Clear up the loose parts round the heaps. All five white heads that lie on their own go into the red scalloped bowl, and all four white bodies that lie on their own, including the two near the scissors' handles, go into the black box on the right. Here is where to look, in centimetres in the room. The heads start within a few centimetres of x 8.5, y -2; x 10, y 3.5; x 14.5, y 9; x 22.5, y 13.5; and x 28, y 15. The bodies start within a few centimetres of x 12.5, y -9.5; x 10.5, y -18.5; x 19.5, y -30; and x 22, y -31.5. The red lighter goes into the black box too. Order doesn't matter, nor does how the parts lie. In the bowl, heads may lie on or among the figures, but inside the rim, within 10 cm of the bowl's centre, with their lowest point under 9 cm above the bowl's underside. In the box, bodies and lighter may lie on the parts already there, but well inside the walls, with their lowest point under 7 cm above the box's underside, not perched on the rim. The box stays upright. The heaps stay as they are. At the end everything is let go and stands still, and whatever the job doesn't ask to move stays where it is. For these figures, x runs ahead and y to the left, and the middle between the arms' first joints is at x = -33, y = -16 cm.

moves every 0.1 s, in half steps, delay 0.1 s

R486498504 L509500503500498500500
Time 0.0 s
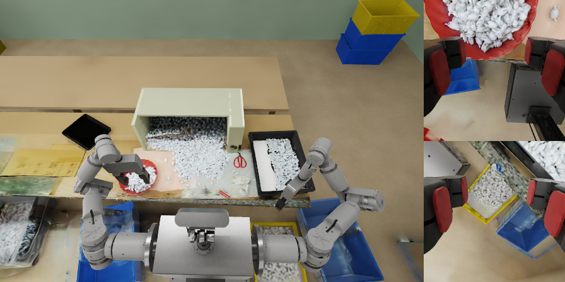C556 R602808350499600497577503563106e649739328 L387804382502600504600498500106e348741349

R472496509 L520496516502496499500
R439490521505498504500e478476524 L541494526502486499500e513468516
R414484530509498506500e470468531 L560494537503478501500e525460524
R390482536513498508500 L577498545502470499500
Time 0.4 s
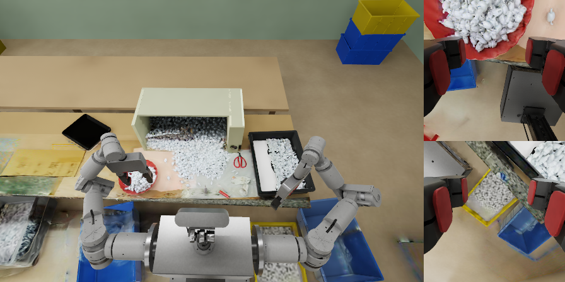C556 R593807353498600499577503564106e645737333 L393804384500600502600499508106e352739352

R375486539514496510500 L587502548500462500500
R369492541515496512500 L587514548500456500500
R369496541518496512500e445482536 L584524548500454500500
R369498541517496511500e444480532 L577536545500456500500
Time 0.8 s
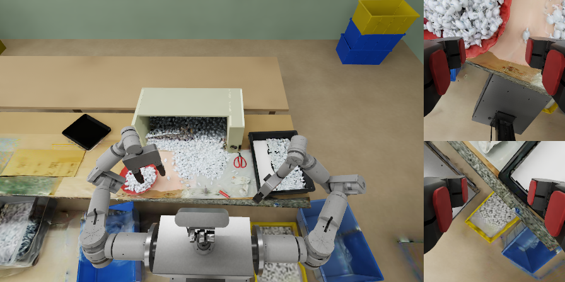C556 R567805361490599508576503565106e632735342 L410808392499600500593501536106e366736359

R368498543515498512500 L576544543502458499500
R382500539511498510500 L565546537502468499500
R398498534510498508500 L554546531501476497500e558532505
R429500523508498504500 L536530526502484499500e546530501
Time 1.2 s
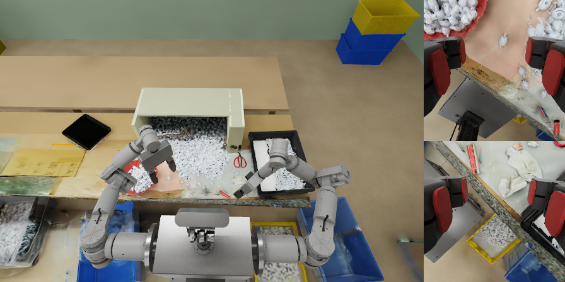C556 R542805369482597517574502567106e620733348 L424817399499600499580501560106e379739362

R454500514 L524518518502492499500
R480500506 L512506511
R495498503 L504496509
L501494509
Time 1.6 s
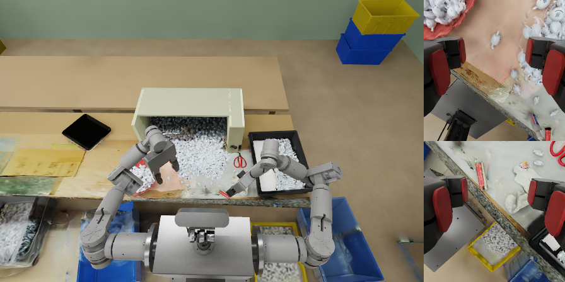C556 R533804372480596520574501567106e613734351 L427822401498600498577502564106e385742362

L501494509
L502494511
L502494511
L502496506
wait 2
L498514501504500502470
L496530501505500504470
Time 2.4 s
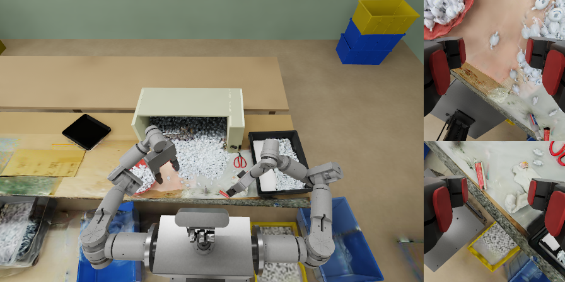C556 R534804372481596520574501567106e613733351 L428822402499600500577501564084e385743362

L494540499502498503507
L497542499
L500536500e503532491
L498530501500500500515e504530492
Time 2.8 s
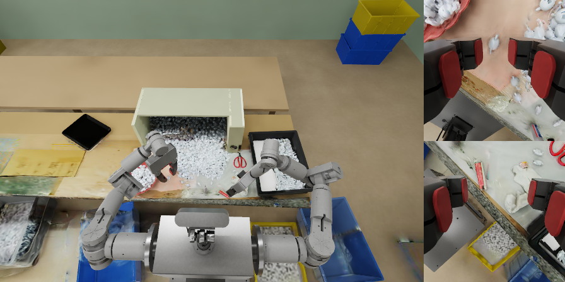C556 R534804372481596520574501567106e613733351 L427829402497600501576501565064e384748360

L500528500
L500526500
L500518500500500500508
L498512501500500500492
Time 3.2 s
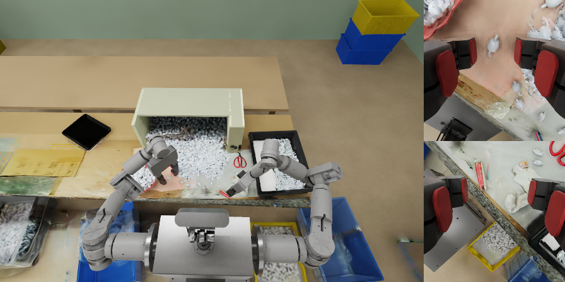C556 R534804372481596520574501567106e613733351 L427834402497600501576501565069e384752359

L500506500500500500506
L500502500500500500517
hold
L500500500500500500506
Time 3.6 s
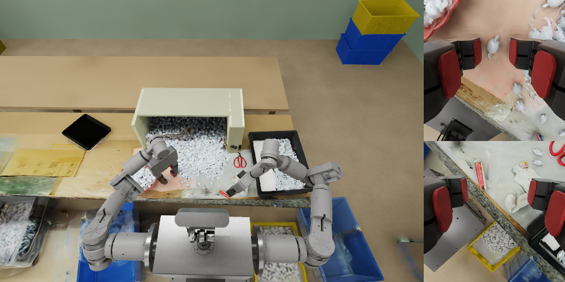C556 R534804372481596520574501567106e613733351 L427835402497600501576501564056e384753359

L500500500500500500514
hold
L500500500500500500507
L501500502500500500509
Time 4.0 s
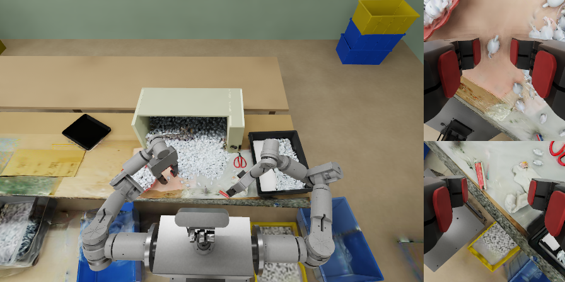C556 R534804372481596520574501567106e613733351 L427835402497600501577501564064e384753359

hold
L500500500500500500510
L500500500500500500508
hold
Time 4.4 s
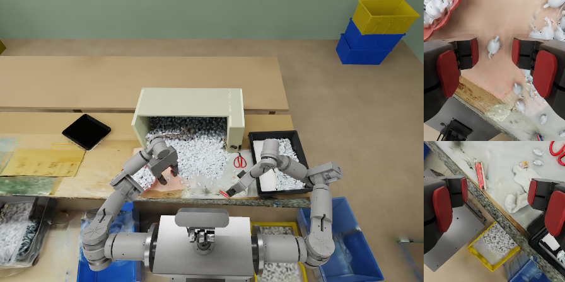C556 R534804372481596520574501567106e613733351 L427836402497600501576501565059e384753359

L500500500500500500511
hold
hold
L500500500500500500511
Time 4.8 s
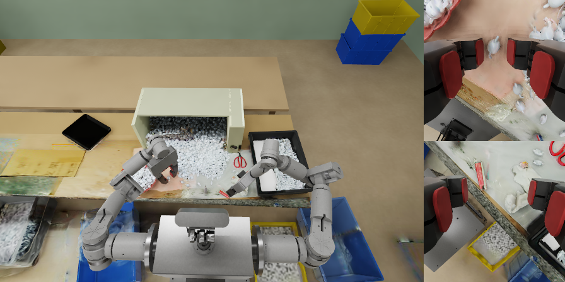C556 R534804372481596520574501567106e613733351 L427836402497600501576501565058e384753359

hold
hold
L500500500500500500511
hold
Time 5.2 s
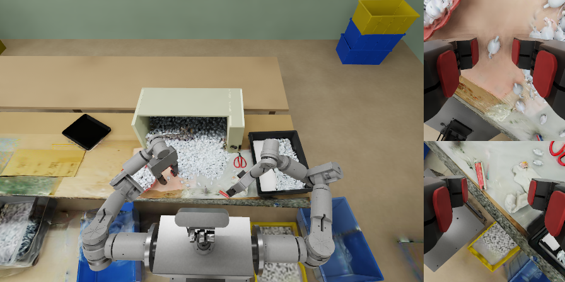C556 R534804372481596520574501567106e613733351 L427836402497600501576501565067e384753359

hold
L500500500500500500511
hold
hold
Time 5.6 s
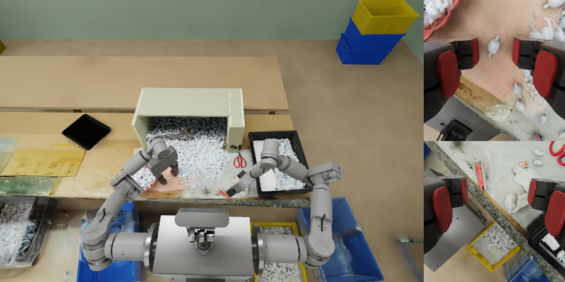C556 R534804372481596520574501567106e613733351 L427836402497600501576501565056e384753359

L500500500500500500514
hold
L500504500
L500504500500502500516
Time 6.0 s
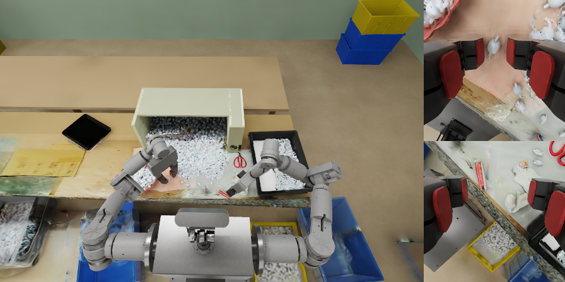C556 R534804372481596520574501567106e613733351 L427836402497600501576501565057e384753359

L500502500
hold
L500500500500500500514
hold
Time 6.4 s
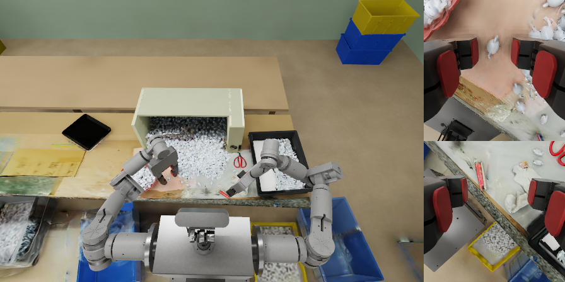C556 R534804372481596520574501567106e613733351 L427836402497600501577501564061e384753359

L500502500500500500506
L500502500500500500510
hold
L500500500500500500509
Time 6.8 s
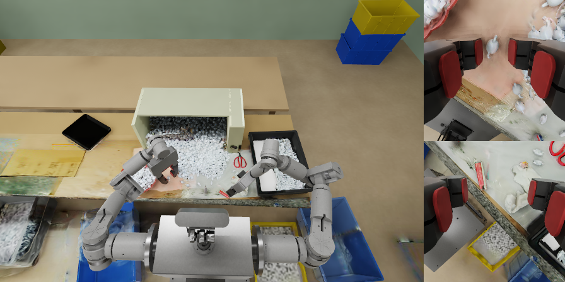C556 R534804372481596520574501567106e613733351 L428836402498600502577501564057e384753359

hold
hold
L500502500
L500504500
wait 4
L500498500500498500492
L499496498500498500492
L499498498500500500496
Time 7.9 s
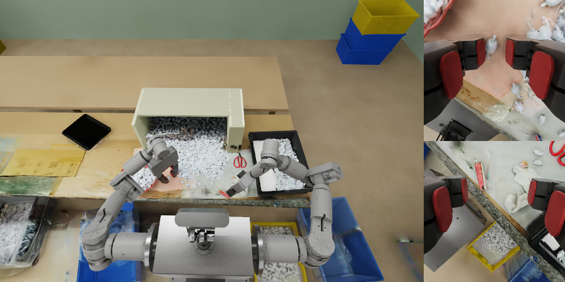C556 R534804372481596520574501567106e613733351 L428836402498600502577500564051e384753359

L500502500500500500492
L500504500500500500492
hold
L500504500500500500511
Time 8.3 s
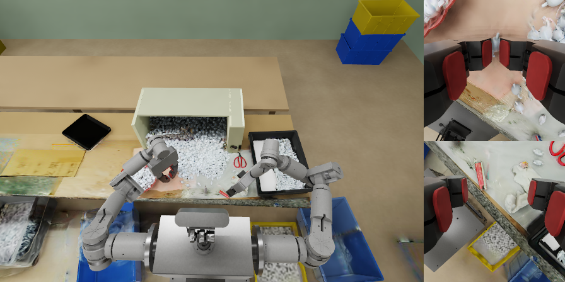C556 R534804372481596520574501567106e613733351 L428836402498600502576500565031e384753359

L500504500500500500488
L500506500500500500489
L500506500500500500493
L499504498500500500496
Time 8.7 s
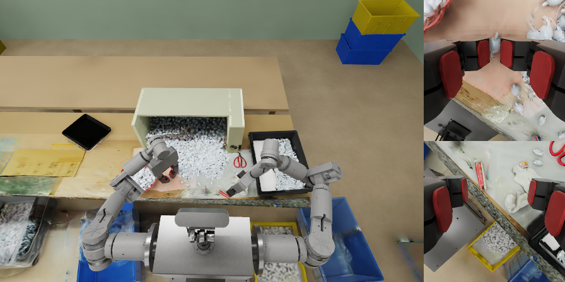C556 R534804372481596520574501567106e613733351 L428837402498600502576500565016e384754358

L499502498
L499504498
hold
L500482500
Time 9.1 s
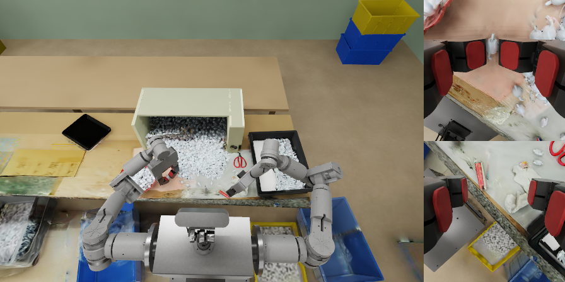C556 R534804372481596520574501567106e613733351 L428838402498600502576500565003e383754358

L501460502
L499434503
L500416500
L500448500
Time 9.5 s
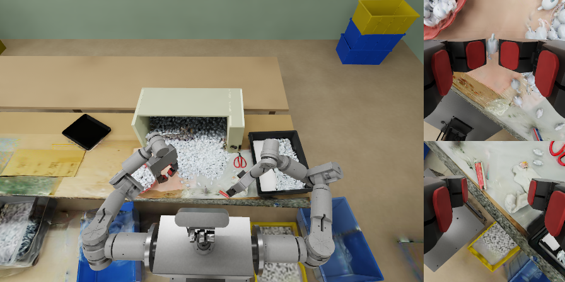C556 R534804372481596520574501567106e613733351 L427829402498600502576501565003e384750360

L500486500
L500500500
hold
Le506508498
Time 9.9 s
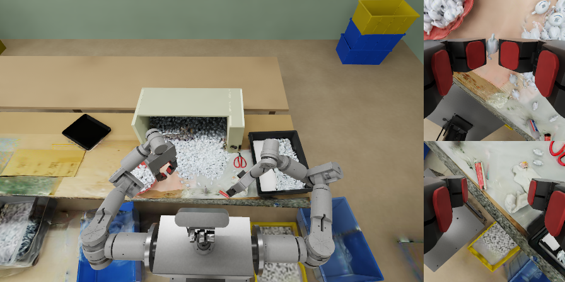C556 R534804372481596520574501567106e613733351 L427824402497600502576501565003e385746361

Le505508497
hold
hold
hold
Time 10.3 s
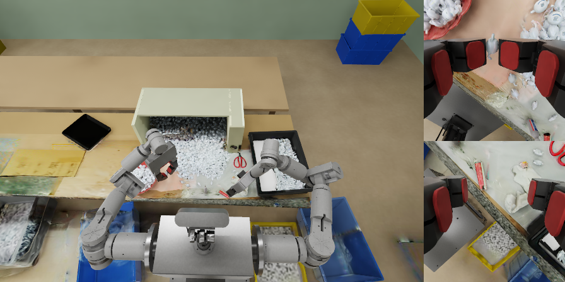C556 R534804372481596520574501567106e612734351 L428824402498600502576500565003e386747361

R491508501
R481516500
R461536502497494499500
R445552503496490498500
R437558503498490497500
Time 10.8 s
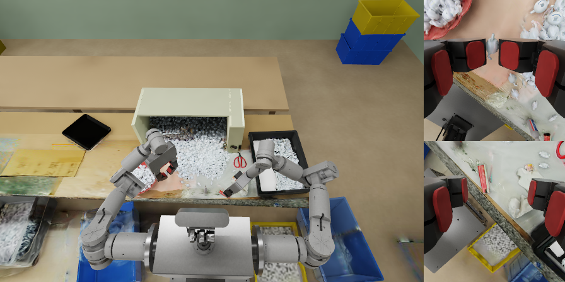C556 R528810372481596518572501569106e609736351 L428824403498600502576500565003e386747361

R437556503498490497500
R453540502499492498500
R471526500
R488512500
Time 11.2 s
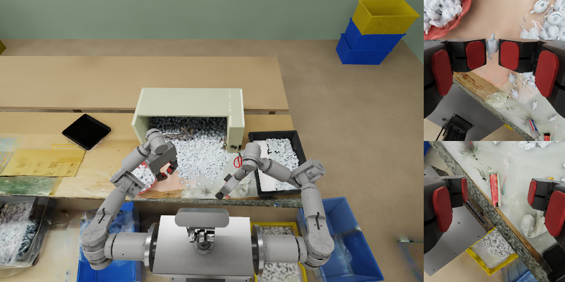C556 R517819373481597516568501573106e600740352 L428824403498600502576500565003e386747361

R496502501
hold
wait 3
R493520504498500501470
R488542508497500499470
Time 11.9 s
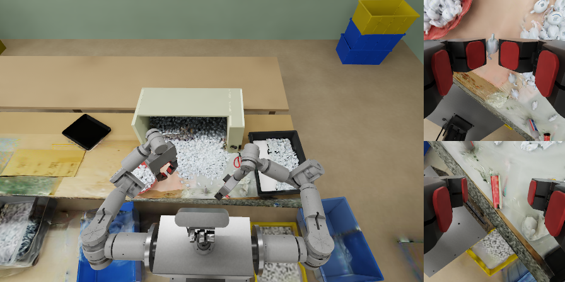C556 R516821373481597516568501573083e599742352 L428824403498600502576500565003e386747361

R489554509499500498506
R489556509500500500492
R493544507
R493530504500500500516
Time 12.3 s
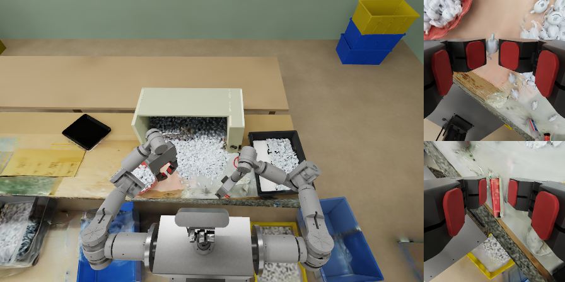C556 R514831375481597515568502573060e598746351 L428824403498600502576500565003e386747361

R497518502500500500491
R497512502
R498506501500500500524
hold
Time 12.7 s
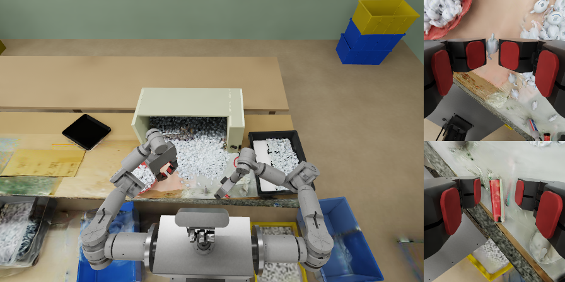C556 R513835376481597515568502573059e598749350 L428824403498600502576500565003e386747361

R500500500500500500513
hold
hold
R502500499500500500514
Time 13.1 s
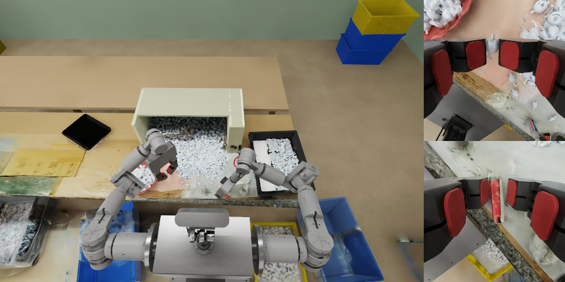C556 R513835376481597515568502573055e598749350 L428824403498600502576500565003e386747361

hold
R500500500500500500505
R500500500500500500517
hold
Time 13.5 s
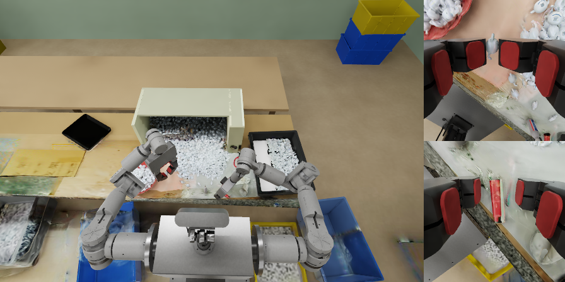C556 R513835375481597515568502573060e598749350 L428824403498600502576500565003e386747361

R500500500500500500512
hold
hold
R500500500500500500515
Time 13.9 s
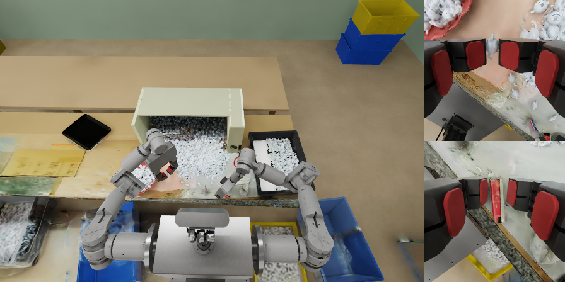C556 R513835375481597515568502573056e598749350 L428824403498600502576500565003e386747361

hold
hold
R500500500500500500518
hold
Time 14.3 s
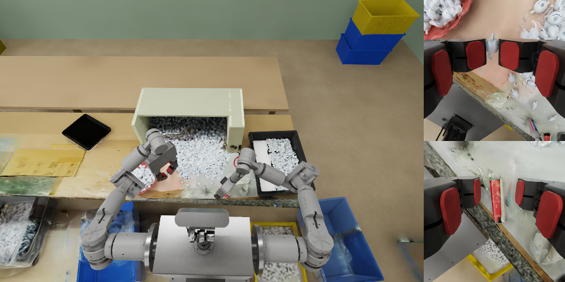C556 R513835375481597515568502573062e598749350 L428824403498600502576500565003e386747361

R500500500500500500509
R500500500500500500511
hold
R500500500500500500516
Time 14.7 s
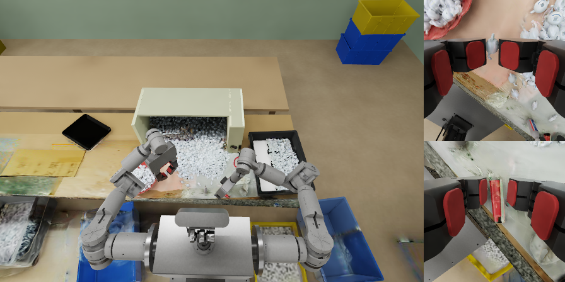C556 R513835375481597515568502573057e598749350 L428824403498600502576500565003e386747361

hold
hold
R500500500500500500519
hold
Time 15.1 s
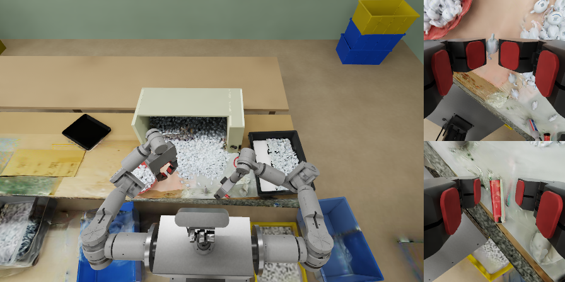C556 R513835375481597515568502573062e598749350 L428824403498600502576500565003e386747361

R500500500500500500509
R500502500502500499512
R500504500
R500502500500500500514
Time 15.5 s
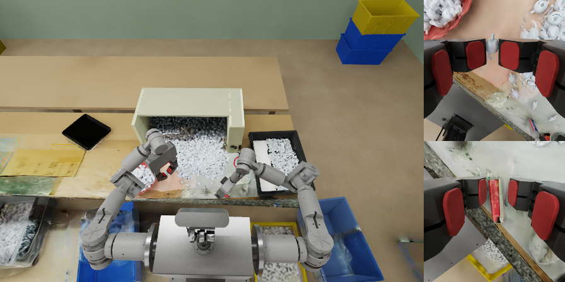C556 R513835376482597516568501573055e598749350 L428824403498600502576500565003e386747361

hold
R500502500500500500510
hold
hold
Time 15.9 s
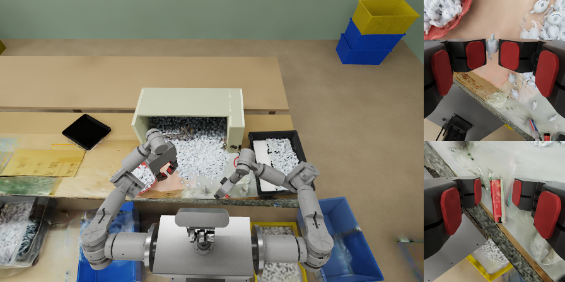C556 R513835375482597516568501573063e598749350 L428824403498600502576500565003e386747361

hold
hold
R500498500500498500495
R499498498501498502491
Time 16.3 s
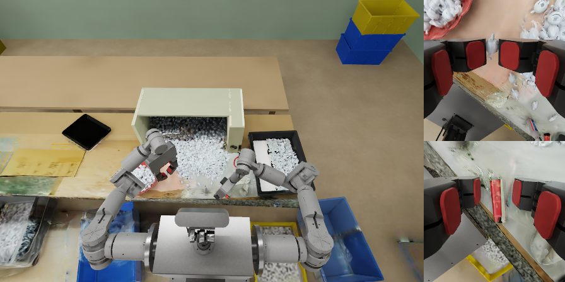C556 R513835375482597516568501573057e598749350 L428824403498600502576500565002e386747361

R500500500501500502492
R500502500500500500507
R500502500500500500496
R500504500500500500491
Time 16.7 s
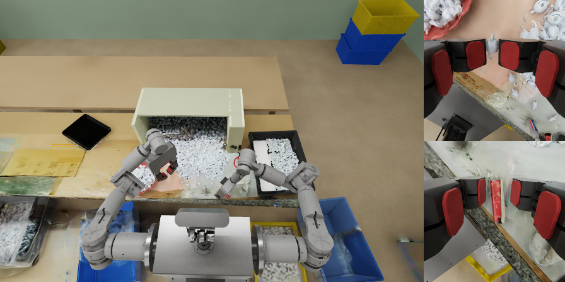C556 R513835376481597516568501573037e598749350 L428824403498600502576500565002e386747361

R500504500
R500504500500500500508
R500504500500500500463
R500504500500500500472
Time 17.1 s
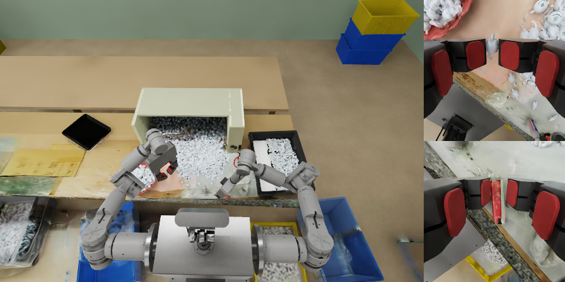C556 R513836376481597516568501574024e598750350 L428824403498600502576500565002e386747361

R499504498
R500504500
R500482500
R500458500
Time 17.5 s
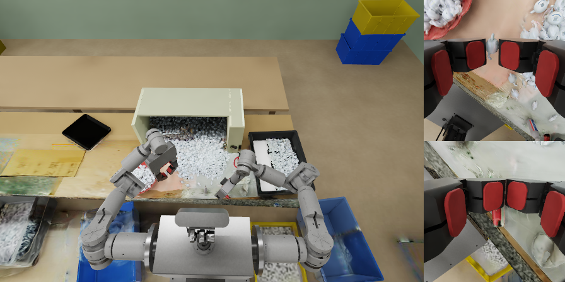C556 R513836375481597516568501574002e598749350 L428824403498600502576500565002e386747361

R502434499
R500418500
R500448500
R500486500
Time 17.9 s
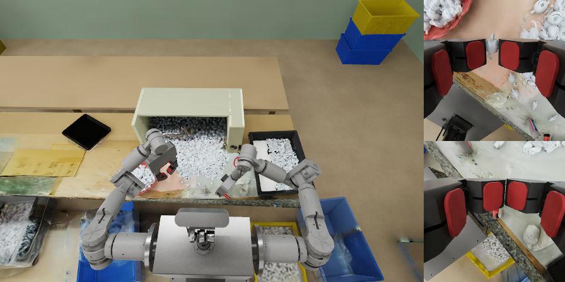C556 R513824375481597516568501574002e597743352 L428824403498600502576500565002e386747361

R500500500
hold
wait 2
R511492491499500498540
R520482480499500498540
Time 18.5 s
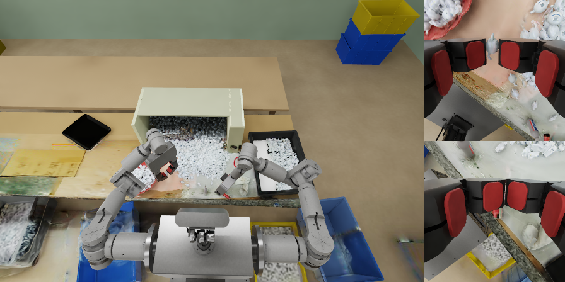C556 R514822375481597516568501574004e597742352 L428824403498600502576500565002e386747361

R515488486500500500540
R505496497502500499540
R500500500500500500540
R500500500500500500533
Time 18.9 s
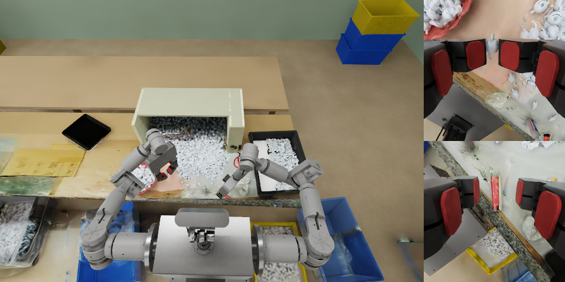C556 R516821373482597515568501573072e598741352 L428824403498600502576500565002e386747361

R499500498500500500540
R500500500500500500512
hold
R500500500500500500507
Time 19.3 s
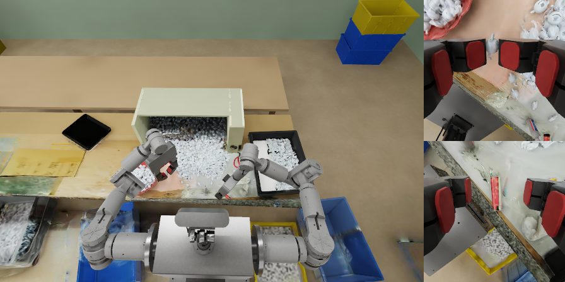C556 R516821373482597516568501573102e598741352 L428824403498600502576500565002e386747361

hold
hold
R498500501498500497500
R497502502493500493500
R494504502483500482500
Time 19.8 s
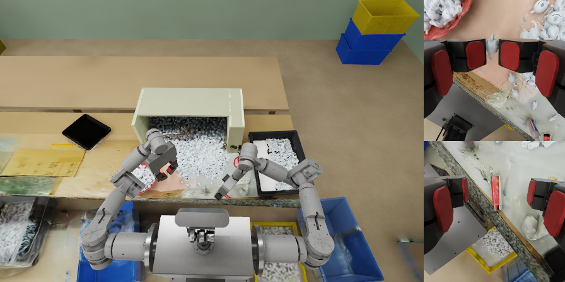C556 R516821373484598514568501573106e595740352 L428824403498600502576500565002e386747361

R492504503474500472500
R491522501480498477471
R494544499490500488471
R499556498494500494500
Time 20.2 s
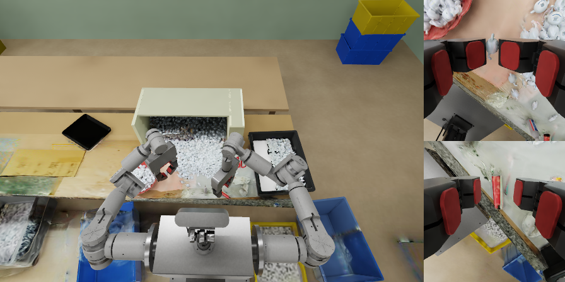C556 R514824374498600501568501573072e578734352 L428824403498600502576500565002e386747361

R499560498499500498496
R502546499500500500489
R502530499499500498519
R502518499499500498493
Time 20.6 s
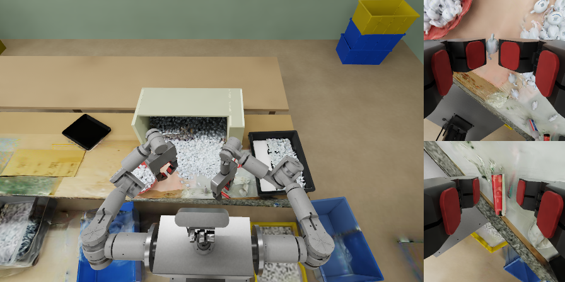C556 R515835373500600499568501573069e577739351 L428824403498600502576500565002e386747361

R499512498
R500506500500500500523
hold
R502500499500500500513
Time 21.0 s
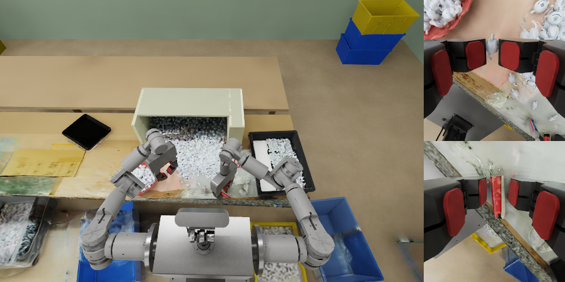C556 R514836374499600500568501573054e577740351 L428824403498600502576500565002e386747361

hold
hold
hold
R500500500499500498505
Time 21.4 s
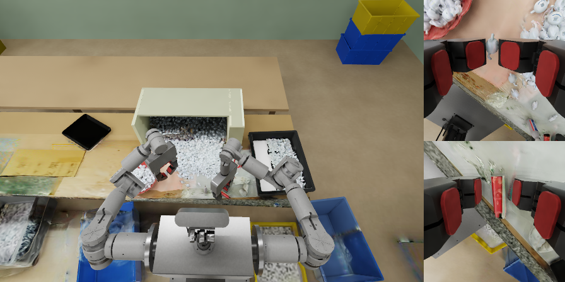C556 R514836374499600500568501573063e577740351 L428824403498600502576500565002e386747361

hold
hold
R500500500500500500505
hold
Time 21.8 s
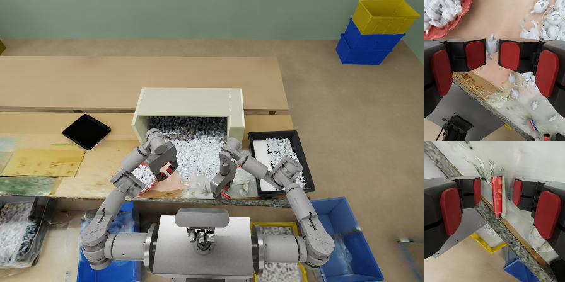C556 R514836374499600499568501573063e577740351 L428824403498600502576500565002e386747361

hold
R500500500500500500505
hold
hold
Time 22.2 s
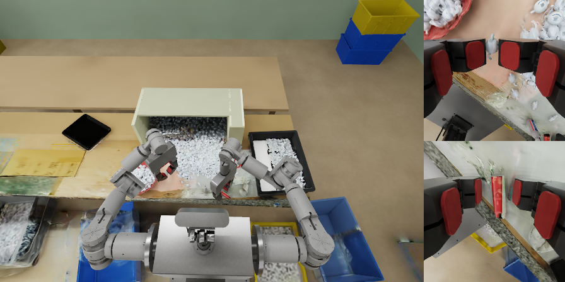C556 R514836374499600499568501573060e577740351 L428824403498600502576500565002e386747361

R500500500500500500507
R500500500500500500505
hold
R500500500500500500505
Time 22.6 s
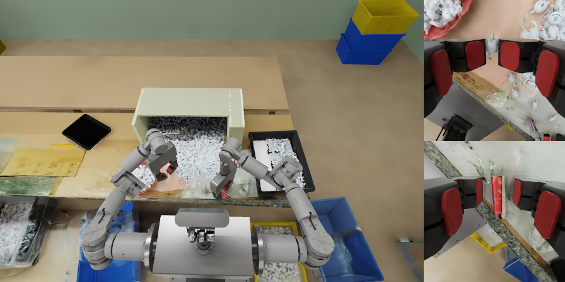C556 R514836374499600499568501573062e577740351 L428824403498600502576500565002e386747361

R500500500500500500505
hold
R502504499
R502506499500500500505
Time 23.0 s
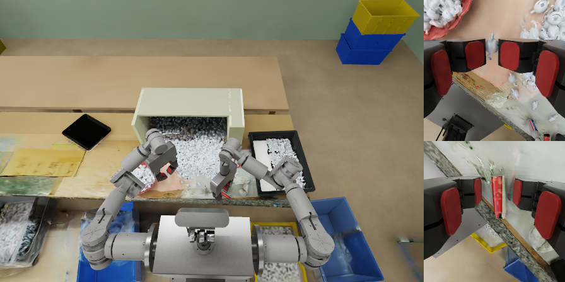C556 R514836374499600499568501573063e577740351 L428824403498600502576500565002e386747361

hold
hold
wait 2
R498498501501498502490
R498496501501498502490
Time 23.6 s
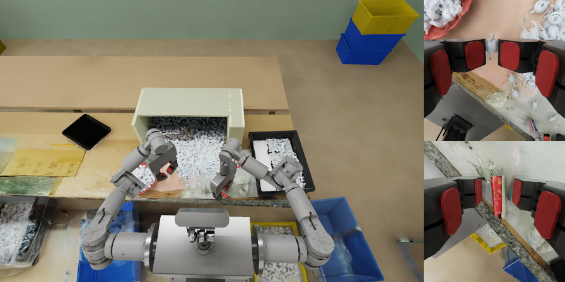C556 R514836374499600500568500573049e577740351 L428824403498600502576500565002e386747361

R499500498500500500508
R500502500500500500493
hold
R497502499500500500489
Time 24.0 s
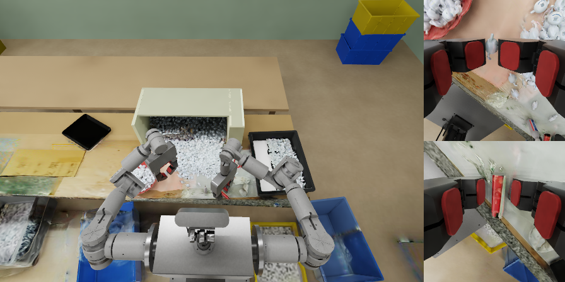C556 R514836373499600500568501574041e577740351 L428824403498600502576500565002e386747361

R497500499500500500496
R500502500500500500506
R500504500500500500472
R500504500500500500477
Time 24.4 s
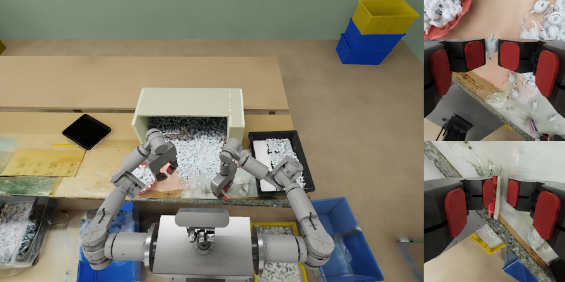C556 R514836374499600500568501574015e577740351 L428824403498600502576500565002e386747361

R500504500
R500504500
R500482500
R500458500
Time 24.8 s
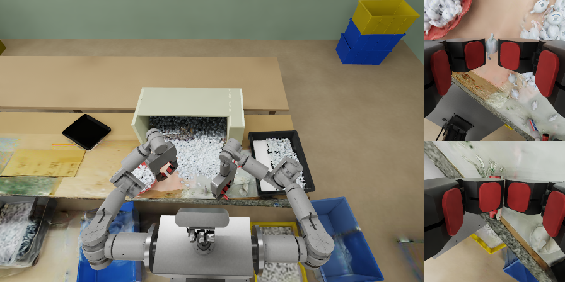C556 R514837373499600500567500574001e577740351 L428824403498600502576500565002e386747361

R500434500
R500418500
R500448500
R500484500
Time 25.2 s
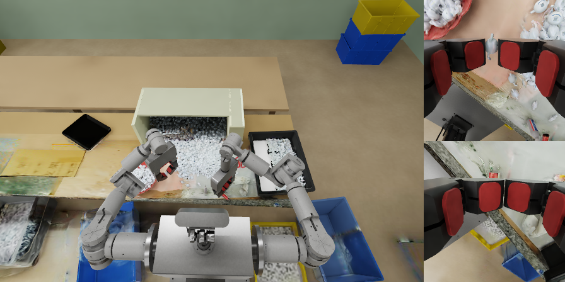C556 R515824374499600500568500574001e576734352 L428824403498600502576500565002e386747361

hold
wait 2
R500494500498500501540
R501486502498500501540
R501490502500500500540
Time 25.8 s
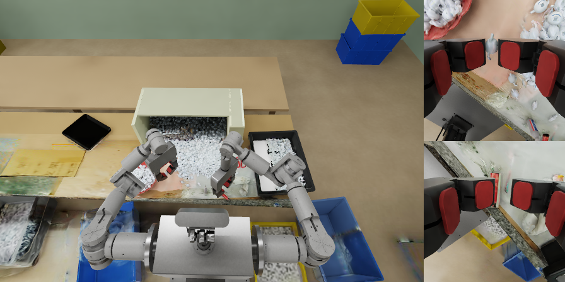C556 R515823374499600500568501574025e576732352 L428824403498600502576500565002e386747361

R500496500500500500540
R500500500500500500540
R500500500500500500534
R500500500500500500540
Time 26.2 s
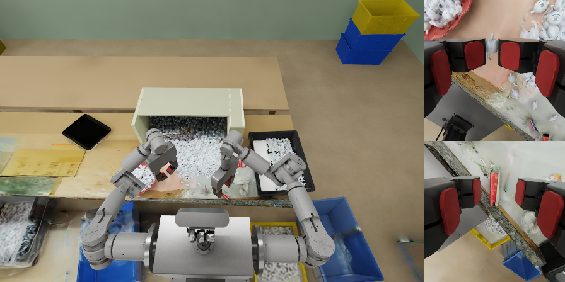C556 R515822374499600499568501574082e576732352 L428824403498600502576500565002e386747361

R500500500500500500512
hold
R500500500500500500507
hold
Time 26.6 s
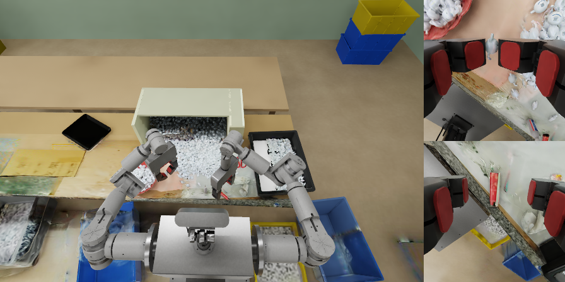C556 R515822374499600499568501574106e576732352 L428824403498600502576500565002e386747361

hold
R509520499499504498471
R516540499501506497471
R511554498
R506558498500502500496
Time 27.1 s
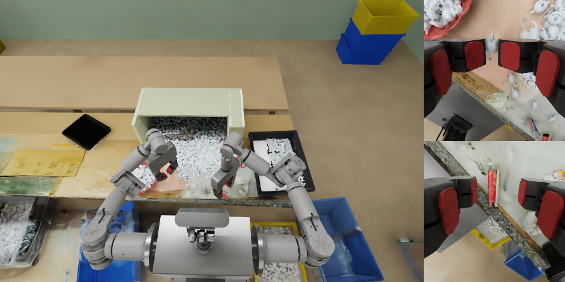C556 R516827373500600499570501572081e577735352 L428824403498600502576500565002e386747361

R500544500500500500490
R500530500500500500518
R500518500500500500492
R500514500
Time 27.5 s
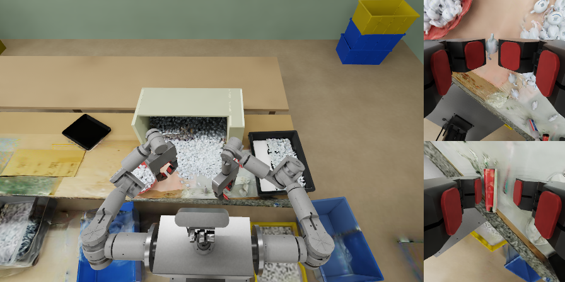C556 R517835373500600499570500572055e579739351 L428824403498600502576500565002e386747361

R500508500500500500513
R500502500500500500487
R499502498500500500507
R500502500500500500490
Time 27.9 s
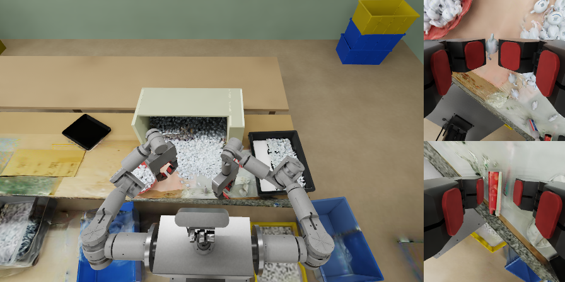C556 R517836374500600500570500571055e579740351 L428824403498600502576500565002e386747361

R500504500500500500495
R500504500500500500511
R499506498
R500506500500500500494
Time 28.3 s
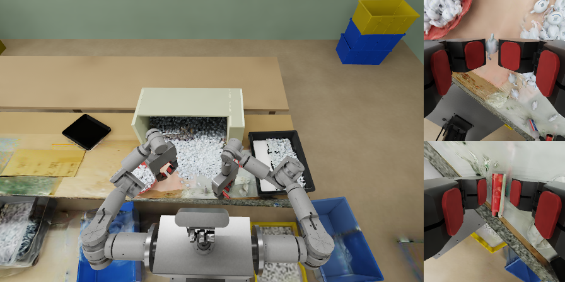C556 R517837374500600500570500572033e579741351 L428824403498600502576500565002e386747361

R500502500500500500511
hold
R499502498498502501508
hold
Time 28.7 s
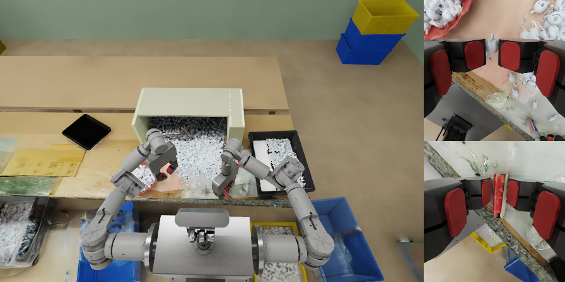C556 R517837374500600500570500572033e579741351 L428824403498600502576500565002e386747361

hold
R499502498500498500505
R499502498501498502495
R499504498
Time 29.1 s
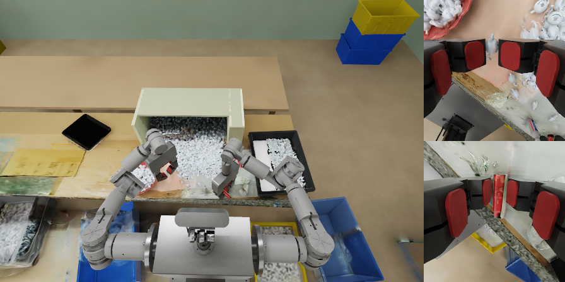C556 R517837374500600500570500571030e579741351 L428824403498600502576500565002e386747361

R500500500
R500500500500500500506
R502496499
R501492502
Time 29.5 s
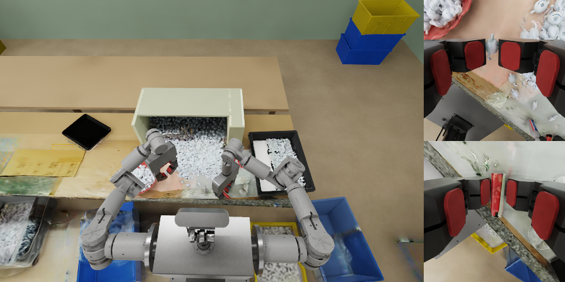C556 R517837374499600500570501572033e580741351 L428824403498600502576500565002e386747361

hold
hold
R499498498500500500508
R498496497500500500514
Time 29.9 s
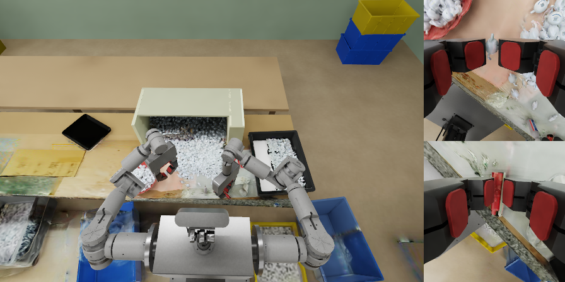C556 R517836374500600500570500571023e580741351 L428824403498600502576500565002e386747361

R499498498500500500521
R500502500500500500506
R500504500
R499504498500500500518
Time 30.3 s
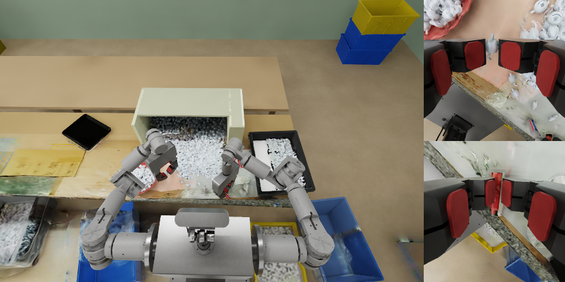C556 R517836374499600500570501572034e580741351 L428824403498600502576500565002e386747361

R500504500500500500490
R500506500
R500502500500500500519
hold
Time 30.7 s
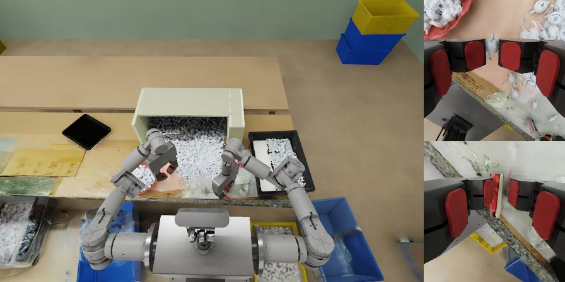C556 R517836374499600500570501572027e580741351 L428824403498600502576500565002e386747361

R499500498500500500527
hold
hold
R500500500498502501505
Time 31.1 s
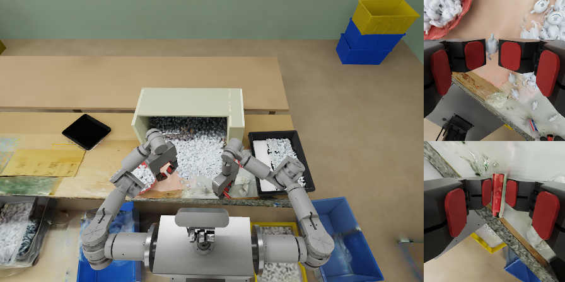C556 R517837374499600500570500572025e580741351 L428824403498600502576500565002e386747361

R500502500498502501528
hold
hold
R500502500499500498509
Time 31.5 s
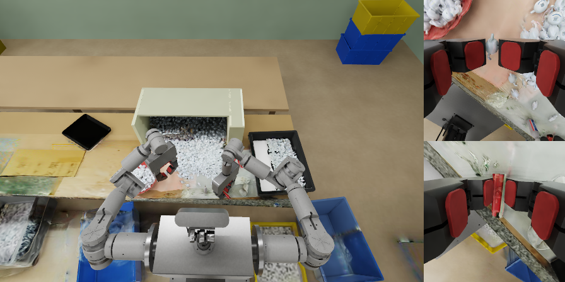C556 R517837374499600500570501571031e580741351 L428824403498600502576500565002e386747361

hold
hold
hold
hold
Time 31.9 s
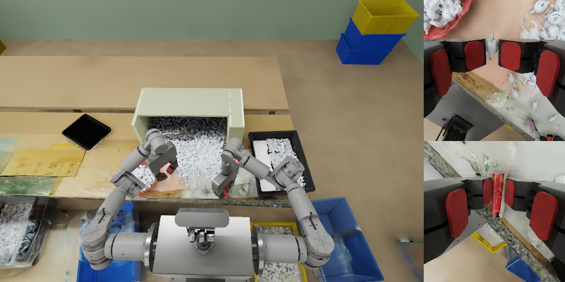C556 R517837374500600499570501571033e579741351 L428824403498600502576500565002e386747361

R500504500501500502494
R500506500501500502494
R500506500
R500502500500500500495
R500508500500500500473
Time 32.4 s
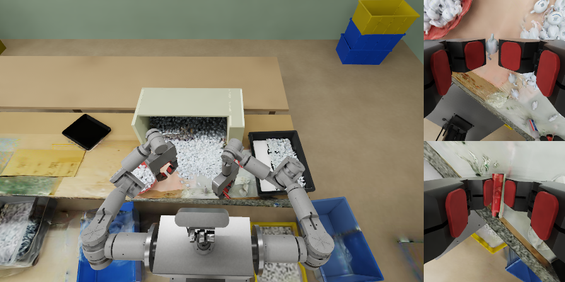C556 R517837374499600500570500571024e580741351 L428824403498600502576500565002e386747361

R500512500498500501492
R500510500
R500506500
R500476500
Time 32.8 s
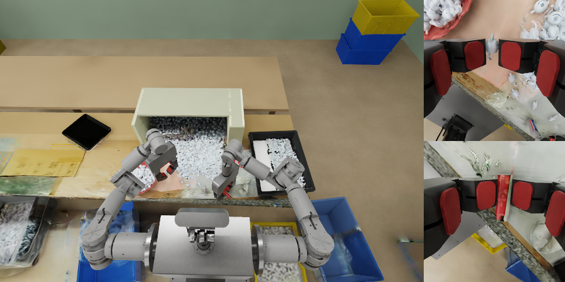C556 R516839373499600499570501572003e580742351 L428824403498600502576500565002e386747361

R500452500
R501430502
R498416501
R498448501
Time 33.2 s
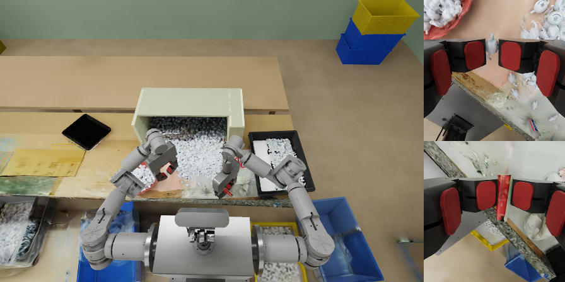C556 R517829374500600499570501572003e579737352 L428824403498600502576500565002e386747361

R500486500
hold
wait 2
R511494502 L494498499
R520488506 L487496499
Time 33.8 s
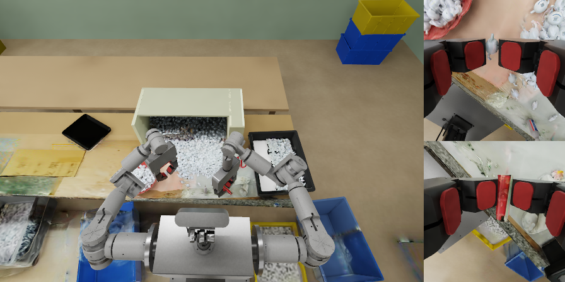C556 R517824374499600499570501571003e579734352 L427824402498600502576500565002e385747361

R548476514 L470492498500496500498
R568464520 L456490495500492500498
R593454525503500501498 L442490495501486502498
R607450532 L435490495501484502498
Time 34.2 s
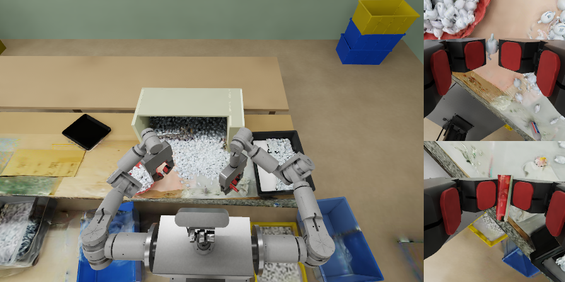C556 R529819377500600499570501571003e588732353 L420822402497600502574500568002e381748360

R618456535 L430492496501484502498
R620464536501502502498 L432496494500482500498
R623478534 L433500496500482500498
R624490536502500503498 L433500496501484502498
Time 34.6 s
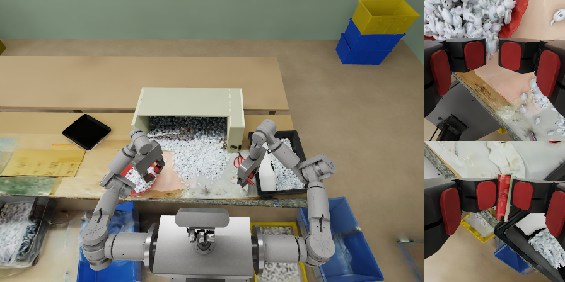C556 R553811384499600500570501571003e607728352 L406821401497600502565500576002e372749358

R624506536 L439500495501488502498
R626516535 L446502495500490500498e451490487
R621526535503502501498 L465502497500494500498e459484489
R621534535 L477500498
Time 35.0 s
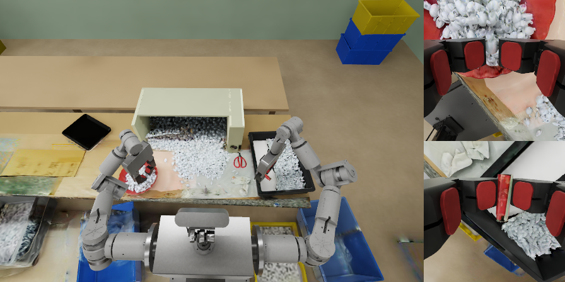C556 R578811391497600502570501572003e625728346 L394821400495600502558501582002e363749355

R619540532 L490500499
R617544533501502502498
R602540529
R587534524
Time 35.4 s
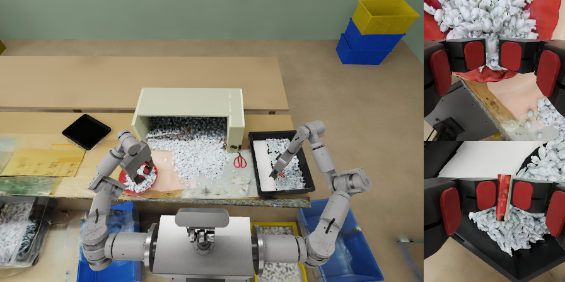C556 R602820398496600503570500571003e637731339 L392821400495600502557501582002e361748354

R557520518
R535514510 Le491486501
R518506505 Le491486501
R504502502
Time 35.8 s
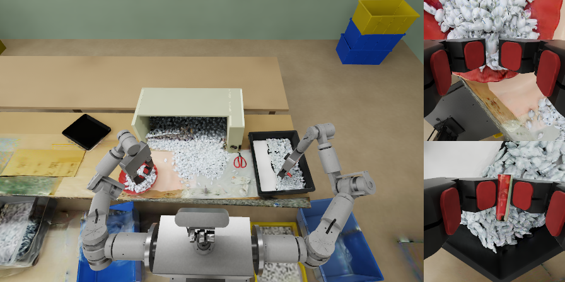C556 R613824401496600503570500571003e640732337 L392821399495600502558501582002e360748354

hold
hold
hold
R500496500501498502536 L502496499500498500536
R500494500501498502536 L500494500500498500536
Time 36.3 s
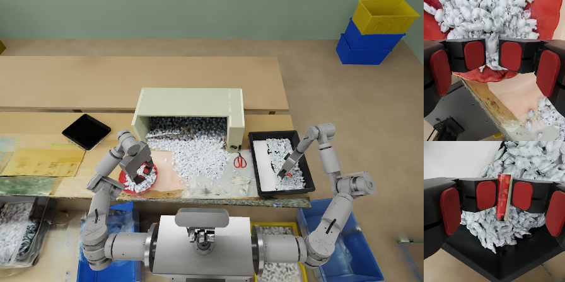C556 R613824401496600503570500571009e641732336 L392821399495600502557501582008e359747354

R502490499500500500533 L500490500500500500535
R500486500500500500506 L500486500500500500507
R500482500500500500518 L501484502500502500515
R500478500500500500524 L501482502501504502529
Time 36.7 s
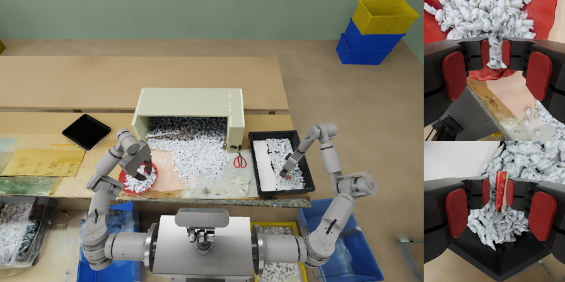C556 R614822401496600503570501571053e641731336 L392819400496600502557500582049e360745355

R496458501501502502540 L512472514502514503540
R490440499503502501540 L520466527502522503540
R462426496504500502518 L534472545503530505519
R438420493503500505533 L542480556504538507528
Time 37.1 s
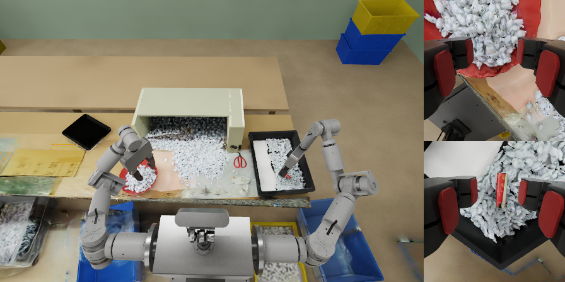C556 R612813400495600504571500570090e640727337 L395813403494600504567502575094e364741357

R400444489506502506509 L547490560507544507506
R373474485507502507500 L546496563510546508500
R358490483507500507500 L545502561511548505500
R360498484507502507500 L545504561511548505500e536510507
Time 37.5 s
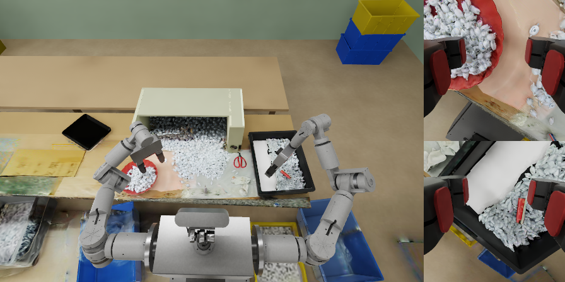C556 R590802399491599509572500570106e635725341 L405812416491599512587502549106e372736361

R359500485508502509500 L544510560508544504500e539516505
R360502484508502509500 L547516560509542503500
R359500482508500509500 L540518553508534502500
R358500483508500509500 L532520546506526501500
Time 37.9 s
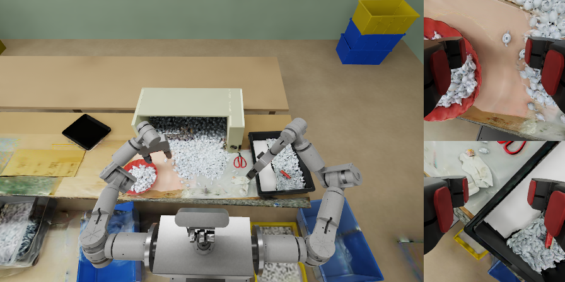C556 R561803395485598515573501568106e625728346 L414814428494598521598502520106e378737362

R360500484508502509500 L523514531503514501500
R360500484508502509500 L514510517503508501500e523516499
R360500484508502509500 L505504508e521520498
R359500485510502508500
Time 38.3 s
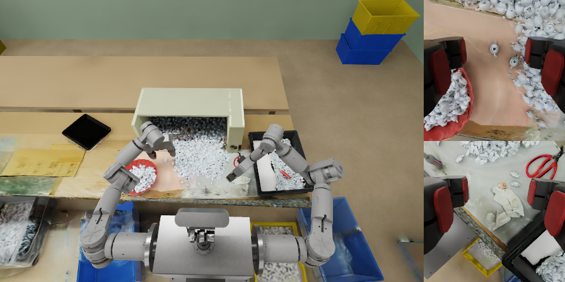C556 R531802392479595521574502567106e610730351 L419817434496597524600501509106e381738362

R358500483510502508500e398512512
R358498483507502507500
R359504482507502507500
R360510484509500506500 Le516512499
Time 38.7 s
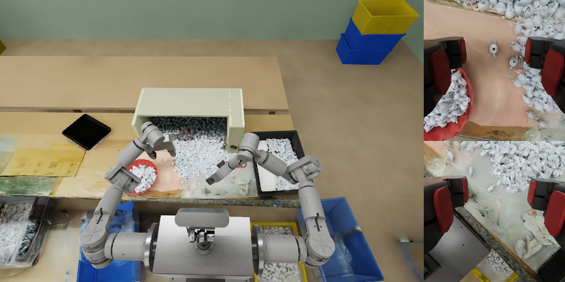C556 R501802389474593528575501566106e590732353 L419817435496597524600501509106e383740362

R386540486506500506500 Le518514498
R411568489505500504500
R452576493
R478568495502500503500
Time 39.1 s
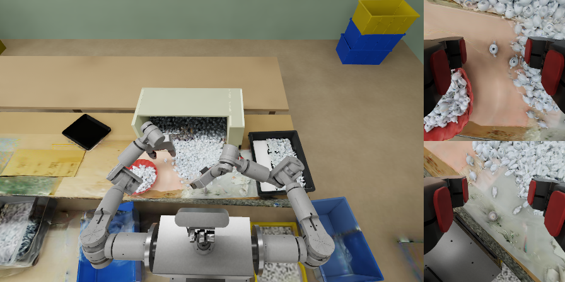C556 R480812386471590532575501566106e576737351 L419817435496597524600501509106e384741362

R492548498
R497532499 Le516512499
R500514500 Le516510499
hold
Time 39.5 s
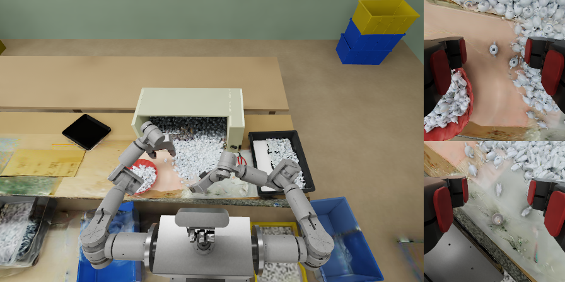C556 R479822386471590532575501566106e576743350 L419817435497597524600501509106e385742362

hold
hold
L496520498500500500460
L492538498500500500460
L494544502497500499495
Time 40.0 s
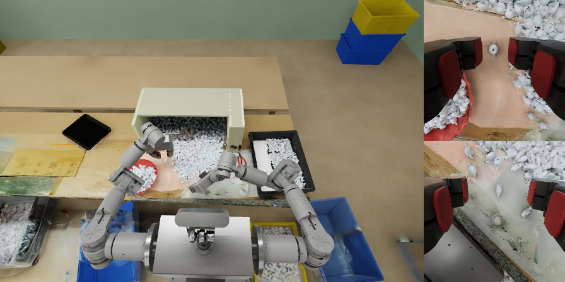C556 R479822386471590532575501566106e576743350 L418819434497597524600501509058e385744361

L496540508498498501493
L498538508500500500487
L498540508
L498536508500500500521
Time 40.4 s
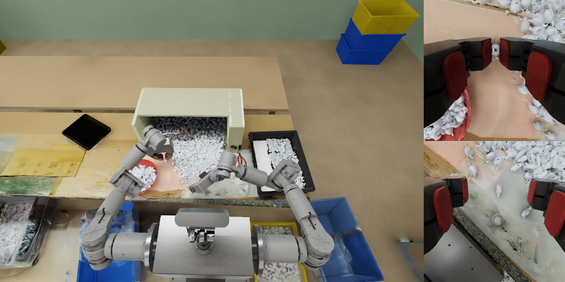C556 R479822386471590532575501566106e576743350 L418827435497597523600501509036e385748360

L498530508500500500492e510520493
L499526506500500500509e510520493
L499524506500500500509
L499518503500500500495
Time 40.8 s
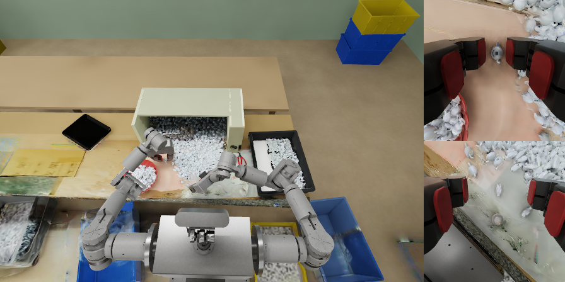C556 R479822386471590532575501566106e576743350 L417834437496597523600502509033e385752359

L499510503500500500512
L500510500500500500490
L500506500500500500493
L499504498
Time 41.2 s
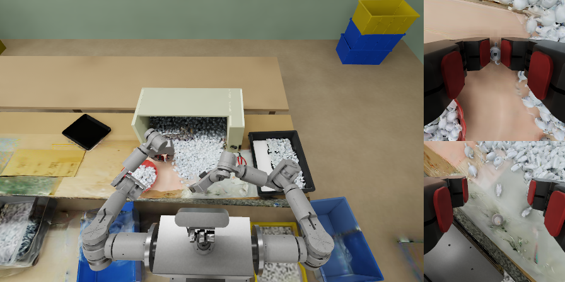C556 R479822386471590532575501566106e576743350 L417836438497597524600501509023e385753359

L497504499500498500506
L500504500500500500487
L500504500500500500494
L500504500500500500492
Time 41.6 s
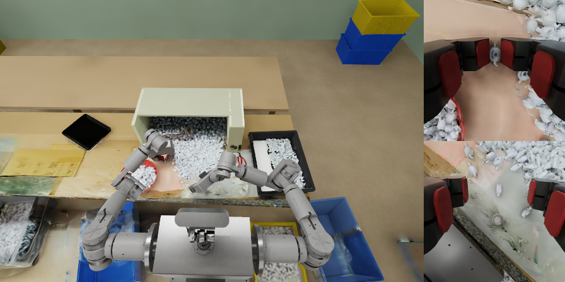C556 R479822386471590532575501566106e576743350 L417836438497597524600501509012e385753359

L500504500500500500490
L499504498
L499502498
L499482498
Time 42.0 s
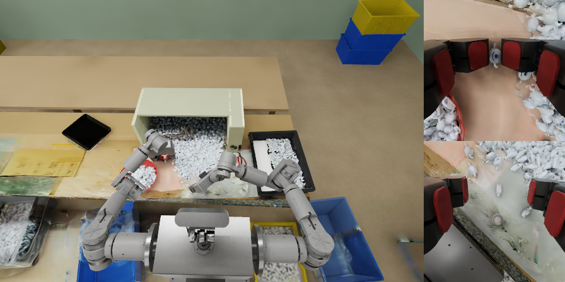C556 R479822386471590532575501566106e576743350 L417837437497597523600501509002e385753359

L500462500
L498434501
L501416502
L501448502
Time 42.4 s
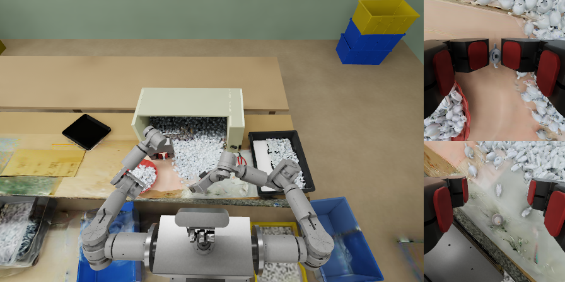C556 R479822386471590532575501566106e576743350 L417828438496597523600501509002e386749360

L502486499
hold
hold
hold
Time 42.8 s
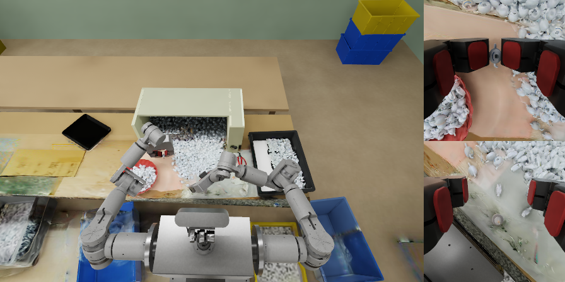C556 R479822386471590532575501566106e576743350 L417823438497597524600501509002e386746361

hold
R494522513500502500460
R487544528500502500460
R484554527500500500488
R484554520499500498470
R486540512
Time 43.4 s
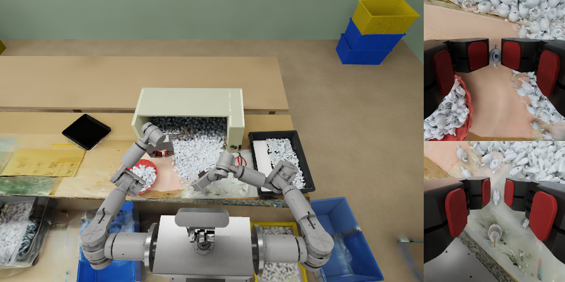C556 R476830391470590533576502565028e575746349 L417823438497597524600501509002e386746361

R488526508500498500520
R494516506500498500490
R496510505500500500505
R498506501502500499511
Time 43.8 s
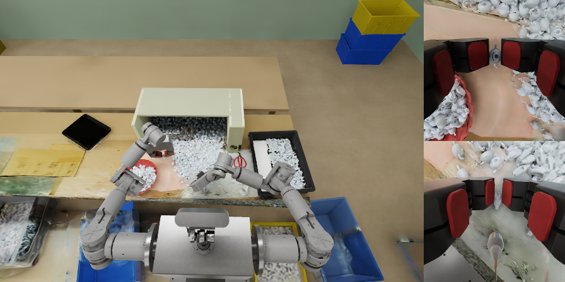C556 R474835393470590532576502565030e573748348 L417823438497597524600501509002e386746361

R500506500502500499493
R502508499
R501506497500500500512
hold
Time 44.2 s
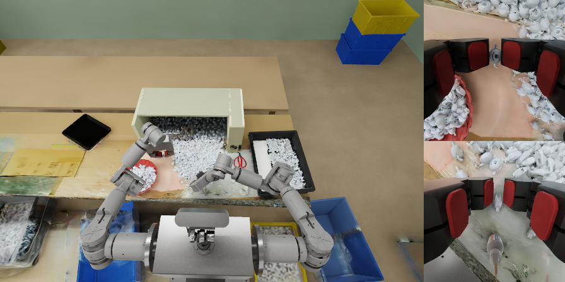C556 R473835393471590533576500565025e573749348 L417823438497597524600501509002e386746361

hold
hold
hold
hold
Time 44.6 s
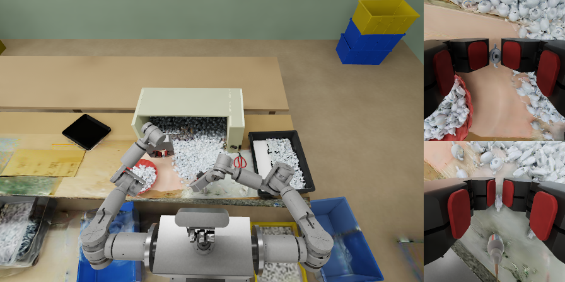C556 R473835393471590533576500565021e573749348 L417823438497597524600501509002e386746361

hold
R500502500498500501495
R497506499498498501495
R497506499500498500508
R499502498500500500495
R499508498500500500496
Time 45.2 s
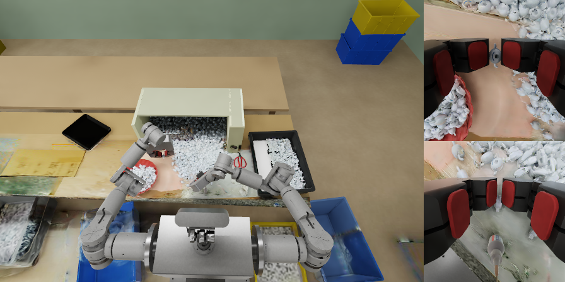C556 R473836393470590533575501566013e573749348 L417823438497597524600501509002e386746361

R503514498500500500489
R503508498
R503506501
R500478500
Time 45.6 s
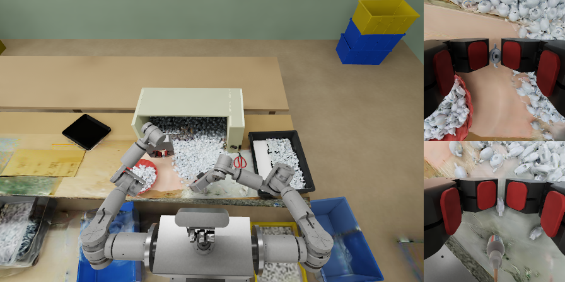C556 R474838393470590533575501566002e573750347 L417823438497597524600501509002e386746361

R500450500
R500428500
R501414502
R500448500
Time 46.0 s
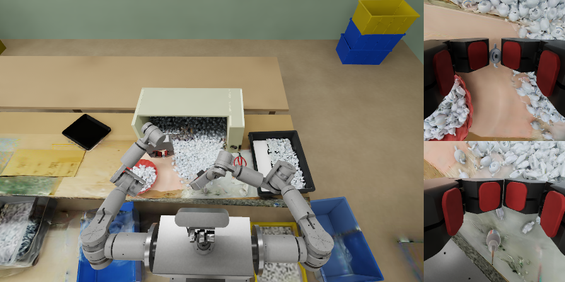C556 R475828393471590532576501565002e573745349 L417823438497597524600501509002e386746361

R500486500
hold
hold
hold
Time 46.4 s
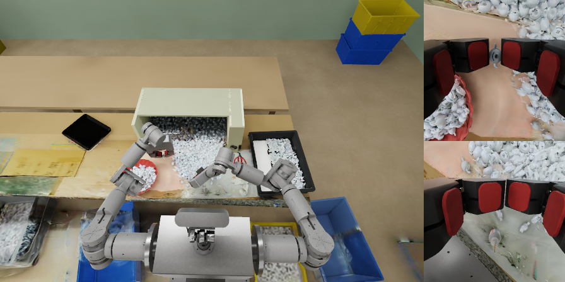C556 R474822393470590533576502565001e573742349 L417823438497597524600501509002e386746361

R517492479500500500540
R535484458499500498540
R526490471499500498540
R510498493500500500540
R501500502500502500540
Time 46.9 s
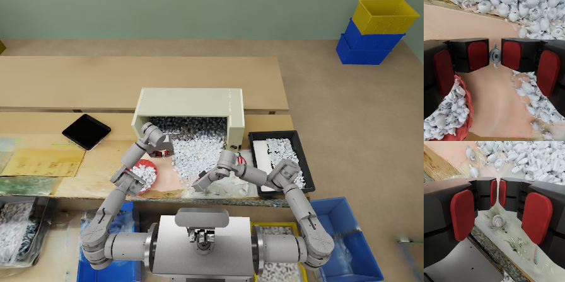C556 R478821387470590532575502566051e575742350 L417823438497597524600501509002e386746361

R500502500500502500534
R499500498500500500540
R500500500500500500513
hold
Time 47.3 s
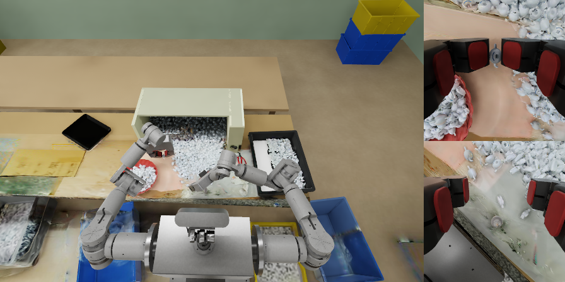C556 R478821387471590532576502565104e576742350 L417823438497597524600501509002e386746361

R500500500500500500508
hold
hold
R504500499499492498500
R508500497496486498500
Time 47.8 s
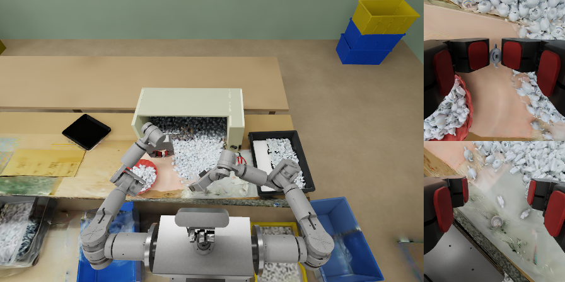C556 R478821387470590532575501566106e576742350 L417823438497597524600501509002e386746361

R517502496491466489500
R522504497486446483500
R510520501490458488460
R498540504496478493460
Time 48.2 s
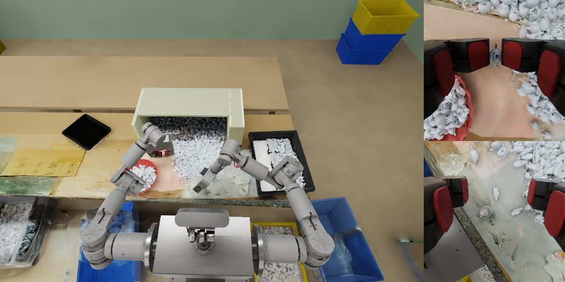C556 R482822388472594518555501583076e576739351 L417823438497597524600501509002e386746361

R488552503498490497487
R486556507499498498470
R487544506
R491528504500500500520
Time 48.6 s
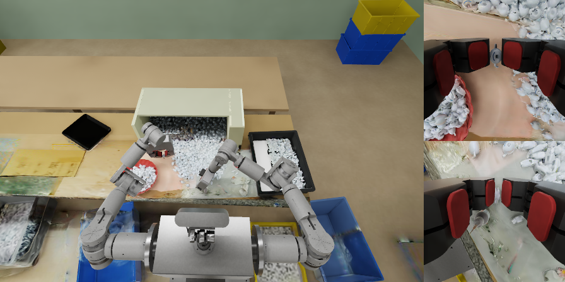C556 R480832388473595514549501587035e573741350 L417823438497597524600501509002e386746361

R495516503500500500490
R497510502500500500506
R498508501500500500510
R500506500500500500491
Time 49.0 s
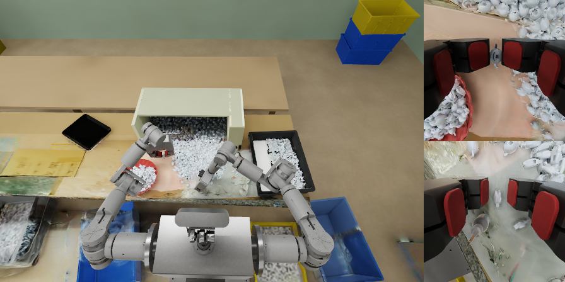C556 R479835389473595514549501587032e571743349 L417823438497597524600501509002e386746361

R500506500
R501506497500500500511
hold
hold
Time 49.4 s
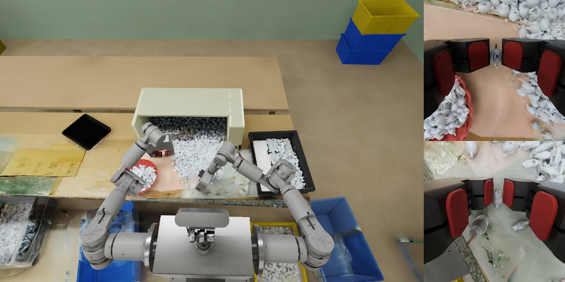C556 R478836389473595515549500587020e571743349 L417823438497597524600501509002e386746361

R500502500500500500509
hold
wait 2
R502502499498500501496
R503504498
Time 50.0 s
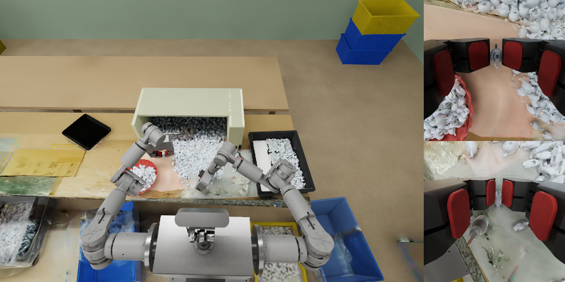C556 R478836389472595515549500587020e572744349 L417823438497597524600501509002e386746361

R501504497498500501492
R502504499
R502506499500500500496
R500510500500500500489
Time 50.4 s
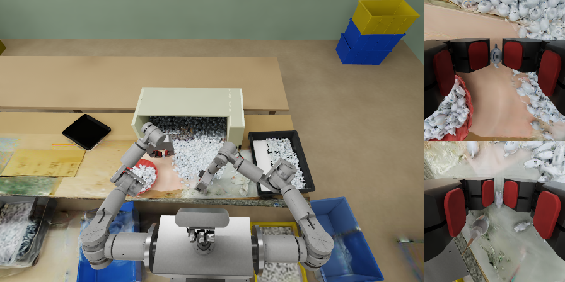C556 R478836389471595514549502587007e572744349 L417823438497597524600501509002e386746361

R500510500
R502506499
R500478500
R500452500
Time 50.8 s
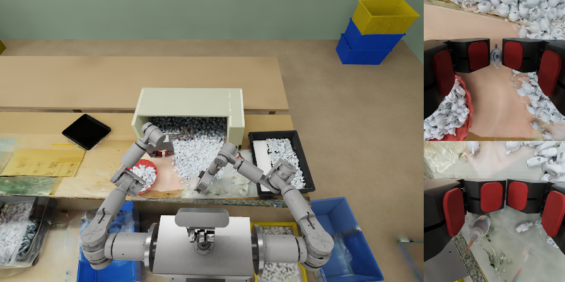C556 R479838388472595514549502587002e572744349 L417823438497597524600501509002e386746361

R500428500
R498416501
R498448501
R500484500
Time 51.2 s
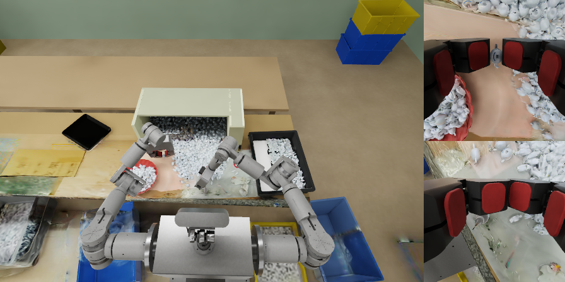C556 R479824389472595514549502587001e571738350 L417823438497597524600501509002e386746361

hold
hold
hold
R515492490502500499540
R531484482502500499540
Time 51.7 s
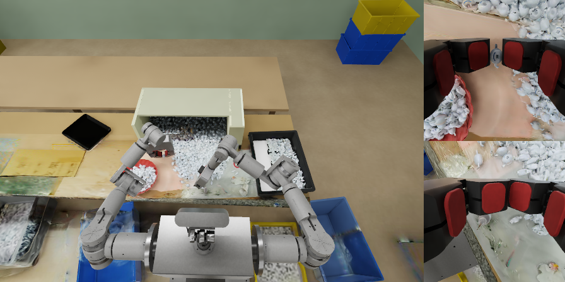C556 R479823388472595514549501587002e572737350 L417823438497597524600501509002e386746361

R523490487500500500540
R508498497500500500540
R501500502500500500540
R500500500500500500534
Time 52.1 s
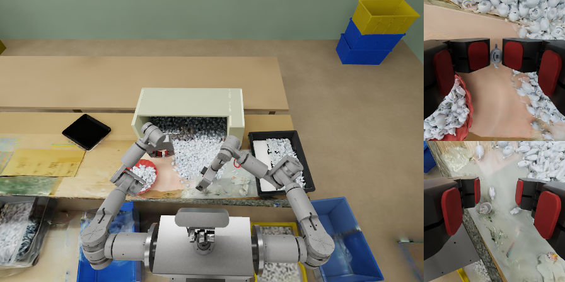C556 R483821386472595514549501587069e575737351 L417823438497597524600501509002e386746361

R500500500500500500540
R500500500500500500514
hold
R500500500500500500508
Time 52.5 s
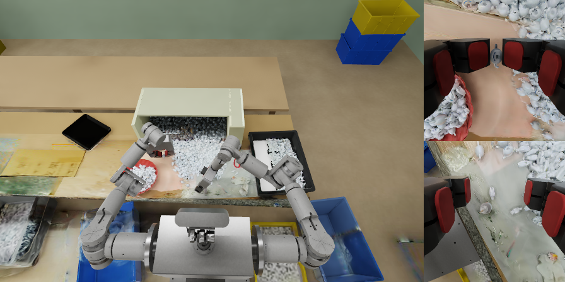C556 R483821386472595514549501587104e575737351 L417823438497597524600501509002e386746361

hold
hold
R493520490499494496460
R487540480498490489460
R483552489498492494487
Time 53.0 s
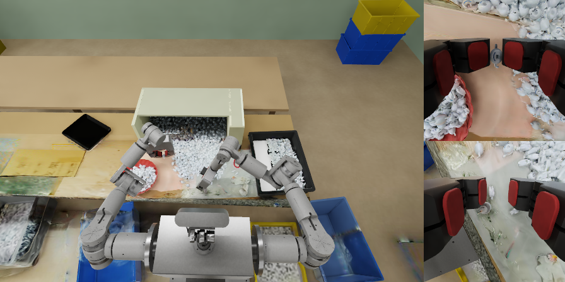C556 R482824385474596513547500588059e574737351 L417823438497597524600501509002e386746361

R483554499499498498470
R491544504
R492528503500500500516
R496518501500500500490
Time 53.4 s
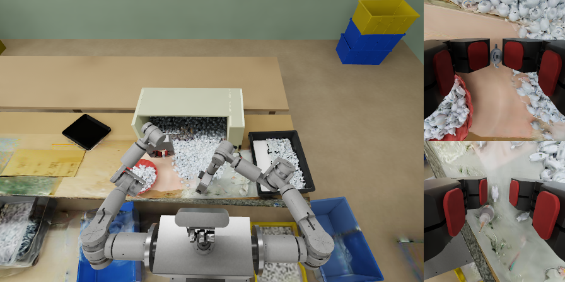C556 R480834385477596512545499589042e569740349 L417823438497597524600501509002e386746361

R497512502
R498508501500500500521
R501506502500500500491
R500504500
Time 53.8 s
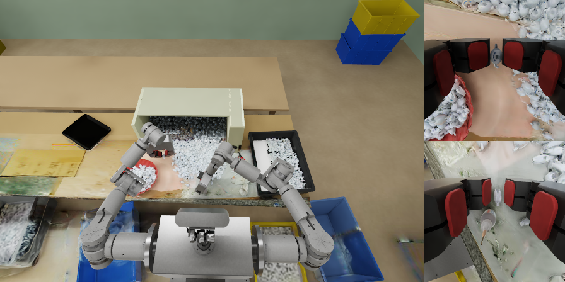C556 R479836385476596512545500589020e568742348 L417823438497597524600501509002e386746361

R500506500500500500519
hold
hold
hold
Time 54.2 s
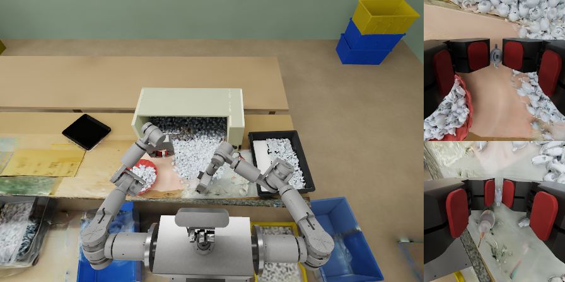C556 R479836386476596513545500589019e569742348 L417823438497597524600501509002e386746361

hold
hold
R499502498501500502496
R499504498
R499504498500500500492
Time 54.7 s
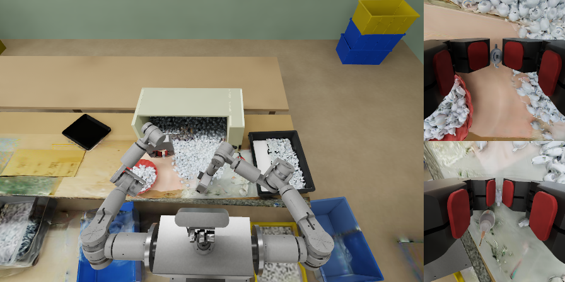C556 R479836386475596513545499589017e569742348 L417823438497597524600501509002e386746361

R502504499
R502508499500500500487
R500510500500500500494
R502510499
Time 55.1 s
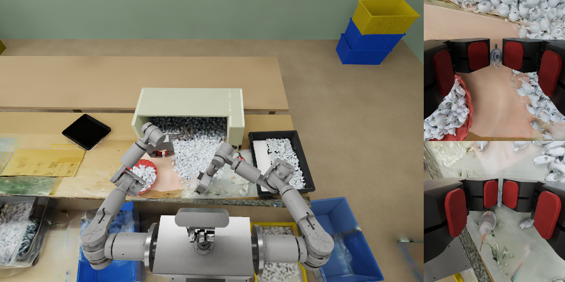C556 R478837385475596513545500589003e569743348 L417823438497597524600501509002e386746361

R500506500
R500478500
R500450500
R501430502
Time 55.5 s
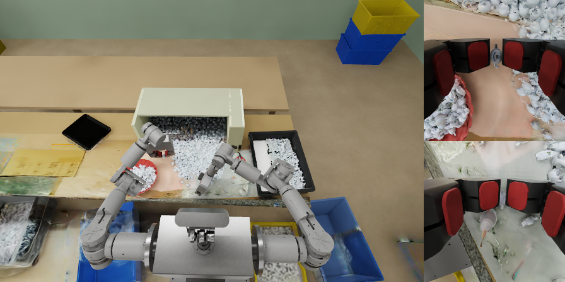C556 R480836385476596513545500589002e569742348 L417823438497597524600501509002e386746361

R500416500
R500448500
R500484500
hold
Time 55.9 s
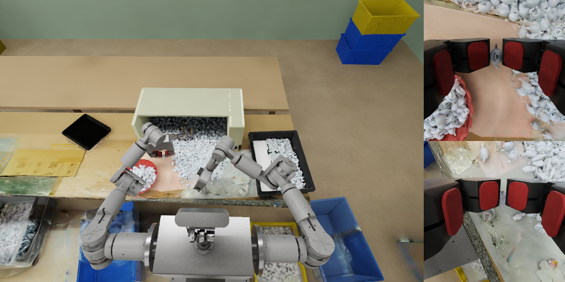C556 R479823386475596513545500589002e568735349 L417823438497597524600501509002e386746361

hold
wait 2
R500492500 L493496497
R500480500 L486492493
R503456501499498498498 L469484482496500501498
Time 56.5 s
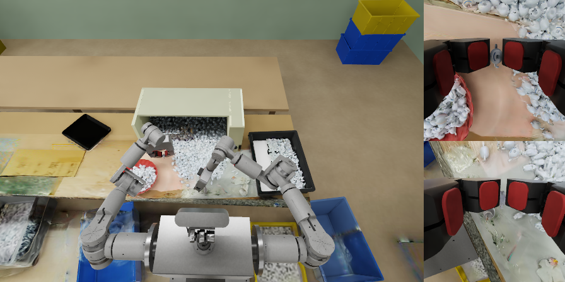C556 R480823385476596513545500589002e568734349 L417823437497597524600501509002e385746361

R506436501 L455478472493500500498
R532420508499496498498 L441476465492500498498
R560414511498494497498 L433476460490500499498
R597442520499494496498 L430492455487500499498e467500493
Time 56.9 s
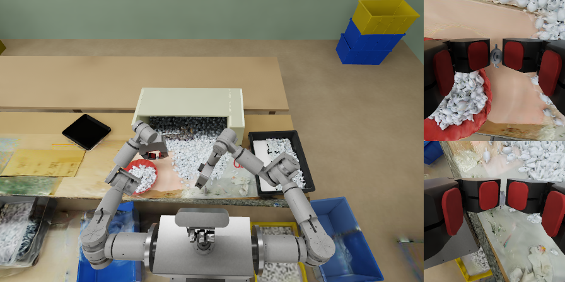C556 R484809385477597511543500590002e569727350 L406819431497598518600501509002e379745360

R622472525498494494498 L431504457487500499498
R637492527496494493498 L429518458487498499498
R635498527497494495498 L431526457489498498498
R633500525498492494498 L441528462492500498498
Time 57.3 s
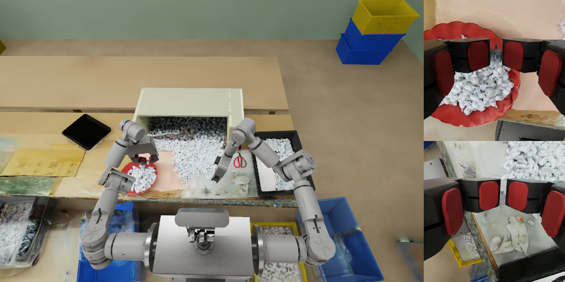C556 R509803391480598508539500592002e585724353 L392820423498599510600501509002e372745358

R633500525497492492498 L449528466492500498498
R633500525497492492498 L466520477
R633500525498492494498 L477512487
R635500527498492494498 L491506494
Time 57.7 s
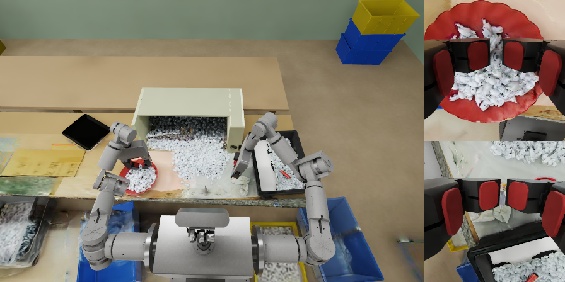C556 R537803396485599505533500595002e602723353 L382825416499600505600501510002e365748356

R635500527497492492498 L496502498
R633502525497494492498
R633506525498494494498
R628530524498494494498
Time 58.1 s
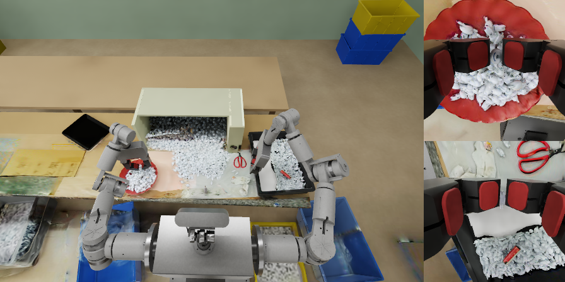C556 R564803401489599503526500597002e615722350 L381825415499600505600501510002e364749355

R622552523498494494498
R597574517498494494498
R578588513499496496498
R556582509
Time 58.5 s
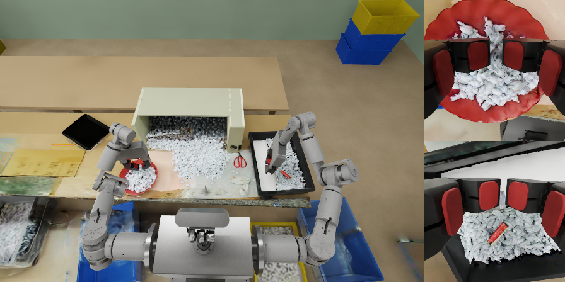C556 R587815406493600502522500598002e624726347 L381825415499600505600501510002e364749355

R540570507499498498498
R525546505
R514528503 Le510504501
R506512501 Le510504501
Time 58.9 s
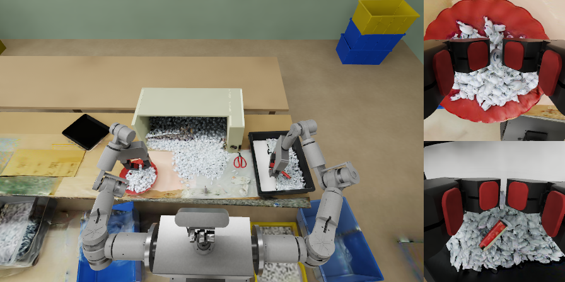C556 R595828406495600501520500598002e628732345 L381825416499600505600501510002e364749355

hold
hold
hold
R500498500500500500536 L502498499500500500536
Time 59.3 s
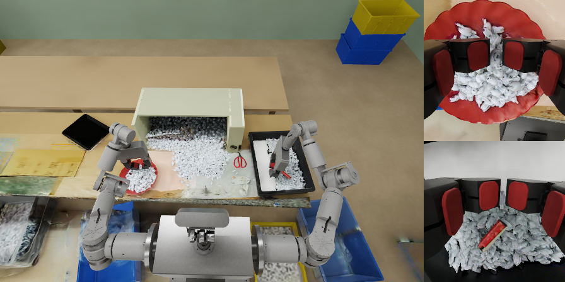C556 R595828407495600501520500598002e628732345 L382825416499600505600500509002e365750355

R500494500500500500536 L500494500500500500536
R500490500500500500538 L500490500500500500539
R500486500500500500507 L501486502500500500507
R500480500500498500521 L503478501500500500514
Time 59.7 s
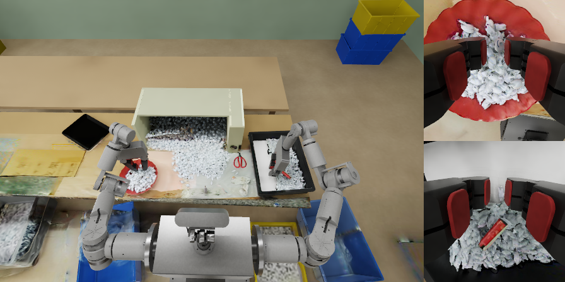C556 R595827406495600501520500598047e628731345 L381824415499600504600501510042e366749355

R498474501500498500519 L504472499500500500530
R494452502501498502540 L529458490500496500540
R487430502501496504540 L552446480500490500540
R460424505503492508519 L586460470499488498519
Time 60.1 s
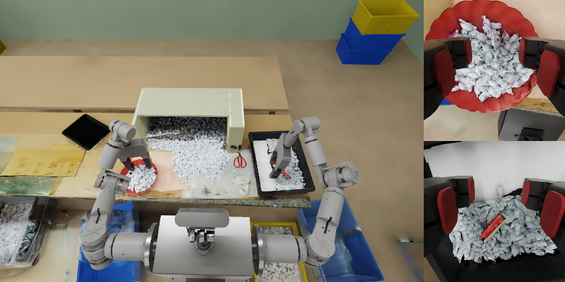C556 R595820406494600501519500598085e627728345 L385817414499600504599501512089e369746357

R435428507502490511533 L607480463497486499525
R413454509500488512509 L616492458497484499506
R401476510502488511500 L616498458497482499500e562506507
R396492509502488511500 L616504458497480499500e558502505
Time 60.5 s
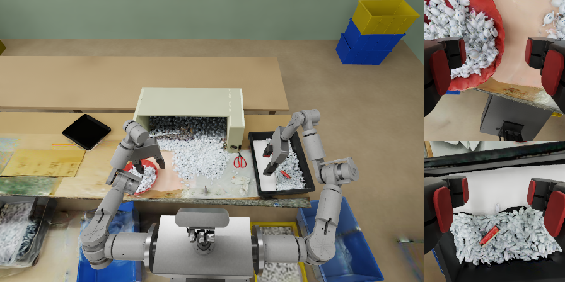C556 R580807409486599502512500599106e620722348 L407812407499600503597501524106e383747360

R396500509500488512500 L615506456497480499500
R396512509499488513500 L616510458499480498500
R396518509500488512500 L614516459499480498500
R400532508500488512500 L613524457497482499500e551498498
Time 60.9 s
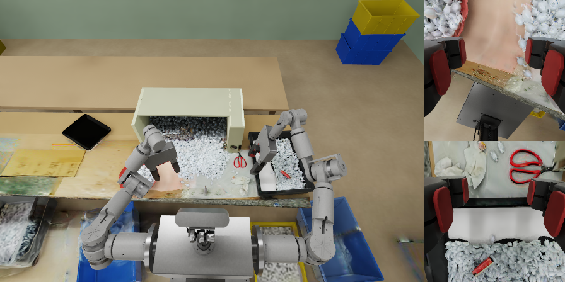C556 R559808410478598500503500600106e610723351 L431814398499600502592500539106e397748360

R405544508500488512500 L611528458497484499500e542490499
R421550507498492508500 L599528461499488498500
R434552505499494506500 L589526468499492498500
R457536504 L561518477e522488500
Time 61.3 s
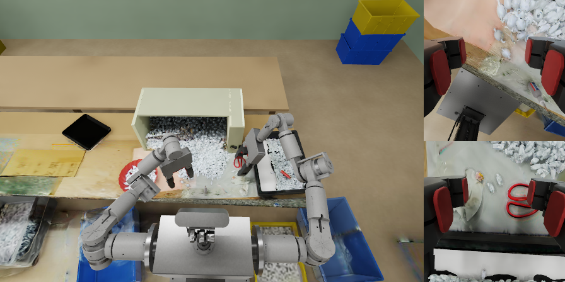C556 R541817412471596498496500600106e600727353 L452820389499600500588501548106e407748359

R475524502 L537510488500496500500e500478507
R488510500 L516504495
R496502501 L504500499
hold
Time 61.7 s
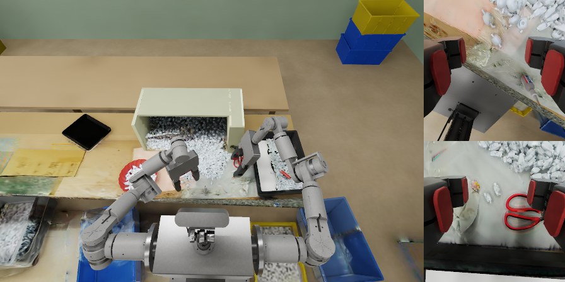C556 R536822413470596498495500600106e597729354 L459822387499600499586501550106e409747359

hold
L499512503500510500460
L501526504502520499460
L501534504502514499500
L500540500500504500487
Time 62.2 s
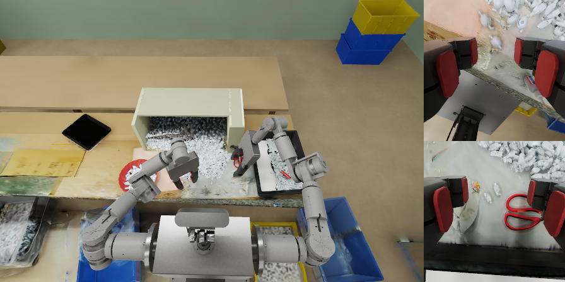C556 R536822413470596498495500600106e597729354 L459825387499600500590501543072e408748359

L500536500500500500488
L500532500500500500514
L501526502500500500494e490508499
L501524502e493506500
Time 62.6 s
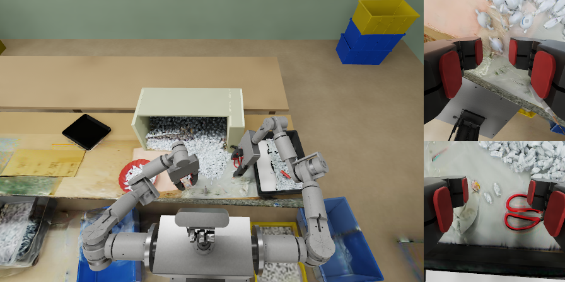C556 R536822413470596498495500600106e597729354 L459833387499600500590501543042e407752358

L500518500500500500519
L500512500500500500493
L498506501
L500502500500500500513
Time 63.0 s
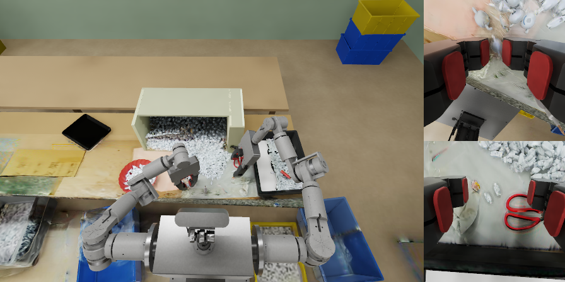C556 R536822413470596498495500600106e597729354 L459836387499600500590501543043e406754358

L500502500500500500482
L500504500
L501504502500500500518
L500504500
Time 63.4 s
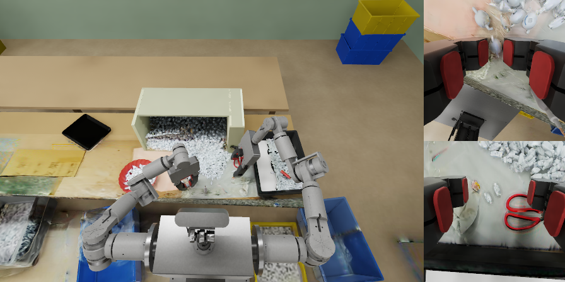C556 R536822413470596498495500600106e597729354 L459837387499600500590501543029e405754357

hold
L500502500500500500490
L501504502500500500474
hold
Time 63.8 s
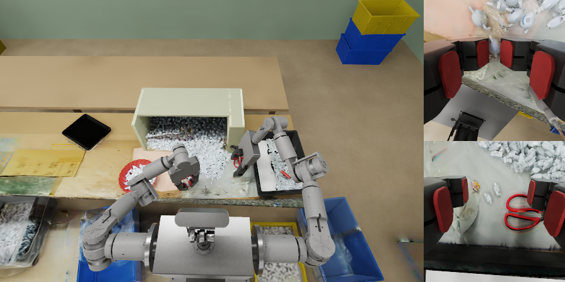C556 R536822413470596498495500600106e597729354 L460837388500600500590500543009e405754357

L500502500
L500502500
L500482500
L500460500
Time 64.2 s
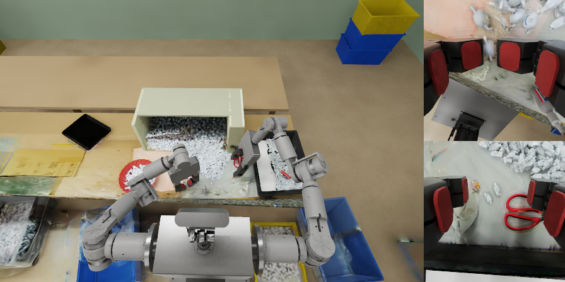C556 R536822413470596498495500600106e597729354 L459838387499600499590501543002e406754358

L500434500
L503416501
L501446502
L500484500
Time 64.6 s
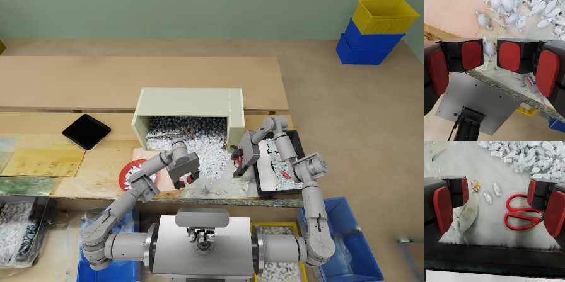C556 R536822413470596498495500600106e597729354 L460825388500600500590500543002e407747359

hold
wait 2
R492516503501506497460
R482532505502512492460
R481538503501506494485
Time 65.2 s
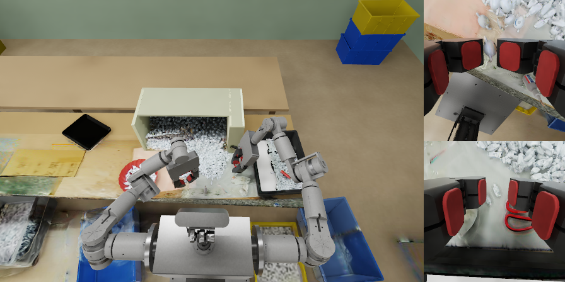C556 R534824413471596499498500600059e596730354 L460824388500600500590500543002e408746359

R486540500499500498467
R489534498
R494528499500500500525
R494522499500500500491
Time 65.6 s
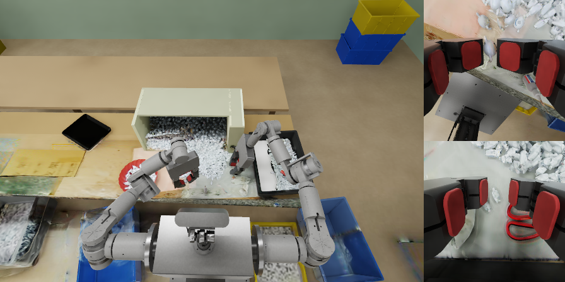C556 R532831413473596500500500600039e593733353 L460824388500600500590500543002e408746359

R494518499
R496514501500500500523
R496512501
R497510499
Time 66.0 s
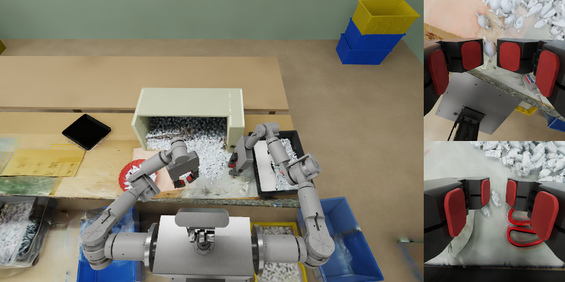C556 R530834413473596500500500600025e592735353 L460824388500600500590500543002e408746359

R497508499500500500513
R500506500500500500506
R500506500500500500493
R500504500
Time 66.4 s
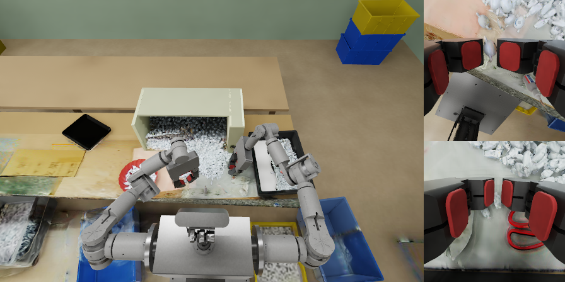C556 R530836413473596500500500600014e592735353 L460824388500600500590500543002e408746359

R500504500500500500518
R500502500500500500495
hold
R500502500500500500510
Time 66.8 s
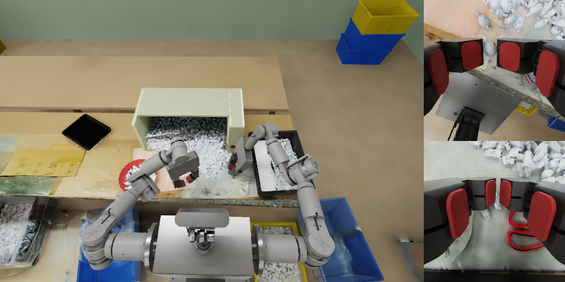C556 R530836413473596500500500600018e592736353 L460824388500600500590500543002e408746359

hold
R502502499500500500511
hold
hold
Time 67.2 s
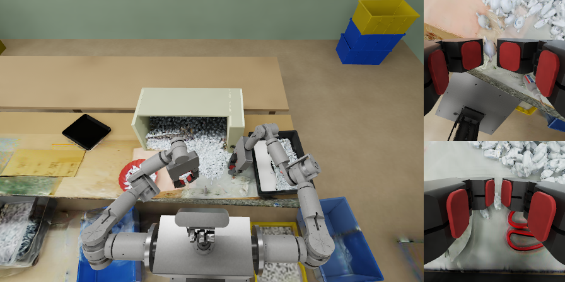C556 R530836413473596500499500600022e592736353 L460824388500600500590500543002e408746359

hold
R500500500500500500506
R500502500501500497496
R502506499499502496495
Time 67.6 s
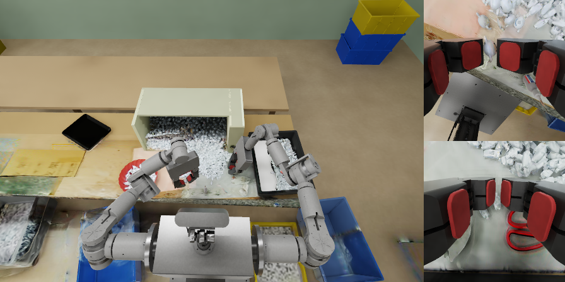C556 R530836413473596500499500600018e592736353 L460824388500600500590500543002e408746359

R501506502501502497508
hold
R502508499500500500496
R502512499500500500490
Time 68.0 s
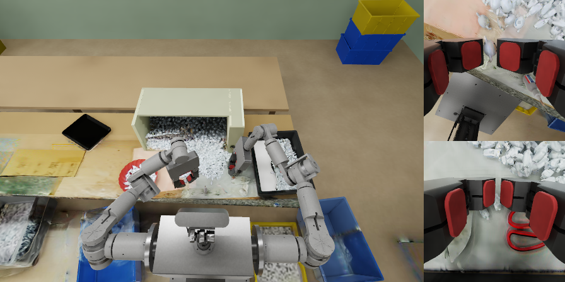C556 R529837414474597501500499600007e591736353 L460824388500600500590500543002e408746359

R502512499
R502506499
R500476500
R500450500
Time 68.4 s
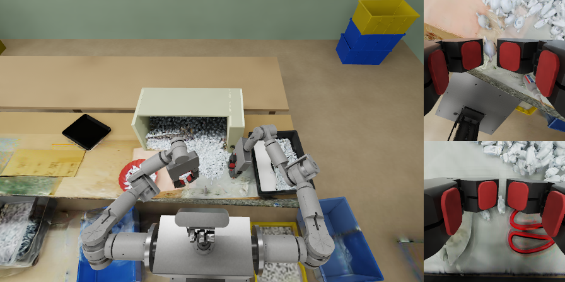C556 R530838413475597500500500600002e591736353 L460824388500600500590500543002e408746359

R500428500
R498416501
R498448501
R498484501
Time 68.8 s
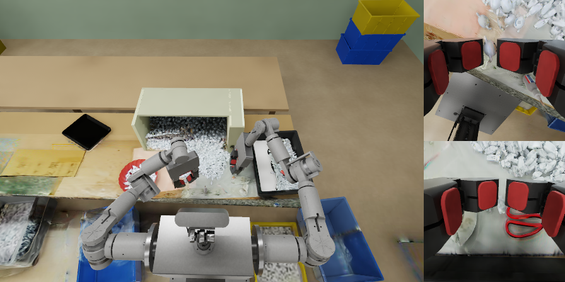C556 R530825413475597501500499600002e591730354 L460824388500600500590500543002e408746359

hold
hold
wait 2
R507490500 L488496503
R514480500499498498498 L477494505500498500498
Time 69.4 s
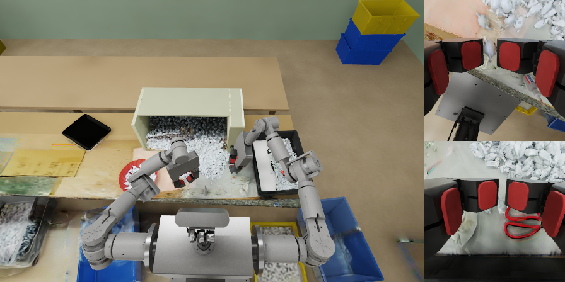C556 R530823413474597500500500600002e591728354 L459824388500600500590500543002e407746360

R535458499499496496498 L444486510501494502498
R552438499501494494498 L421478514501490502498
R581438500502492492498 L395476519501484502498
R603446500500492488498 L386478522503480501498e408496505
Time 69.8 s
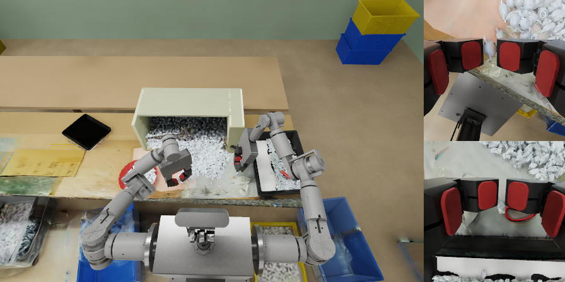C556 R539815412478598499497500600002e593722354 L446821390499600500588501548002e398747360

R613466500500490486498 L377484523503478501498e402494500
R616484498502488484498 L378486522501476502498
R622500496502488484498 L377492523501476502498
R622510496502488484498 L378496522501476502498
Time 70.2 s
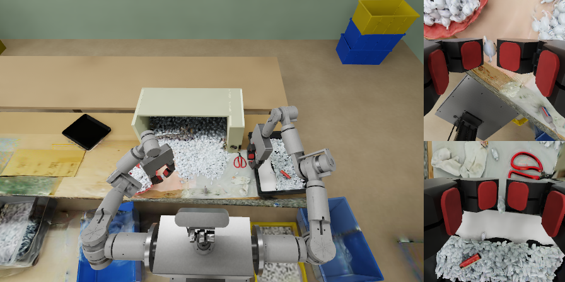C556 R562809412488599499489500599002e600717353 L421817395498600502579501562002e380746360

R619522496503488486498 L377498523501476502498
R617528495503488486498 L377500523501476502498e413486476
R615540496501490487498 L377506523503476501498e415486472
R610546497501490487498 L378512522501478502498
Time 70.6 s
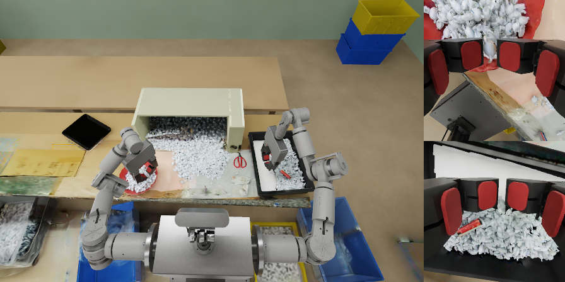C556 R587813412499600500480500598002e613720350 L395817400496600502567501574002e363746356

R600544496502492489498 L393520520501484502498
R589540497502494492498 L408526517501488502498
R558528498 L438522512501492502498
R535518499 L462516508
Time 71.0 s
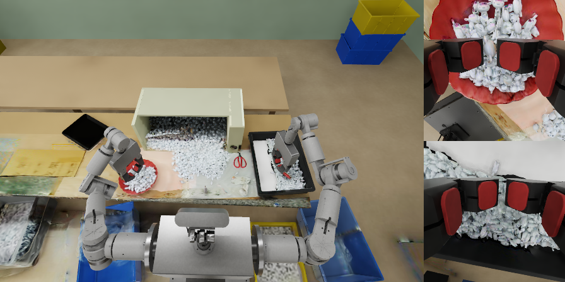C556 R607822411506600501475500597002e623725347 L374821404495600502558502581002e352745351

R517508501 L483510504
R506502501 L496504501
hold
hold
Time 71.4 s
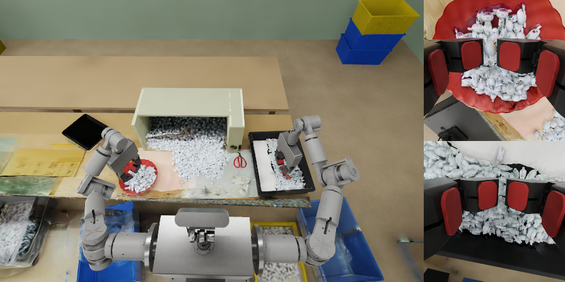C556 R611823410507600501475501597002e625726346 L372823404495600502558501582002e350746349

hold
R498498501502500499536 L500496500500498500536
R500494500502500499536 L500494500500498500536
R500490500500500500536 L500490500500500500537
R500486500500500500507 L500486500500500500507
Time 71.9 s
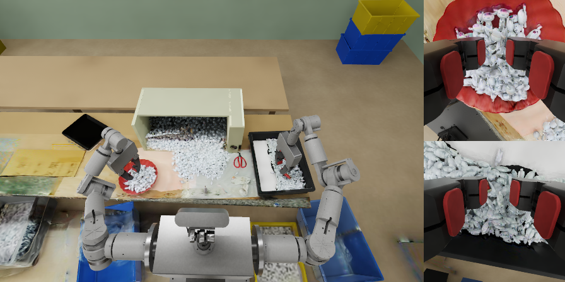C556 R610823410507600501474500597046e625725346 L371822405495600502557501582047e350745350

R500480500500502500519 L503482501500502500517
R500474500500504500523 L504478499500504500529
R500450500500512500540 L525470498499512498540
R500428500500520500540 L547464495499518498540
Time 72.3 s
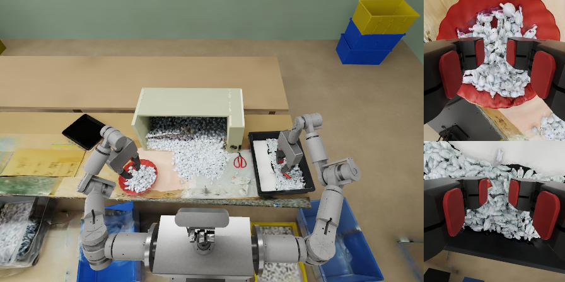C556 R610818410507600501477501597067e624722346 L372818404495600502559501581068e351743351

R498396501501534502518 L576472491499526498518
R497376499501544502530 L593484489498534497524
R471370503502554503508 L601492486498542497506
R447374499502560503500 L601496486498544497500
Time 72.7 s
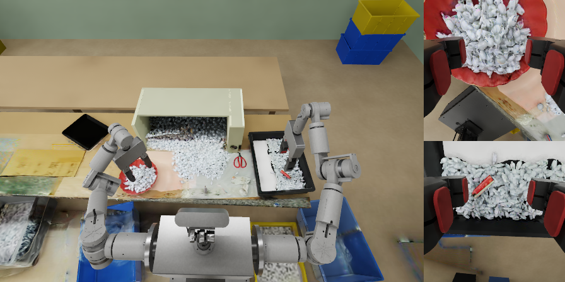C556 R610796410505600500505500600106e615708347 L388814403497600502574501567106e359741355

R405416498502564503500 L602500488496546498500
R374456497502568503500 L602502488496548498500
R359484499502570503500 L601506486496548498500
R360496498501572502500 L601508486496548498500
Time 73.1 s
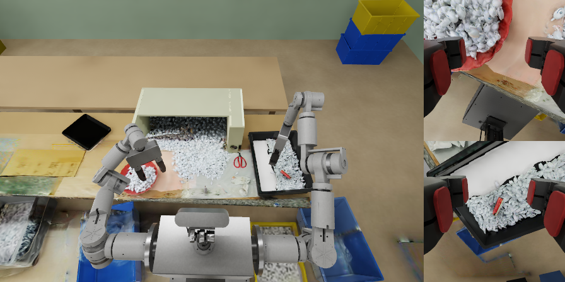C556 R588781410502600500552499586106e593693346 L409814399499600499593501538106e370740359

R357500498502574503500 L601512486496548498500
R359500497502574503500 L600516489496546498500
R362512497503572501500 L598520489496540501500
R363524499503570501500 L598524489497538499500e590508503
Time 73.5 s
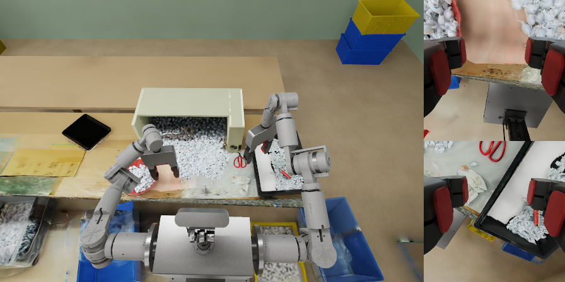C556 R559781409500600502589499545106e578693345 L430817396500600496600500504106e384739362

R399568499500566500500 L586520489497530499500e580512498
R432608502500562500500 L573518491497520499500
R468628502502554499500 L549512494500512500500
R492628503504548499500e413472444 L529508497500508500500
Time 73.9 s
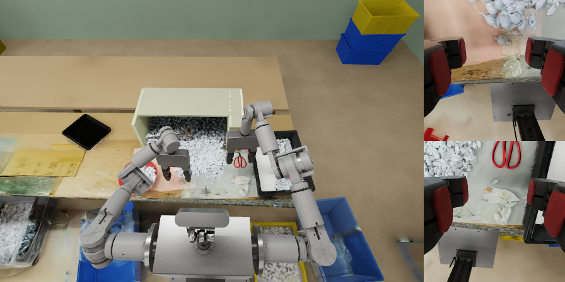C556 R539798408500600503600500500106e566699344 L447821394500600494599500485106e398739362

R502610506506540498500e441492465 L513504498
R500588507504528499500 L504500499
R498556504503516501500
R499534503502508499500 Le508510497
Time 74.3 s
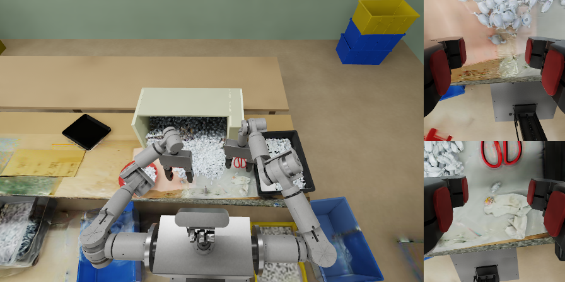C556 R540818409503600506597499475106e555697338 L449821394499600494599500483106e401739362

R499514503 Le508510497
R498504501e507496503
Re507494503
R501498504
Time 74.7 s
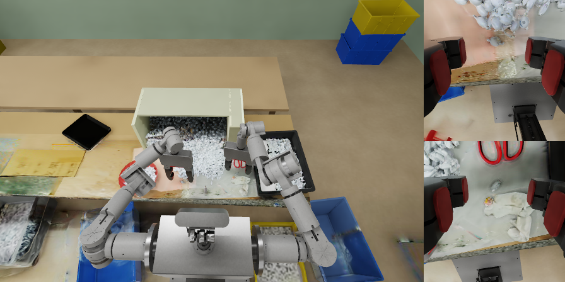C556 R539823408503600505596498473106e554698338 L450821395500600495599499483106e402739362

R501498504
hold
hold
hold
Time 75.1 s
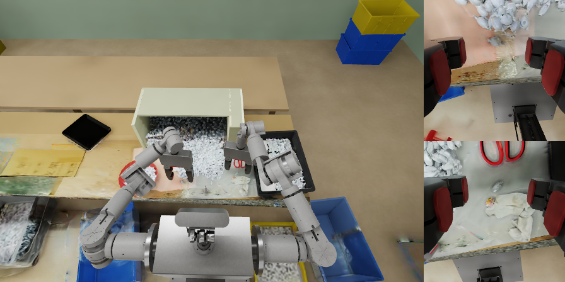C556 R539822409503600505596499473106e555698338 L450821395500600495599500483106e402740362

L499518496507500500460
L501534490512500500460
L498544489507500500509
L496542498503500501491
L497538499
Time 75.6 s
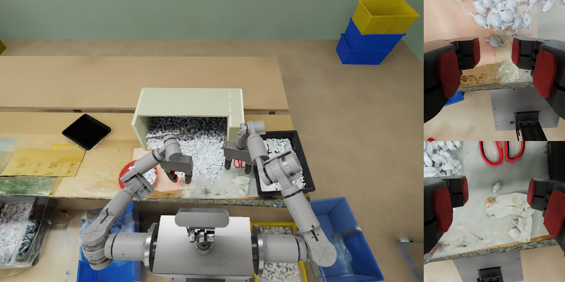C556 R539822409503600505596499473106e555698338 L449827393499600500598501482051e399748360

L500532500500498500512
L500526500500498500493
L500524500
L500518500500500500518
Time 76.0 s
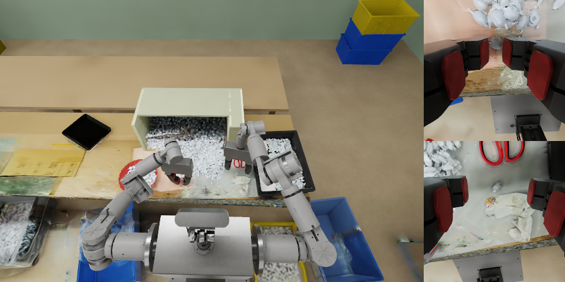C556 R539822409503600505596499473106e555698338 L449834393499600500599501483046e398751359

L500512500499500498495
L492510503498498501496e504514495
L498502501500498500491e508510495
L500500500500500500510
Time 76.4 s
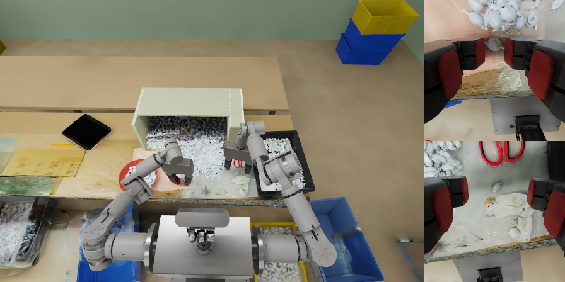C556 R539822409503600505596499473106e555698338 L450835393500600500598500483043e398753359

L500500500
L500500500500500500507
L500500500500498500509
hold
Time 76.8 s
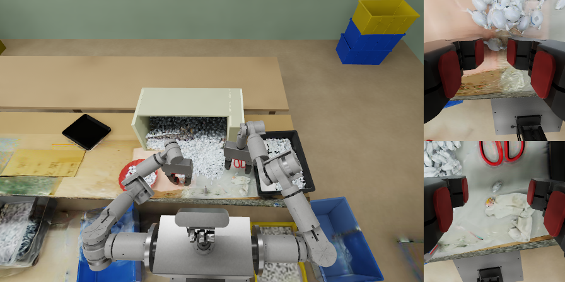C556 R539822409503600505596499473106e555698338 L449835393499600500599501483044e399754359

L500500500500500500506
L498502501500500500494
L498504501500500500494
L500506500
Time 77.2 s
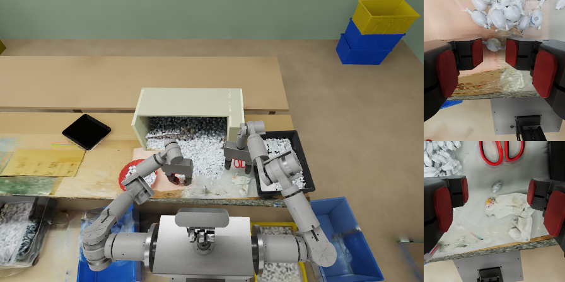C556 R539822409503600505596499473106e555698338 L449836393500600500599500483035e399754359

L500506500500500500496
L500500500500500500500
L500500500500500500509
L498502501500500500507
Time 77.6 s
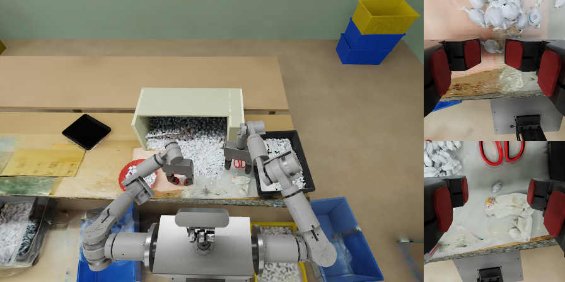C556 R539822409503600505596499473106e555698338 L449836393500600500598500483022e399754358

L498502501500500500513
L500500500500500500509
L499506503500500500488
L498514504501498502480
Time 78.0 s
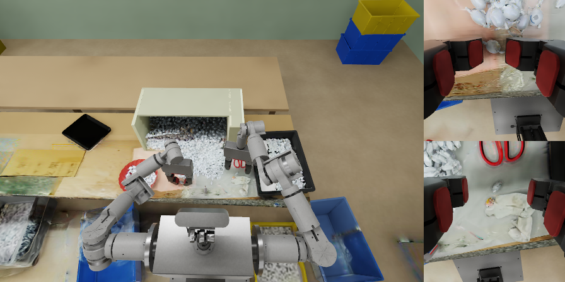C556 R539822409503600505596499473106e555698338 L449836393500600500598500482021e399754358

L501512502500498500494
L500506500
L500482500
L498460501
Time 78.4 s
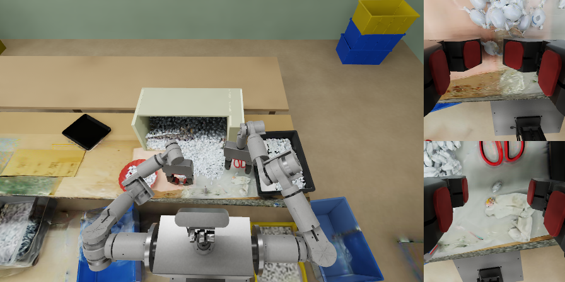C556 R539822409503600505596499473106e555698338 L449837393500600499599500483006e399754358

L498434501
L500418500
L501448502
L503484501
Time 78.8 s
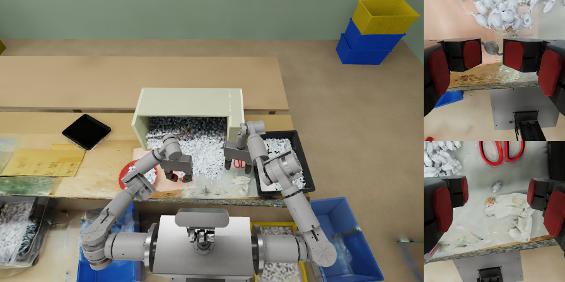C556 R539822409503600505596499473106e555698338 L450825393500600500599500483006e400748360

hold
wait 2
L488498503501502502497
L474494508
L446488516502504499497
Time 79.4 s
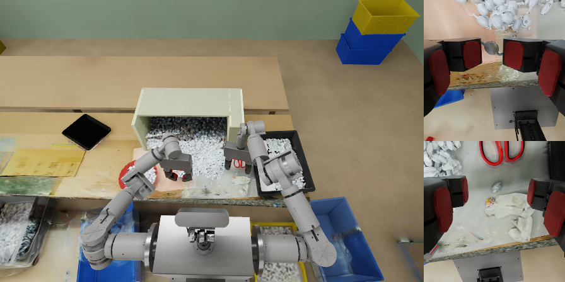C556 R539822409503600505596499473106e555698338 L448824394500600500599500483006e399746361

L424482523502508499497
L400482530503512501497
L389482532503514501497
L382490535503516501497
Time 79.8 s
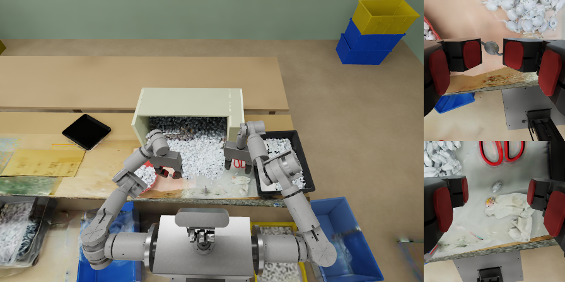C556 R539822409503600505596499473106e555698338 L431820399500600501597500476006e387746361

L384498535503516498497
L384506535503516498497
L383510536504516499497
L395510530503512501497
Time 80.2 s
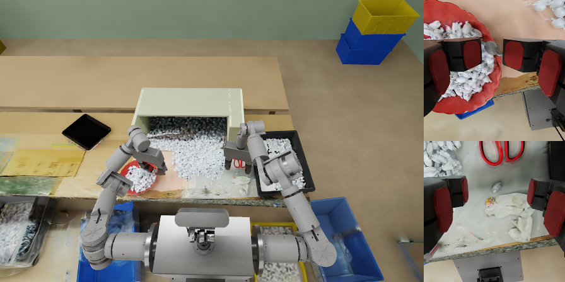C556 R539822409503600505596499473106e555698338 L406820406501600504593501464006e369745358

L408510527502508499497
L438508519
L460504512
L483502504e499506498
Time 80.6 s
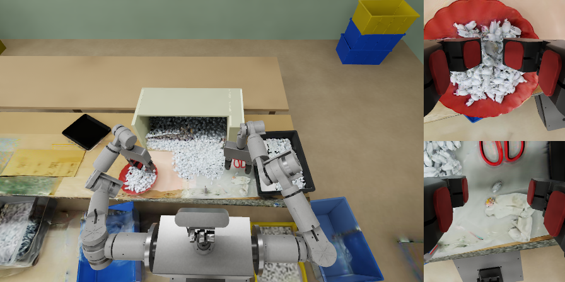C556 R539822409503600505596499473106e555698338 L390822411502600505591501459005e359744354

Le506508501
hold
hold
hold
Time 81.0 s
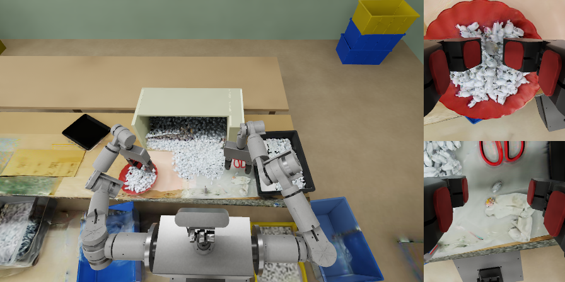C556 R539822409503600505596499473106e555698338 L389822411502600505591500459005e359745354

hold
L500496500500502500535
L500494500500502500535
L498490501500500500530
L501486502500500500512
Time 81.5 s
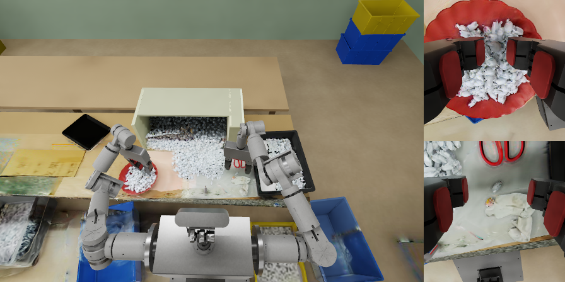C556 R539822409503600505596499473106e555698338 L389822411502600505591500458047e359745354

L504478502501502502514
L505470504503504501528
L534464523504514499540
L561462542507522500540e553476525
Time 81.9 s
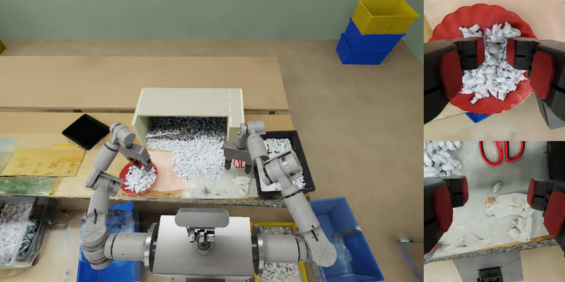C556 R539822409503600505596499473106e555698338 L391817412502600506590501456067e361742356

L590484561511532498519e564490525
L604510571513540498529
L597528563512536497506
L583536553509528496500
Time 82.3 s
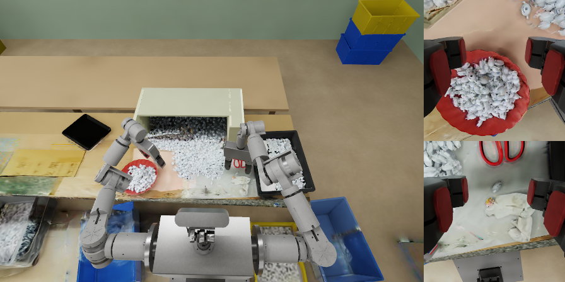C556 R539822409503600505596499473106e555698338 L409815424505599513576504435106e372739360

L555528536506516498500
L533520521503508501500
L514510510e523508502
L505502504e513508501
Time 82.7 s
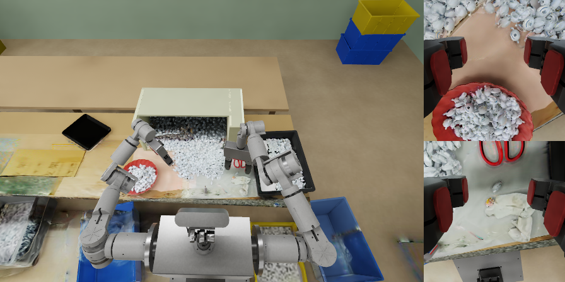C556 R539822409503600505596499473106e555698338 L419820431508598516569506428106e378740361

hold
hold
hold
R499516506499504503460
R498532511499506503460
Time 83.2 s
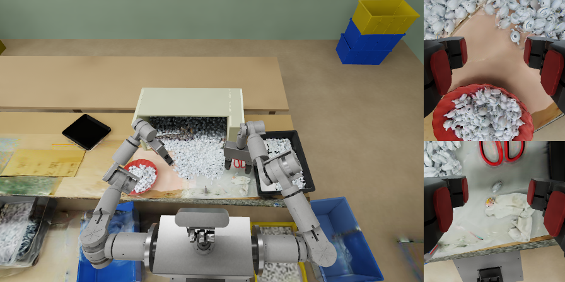C556 R539822409503600505596499472076e555699339 L420820431508598516569506428106e379741361

R500540507498504501494
R501542502500500500476
R501536502500500500496
R499530503500500500516e512508511
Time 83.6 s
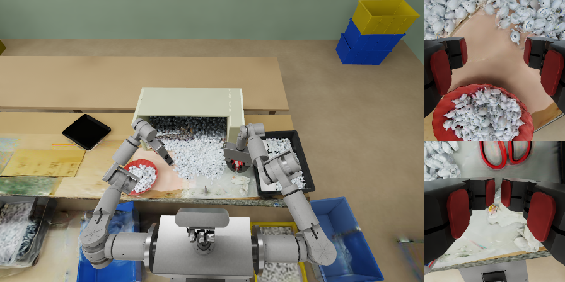C556 R539830411501600505595500470036e556703341 L420820431508598516569506428106e379741361

R500528500500500500493e512506511
R503526501
R500518500500500500525
R500512500500500500495
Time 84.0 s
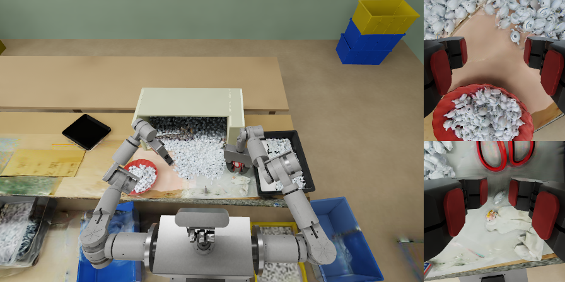C556 R539835412502600506596500471038e557705343 L420820431508598516569506428106e379741361

R500508500
R500506500500500500509
R500504500500500500485e513500508
R500506500500500500505e513500508
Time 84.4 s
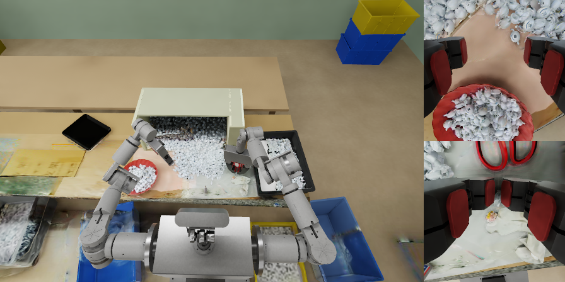C556 R539837412502600506596500470019e558705343 L420820431508598516569506428106e379741361

R502504499500500500513
hold
hold
hold
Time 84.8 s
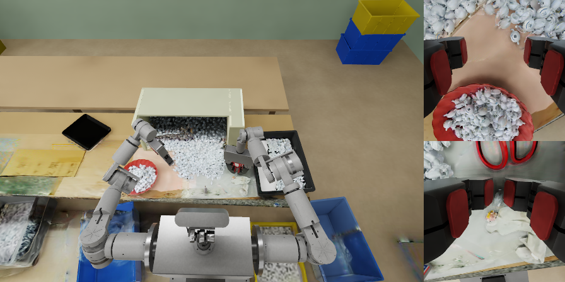C556 R539837411501600506595500470026e559704344 L420820431508598516569506428106e379741361

R500502500500500500505
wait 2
R501502502500500500495
R501504502
R500504500497500499496
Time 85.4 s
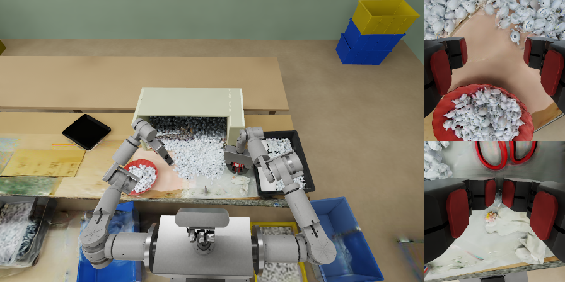C556 R539837411502600506596500471018e559705344 L420820431508598516569506428106e379741361

R498504501499500498495e508512509
R500500500500500500500
R500500500
R489496498
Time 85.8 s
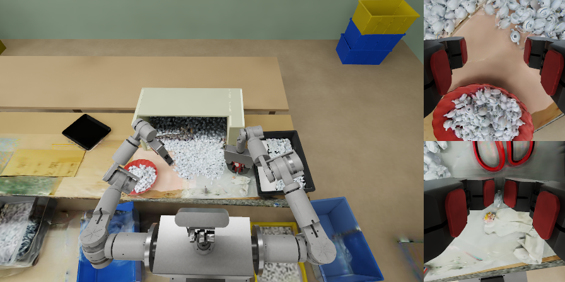C556 R540837412502600506596499470017e560705344 L420820431508598516569506428106e379741361

R496492498
hold
hold
R501498497499500498512
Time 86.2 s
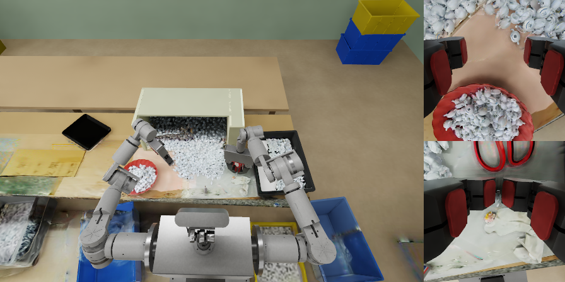C556 R540836412502600506596499470012e560705344 L420820431508598516569506428106e379741361

R501498494499500498511
R499500496500500500524
R497502499500500500531
hold
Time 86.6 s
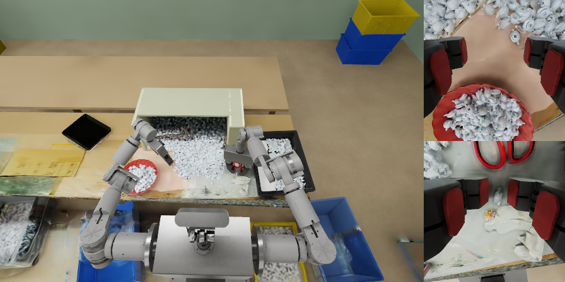C556 R540836411503600505595499470025e559705344 L420820431508598516569506428106e379741361

R500504500500500500514
R500506500500500500488
R500504500500500500495e511496505
R500502500500500500510e511494505
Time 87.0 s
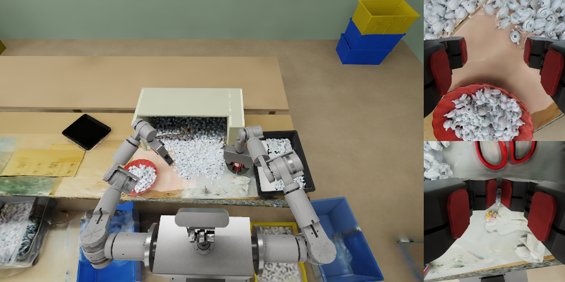C556 R539837411503600505596499471019e560705344 L420820431508598516569506428106e379741361

R503502501500500500513
hold
hold
R500500500500500500512
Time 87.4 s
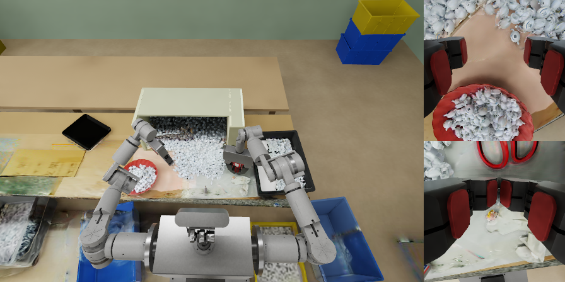C556 R538837411502600505596500471021e561705345 L420820431508598516569506428106e379741361

hold
hold
R500500500500500500506
R500500500500500500518
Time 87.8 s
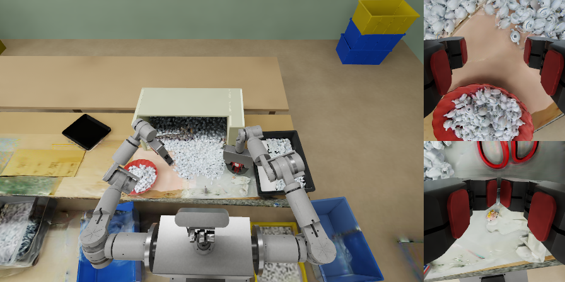C556 R538837411502600505596500471022e561705345 L420820431508598516569506428106e379741361

hold
hold
R500500500500500500511
R500500500500500500511
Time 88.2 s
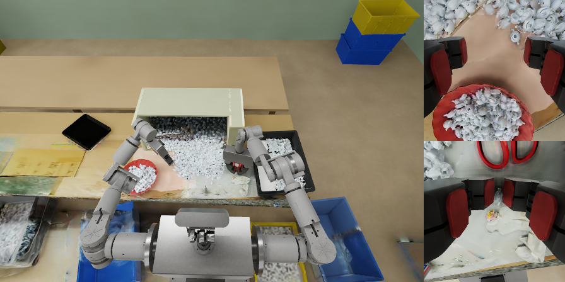C556 R538837411502600505596500471027e561705345 L420820431508598516569506428106e379741361

hold
R499504498500500500496
R500508500501500502515
R500506500
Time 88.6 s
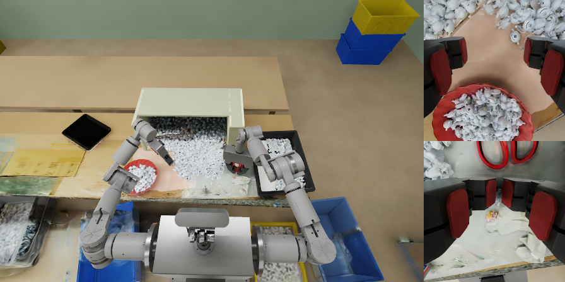C556 R539837411502600506596500471017e561705345 L420820431508598516569506428106e379741361

R501502502500500500494
R500508500500500500482
R500512500500500500490
R500510500
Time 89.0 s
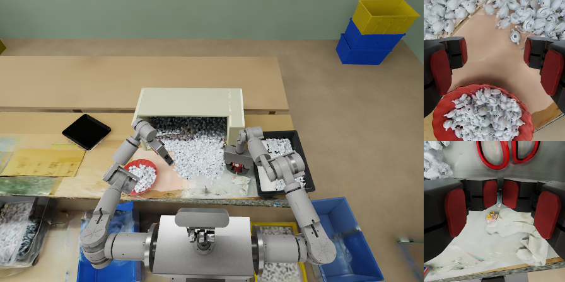C556 R539839411501600506596500471003e561705345 L420820431508598516569506428106e379741361

R500504500
R500476500e513484501
R500450500e513470498
R503428501
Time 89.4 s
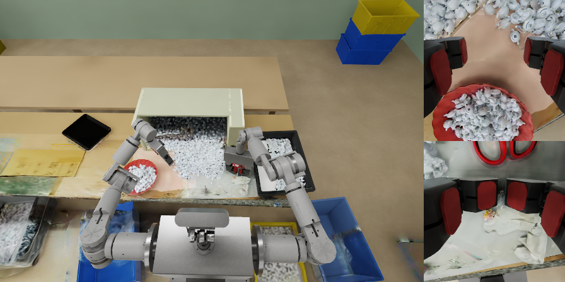C556 R539837410502600504596499471002e562704345 L420820431508598516569506428106e379741361

R501416502
R501448502
R500486500
hold
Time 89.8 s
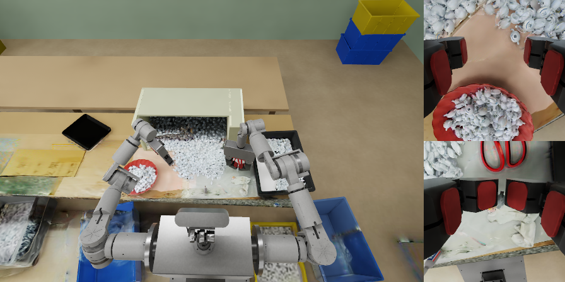C556 R539824412502600506596500471002e563698343 L420820431508598516569506428106e379741361

hold
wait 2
R508488502 L500502500
R515476505 L500506500
R539452508 L501514502
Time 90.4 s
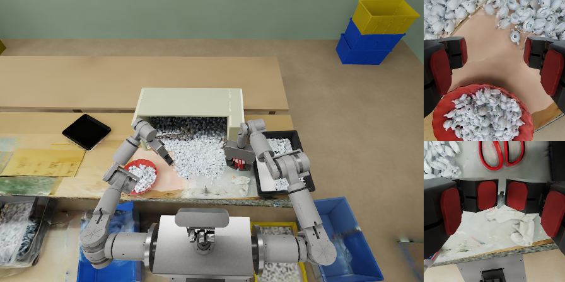C556 R540823411502600505596500470002e564697343 L420820431508598516569506428106e379741361

R560434511502500499498 L504520502
R590436520504500499498 L505524504499498498500
R614448524504500499498 L505528504
R628472524504502499498 L504526502e511526495
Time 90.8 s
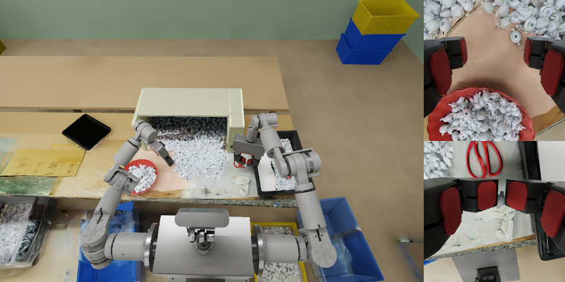C556 R554811414502600507596500471002e571688342 L420825432508598515569505428106e380743361

R631494524506502498498 L505524504e514526496
R631512524 L504518502
R628522524504500499498 L503510501
R625538523504500499498 L500504500
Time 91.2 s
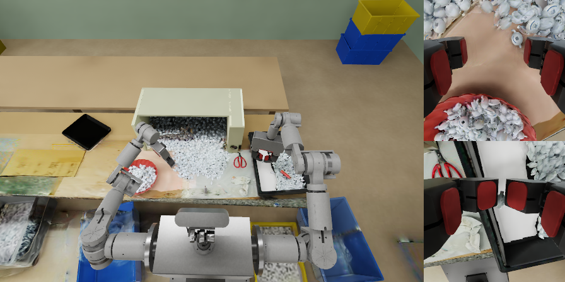C556 R581811419503599510596501471002e584684341 L421829432508598515569505428106e382746360

R624548521503500498498
R609548520503500498498
R594546515
R563532512
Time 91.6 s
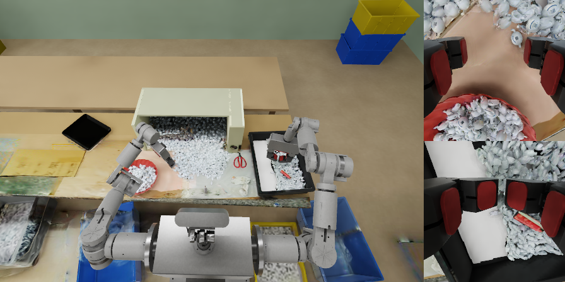C556 R606820423504599512596499471002e597687344 L421829432508599515569505428106e382747360

R539522505
R517510501 Le506510498
R503502501 Le506510498
hold
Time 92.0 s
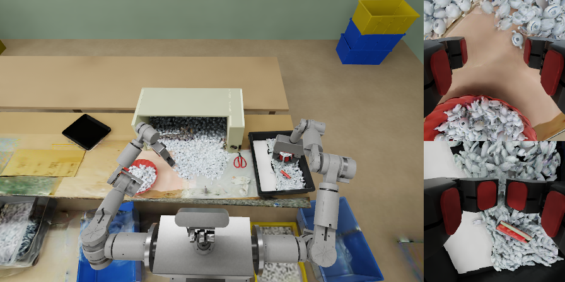C556 R614824424505599512596499471002e602691346 L421829433509598516570505428106e382747360

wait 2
L501502502
L501504502
L500504500
L500504500
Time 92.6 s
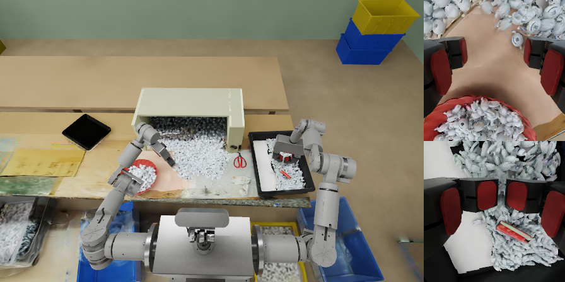C556 R614824424505599512596499471002e602691346 L421829433508598516569505428106e383747360

L500506500
L501506502
L501506502
L500504500e505514497
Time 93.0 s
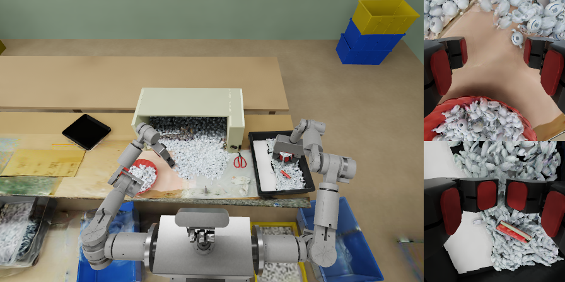C556 R614824424505599512596499471002e602691346 L421831432508598515570505428106e383748360

L500502500e505514497
L501504502
L500506500
L500506500
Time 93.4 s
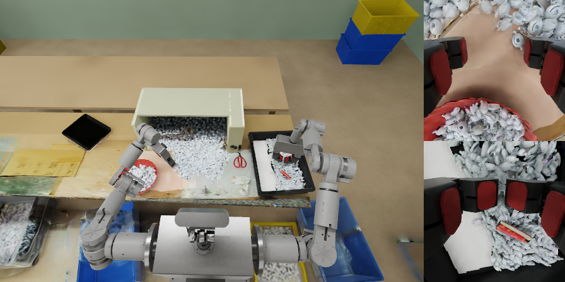C556 R614824424505599512596499471002e602691346 L422831433509598516569505428106e384749360

L501506502
L501504502502498499505
L500504500502500499505
L500500500
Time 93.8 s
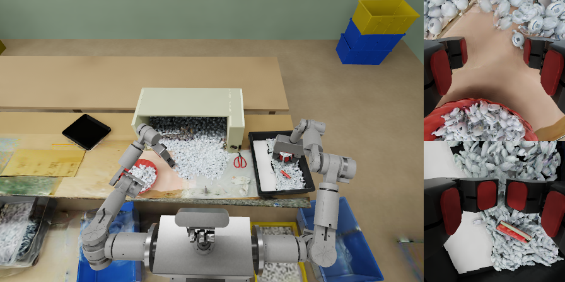C556 R614824424505599512596499471002e602691346 L421832433509598516569506428106e384750359

L500500500
hold
hold
hold
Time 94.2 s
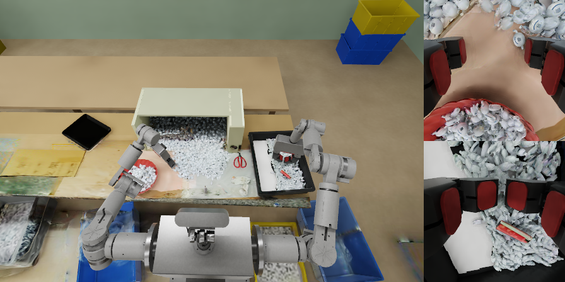C556 R614824424505599512596499471002e602691346 L421832433509598516569506428106e383750359

hold
L495500503500498500500
L490500507498496501500
L487502506497482499500
L484504505498472497500
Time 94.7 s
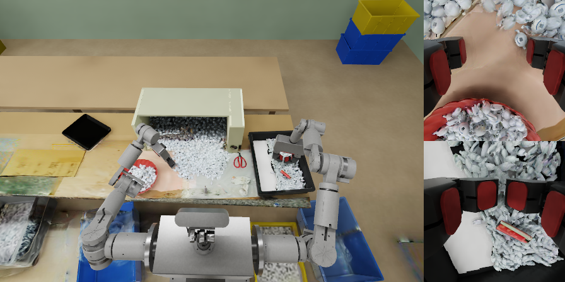C556 R614824424505599512596499471002e602691346 L420832434509598516570506428106e383750360

L486504504497468495500
L488504500497460495500
L488504500497452495500
L500500500500500500500
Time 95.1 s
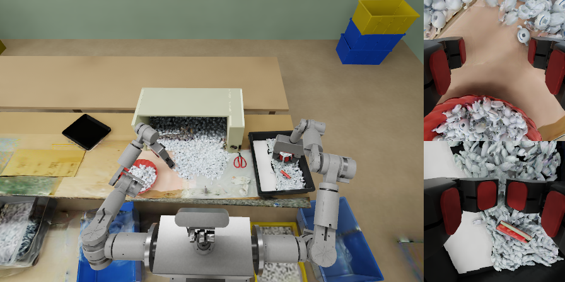C556 R614824424505599512596499471002e602691346 L418832433508599515575504434106e384750360

L500500500500500500500
L507504517502484496500
L506498506502494499500
L515500519503488498500
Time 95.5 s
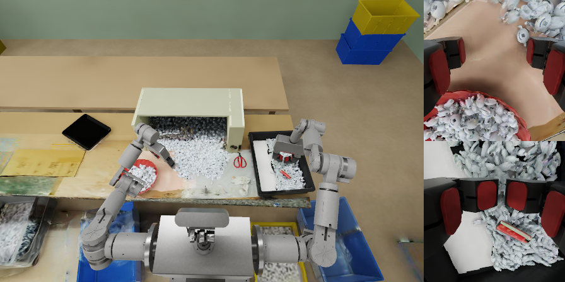C556 R614824424505599512596499471002e602691346 L419832432508599514578503438106e384750359

L513500508
L507500503
L505500504
L505500504
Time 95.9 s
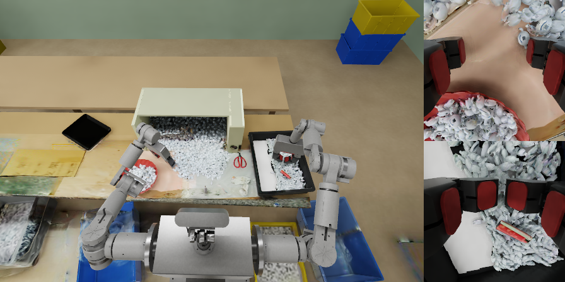C556 R614824424505599512596499471002e602691346 L419832432507599514578504438106e385750360

L504498502
L502496503
L501498504
L500500500500500500500
L500500500
L500500500
hold
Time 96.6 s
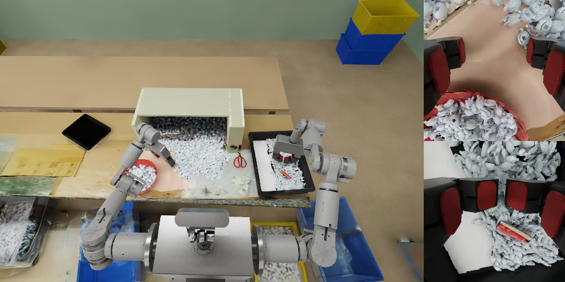C556 R614824424505599512596499471002e602691346 L419832432507599514579504438106e385750360

hold
hold
L499498498
L496498498
L495498496
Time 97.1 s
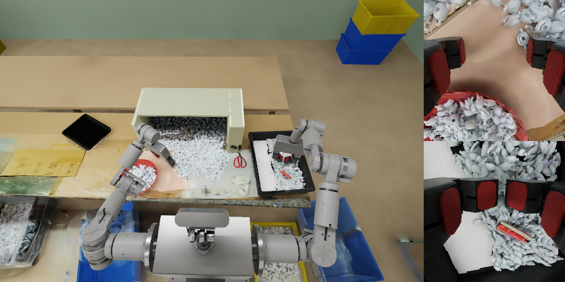C556 R614824424505599512596499471002e602691346 L419832432507599515579504439106e385750359

L497500495
L497502499
L495502503
L495500503
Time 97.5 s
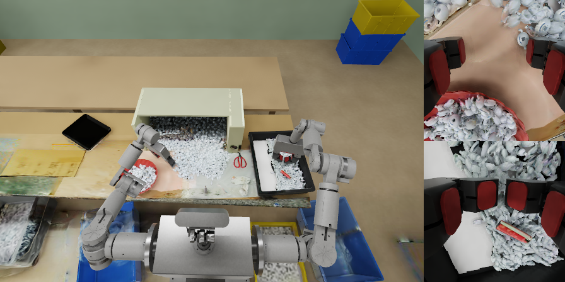C556 R614824424505599512596499471002e602691346 L419831432507599515579504439106e384750359

L497500502
L497500502
L498500504
L498500504
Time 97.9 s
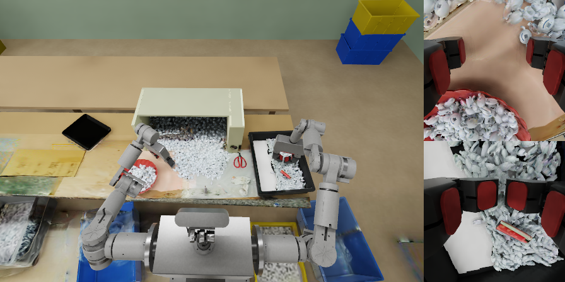C556 R614824424505599512596499471002e602691346 L418832432507599515579504439106e384750359

L498500504
hold
L499500503
L501500504
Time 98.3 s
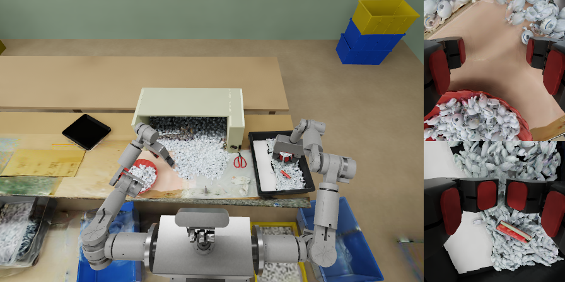C556 R614824424505599512596499471002e602691346 L417832433507599515579504439106e384750359

L502500506e514500500
L501500504e514502500
hold
hold
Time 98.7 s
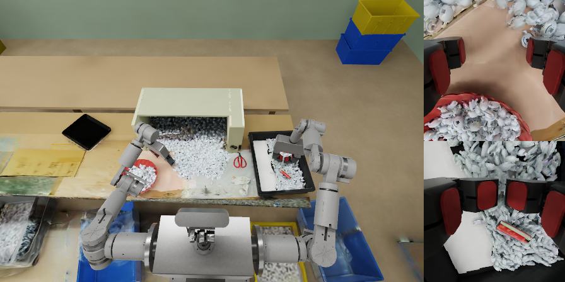C556 R614824424505599512596499471002e602691346 L418832434508599515579503439106e386750360

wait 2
L502502499
L502504499
L502506499
L500504500
L496502501500496500500
L493500500500492500500
L491500501500486500500
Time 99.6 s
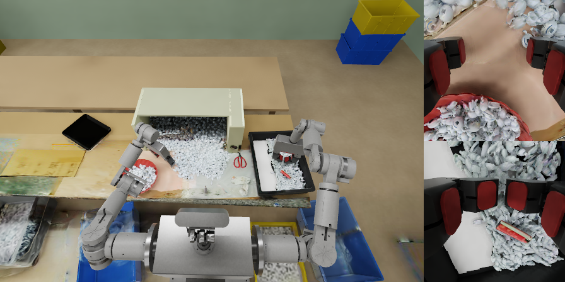C556 R614824424505599512596499471002e602691346 L417832434507599516580504440106e386750359

L490502499500484500500
L487500499500478500500
L484500498500472500500
L483500499500476500500
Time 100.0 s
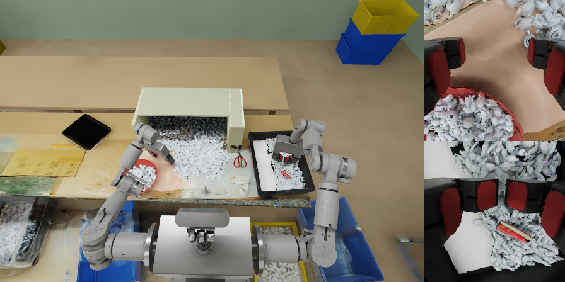C556 R614824424505599512596499471002e602691346 L415832434505599516587503451106e386751359

L482500502500480500500
L488500503500488500500
L489500505500492500500
L489500505500494500500
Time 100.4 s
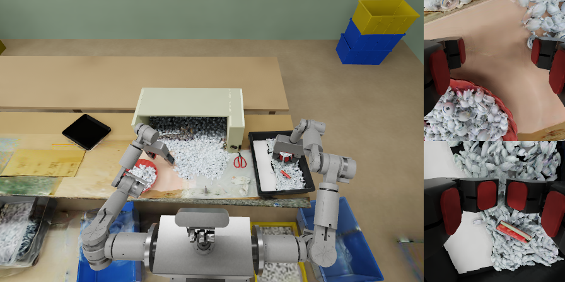C556 R614824424505599512596499471002e602691346 L413832434504599516592503461106e386752359

L489500505500492500500
L489500505500494500500
L489500505
L489500505501496502500
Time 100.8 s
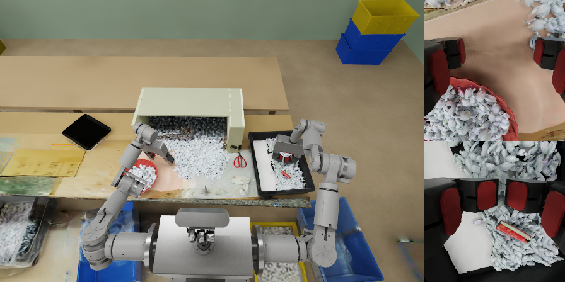C556 R614824424505599512596499471002e602691346 L411832434504599516593502463106e386751359

L489500505
L491500504500494500500
L500500500500500500500
L500500500
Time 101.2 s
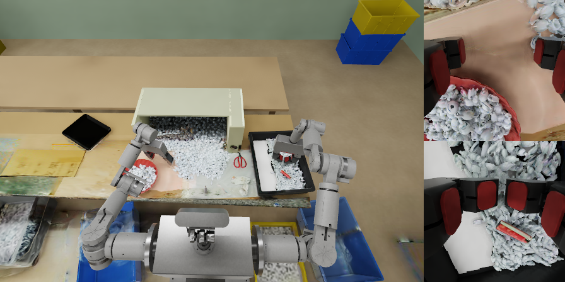C556 R614824424505599512596499471002e602691346 L410832435503599516593503464106e386751359

hold
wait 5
L497500499
L497500495
L497500495
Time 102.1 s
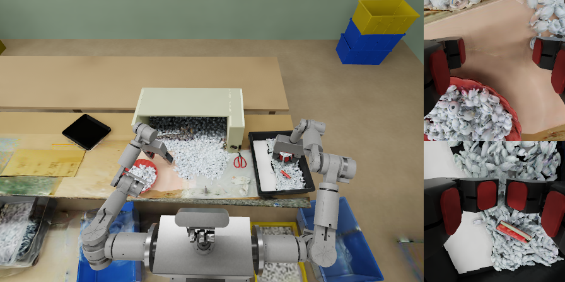C556 R614824424505599512596499471002e602691346 L410831435503599517593503464106e385751359

L498500497
L498498497
L499496496
L505496497
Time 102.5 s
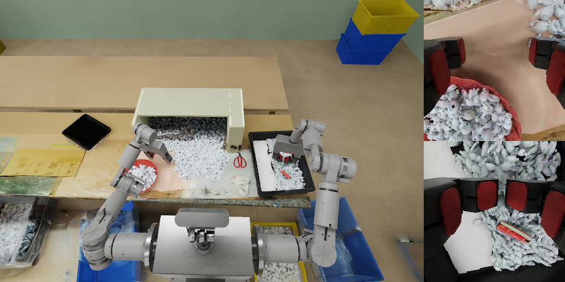C556 R614824424505599512596499471002e602691346 L410831435503598517593503464106e385752359

L512496497
L515500497
L515504497
L509502499
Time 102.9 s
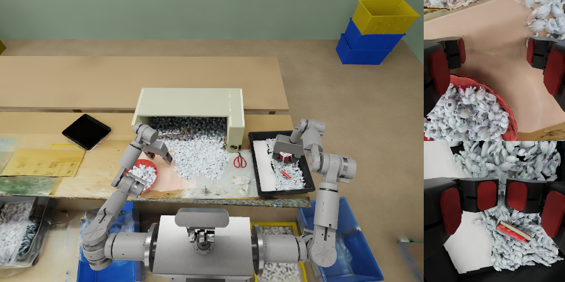C556 R614824424505599512596499471002e602691346 L412831434503599517593503465106e386752359

hold
hold
hold
L509500499500504500500
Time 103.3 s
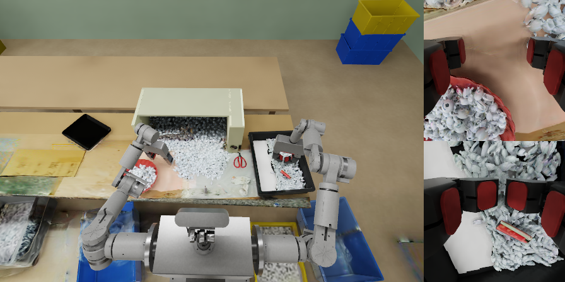C556 R614824424505599512596499471002e602691346 L412831434503599517593503465106e387752359

L516498499499512498500
L521500498499516498500
L521504498500516500500
L512504500500510500500
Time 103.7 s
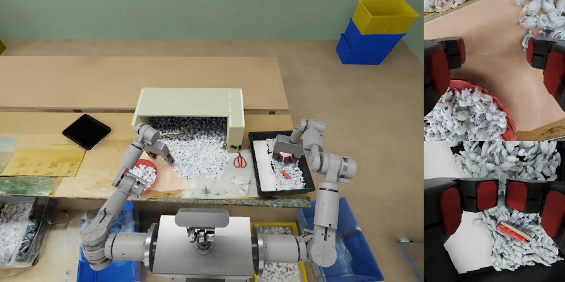C556 R614824424505599512596499471002e602691346 L415832433504599515590503457106e387751359

L504502499
hold
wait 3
L501502502
L501504502
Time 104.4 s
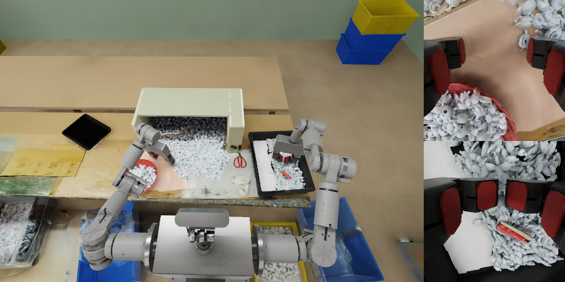C556 R614824424505599512596499471002e602691346 L416832433505599515589503455106e387751359

L503504501
L503504501
L501504502
L500506500
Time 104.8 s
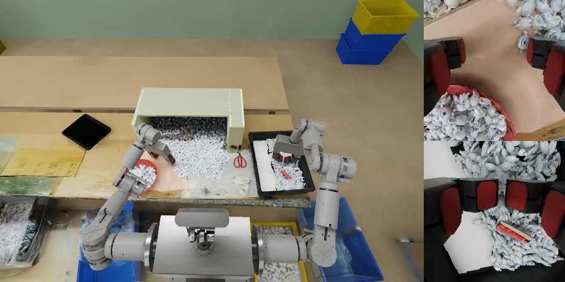C556 R614824424505599512596499471002e602691346 L417833433505599515589503455106e388751359

hold
L498502501
L497500502
L497500502
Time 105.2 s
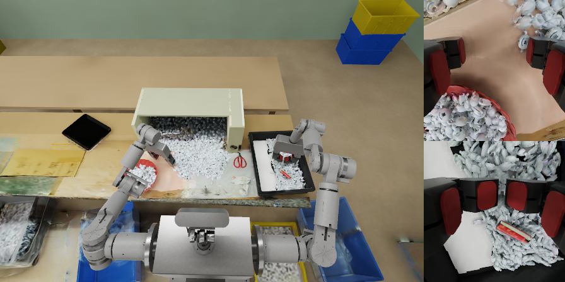C556 R614824424505599512596499471002e602691346 L417833433505599515589503454106e387752359

L497500502
L495500503
Le501510497
L496502501e501510497
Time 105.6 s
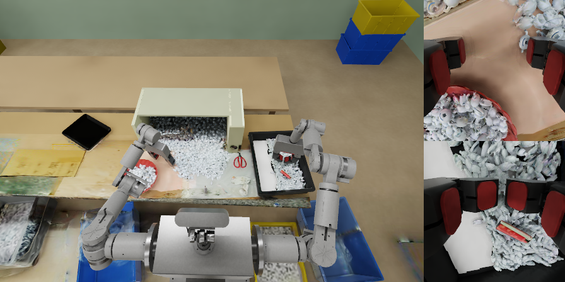C556 R614824424505599512596499471002e602691346 L416833434505599515589503454106e387751359

L496500501
L497500502
L497500502
L496500501
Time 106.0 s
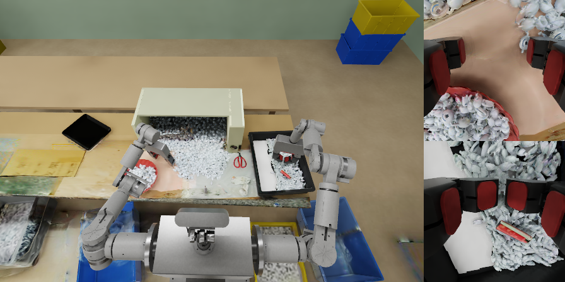C556 R614824424505599512596499471002e602691346 L416833434505599516589503454106e388751359

L494500502
L494502502
hold
L497500502
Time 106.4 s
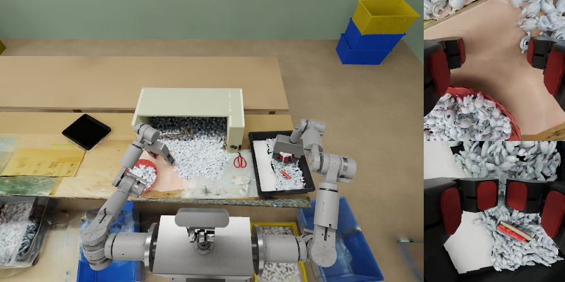C556 R614824424505599512596499471002e602691346 L415833435505599516589503454106e387751359

L495500503
L494500502
L494500502
L494500502
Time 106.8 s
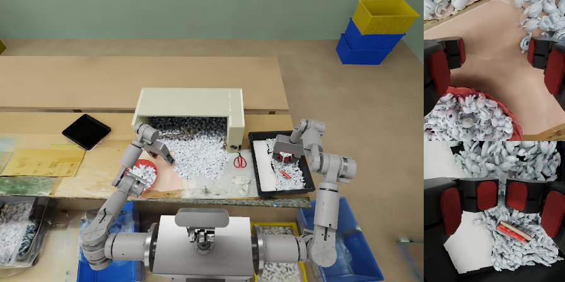C556 R614824424505599512596499471002e602691346 L414833435505599516589503454106e387751359

L496502501e499508498
L495502503
L497500502
L496500501
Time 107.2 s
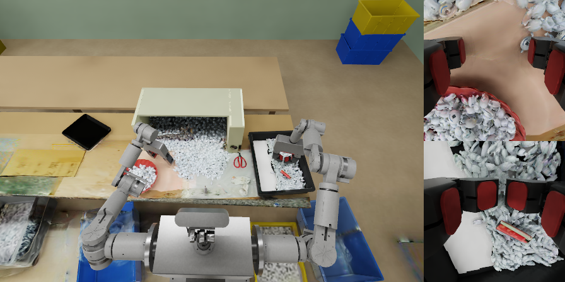C556 R614824424505599512596499471002e602691346 L413833436505599516589503454106e387751359

L495500503
L495500503
L494500502e496508498
L496500501
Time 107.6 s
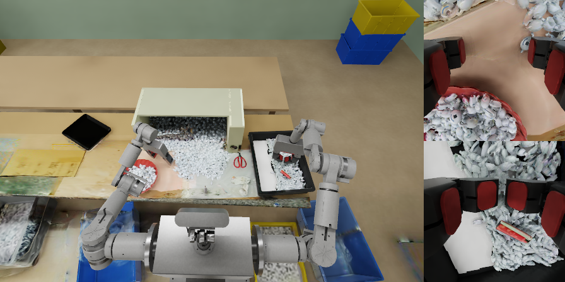C556 R614824424505599512596499471002e602691346 L412833436505599516589503454106e387750359

L495500503
L495502503
L496500501
L500500500
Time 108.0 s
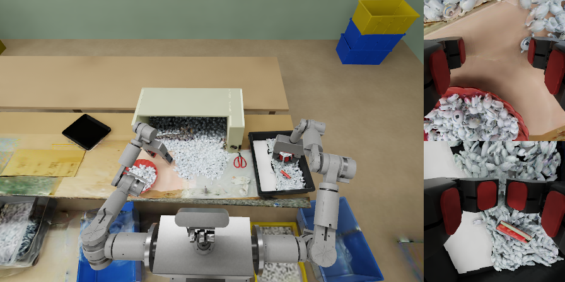C556 R614824424505599512596499471002e602691346 L412833437505599516589503454106e386750359

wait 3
L502500499
L503500498
L503500498
L505500497
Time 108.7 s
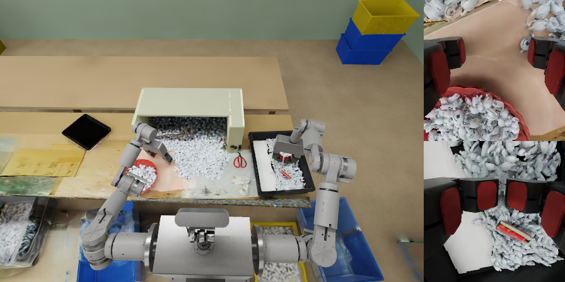C556 R614824424505599512596499471002e602691346 L411833437505599516589503454106e386750359

L505500497
L505502497
L505502497
L505500497
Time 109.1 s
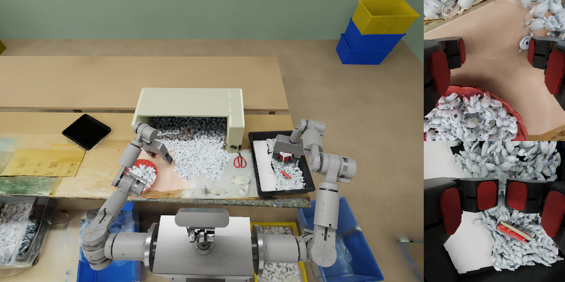C556 R614824424505599512596499471002e602691346 L412833436505599516589503454106e387751359

L506500498
L504502499
L502504499
L500504500
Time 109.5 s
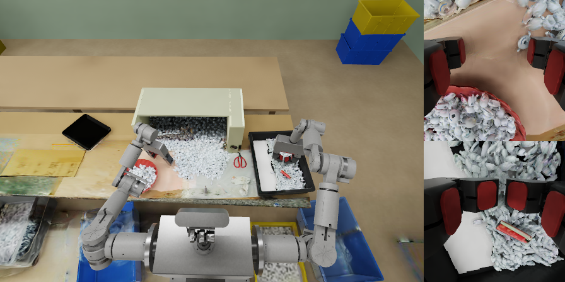C556 R614824424505599512596499471002e602691346 L413833435505599516589503454106e387751359

hold
L499502498
L497500499
L496500501e506496501
L496500501
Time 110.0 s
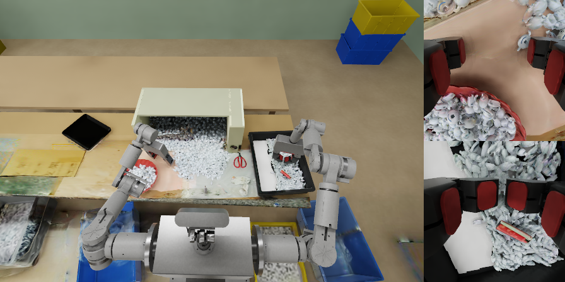C556 R614824424505599512596499471002e602691346 L412834435505599516589503454106e387752359

L494500502
L497500499
L497500499
hold
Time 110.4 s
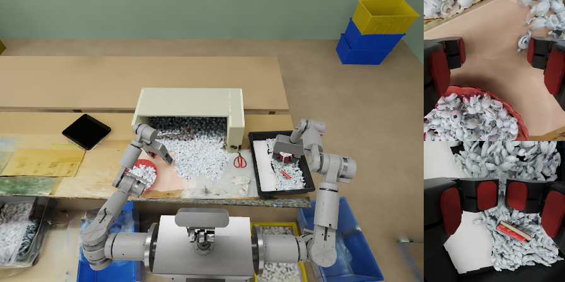C556 R614824424505599512596499471002e602691346 L412834436505599516589503454106e387752359

L498500501
L496500501
L496500501
L496500501
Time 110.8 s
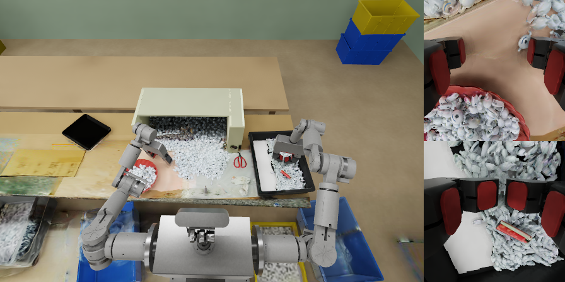C556 R614824424505599512596499471002e602691346 L411834436505599516589503454106e387752359

L496500501
L496500501
L497500499
L496500501
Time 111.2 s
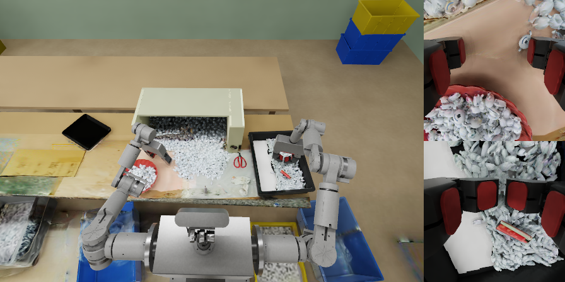C556 R614824424505599512596499471002e602691346 L410833436505599516589503454106e386752359

L496500501
L496500501
L496500501
L496500501
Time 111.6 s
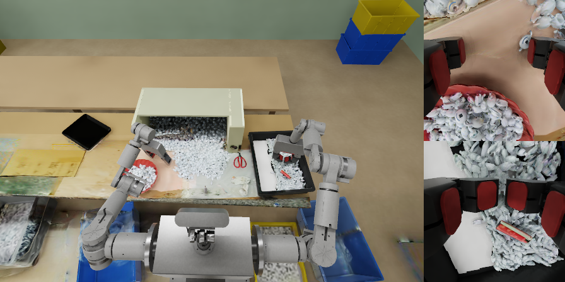C556 R614824424505599512596499471002e602691346 L409833436505599516589503454106e385752359

L496500501
L496500501
L494500499
L494500499
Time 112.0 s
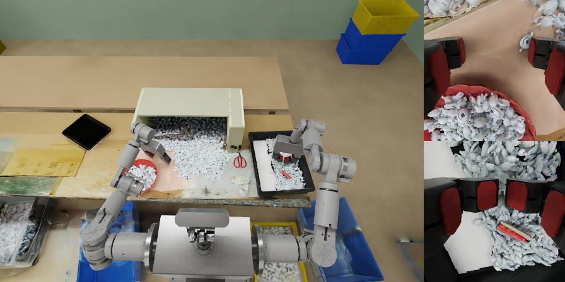C556 R614824424505599512596499471002e602691346 L408833437505599516589503454106e385752359

L496502501
L496502501
L496500501
L496500501e506496501
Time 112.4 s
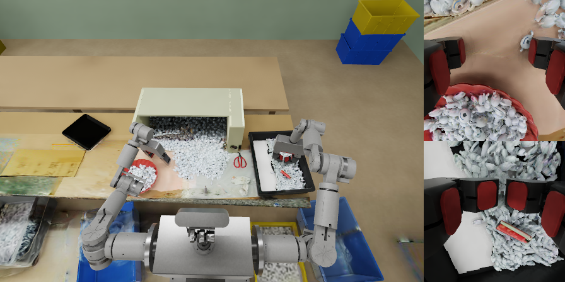C556 R614824424505599512596499471002e602691346 L407833437506598516589502454106e384752359

L494500499
L494500499
L496500501
L496500501
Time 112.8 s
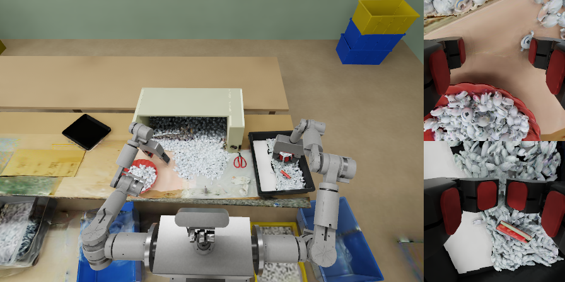C556 R614824424505599512596499471002e602691346 L407833437506598516589503454106e384752359

L494500499
L493500500
L496500501
hold
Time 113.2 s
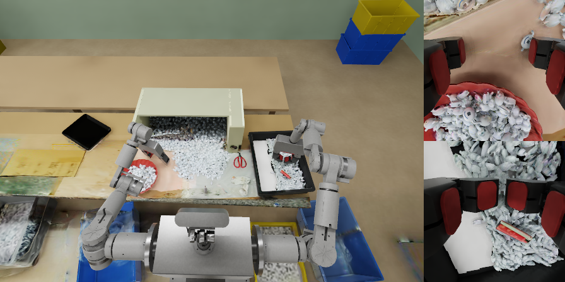C556 R614824424505599512596499471002e602691346 L406833437506598516589502454106e384752359

hold
hold
hold
R500498500503500501536 L502498499498502501500
R502494499502500499536 L506494498
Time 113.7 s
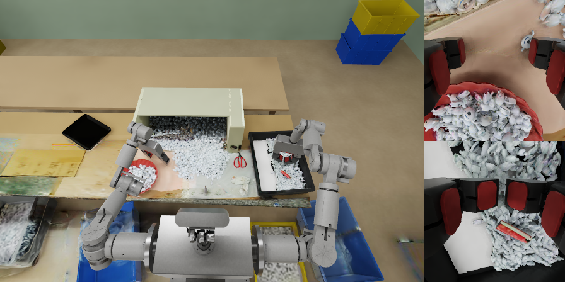C556 R614824424505599513596499471007e602691346 L405833437506599516589502454106e384751359

R501488502500500500537 L516486495500508500500
R502488499500502500507 L523480492500512500500
R500482500500500500518 L531476492499516498500
R498474501501500502521 L533472492501520497500
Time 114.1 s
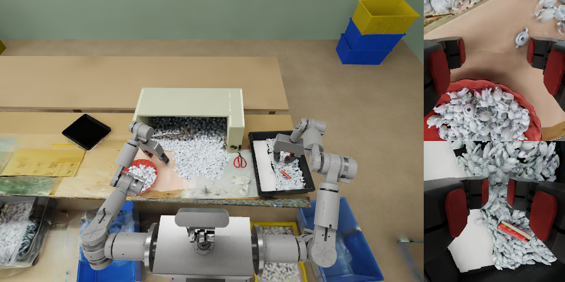C556 R613822424504599513595500470055e602689345 L408831435506599515586503449106e385750359

R489452495499500503540 L536468493501522497500
R480432494499498503540 L535470491499522498500
R439434483502496506519 L532472494499518498500
R403442473501496509533 L528476491499514498500
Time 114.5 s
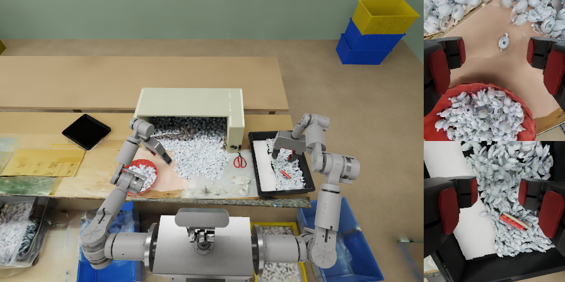C556 R610811423503599513596501471090e600685342 L415825434509599513577501437106e387746360

R377468466499496510509 L520482494499508498500
R367490465499496510500 L512488497
R362498464500496512500 L506496498
R363500463500496512500
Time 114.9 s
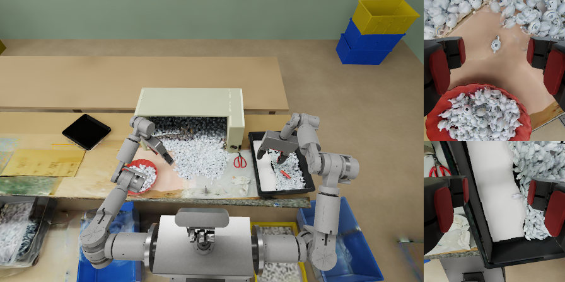C556 R584806416495599513596508474106e592676337 L418822433511599512574500433106e388743361

R363498466500496512500e447480477
R362500464500494512500e446484480
R362504464499494513500
R364508465499496513500
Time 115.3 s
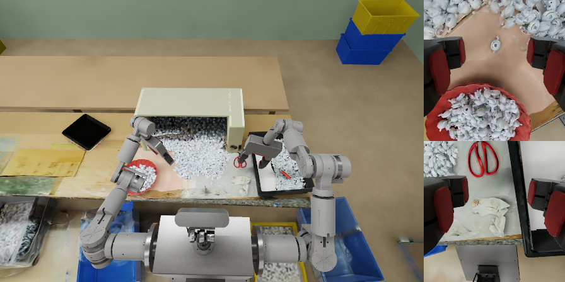C556 R555805409485598512596517477106e582672332 L418822433511599512574500433106e388743361

R365516462499496513500
R365524462499496513500
R367530465500496512500
R369538464500496512500
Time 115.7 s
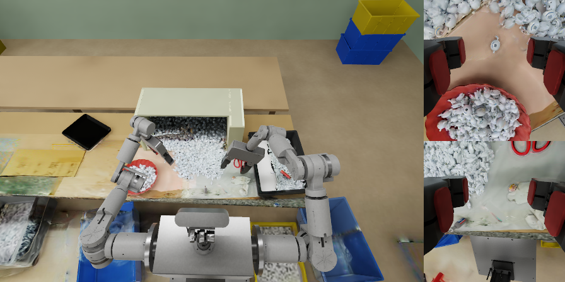C556 R526809402476596511595526480106e574673331 L418822433511599512574500433106e388743361

R373538464499496510500
R379538465498498508500
R399532470
R418526477501498504500
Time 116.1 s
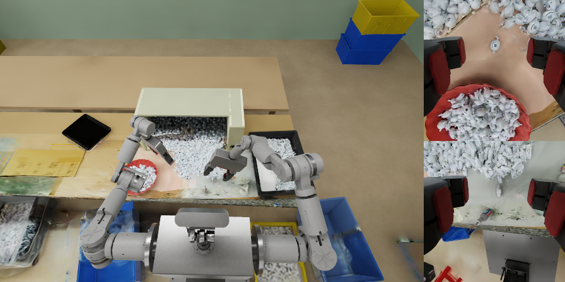C556 R501817394469595509593532482106e565677332 L418822433511599512574500433106e388743361

R449518484e488516508
R471512488
R489506498
hold
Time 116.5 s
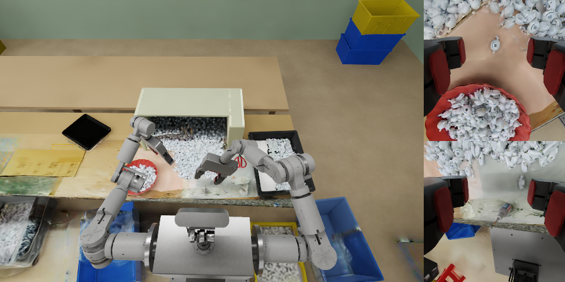C556 R489819391467594509592534483106e560681332 L418822433511599512574500433106e388743361

hold
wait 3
L503514505502502499460
L508528509503502498460
L506538506502500499496
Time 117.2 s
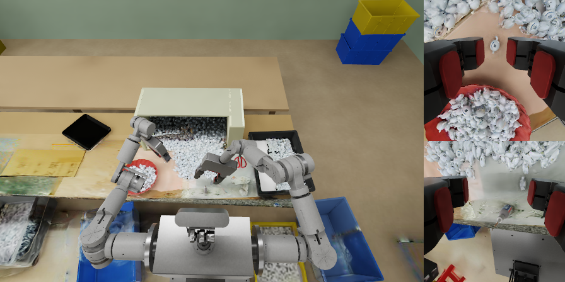C556 R489819392467594510592534483106e560681333 L419823433511599513574500432059e388744361

L503540505500500500481
L503536505
L502530506500500500516
L502526503500500500494
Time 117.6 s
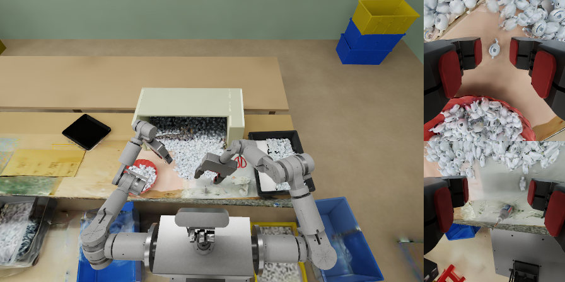C556 R489819392467594510592534483106e560681333 L420831434512598513574500432055e388748360

L502524503
L501518502501500502513
L501512502501500502493
L500508500500500500495
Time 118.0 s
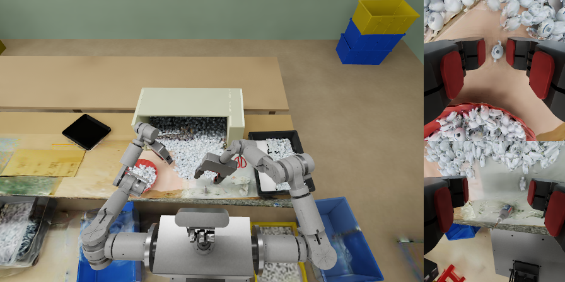C556 R489819392467594510592534483106e560681333 L420835435511598513574501432033e388750359

L498506501500500500512
L498504501500500500495
L500504500500500500489
L500506500500500500492
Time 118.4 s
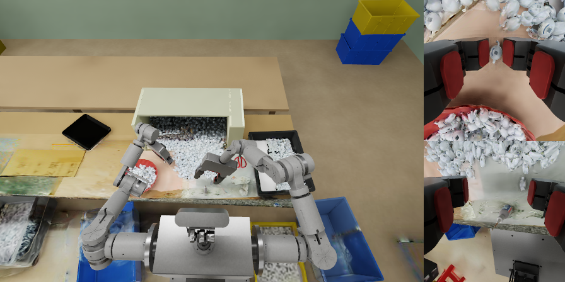C556 R489819392467594510592534483106e560681333 L420836435511598513574501432023e389751359

L500506500
L500504500500500500496
L498502501500500500484
L498504501
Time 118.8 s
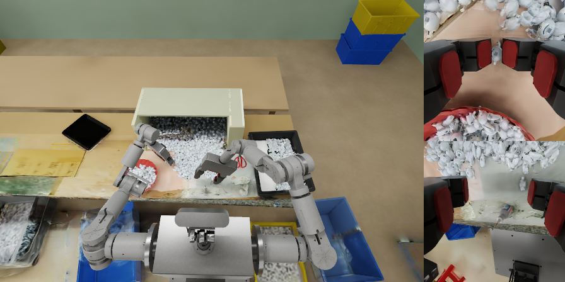C556 R489819392467594510592534483106e560681333 L421837435512598513574500432005e389751359

L500504500
L500482500
L497460499
L497434499
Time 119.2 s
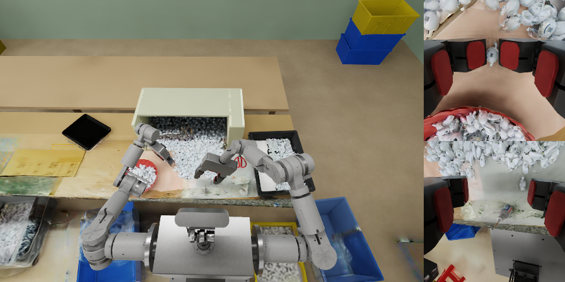C556 R489819392467594510592534483106e560681333 L420836435511598513574501432003e389750359

L501416502
L501446502
L503484501
L499502498
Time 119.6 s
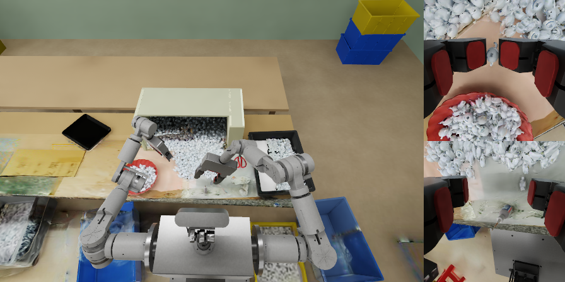C556 R489819392467594510592534483106e560681333 L420823436511598514573502432003e389743361

hold
hold
hold
hold
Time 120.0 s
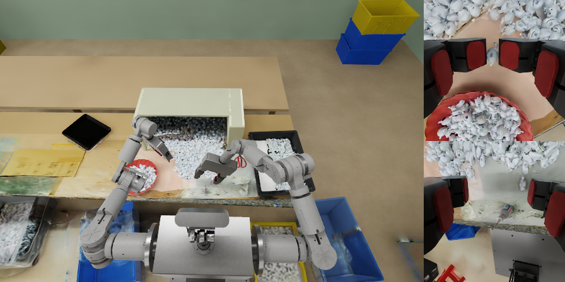C556 R489819392467594510592534483106e560681333 L420823435511598514573501432003e389743361

R493500500 L492496491
R488502500 L483490482
R475506502 L462486460495500503498
R462508504e488528515 L444480444493500504498
R453518502498498501500e484540520 L427488426490500507498
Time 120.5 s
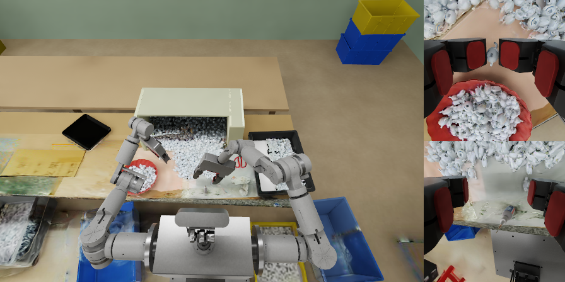C556 R486820392467594510592534482106e558683333 L415820430510599512573501432003e386746360

R452528503 L417500413489500509498
R464536500 L423510419491500508498
R477542498 L432518430492500505498
R490532499e503530519 L454514451495498503498
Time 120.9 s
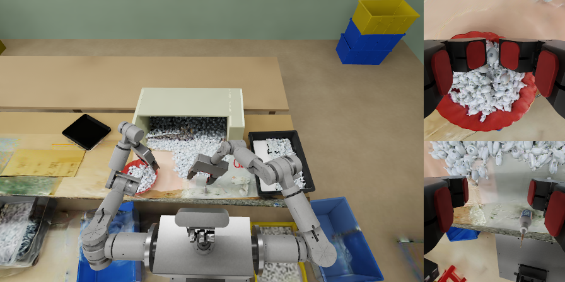C556 R477826393466594509592535483106e554691336 L399820413505600505573500432003e378752357

R497520499e510520519 L471508471e463512488
R500508500 L487504484e472500494
L494502494
hold
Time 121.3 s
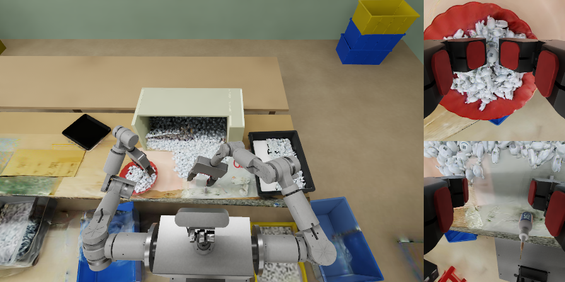C556 R477830393467594508592534482106e555694338 L394822407504600504574500433003e372756355

hold
hold
R507500500499500498500 L500498500498502501536
R514500500 L500494500498502501536
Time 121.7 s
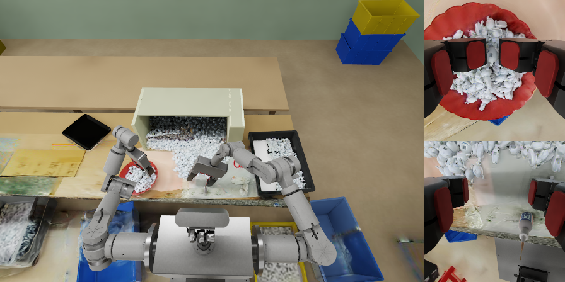C556 R477830393467594508592534482106e555694338 L394822407504600504574500433010e372755355

R522500497 L500490500500500500532
R528498496 L501486502500500500506
R532498494 L500486500500500500515e482480502
R534500494e539484513 L500484500500500500531e478478503
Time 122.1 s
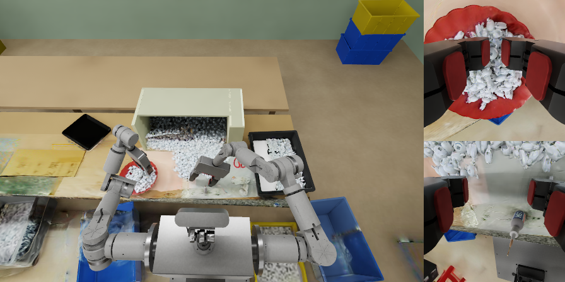C556 R481830392467594508593533482106e558692339 L394820408504600504573500432048e372754356

R537500495e542484513 L496472498500500500540
R537498495 L497456499500500500540
R532498494 L489446498500500500519
R530500495 L480442494500500500531e474450505
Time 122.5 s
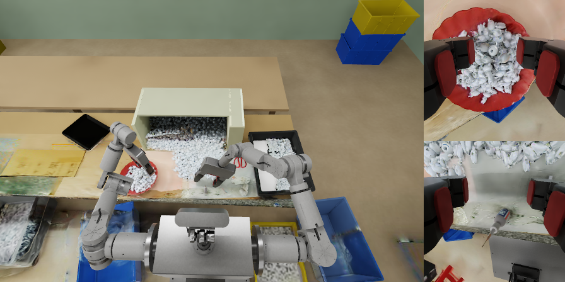C556 R488830391467594508593534483106e565688340 L394813408504600504573500432092e369748357

R524498496 L470456491500500500507e462460496
R519498497 L463472488
R509486499501498497500 L472486490
R503476501500496493500e491496494 L481496493
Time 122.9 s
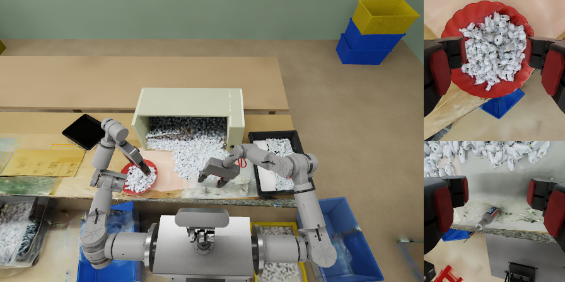C556 R494830390468595508593533483106e568686340 L387805406504600504574500433106e364741357

R526460500502484477500e465494480 L491500497e474488493
R553450501503474465500 Le475484495
R573468498505472461500
R583492496508474461500
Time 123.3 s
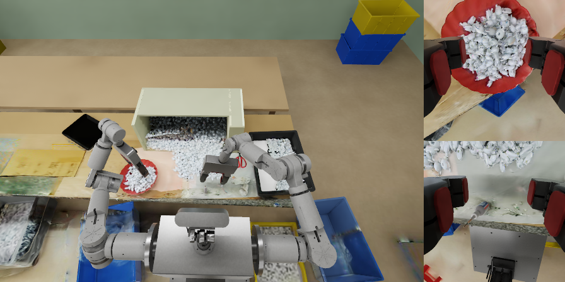C556 R500821390484598507599517495106e561684336 L385806404504600503574499432106e360740355

R567502499507482474500
R539504498504490488500
R517500501 Le488488496
R506498501 Le488488496
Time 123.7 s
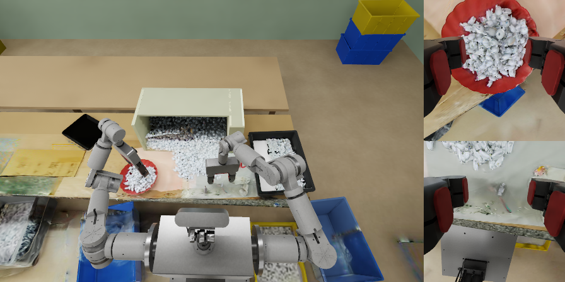C556 R511821389499600510600501507106e555684332 L385805404504600503574499432106e359740355

hold
hold
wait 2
R503502498497510499500
R506502498494520499500
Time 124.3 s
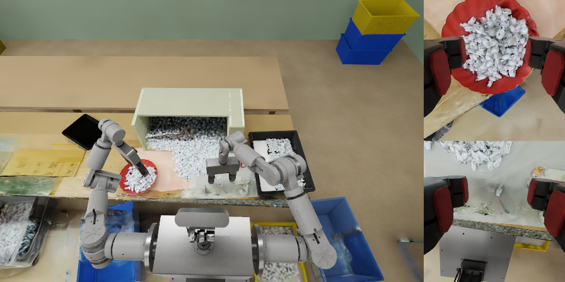C556 R512821389499600510600500506106e555684332 L385805404504600503574499432106e358739355

R508520497493524500460
R506538498493524500460
R504544499497514499490
R502544499499504498472
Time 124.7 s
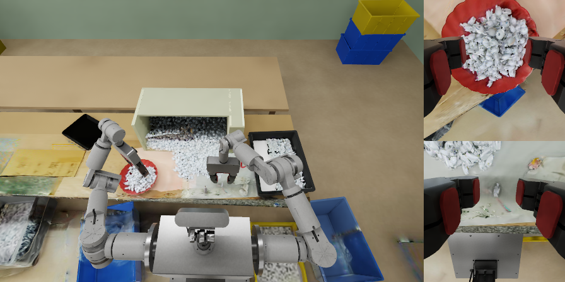C556 R514826390501600506600499490055e555689335 L385805404504600503574499432106e358739355

R499536503e511524521
R500532500500500500518e514520522
R501526502500500500492
R499524503500500500510
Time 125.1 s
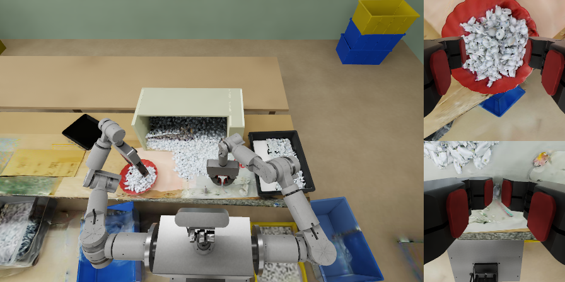C556 R514833390502600506599499490031e555694339 L385805404504600503574499432106e358739355

R500518500
R500512500500500500493
R500508500500500500507
R500506500e512506511
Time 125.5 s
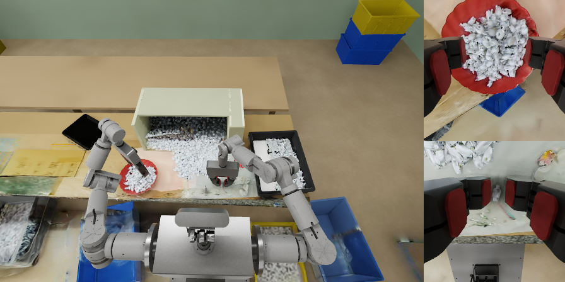C556 R514836390501600505599499490035e555696340 L385805404504600503574499432106e358739355

R500504500500500500491e515506512
R503506501
hold
hold
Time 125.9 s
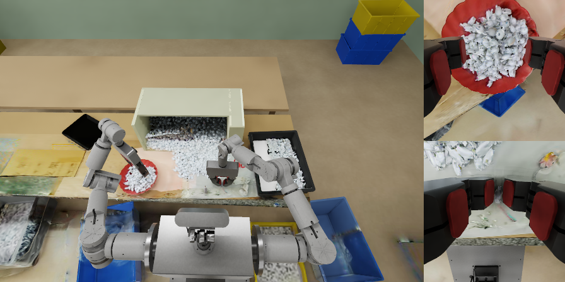C556 R513837390501600506599499490023e557697341 L385805404504600503574499432106e358739355

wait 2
R500502500500502500505
R500502500500502500505
R500500500500500500506
R501502502499500503496
R501504502499500503495
hold
R498502501500500500495
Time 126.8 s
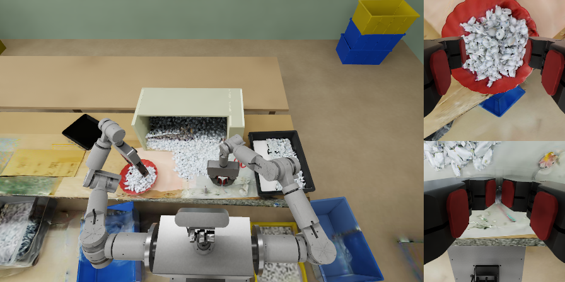C556 R514837390500600505599500490016e558697342 L385805404504600503574499432106e358739355

R498508501500500500484
R500514500
R500510500e512508511
R500504500e514506510
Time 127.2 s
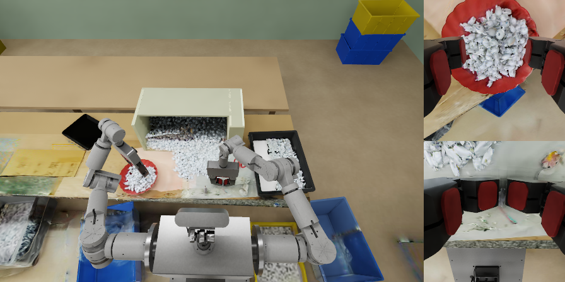C556 R514839391500600505599500490002e558698342 L385805404504600503574499432106e358739355

R503478501
R501450502
R501428502
R500416500
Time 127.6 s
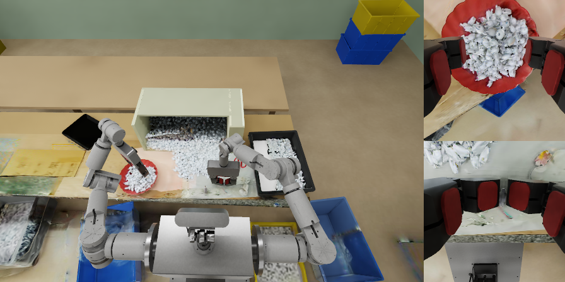C556 R515834390501600505599499490002e560696342 L385805404504600503574499432106e358739355

R500448500
R500486500
R500500500
hold
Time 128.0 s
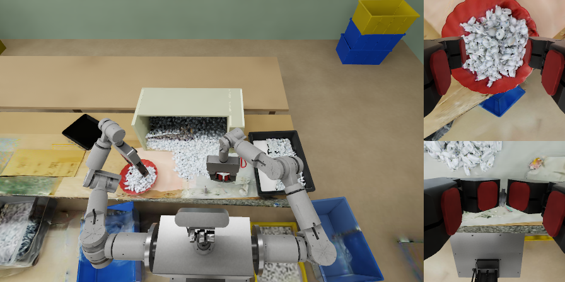C556 R513824390500600505599501490002e561691340 L385805404504600503574499432106e358739355

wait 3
R511494505
R520486508500496500499
R548470519502490499499
R572456529503486501499
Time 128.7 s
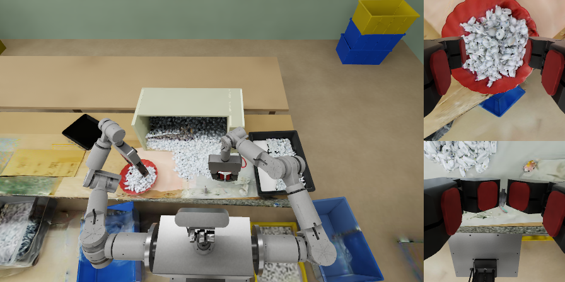C556 R518823391501600505600500492002e564689340 L385805404504600503574499432106e358739355

R594448541503478501499
R606448545504472499499
R613460548506468501499
R617470547504466502499
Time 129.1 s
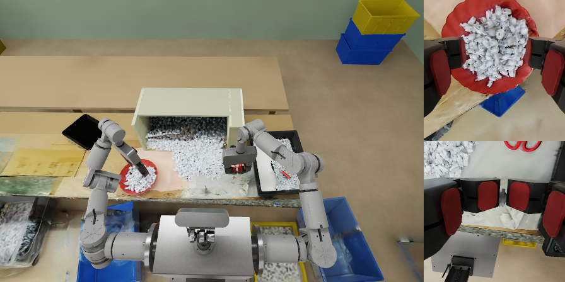C556 R538813399500600507599500510002e579682341 L385805404504600503574499432106e358739355

R620482548503466501499
R621492550504464499499
R620508548506464501499
R620520548504466502499
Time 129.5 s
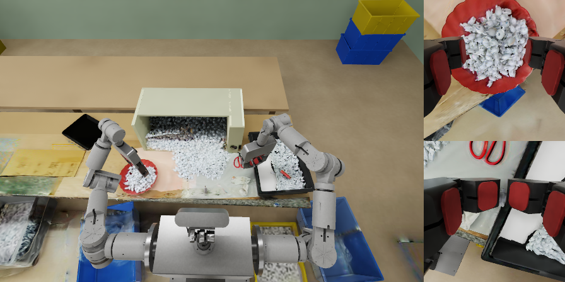C556 R563810410497599510593499537002e598681341 L385805404504600503574499432106e358739355

R613540545504468502499
R608554541502470503499e558546512
R595558536501478502499e541548516
R577558531501484502499
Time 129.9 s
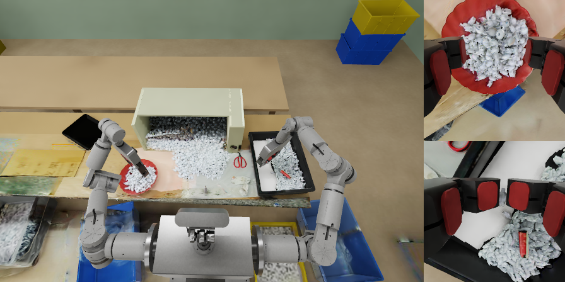C556 R586819418493599511582500558002e612689344 L385805404504600503574499432106e358739355

R553544518500490500499
R531526511500494500499
R512512504
R503504501
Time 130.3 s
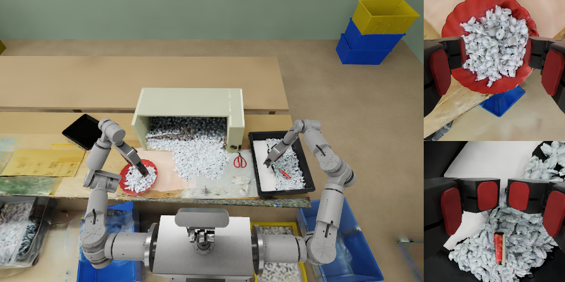C556 R596826422492599510577500564002e617696346 L385805404504600503574499432106e358739355

hold
hold
hold
R500496500500502500536
R498494501500502500536
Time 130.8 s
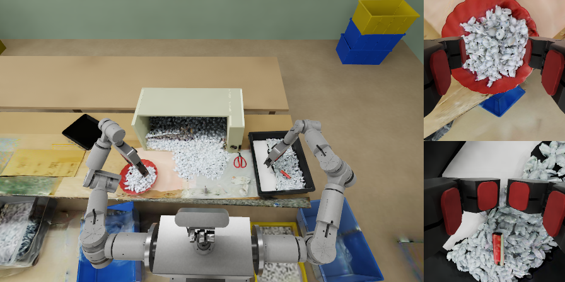C556 R596827422492599511577500564006e617696346 L385805404504600503574499432106e358739355

R498490501500500500539
R500486500500500500507
R500474500500500500518
R500466500500500500525
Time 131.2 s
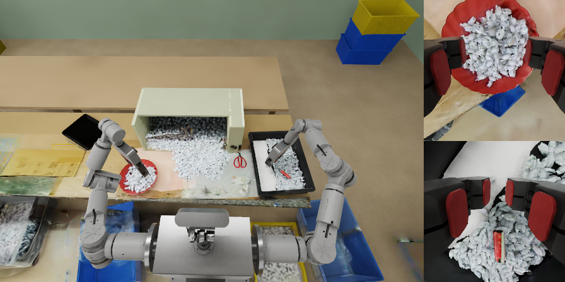C556 R596825422492599510578500563052e617695346 L385805404504600503574499432106e358739355

R501438502501500502540
R500412500500500500540
R499426503502500499519
R497452499500498500530
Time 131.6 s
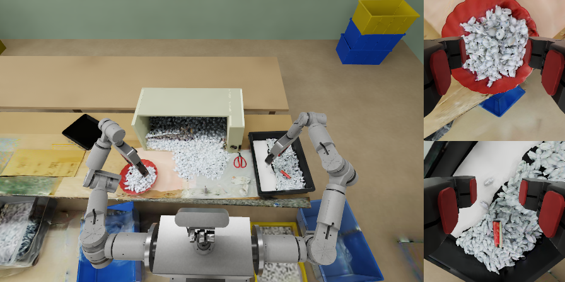C556 R596811422492599511578500563092e616690344 L385805404504600503574499432106e358739355

R500476500500500500508
R499494498
hold
hold
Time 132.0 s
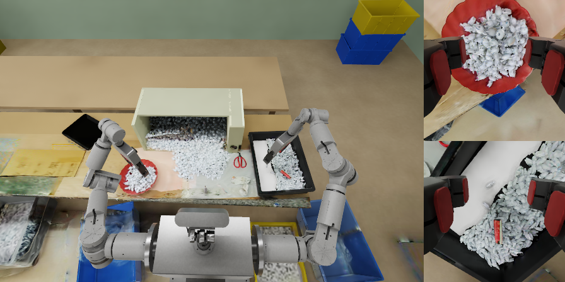C556 R595806423491599511578500563106e615688343 L385805404504600503574499432106e358739355

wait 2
L496500505502496499500
L492500510502490496500
L482502519506472491500
L474504529510456486500
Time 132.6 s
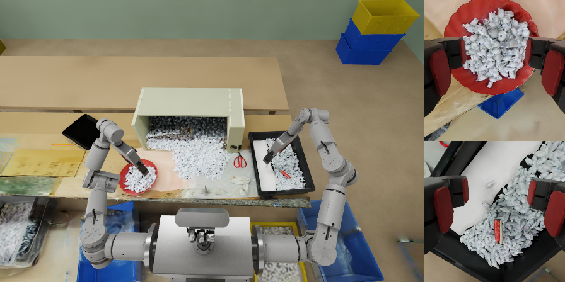C556 R595806422491599511578500563106e615688343 L384805406506600505578499437106e356740354

L464508536517432482500
L461508540523416480500e443560446
L457510540530408483500e453576440
L457510540534406487500
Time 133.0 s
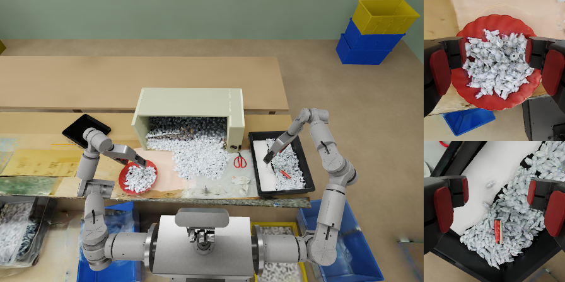C556 R595806423491599511578500563106e615688343 L377806414510596524599493485106e349750347

L459510539536408493500
L461510540535412499500
L466508536527432504500
L470506531520448506500
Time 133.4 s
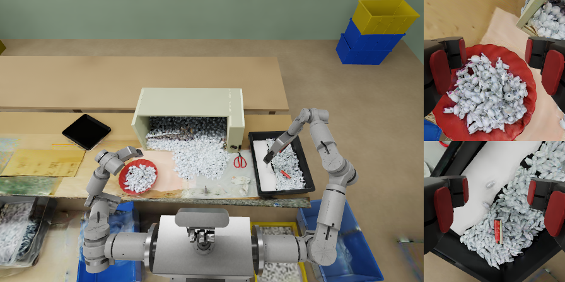C556 R595806423491599511578500563106e615688343 L369808424489587549588486545106e353766341

L477504523513468506500e539524505
L487502513507484503500e524514504
L494500506503494501500
hold
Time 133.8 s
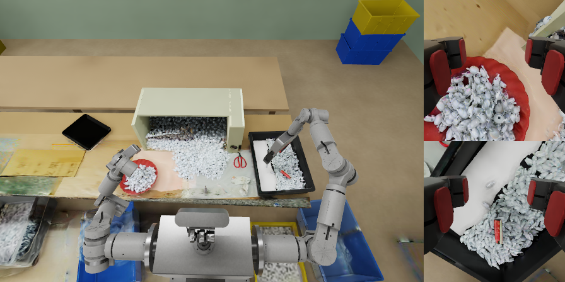C556 R595806423491599511578500563106e615688343 L365808428476582552577484561106e361772342

hold
hold
L504508507
L510514512
L519532521
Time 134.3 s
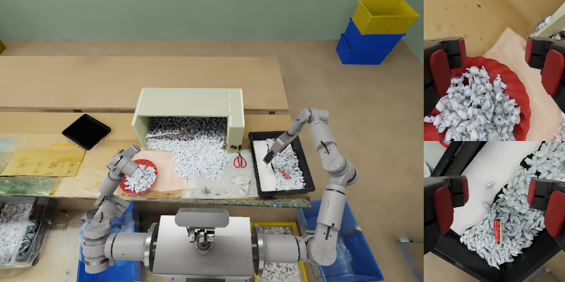C556 R595806423491599511578500563106e615688343 L365809428475582552577484562106e361772342

L526548528
L517542518498500501500
L507530507
L501516502
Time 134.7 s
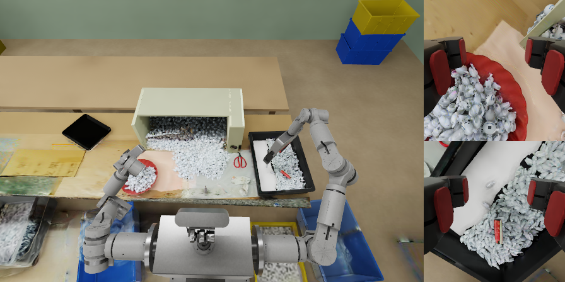C556 R595806423491599511578500563106e615688343 L369817433475582552577484561106e363775341

L500504500
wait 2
L500502500
L500506500
L502506499
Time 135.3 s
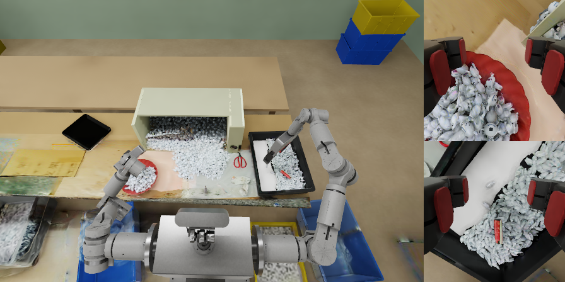C556 R595806423491599511578500563106e615688343 L369819433475582551577485562106e363776340

L502504499
L500504500
L500506500502498499500
Le511510495
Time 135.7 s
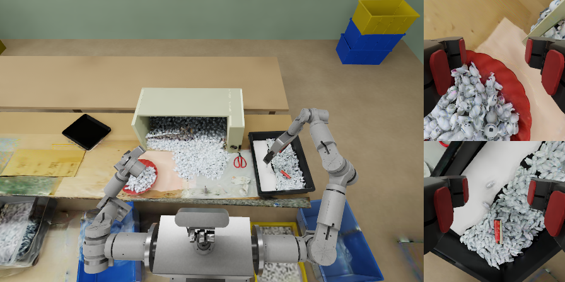C556 R595806423491599511578500563106e615688343 L369820432475582551577485562106e364776340

L500500500
L500500500
hold
hold
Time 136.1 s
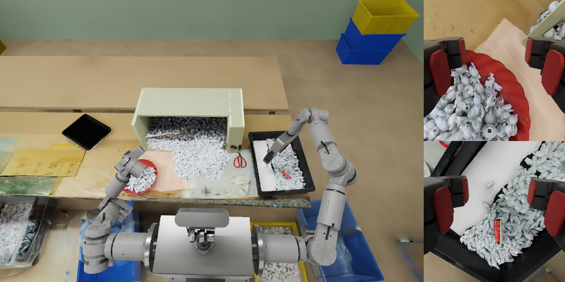C556 R595806423491599511578500563106e615688343 L369820433475582552577484562106e365778339

L502502499502500503500
L503502498503500505500
L503502498503500505500
L503502498506500506500
L503504498506500506500
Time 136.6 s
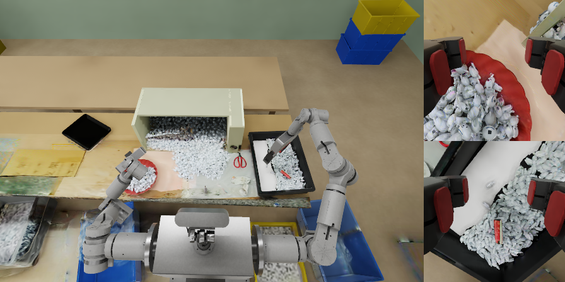C556 R595806423491599511578500563106e615688343 L369820432472580554577485562106e365779338

L502504496504500507500
L503502498503500505500
L502504496503500505500
L502504496505500504500e513520487
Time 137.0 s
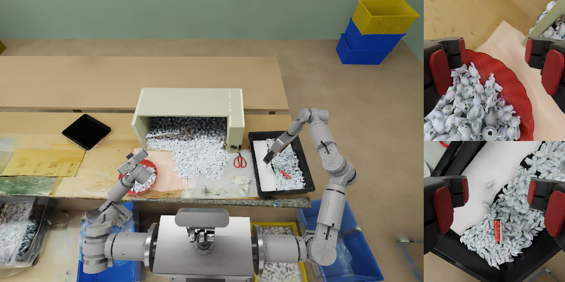C556 R595806423491599511578500563106e615688343 L370820432470577556578486561106e366781336

L503504498505500504500e515520486
L503504498
L505504497503500505500
L505504497505500504500
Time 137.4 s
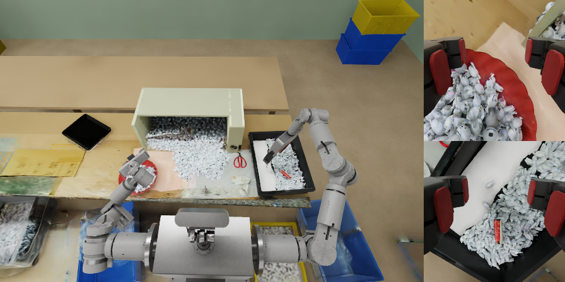C556 R595806423491599511578500563106e615688343 L370821432467574559578486561106e367784334

L500500500500500500500
L500500500500500500500
hold
hold
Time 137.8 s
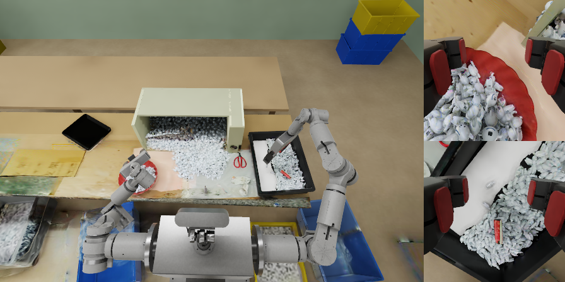C556 R595806423491599511578500563106e615688343 L371821432467574559579487560106e367784334

hold
hold
L502500499
L503500498
L504502495
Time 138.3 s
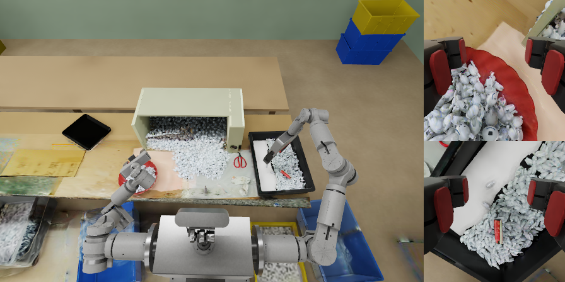C556 R595806423491599511578500563106e615688343 L371821431467573559579487560106e367785333

L502502496503500501500
L502502496
hold
L503502498e515508497
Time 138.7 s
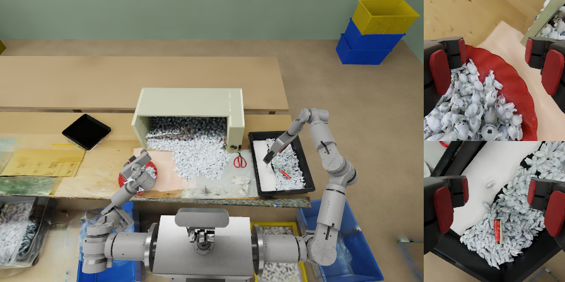C556 R595806423491599511578500563106e615688343 L372822431467572561579486560106e367786332

L503502498e517508496
L505502497
L502500496
L504500495
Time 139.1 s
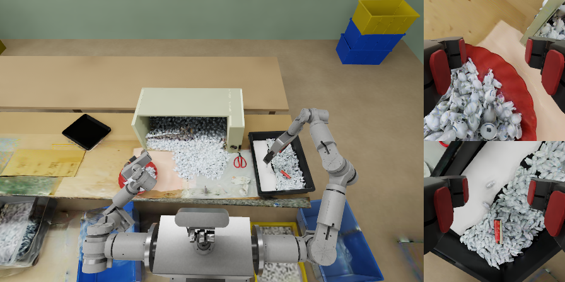C556 R595806423491599511578500563106e615688343 L372822431467572561579486560106e369787332

L504502495
hold
L502500499
L503500498
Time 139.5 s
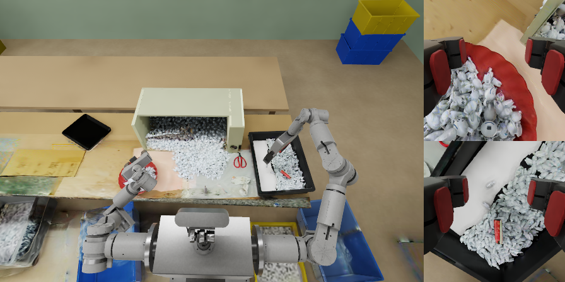C556 R595806423491599511578500563106e615688343 L373822430467572561579486560106e370787331

L504500495e515508497
L504500495e517508496
L505500497
L503500498
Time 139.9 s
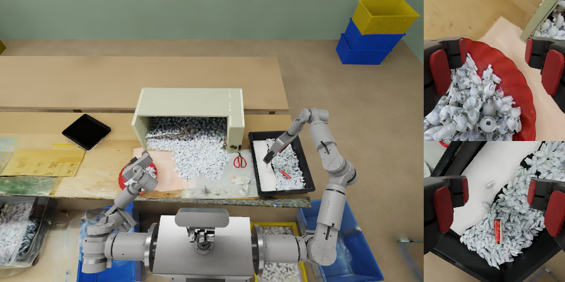C556 R595806423491599511578500563106e615688343 L374822429467573560579486560106e371788331

L503500498
hold
L503498498
L502498496
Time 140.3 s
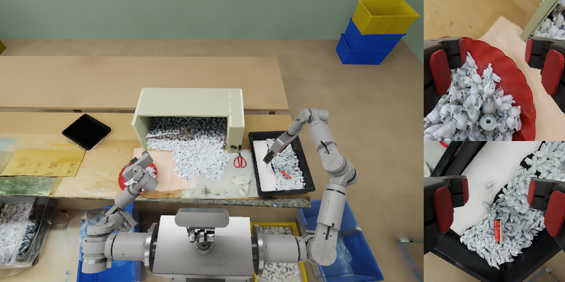C556 R595806423491599511578500563106e615688343 L374822429467573560579486560106e372789331

L502498496
L503498498e517508496
L503500498e519508497
L505500497
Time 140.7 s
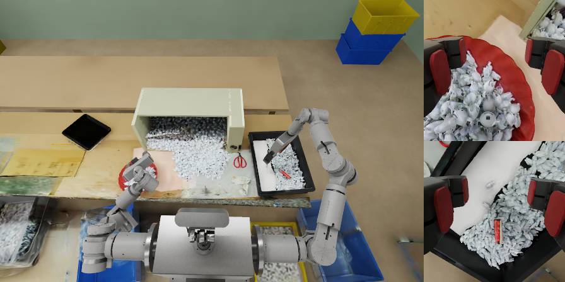C556 R595806423491599511578500563106e615688343 L375822428467572561579486560106e374789330

L505500497
L503500498
hold
hold
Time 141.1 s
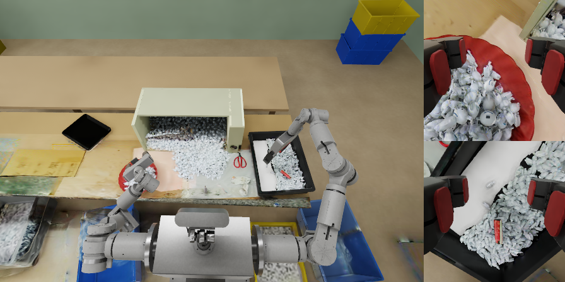C556 R595806423491599511578500563106e615688343 L375822428467572561579486560106e376790330

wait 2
L499484498
L497470499497500499500
L478450495494500494500e575492523
L457432492493500493500
L459454489496498493500e601482520
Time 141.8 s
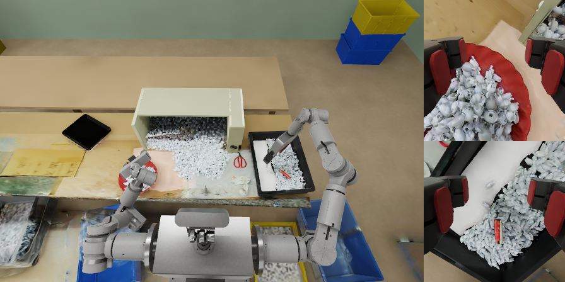C556 R595806423491599511578500563106e615688343 L373814427468575558579487560106e386789333

L468474492499498496500
L485490495
L494498499e498496504
Le482498505
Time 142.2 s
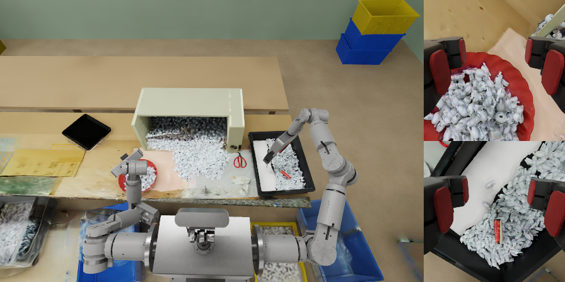C556 R595806423491599511578500563106e615688343 L367810425470577556578486561106e400787335

Le484498505
Le489498505
Le489498505
Le489498505
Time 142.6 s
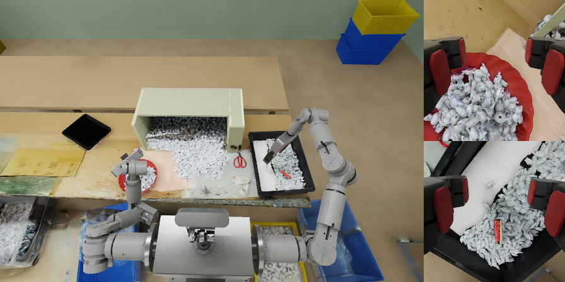C556 R595806423491599511578500563106e615688343 L367810425470577557578485561106e400787335

Le489498505
Le489498505
Le489498505
Le489498505
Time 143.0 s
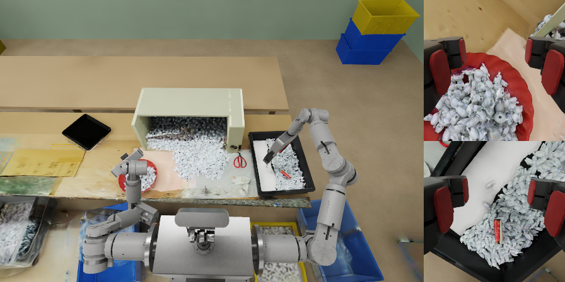C556 R595806423491599511578500563106e615688343 L367810425470577557578485561106e400787335

Le489498505
Le489498505
Le489498505
Le489498505
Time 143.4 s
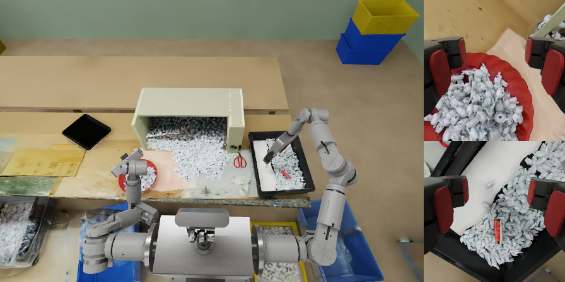C556 R595806423491599511578500563106e615688343 L367810425470577557578485561106e400787335

Le489498505
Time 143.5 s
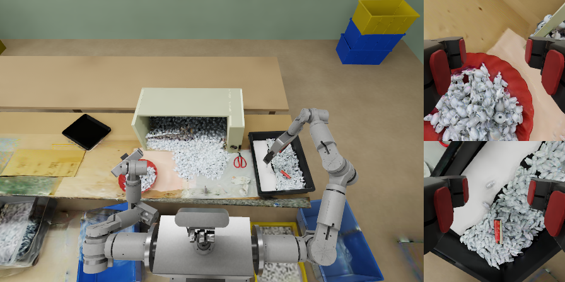C556 R595806423491599511578500563106e615688343 L367810425470577557578485561106e400787335

done
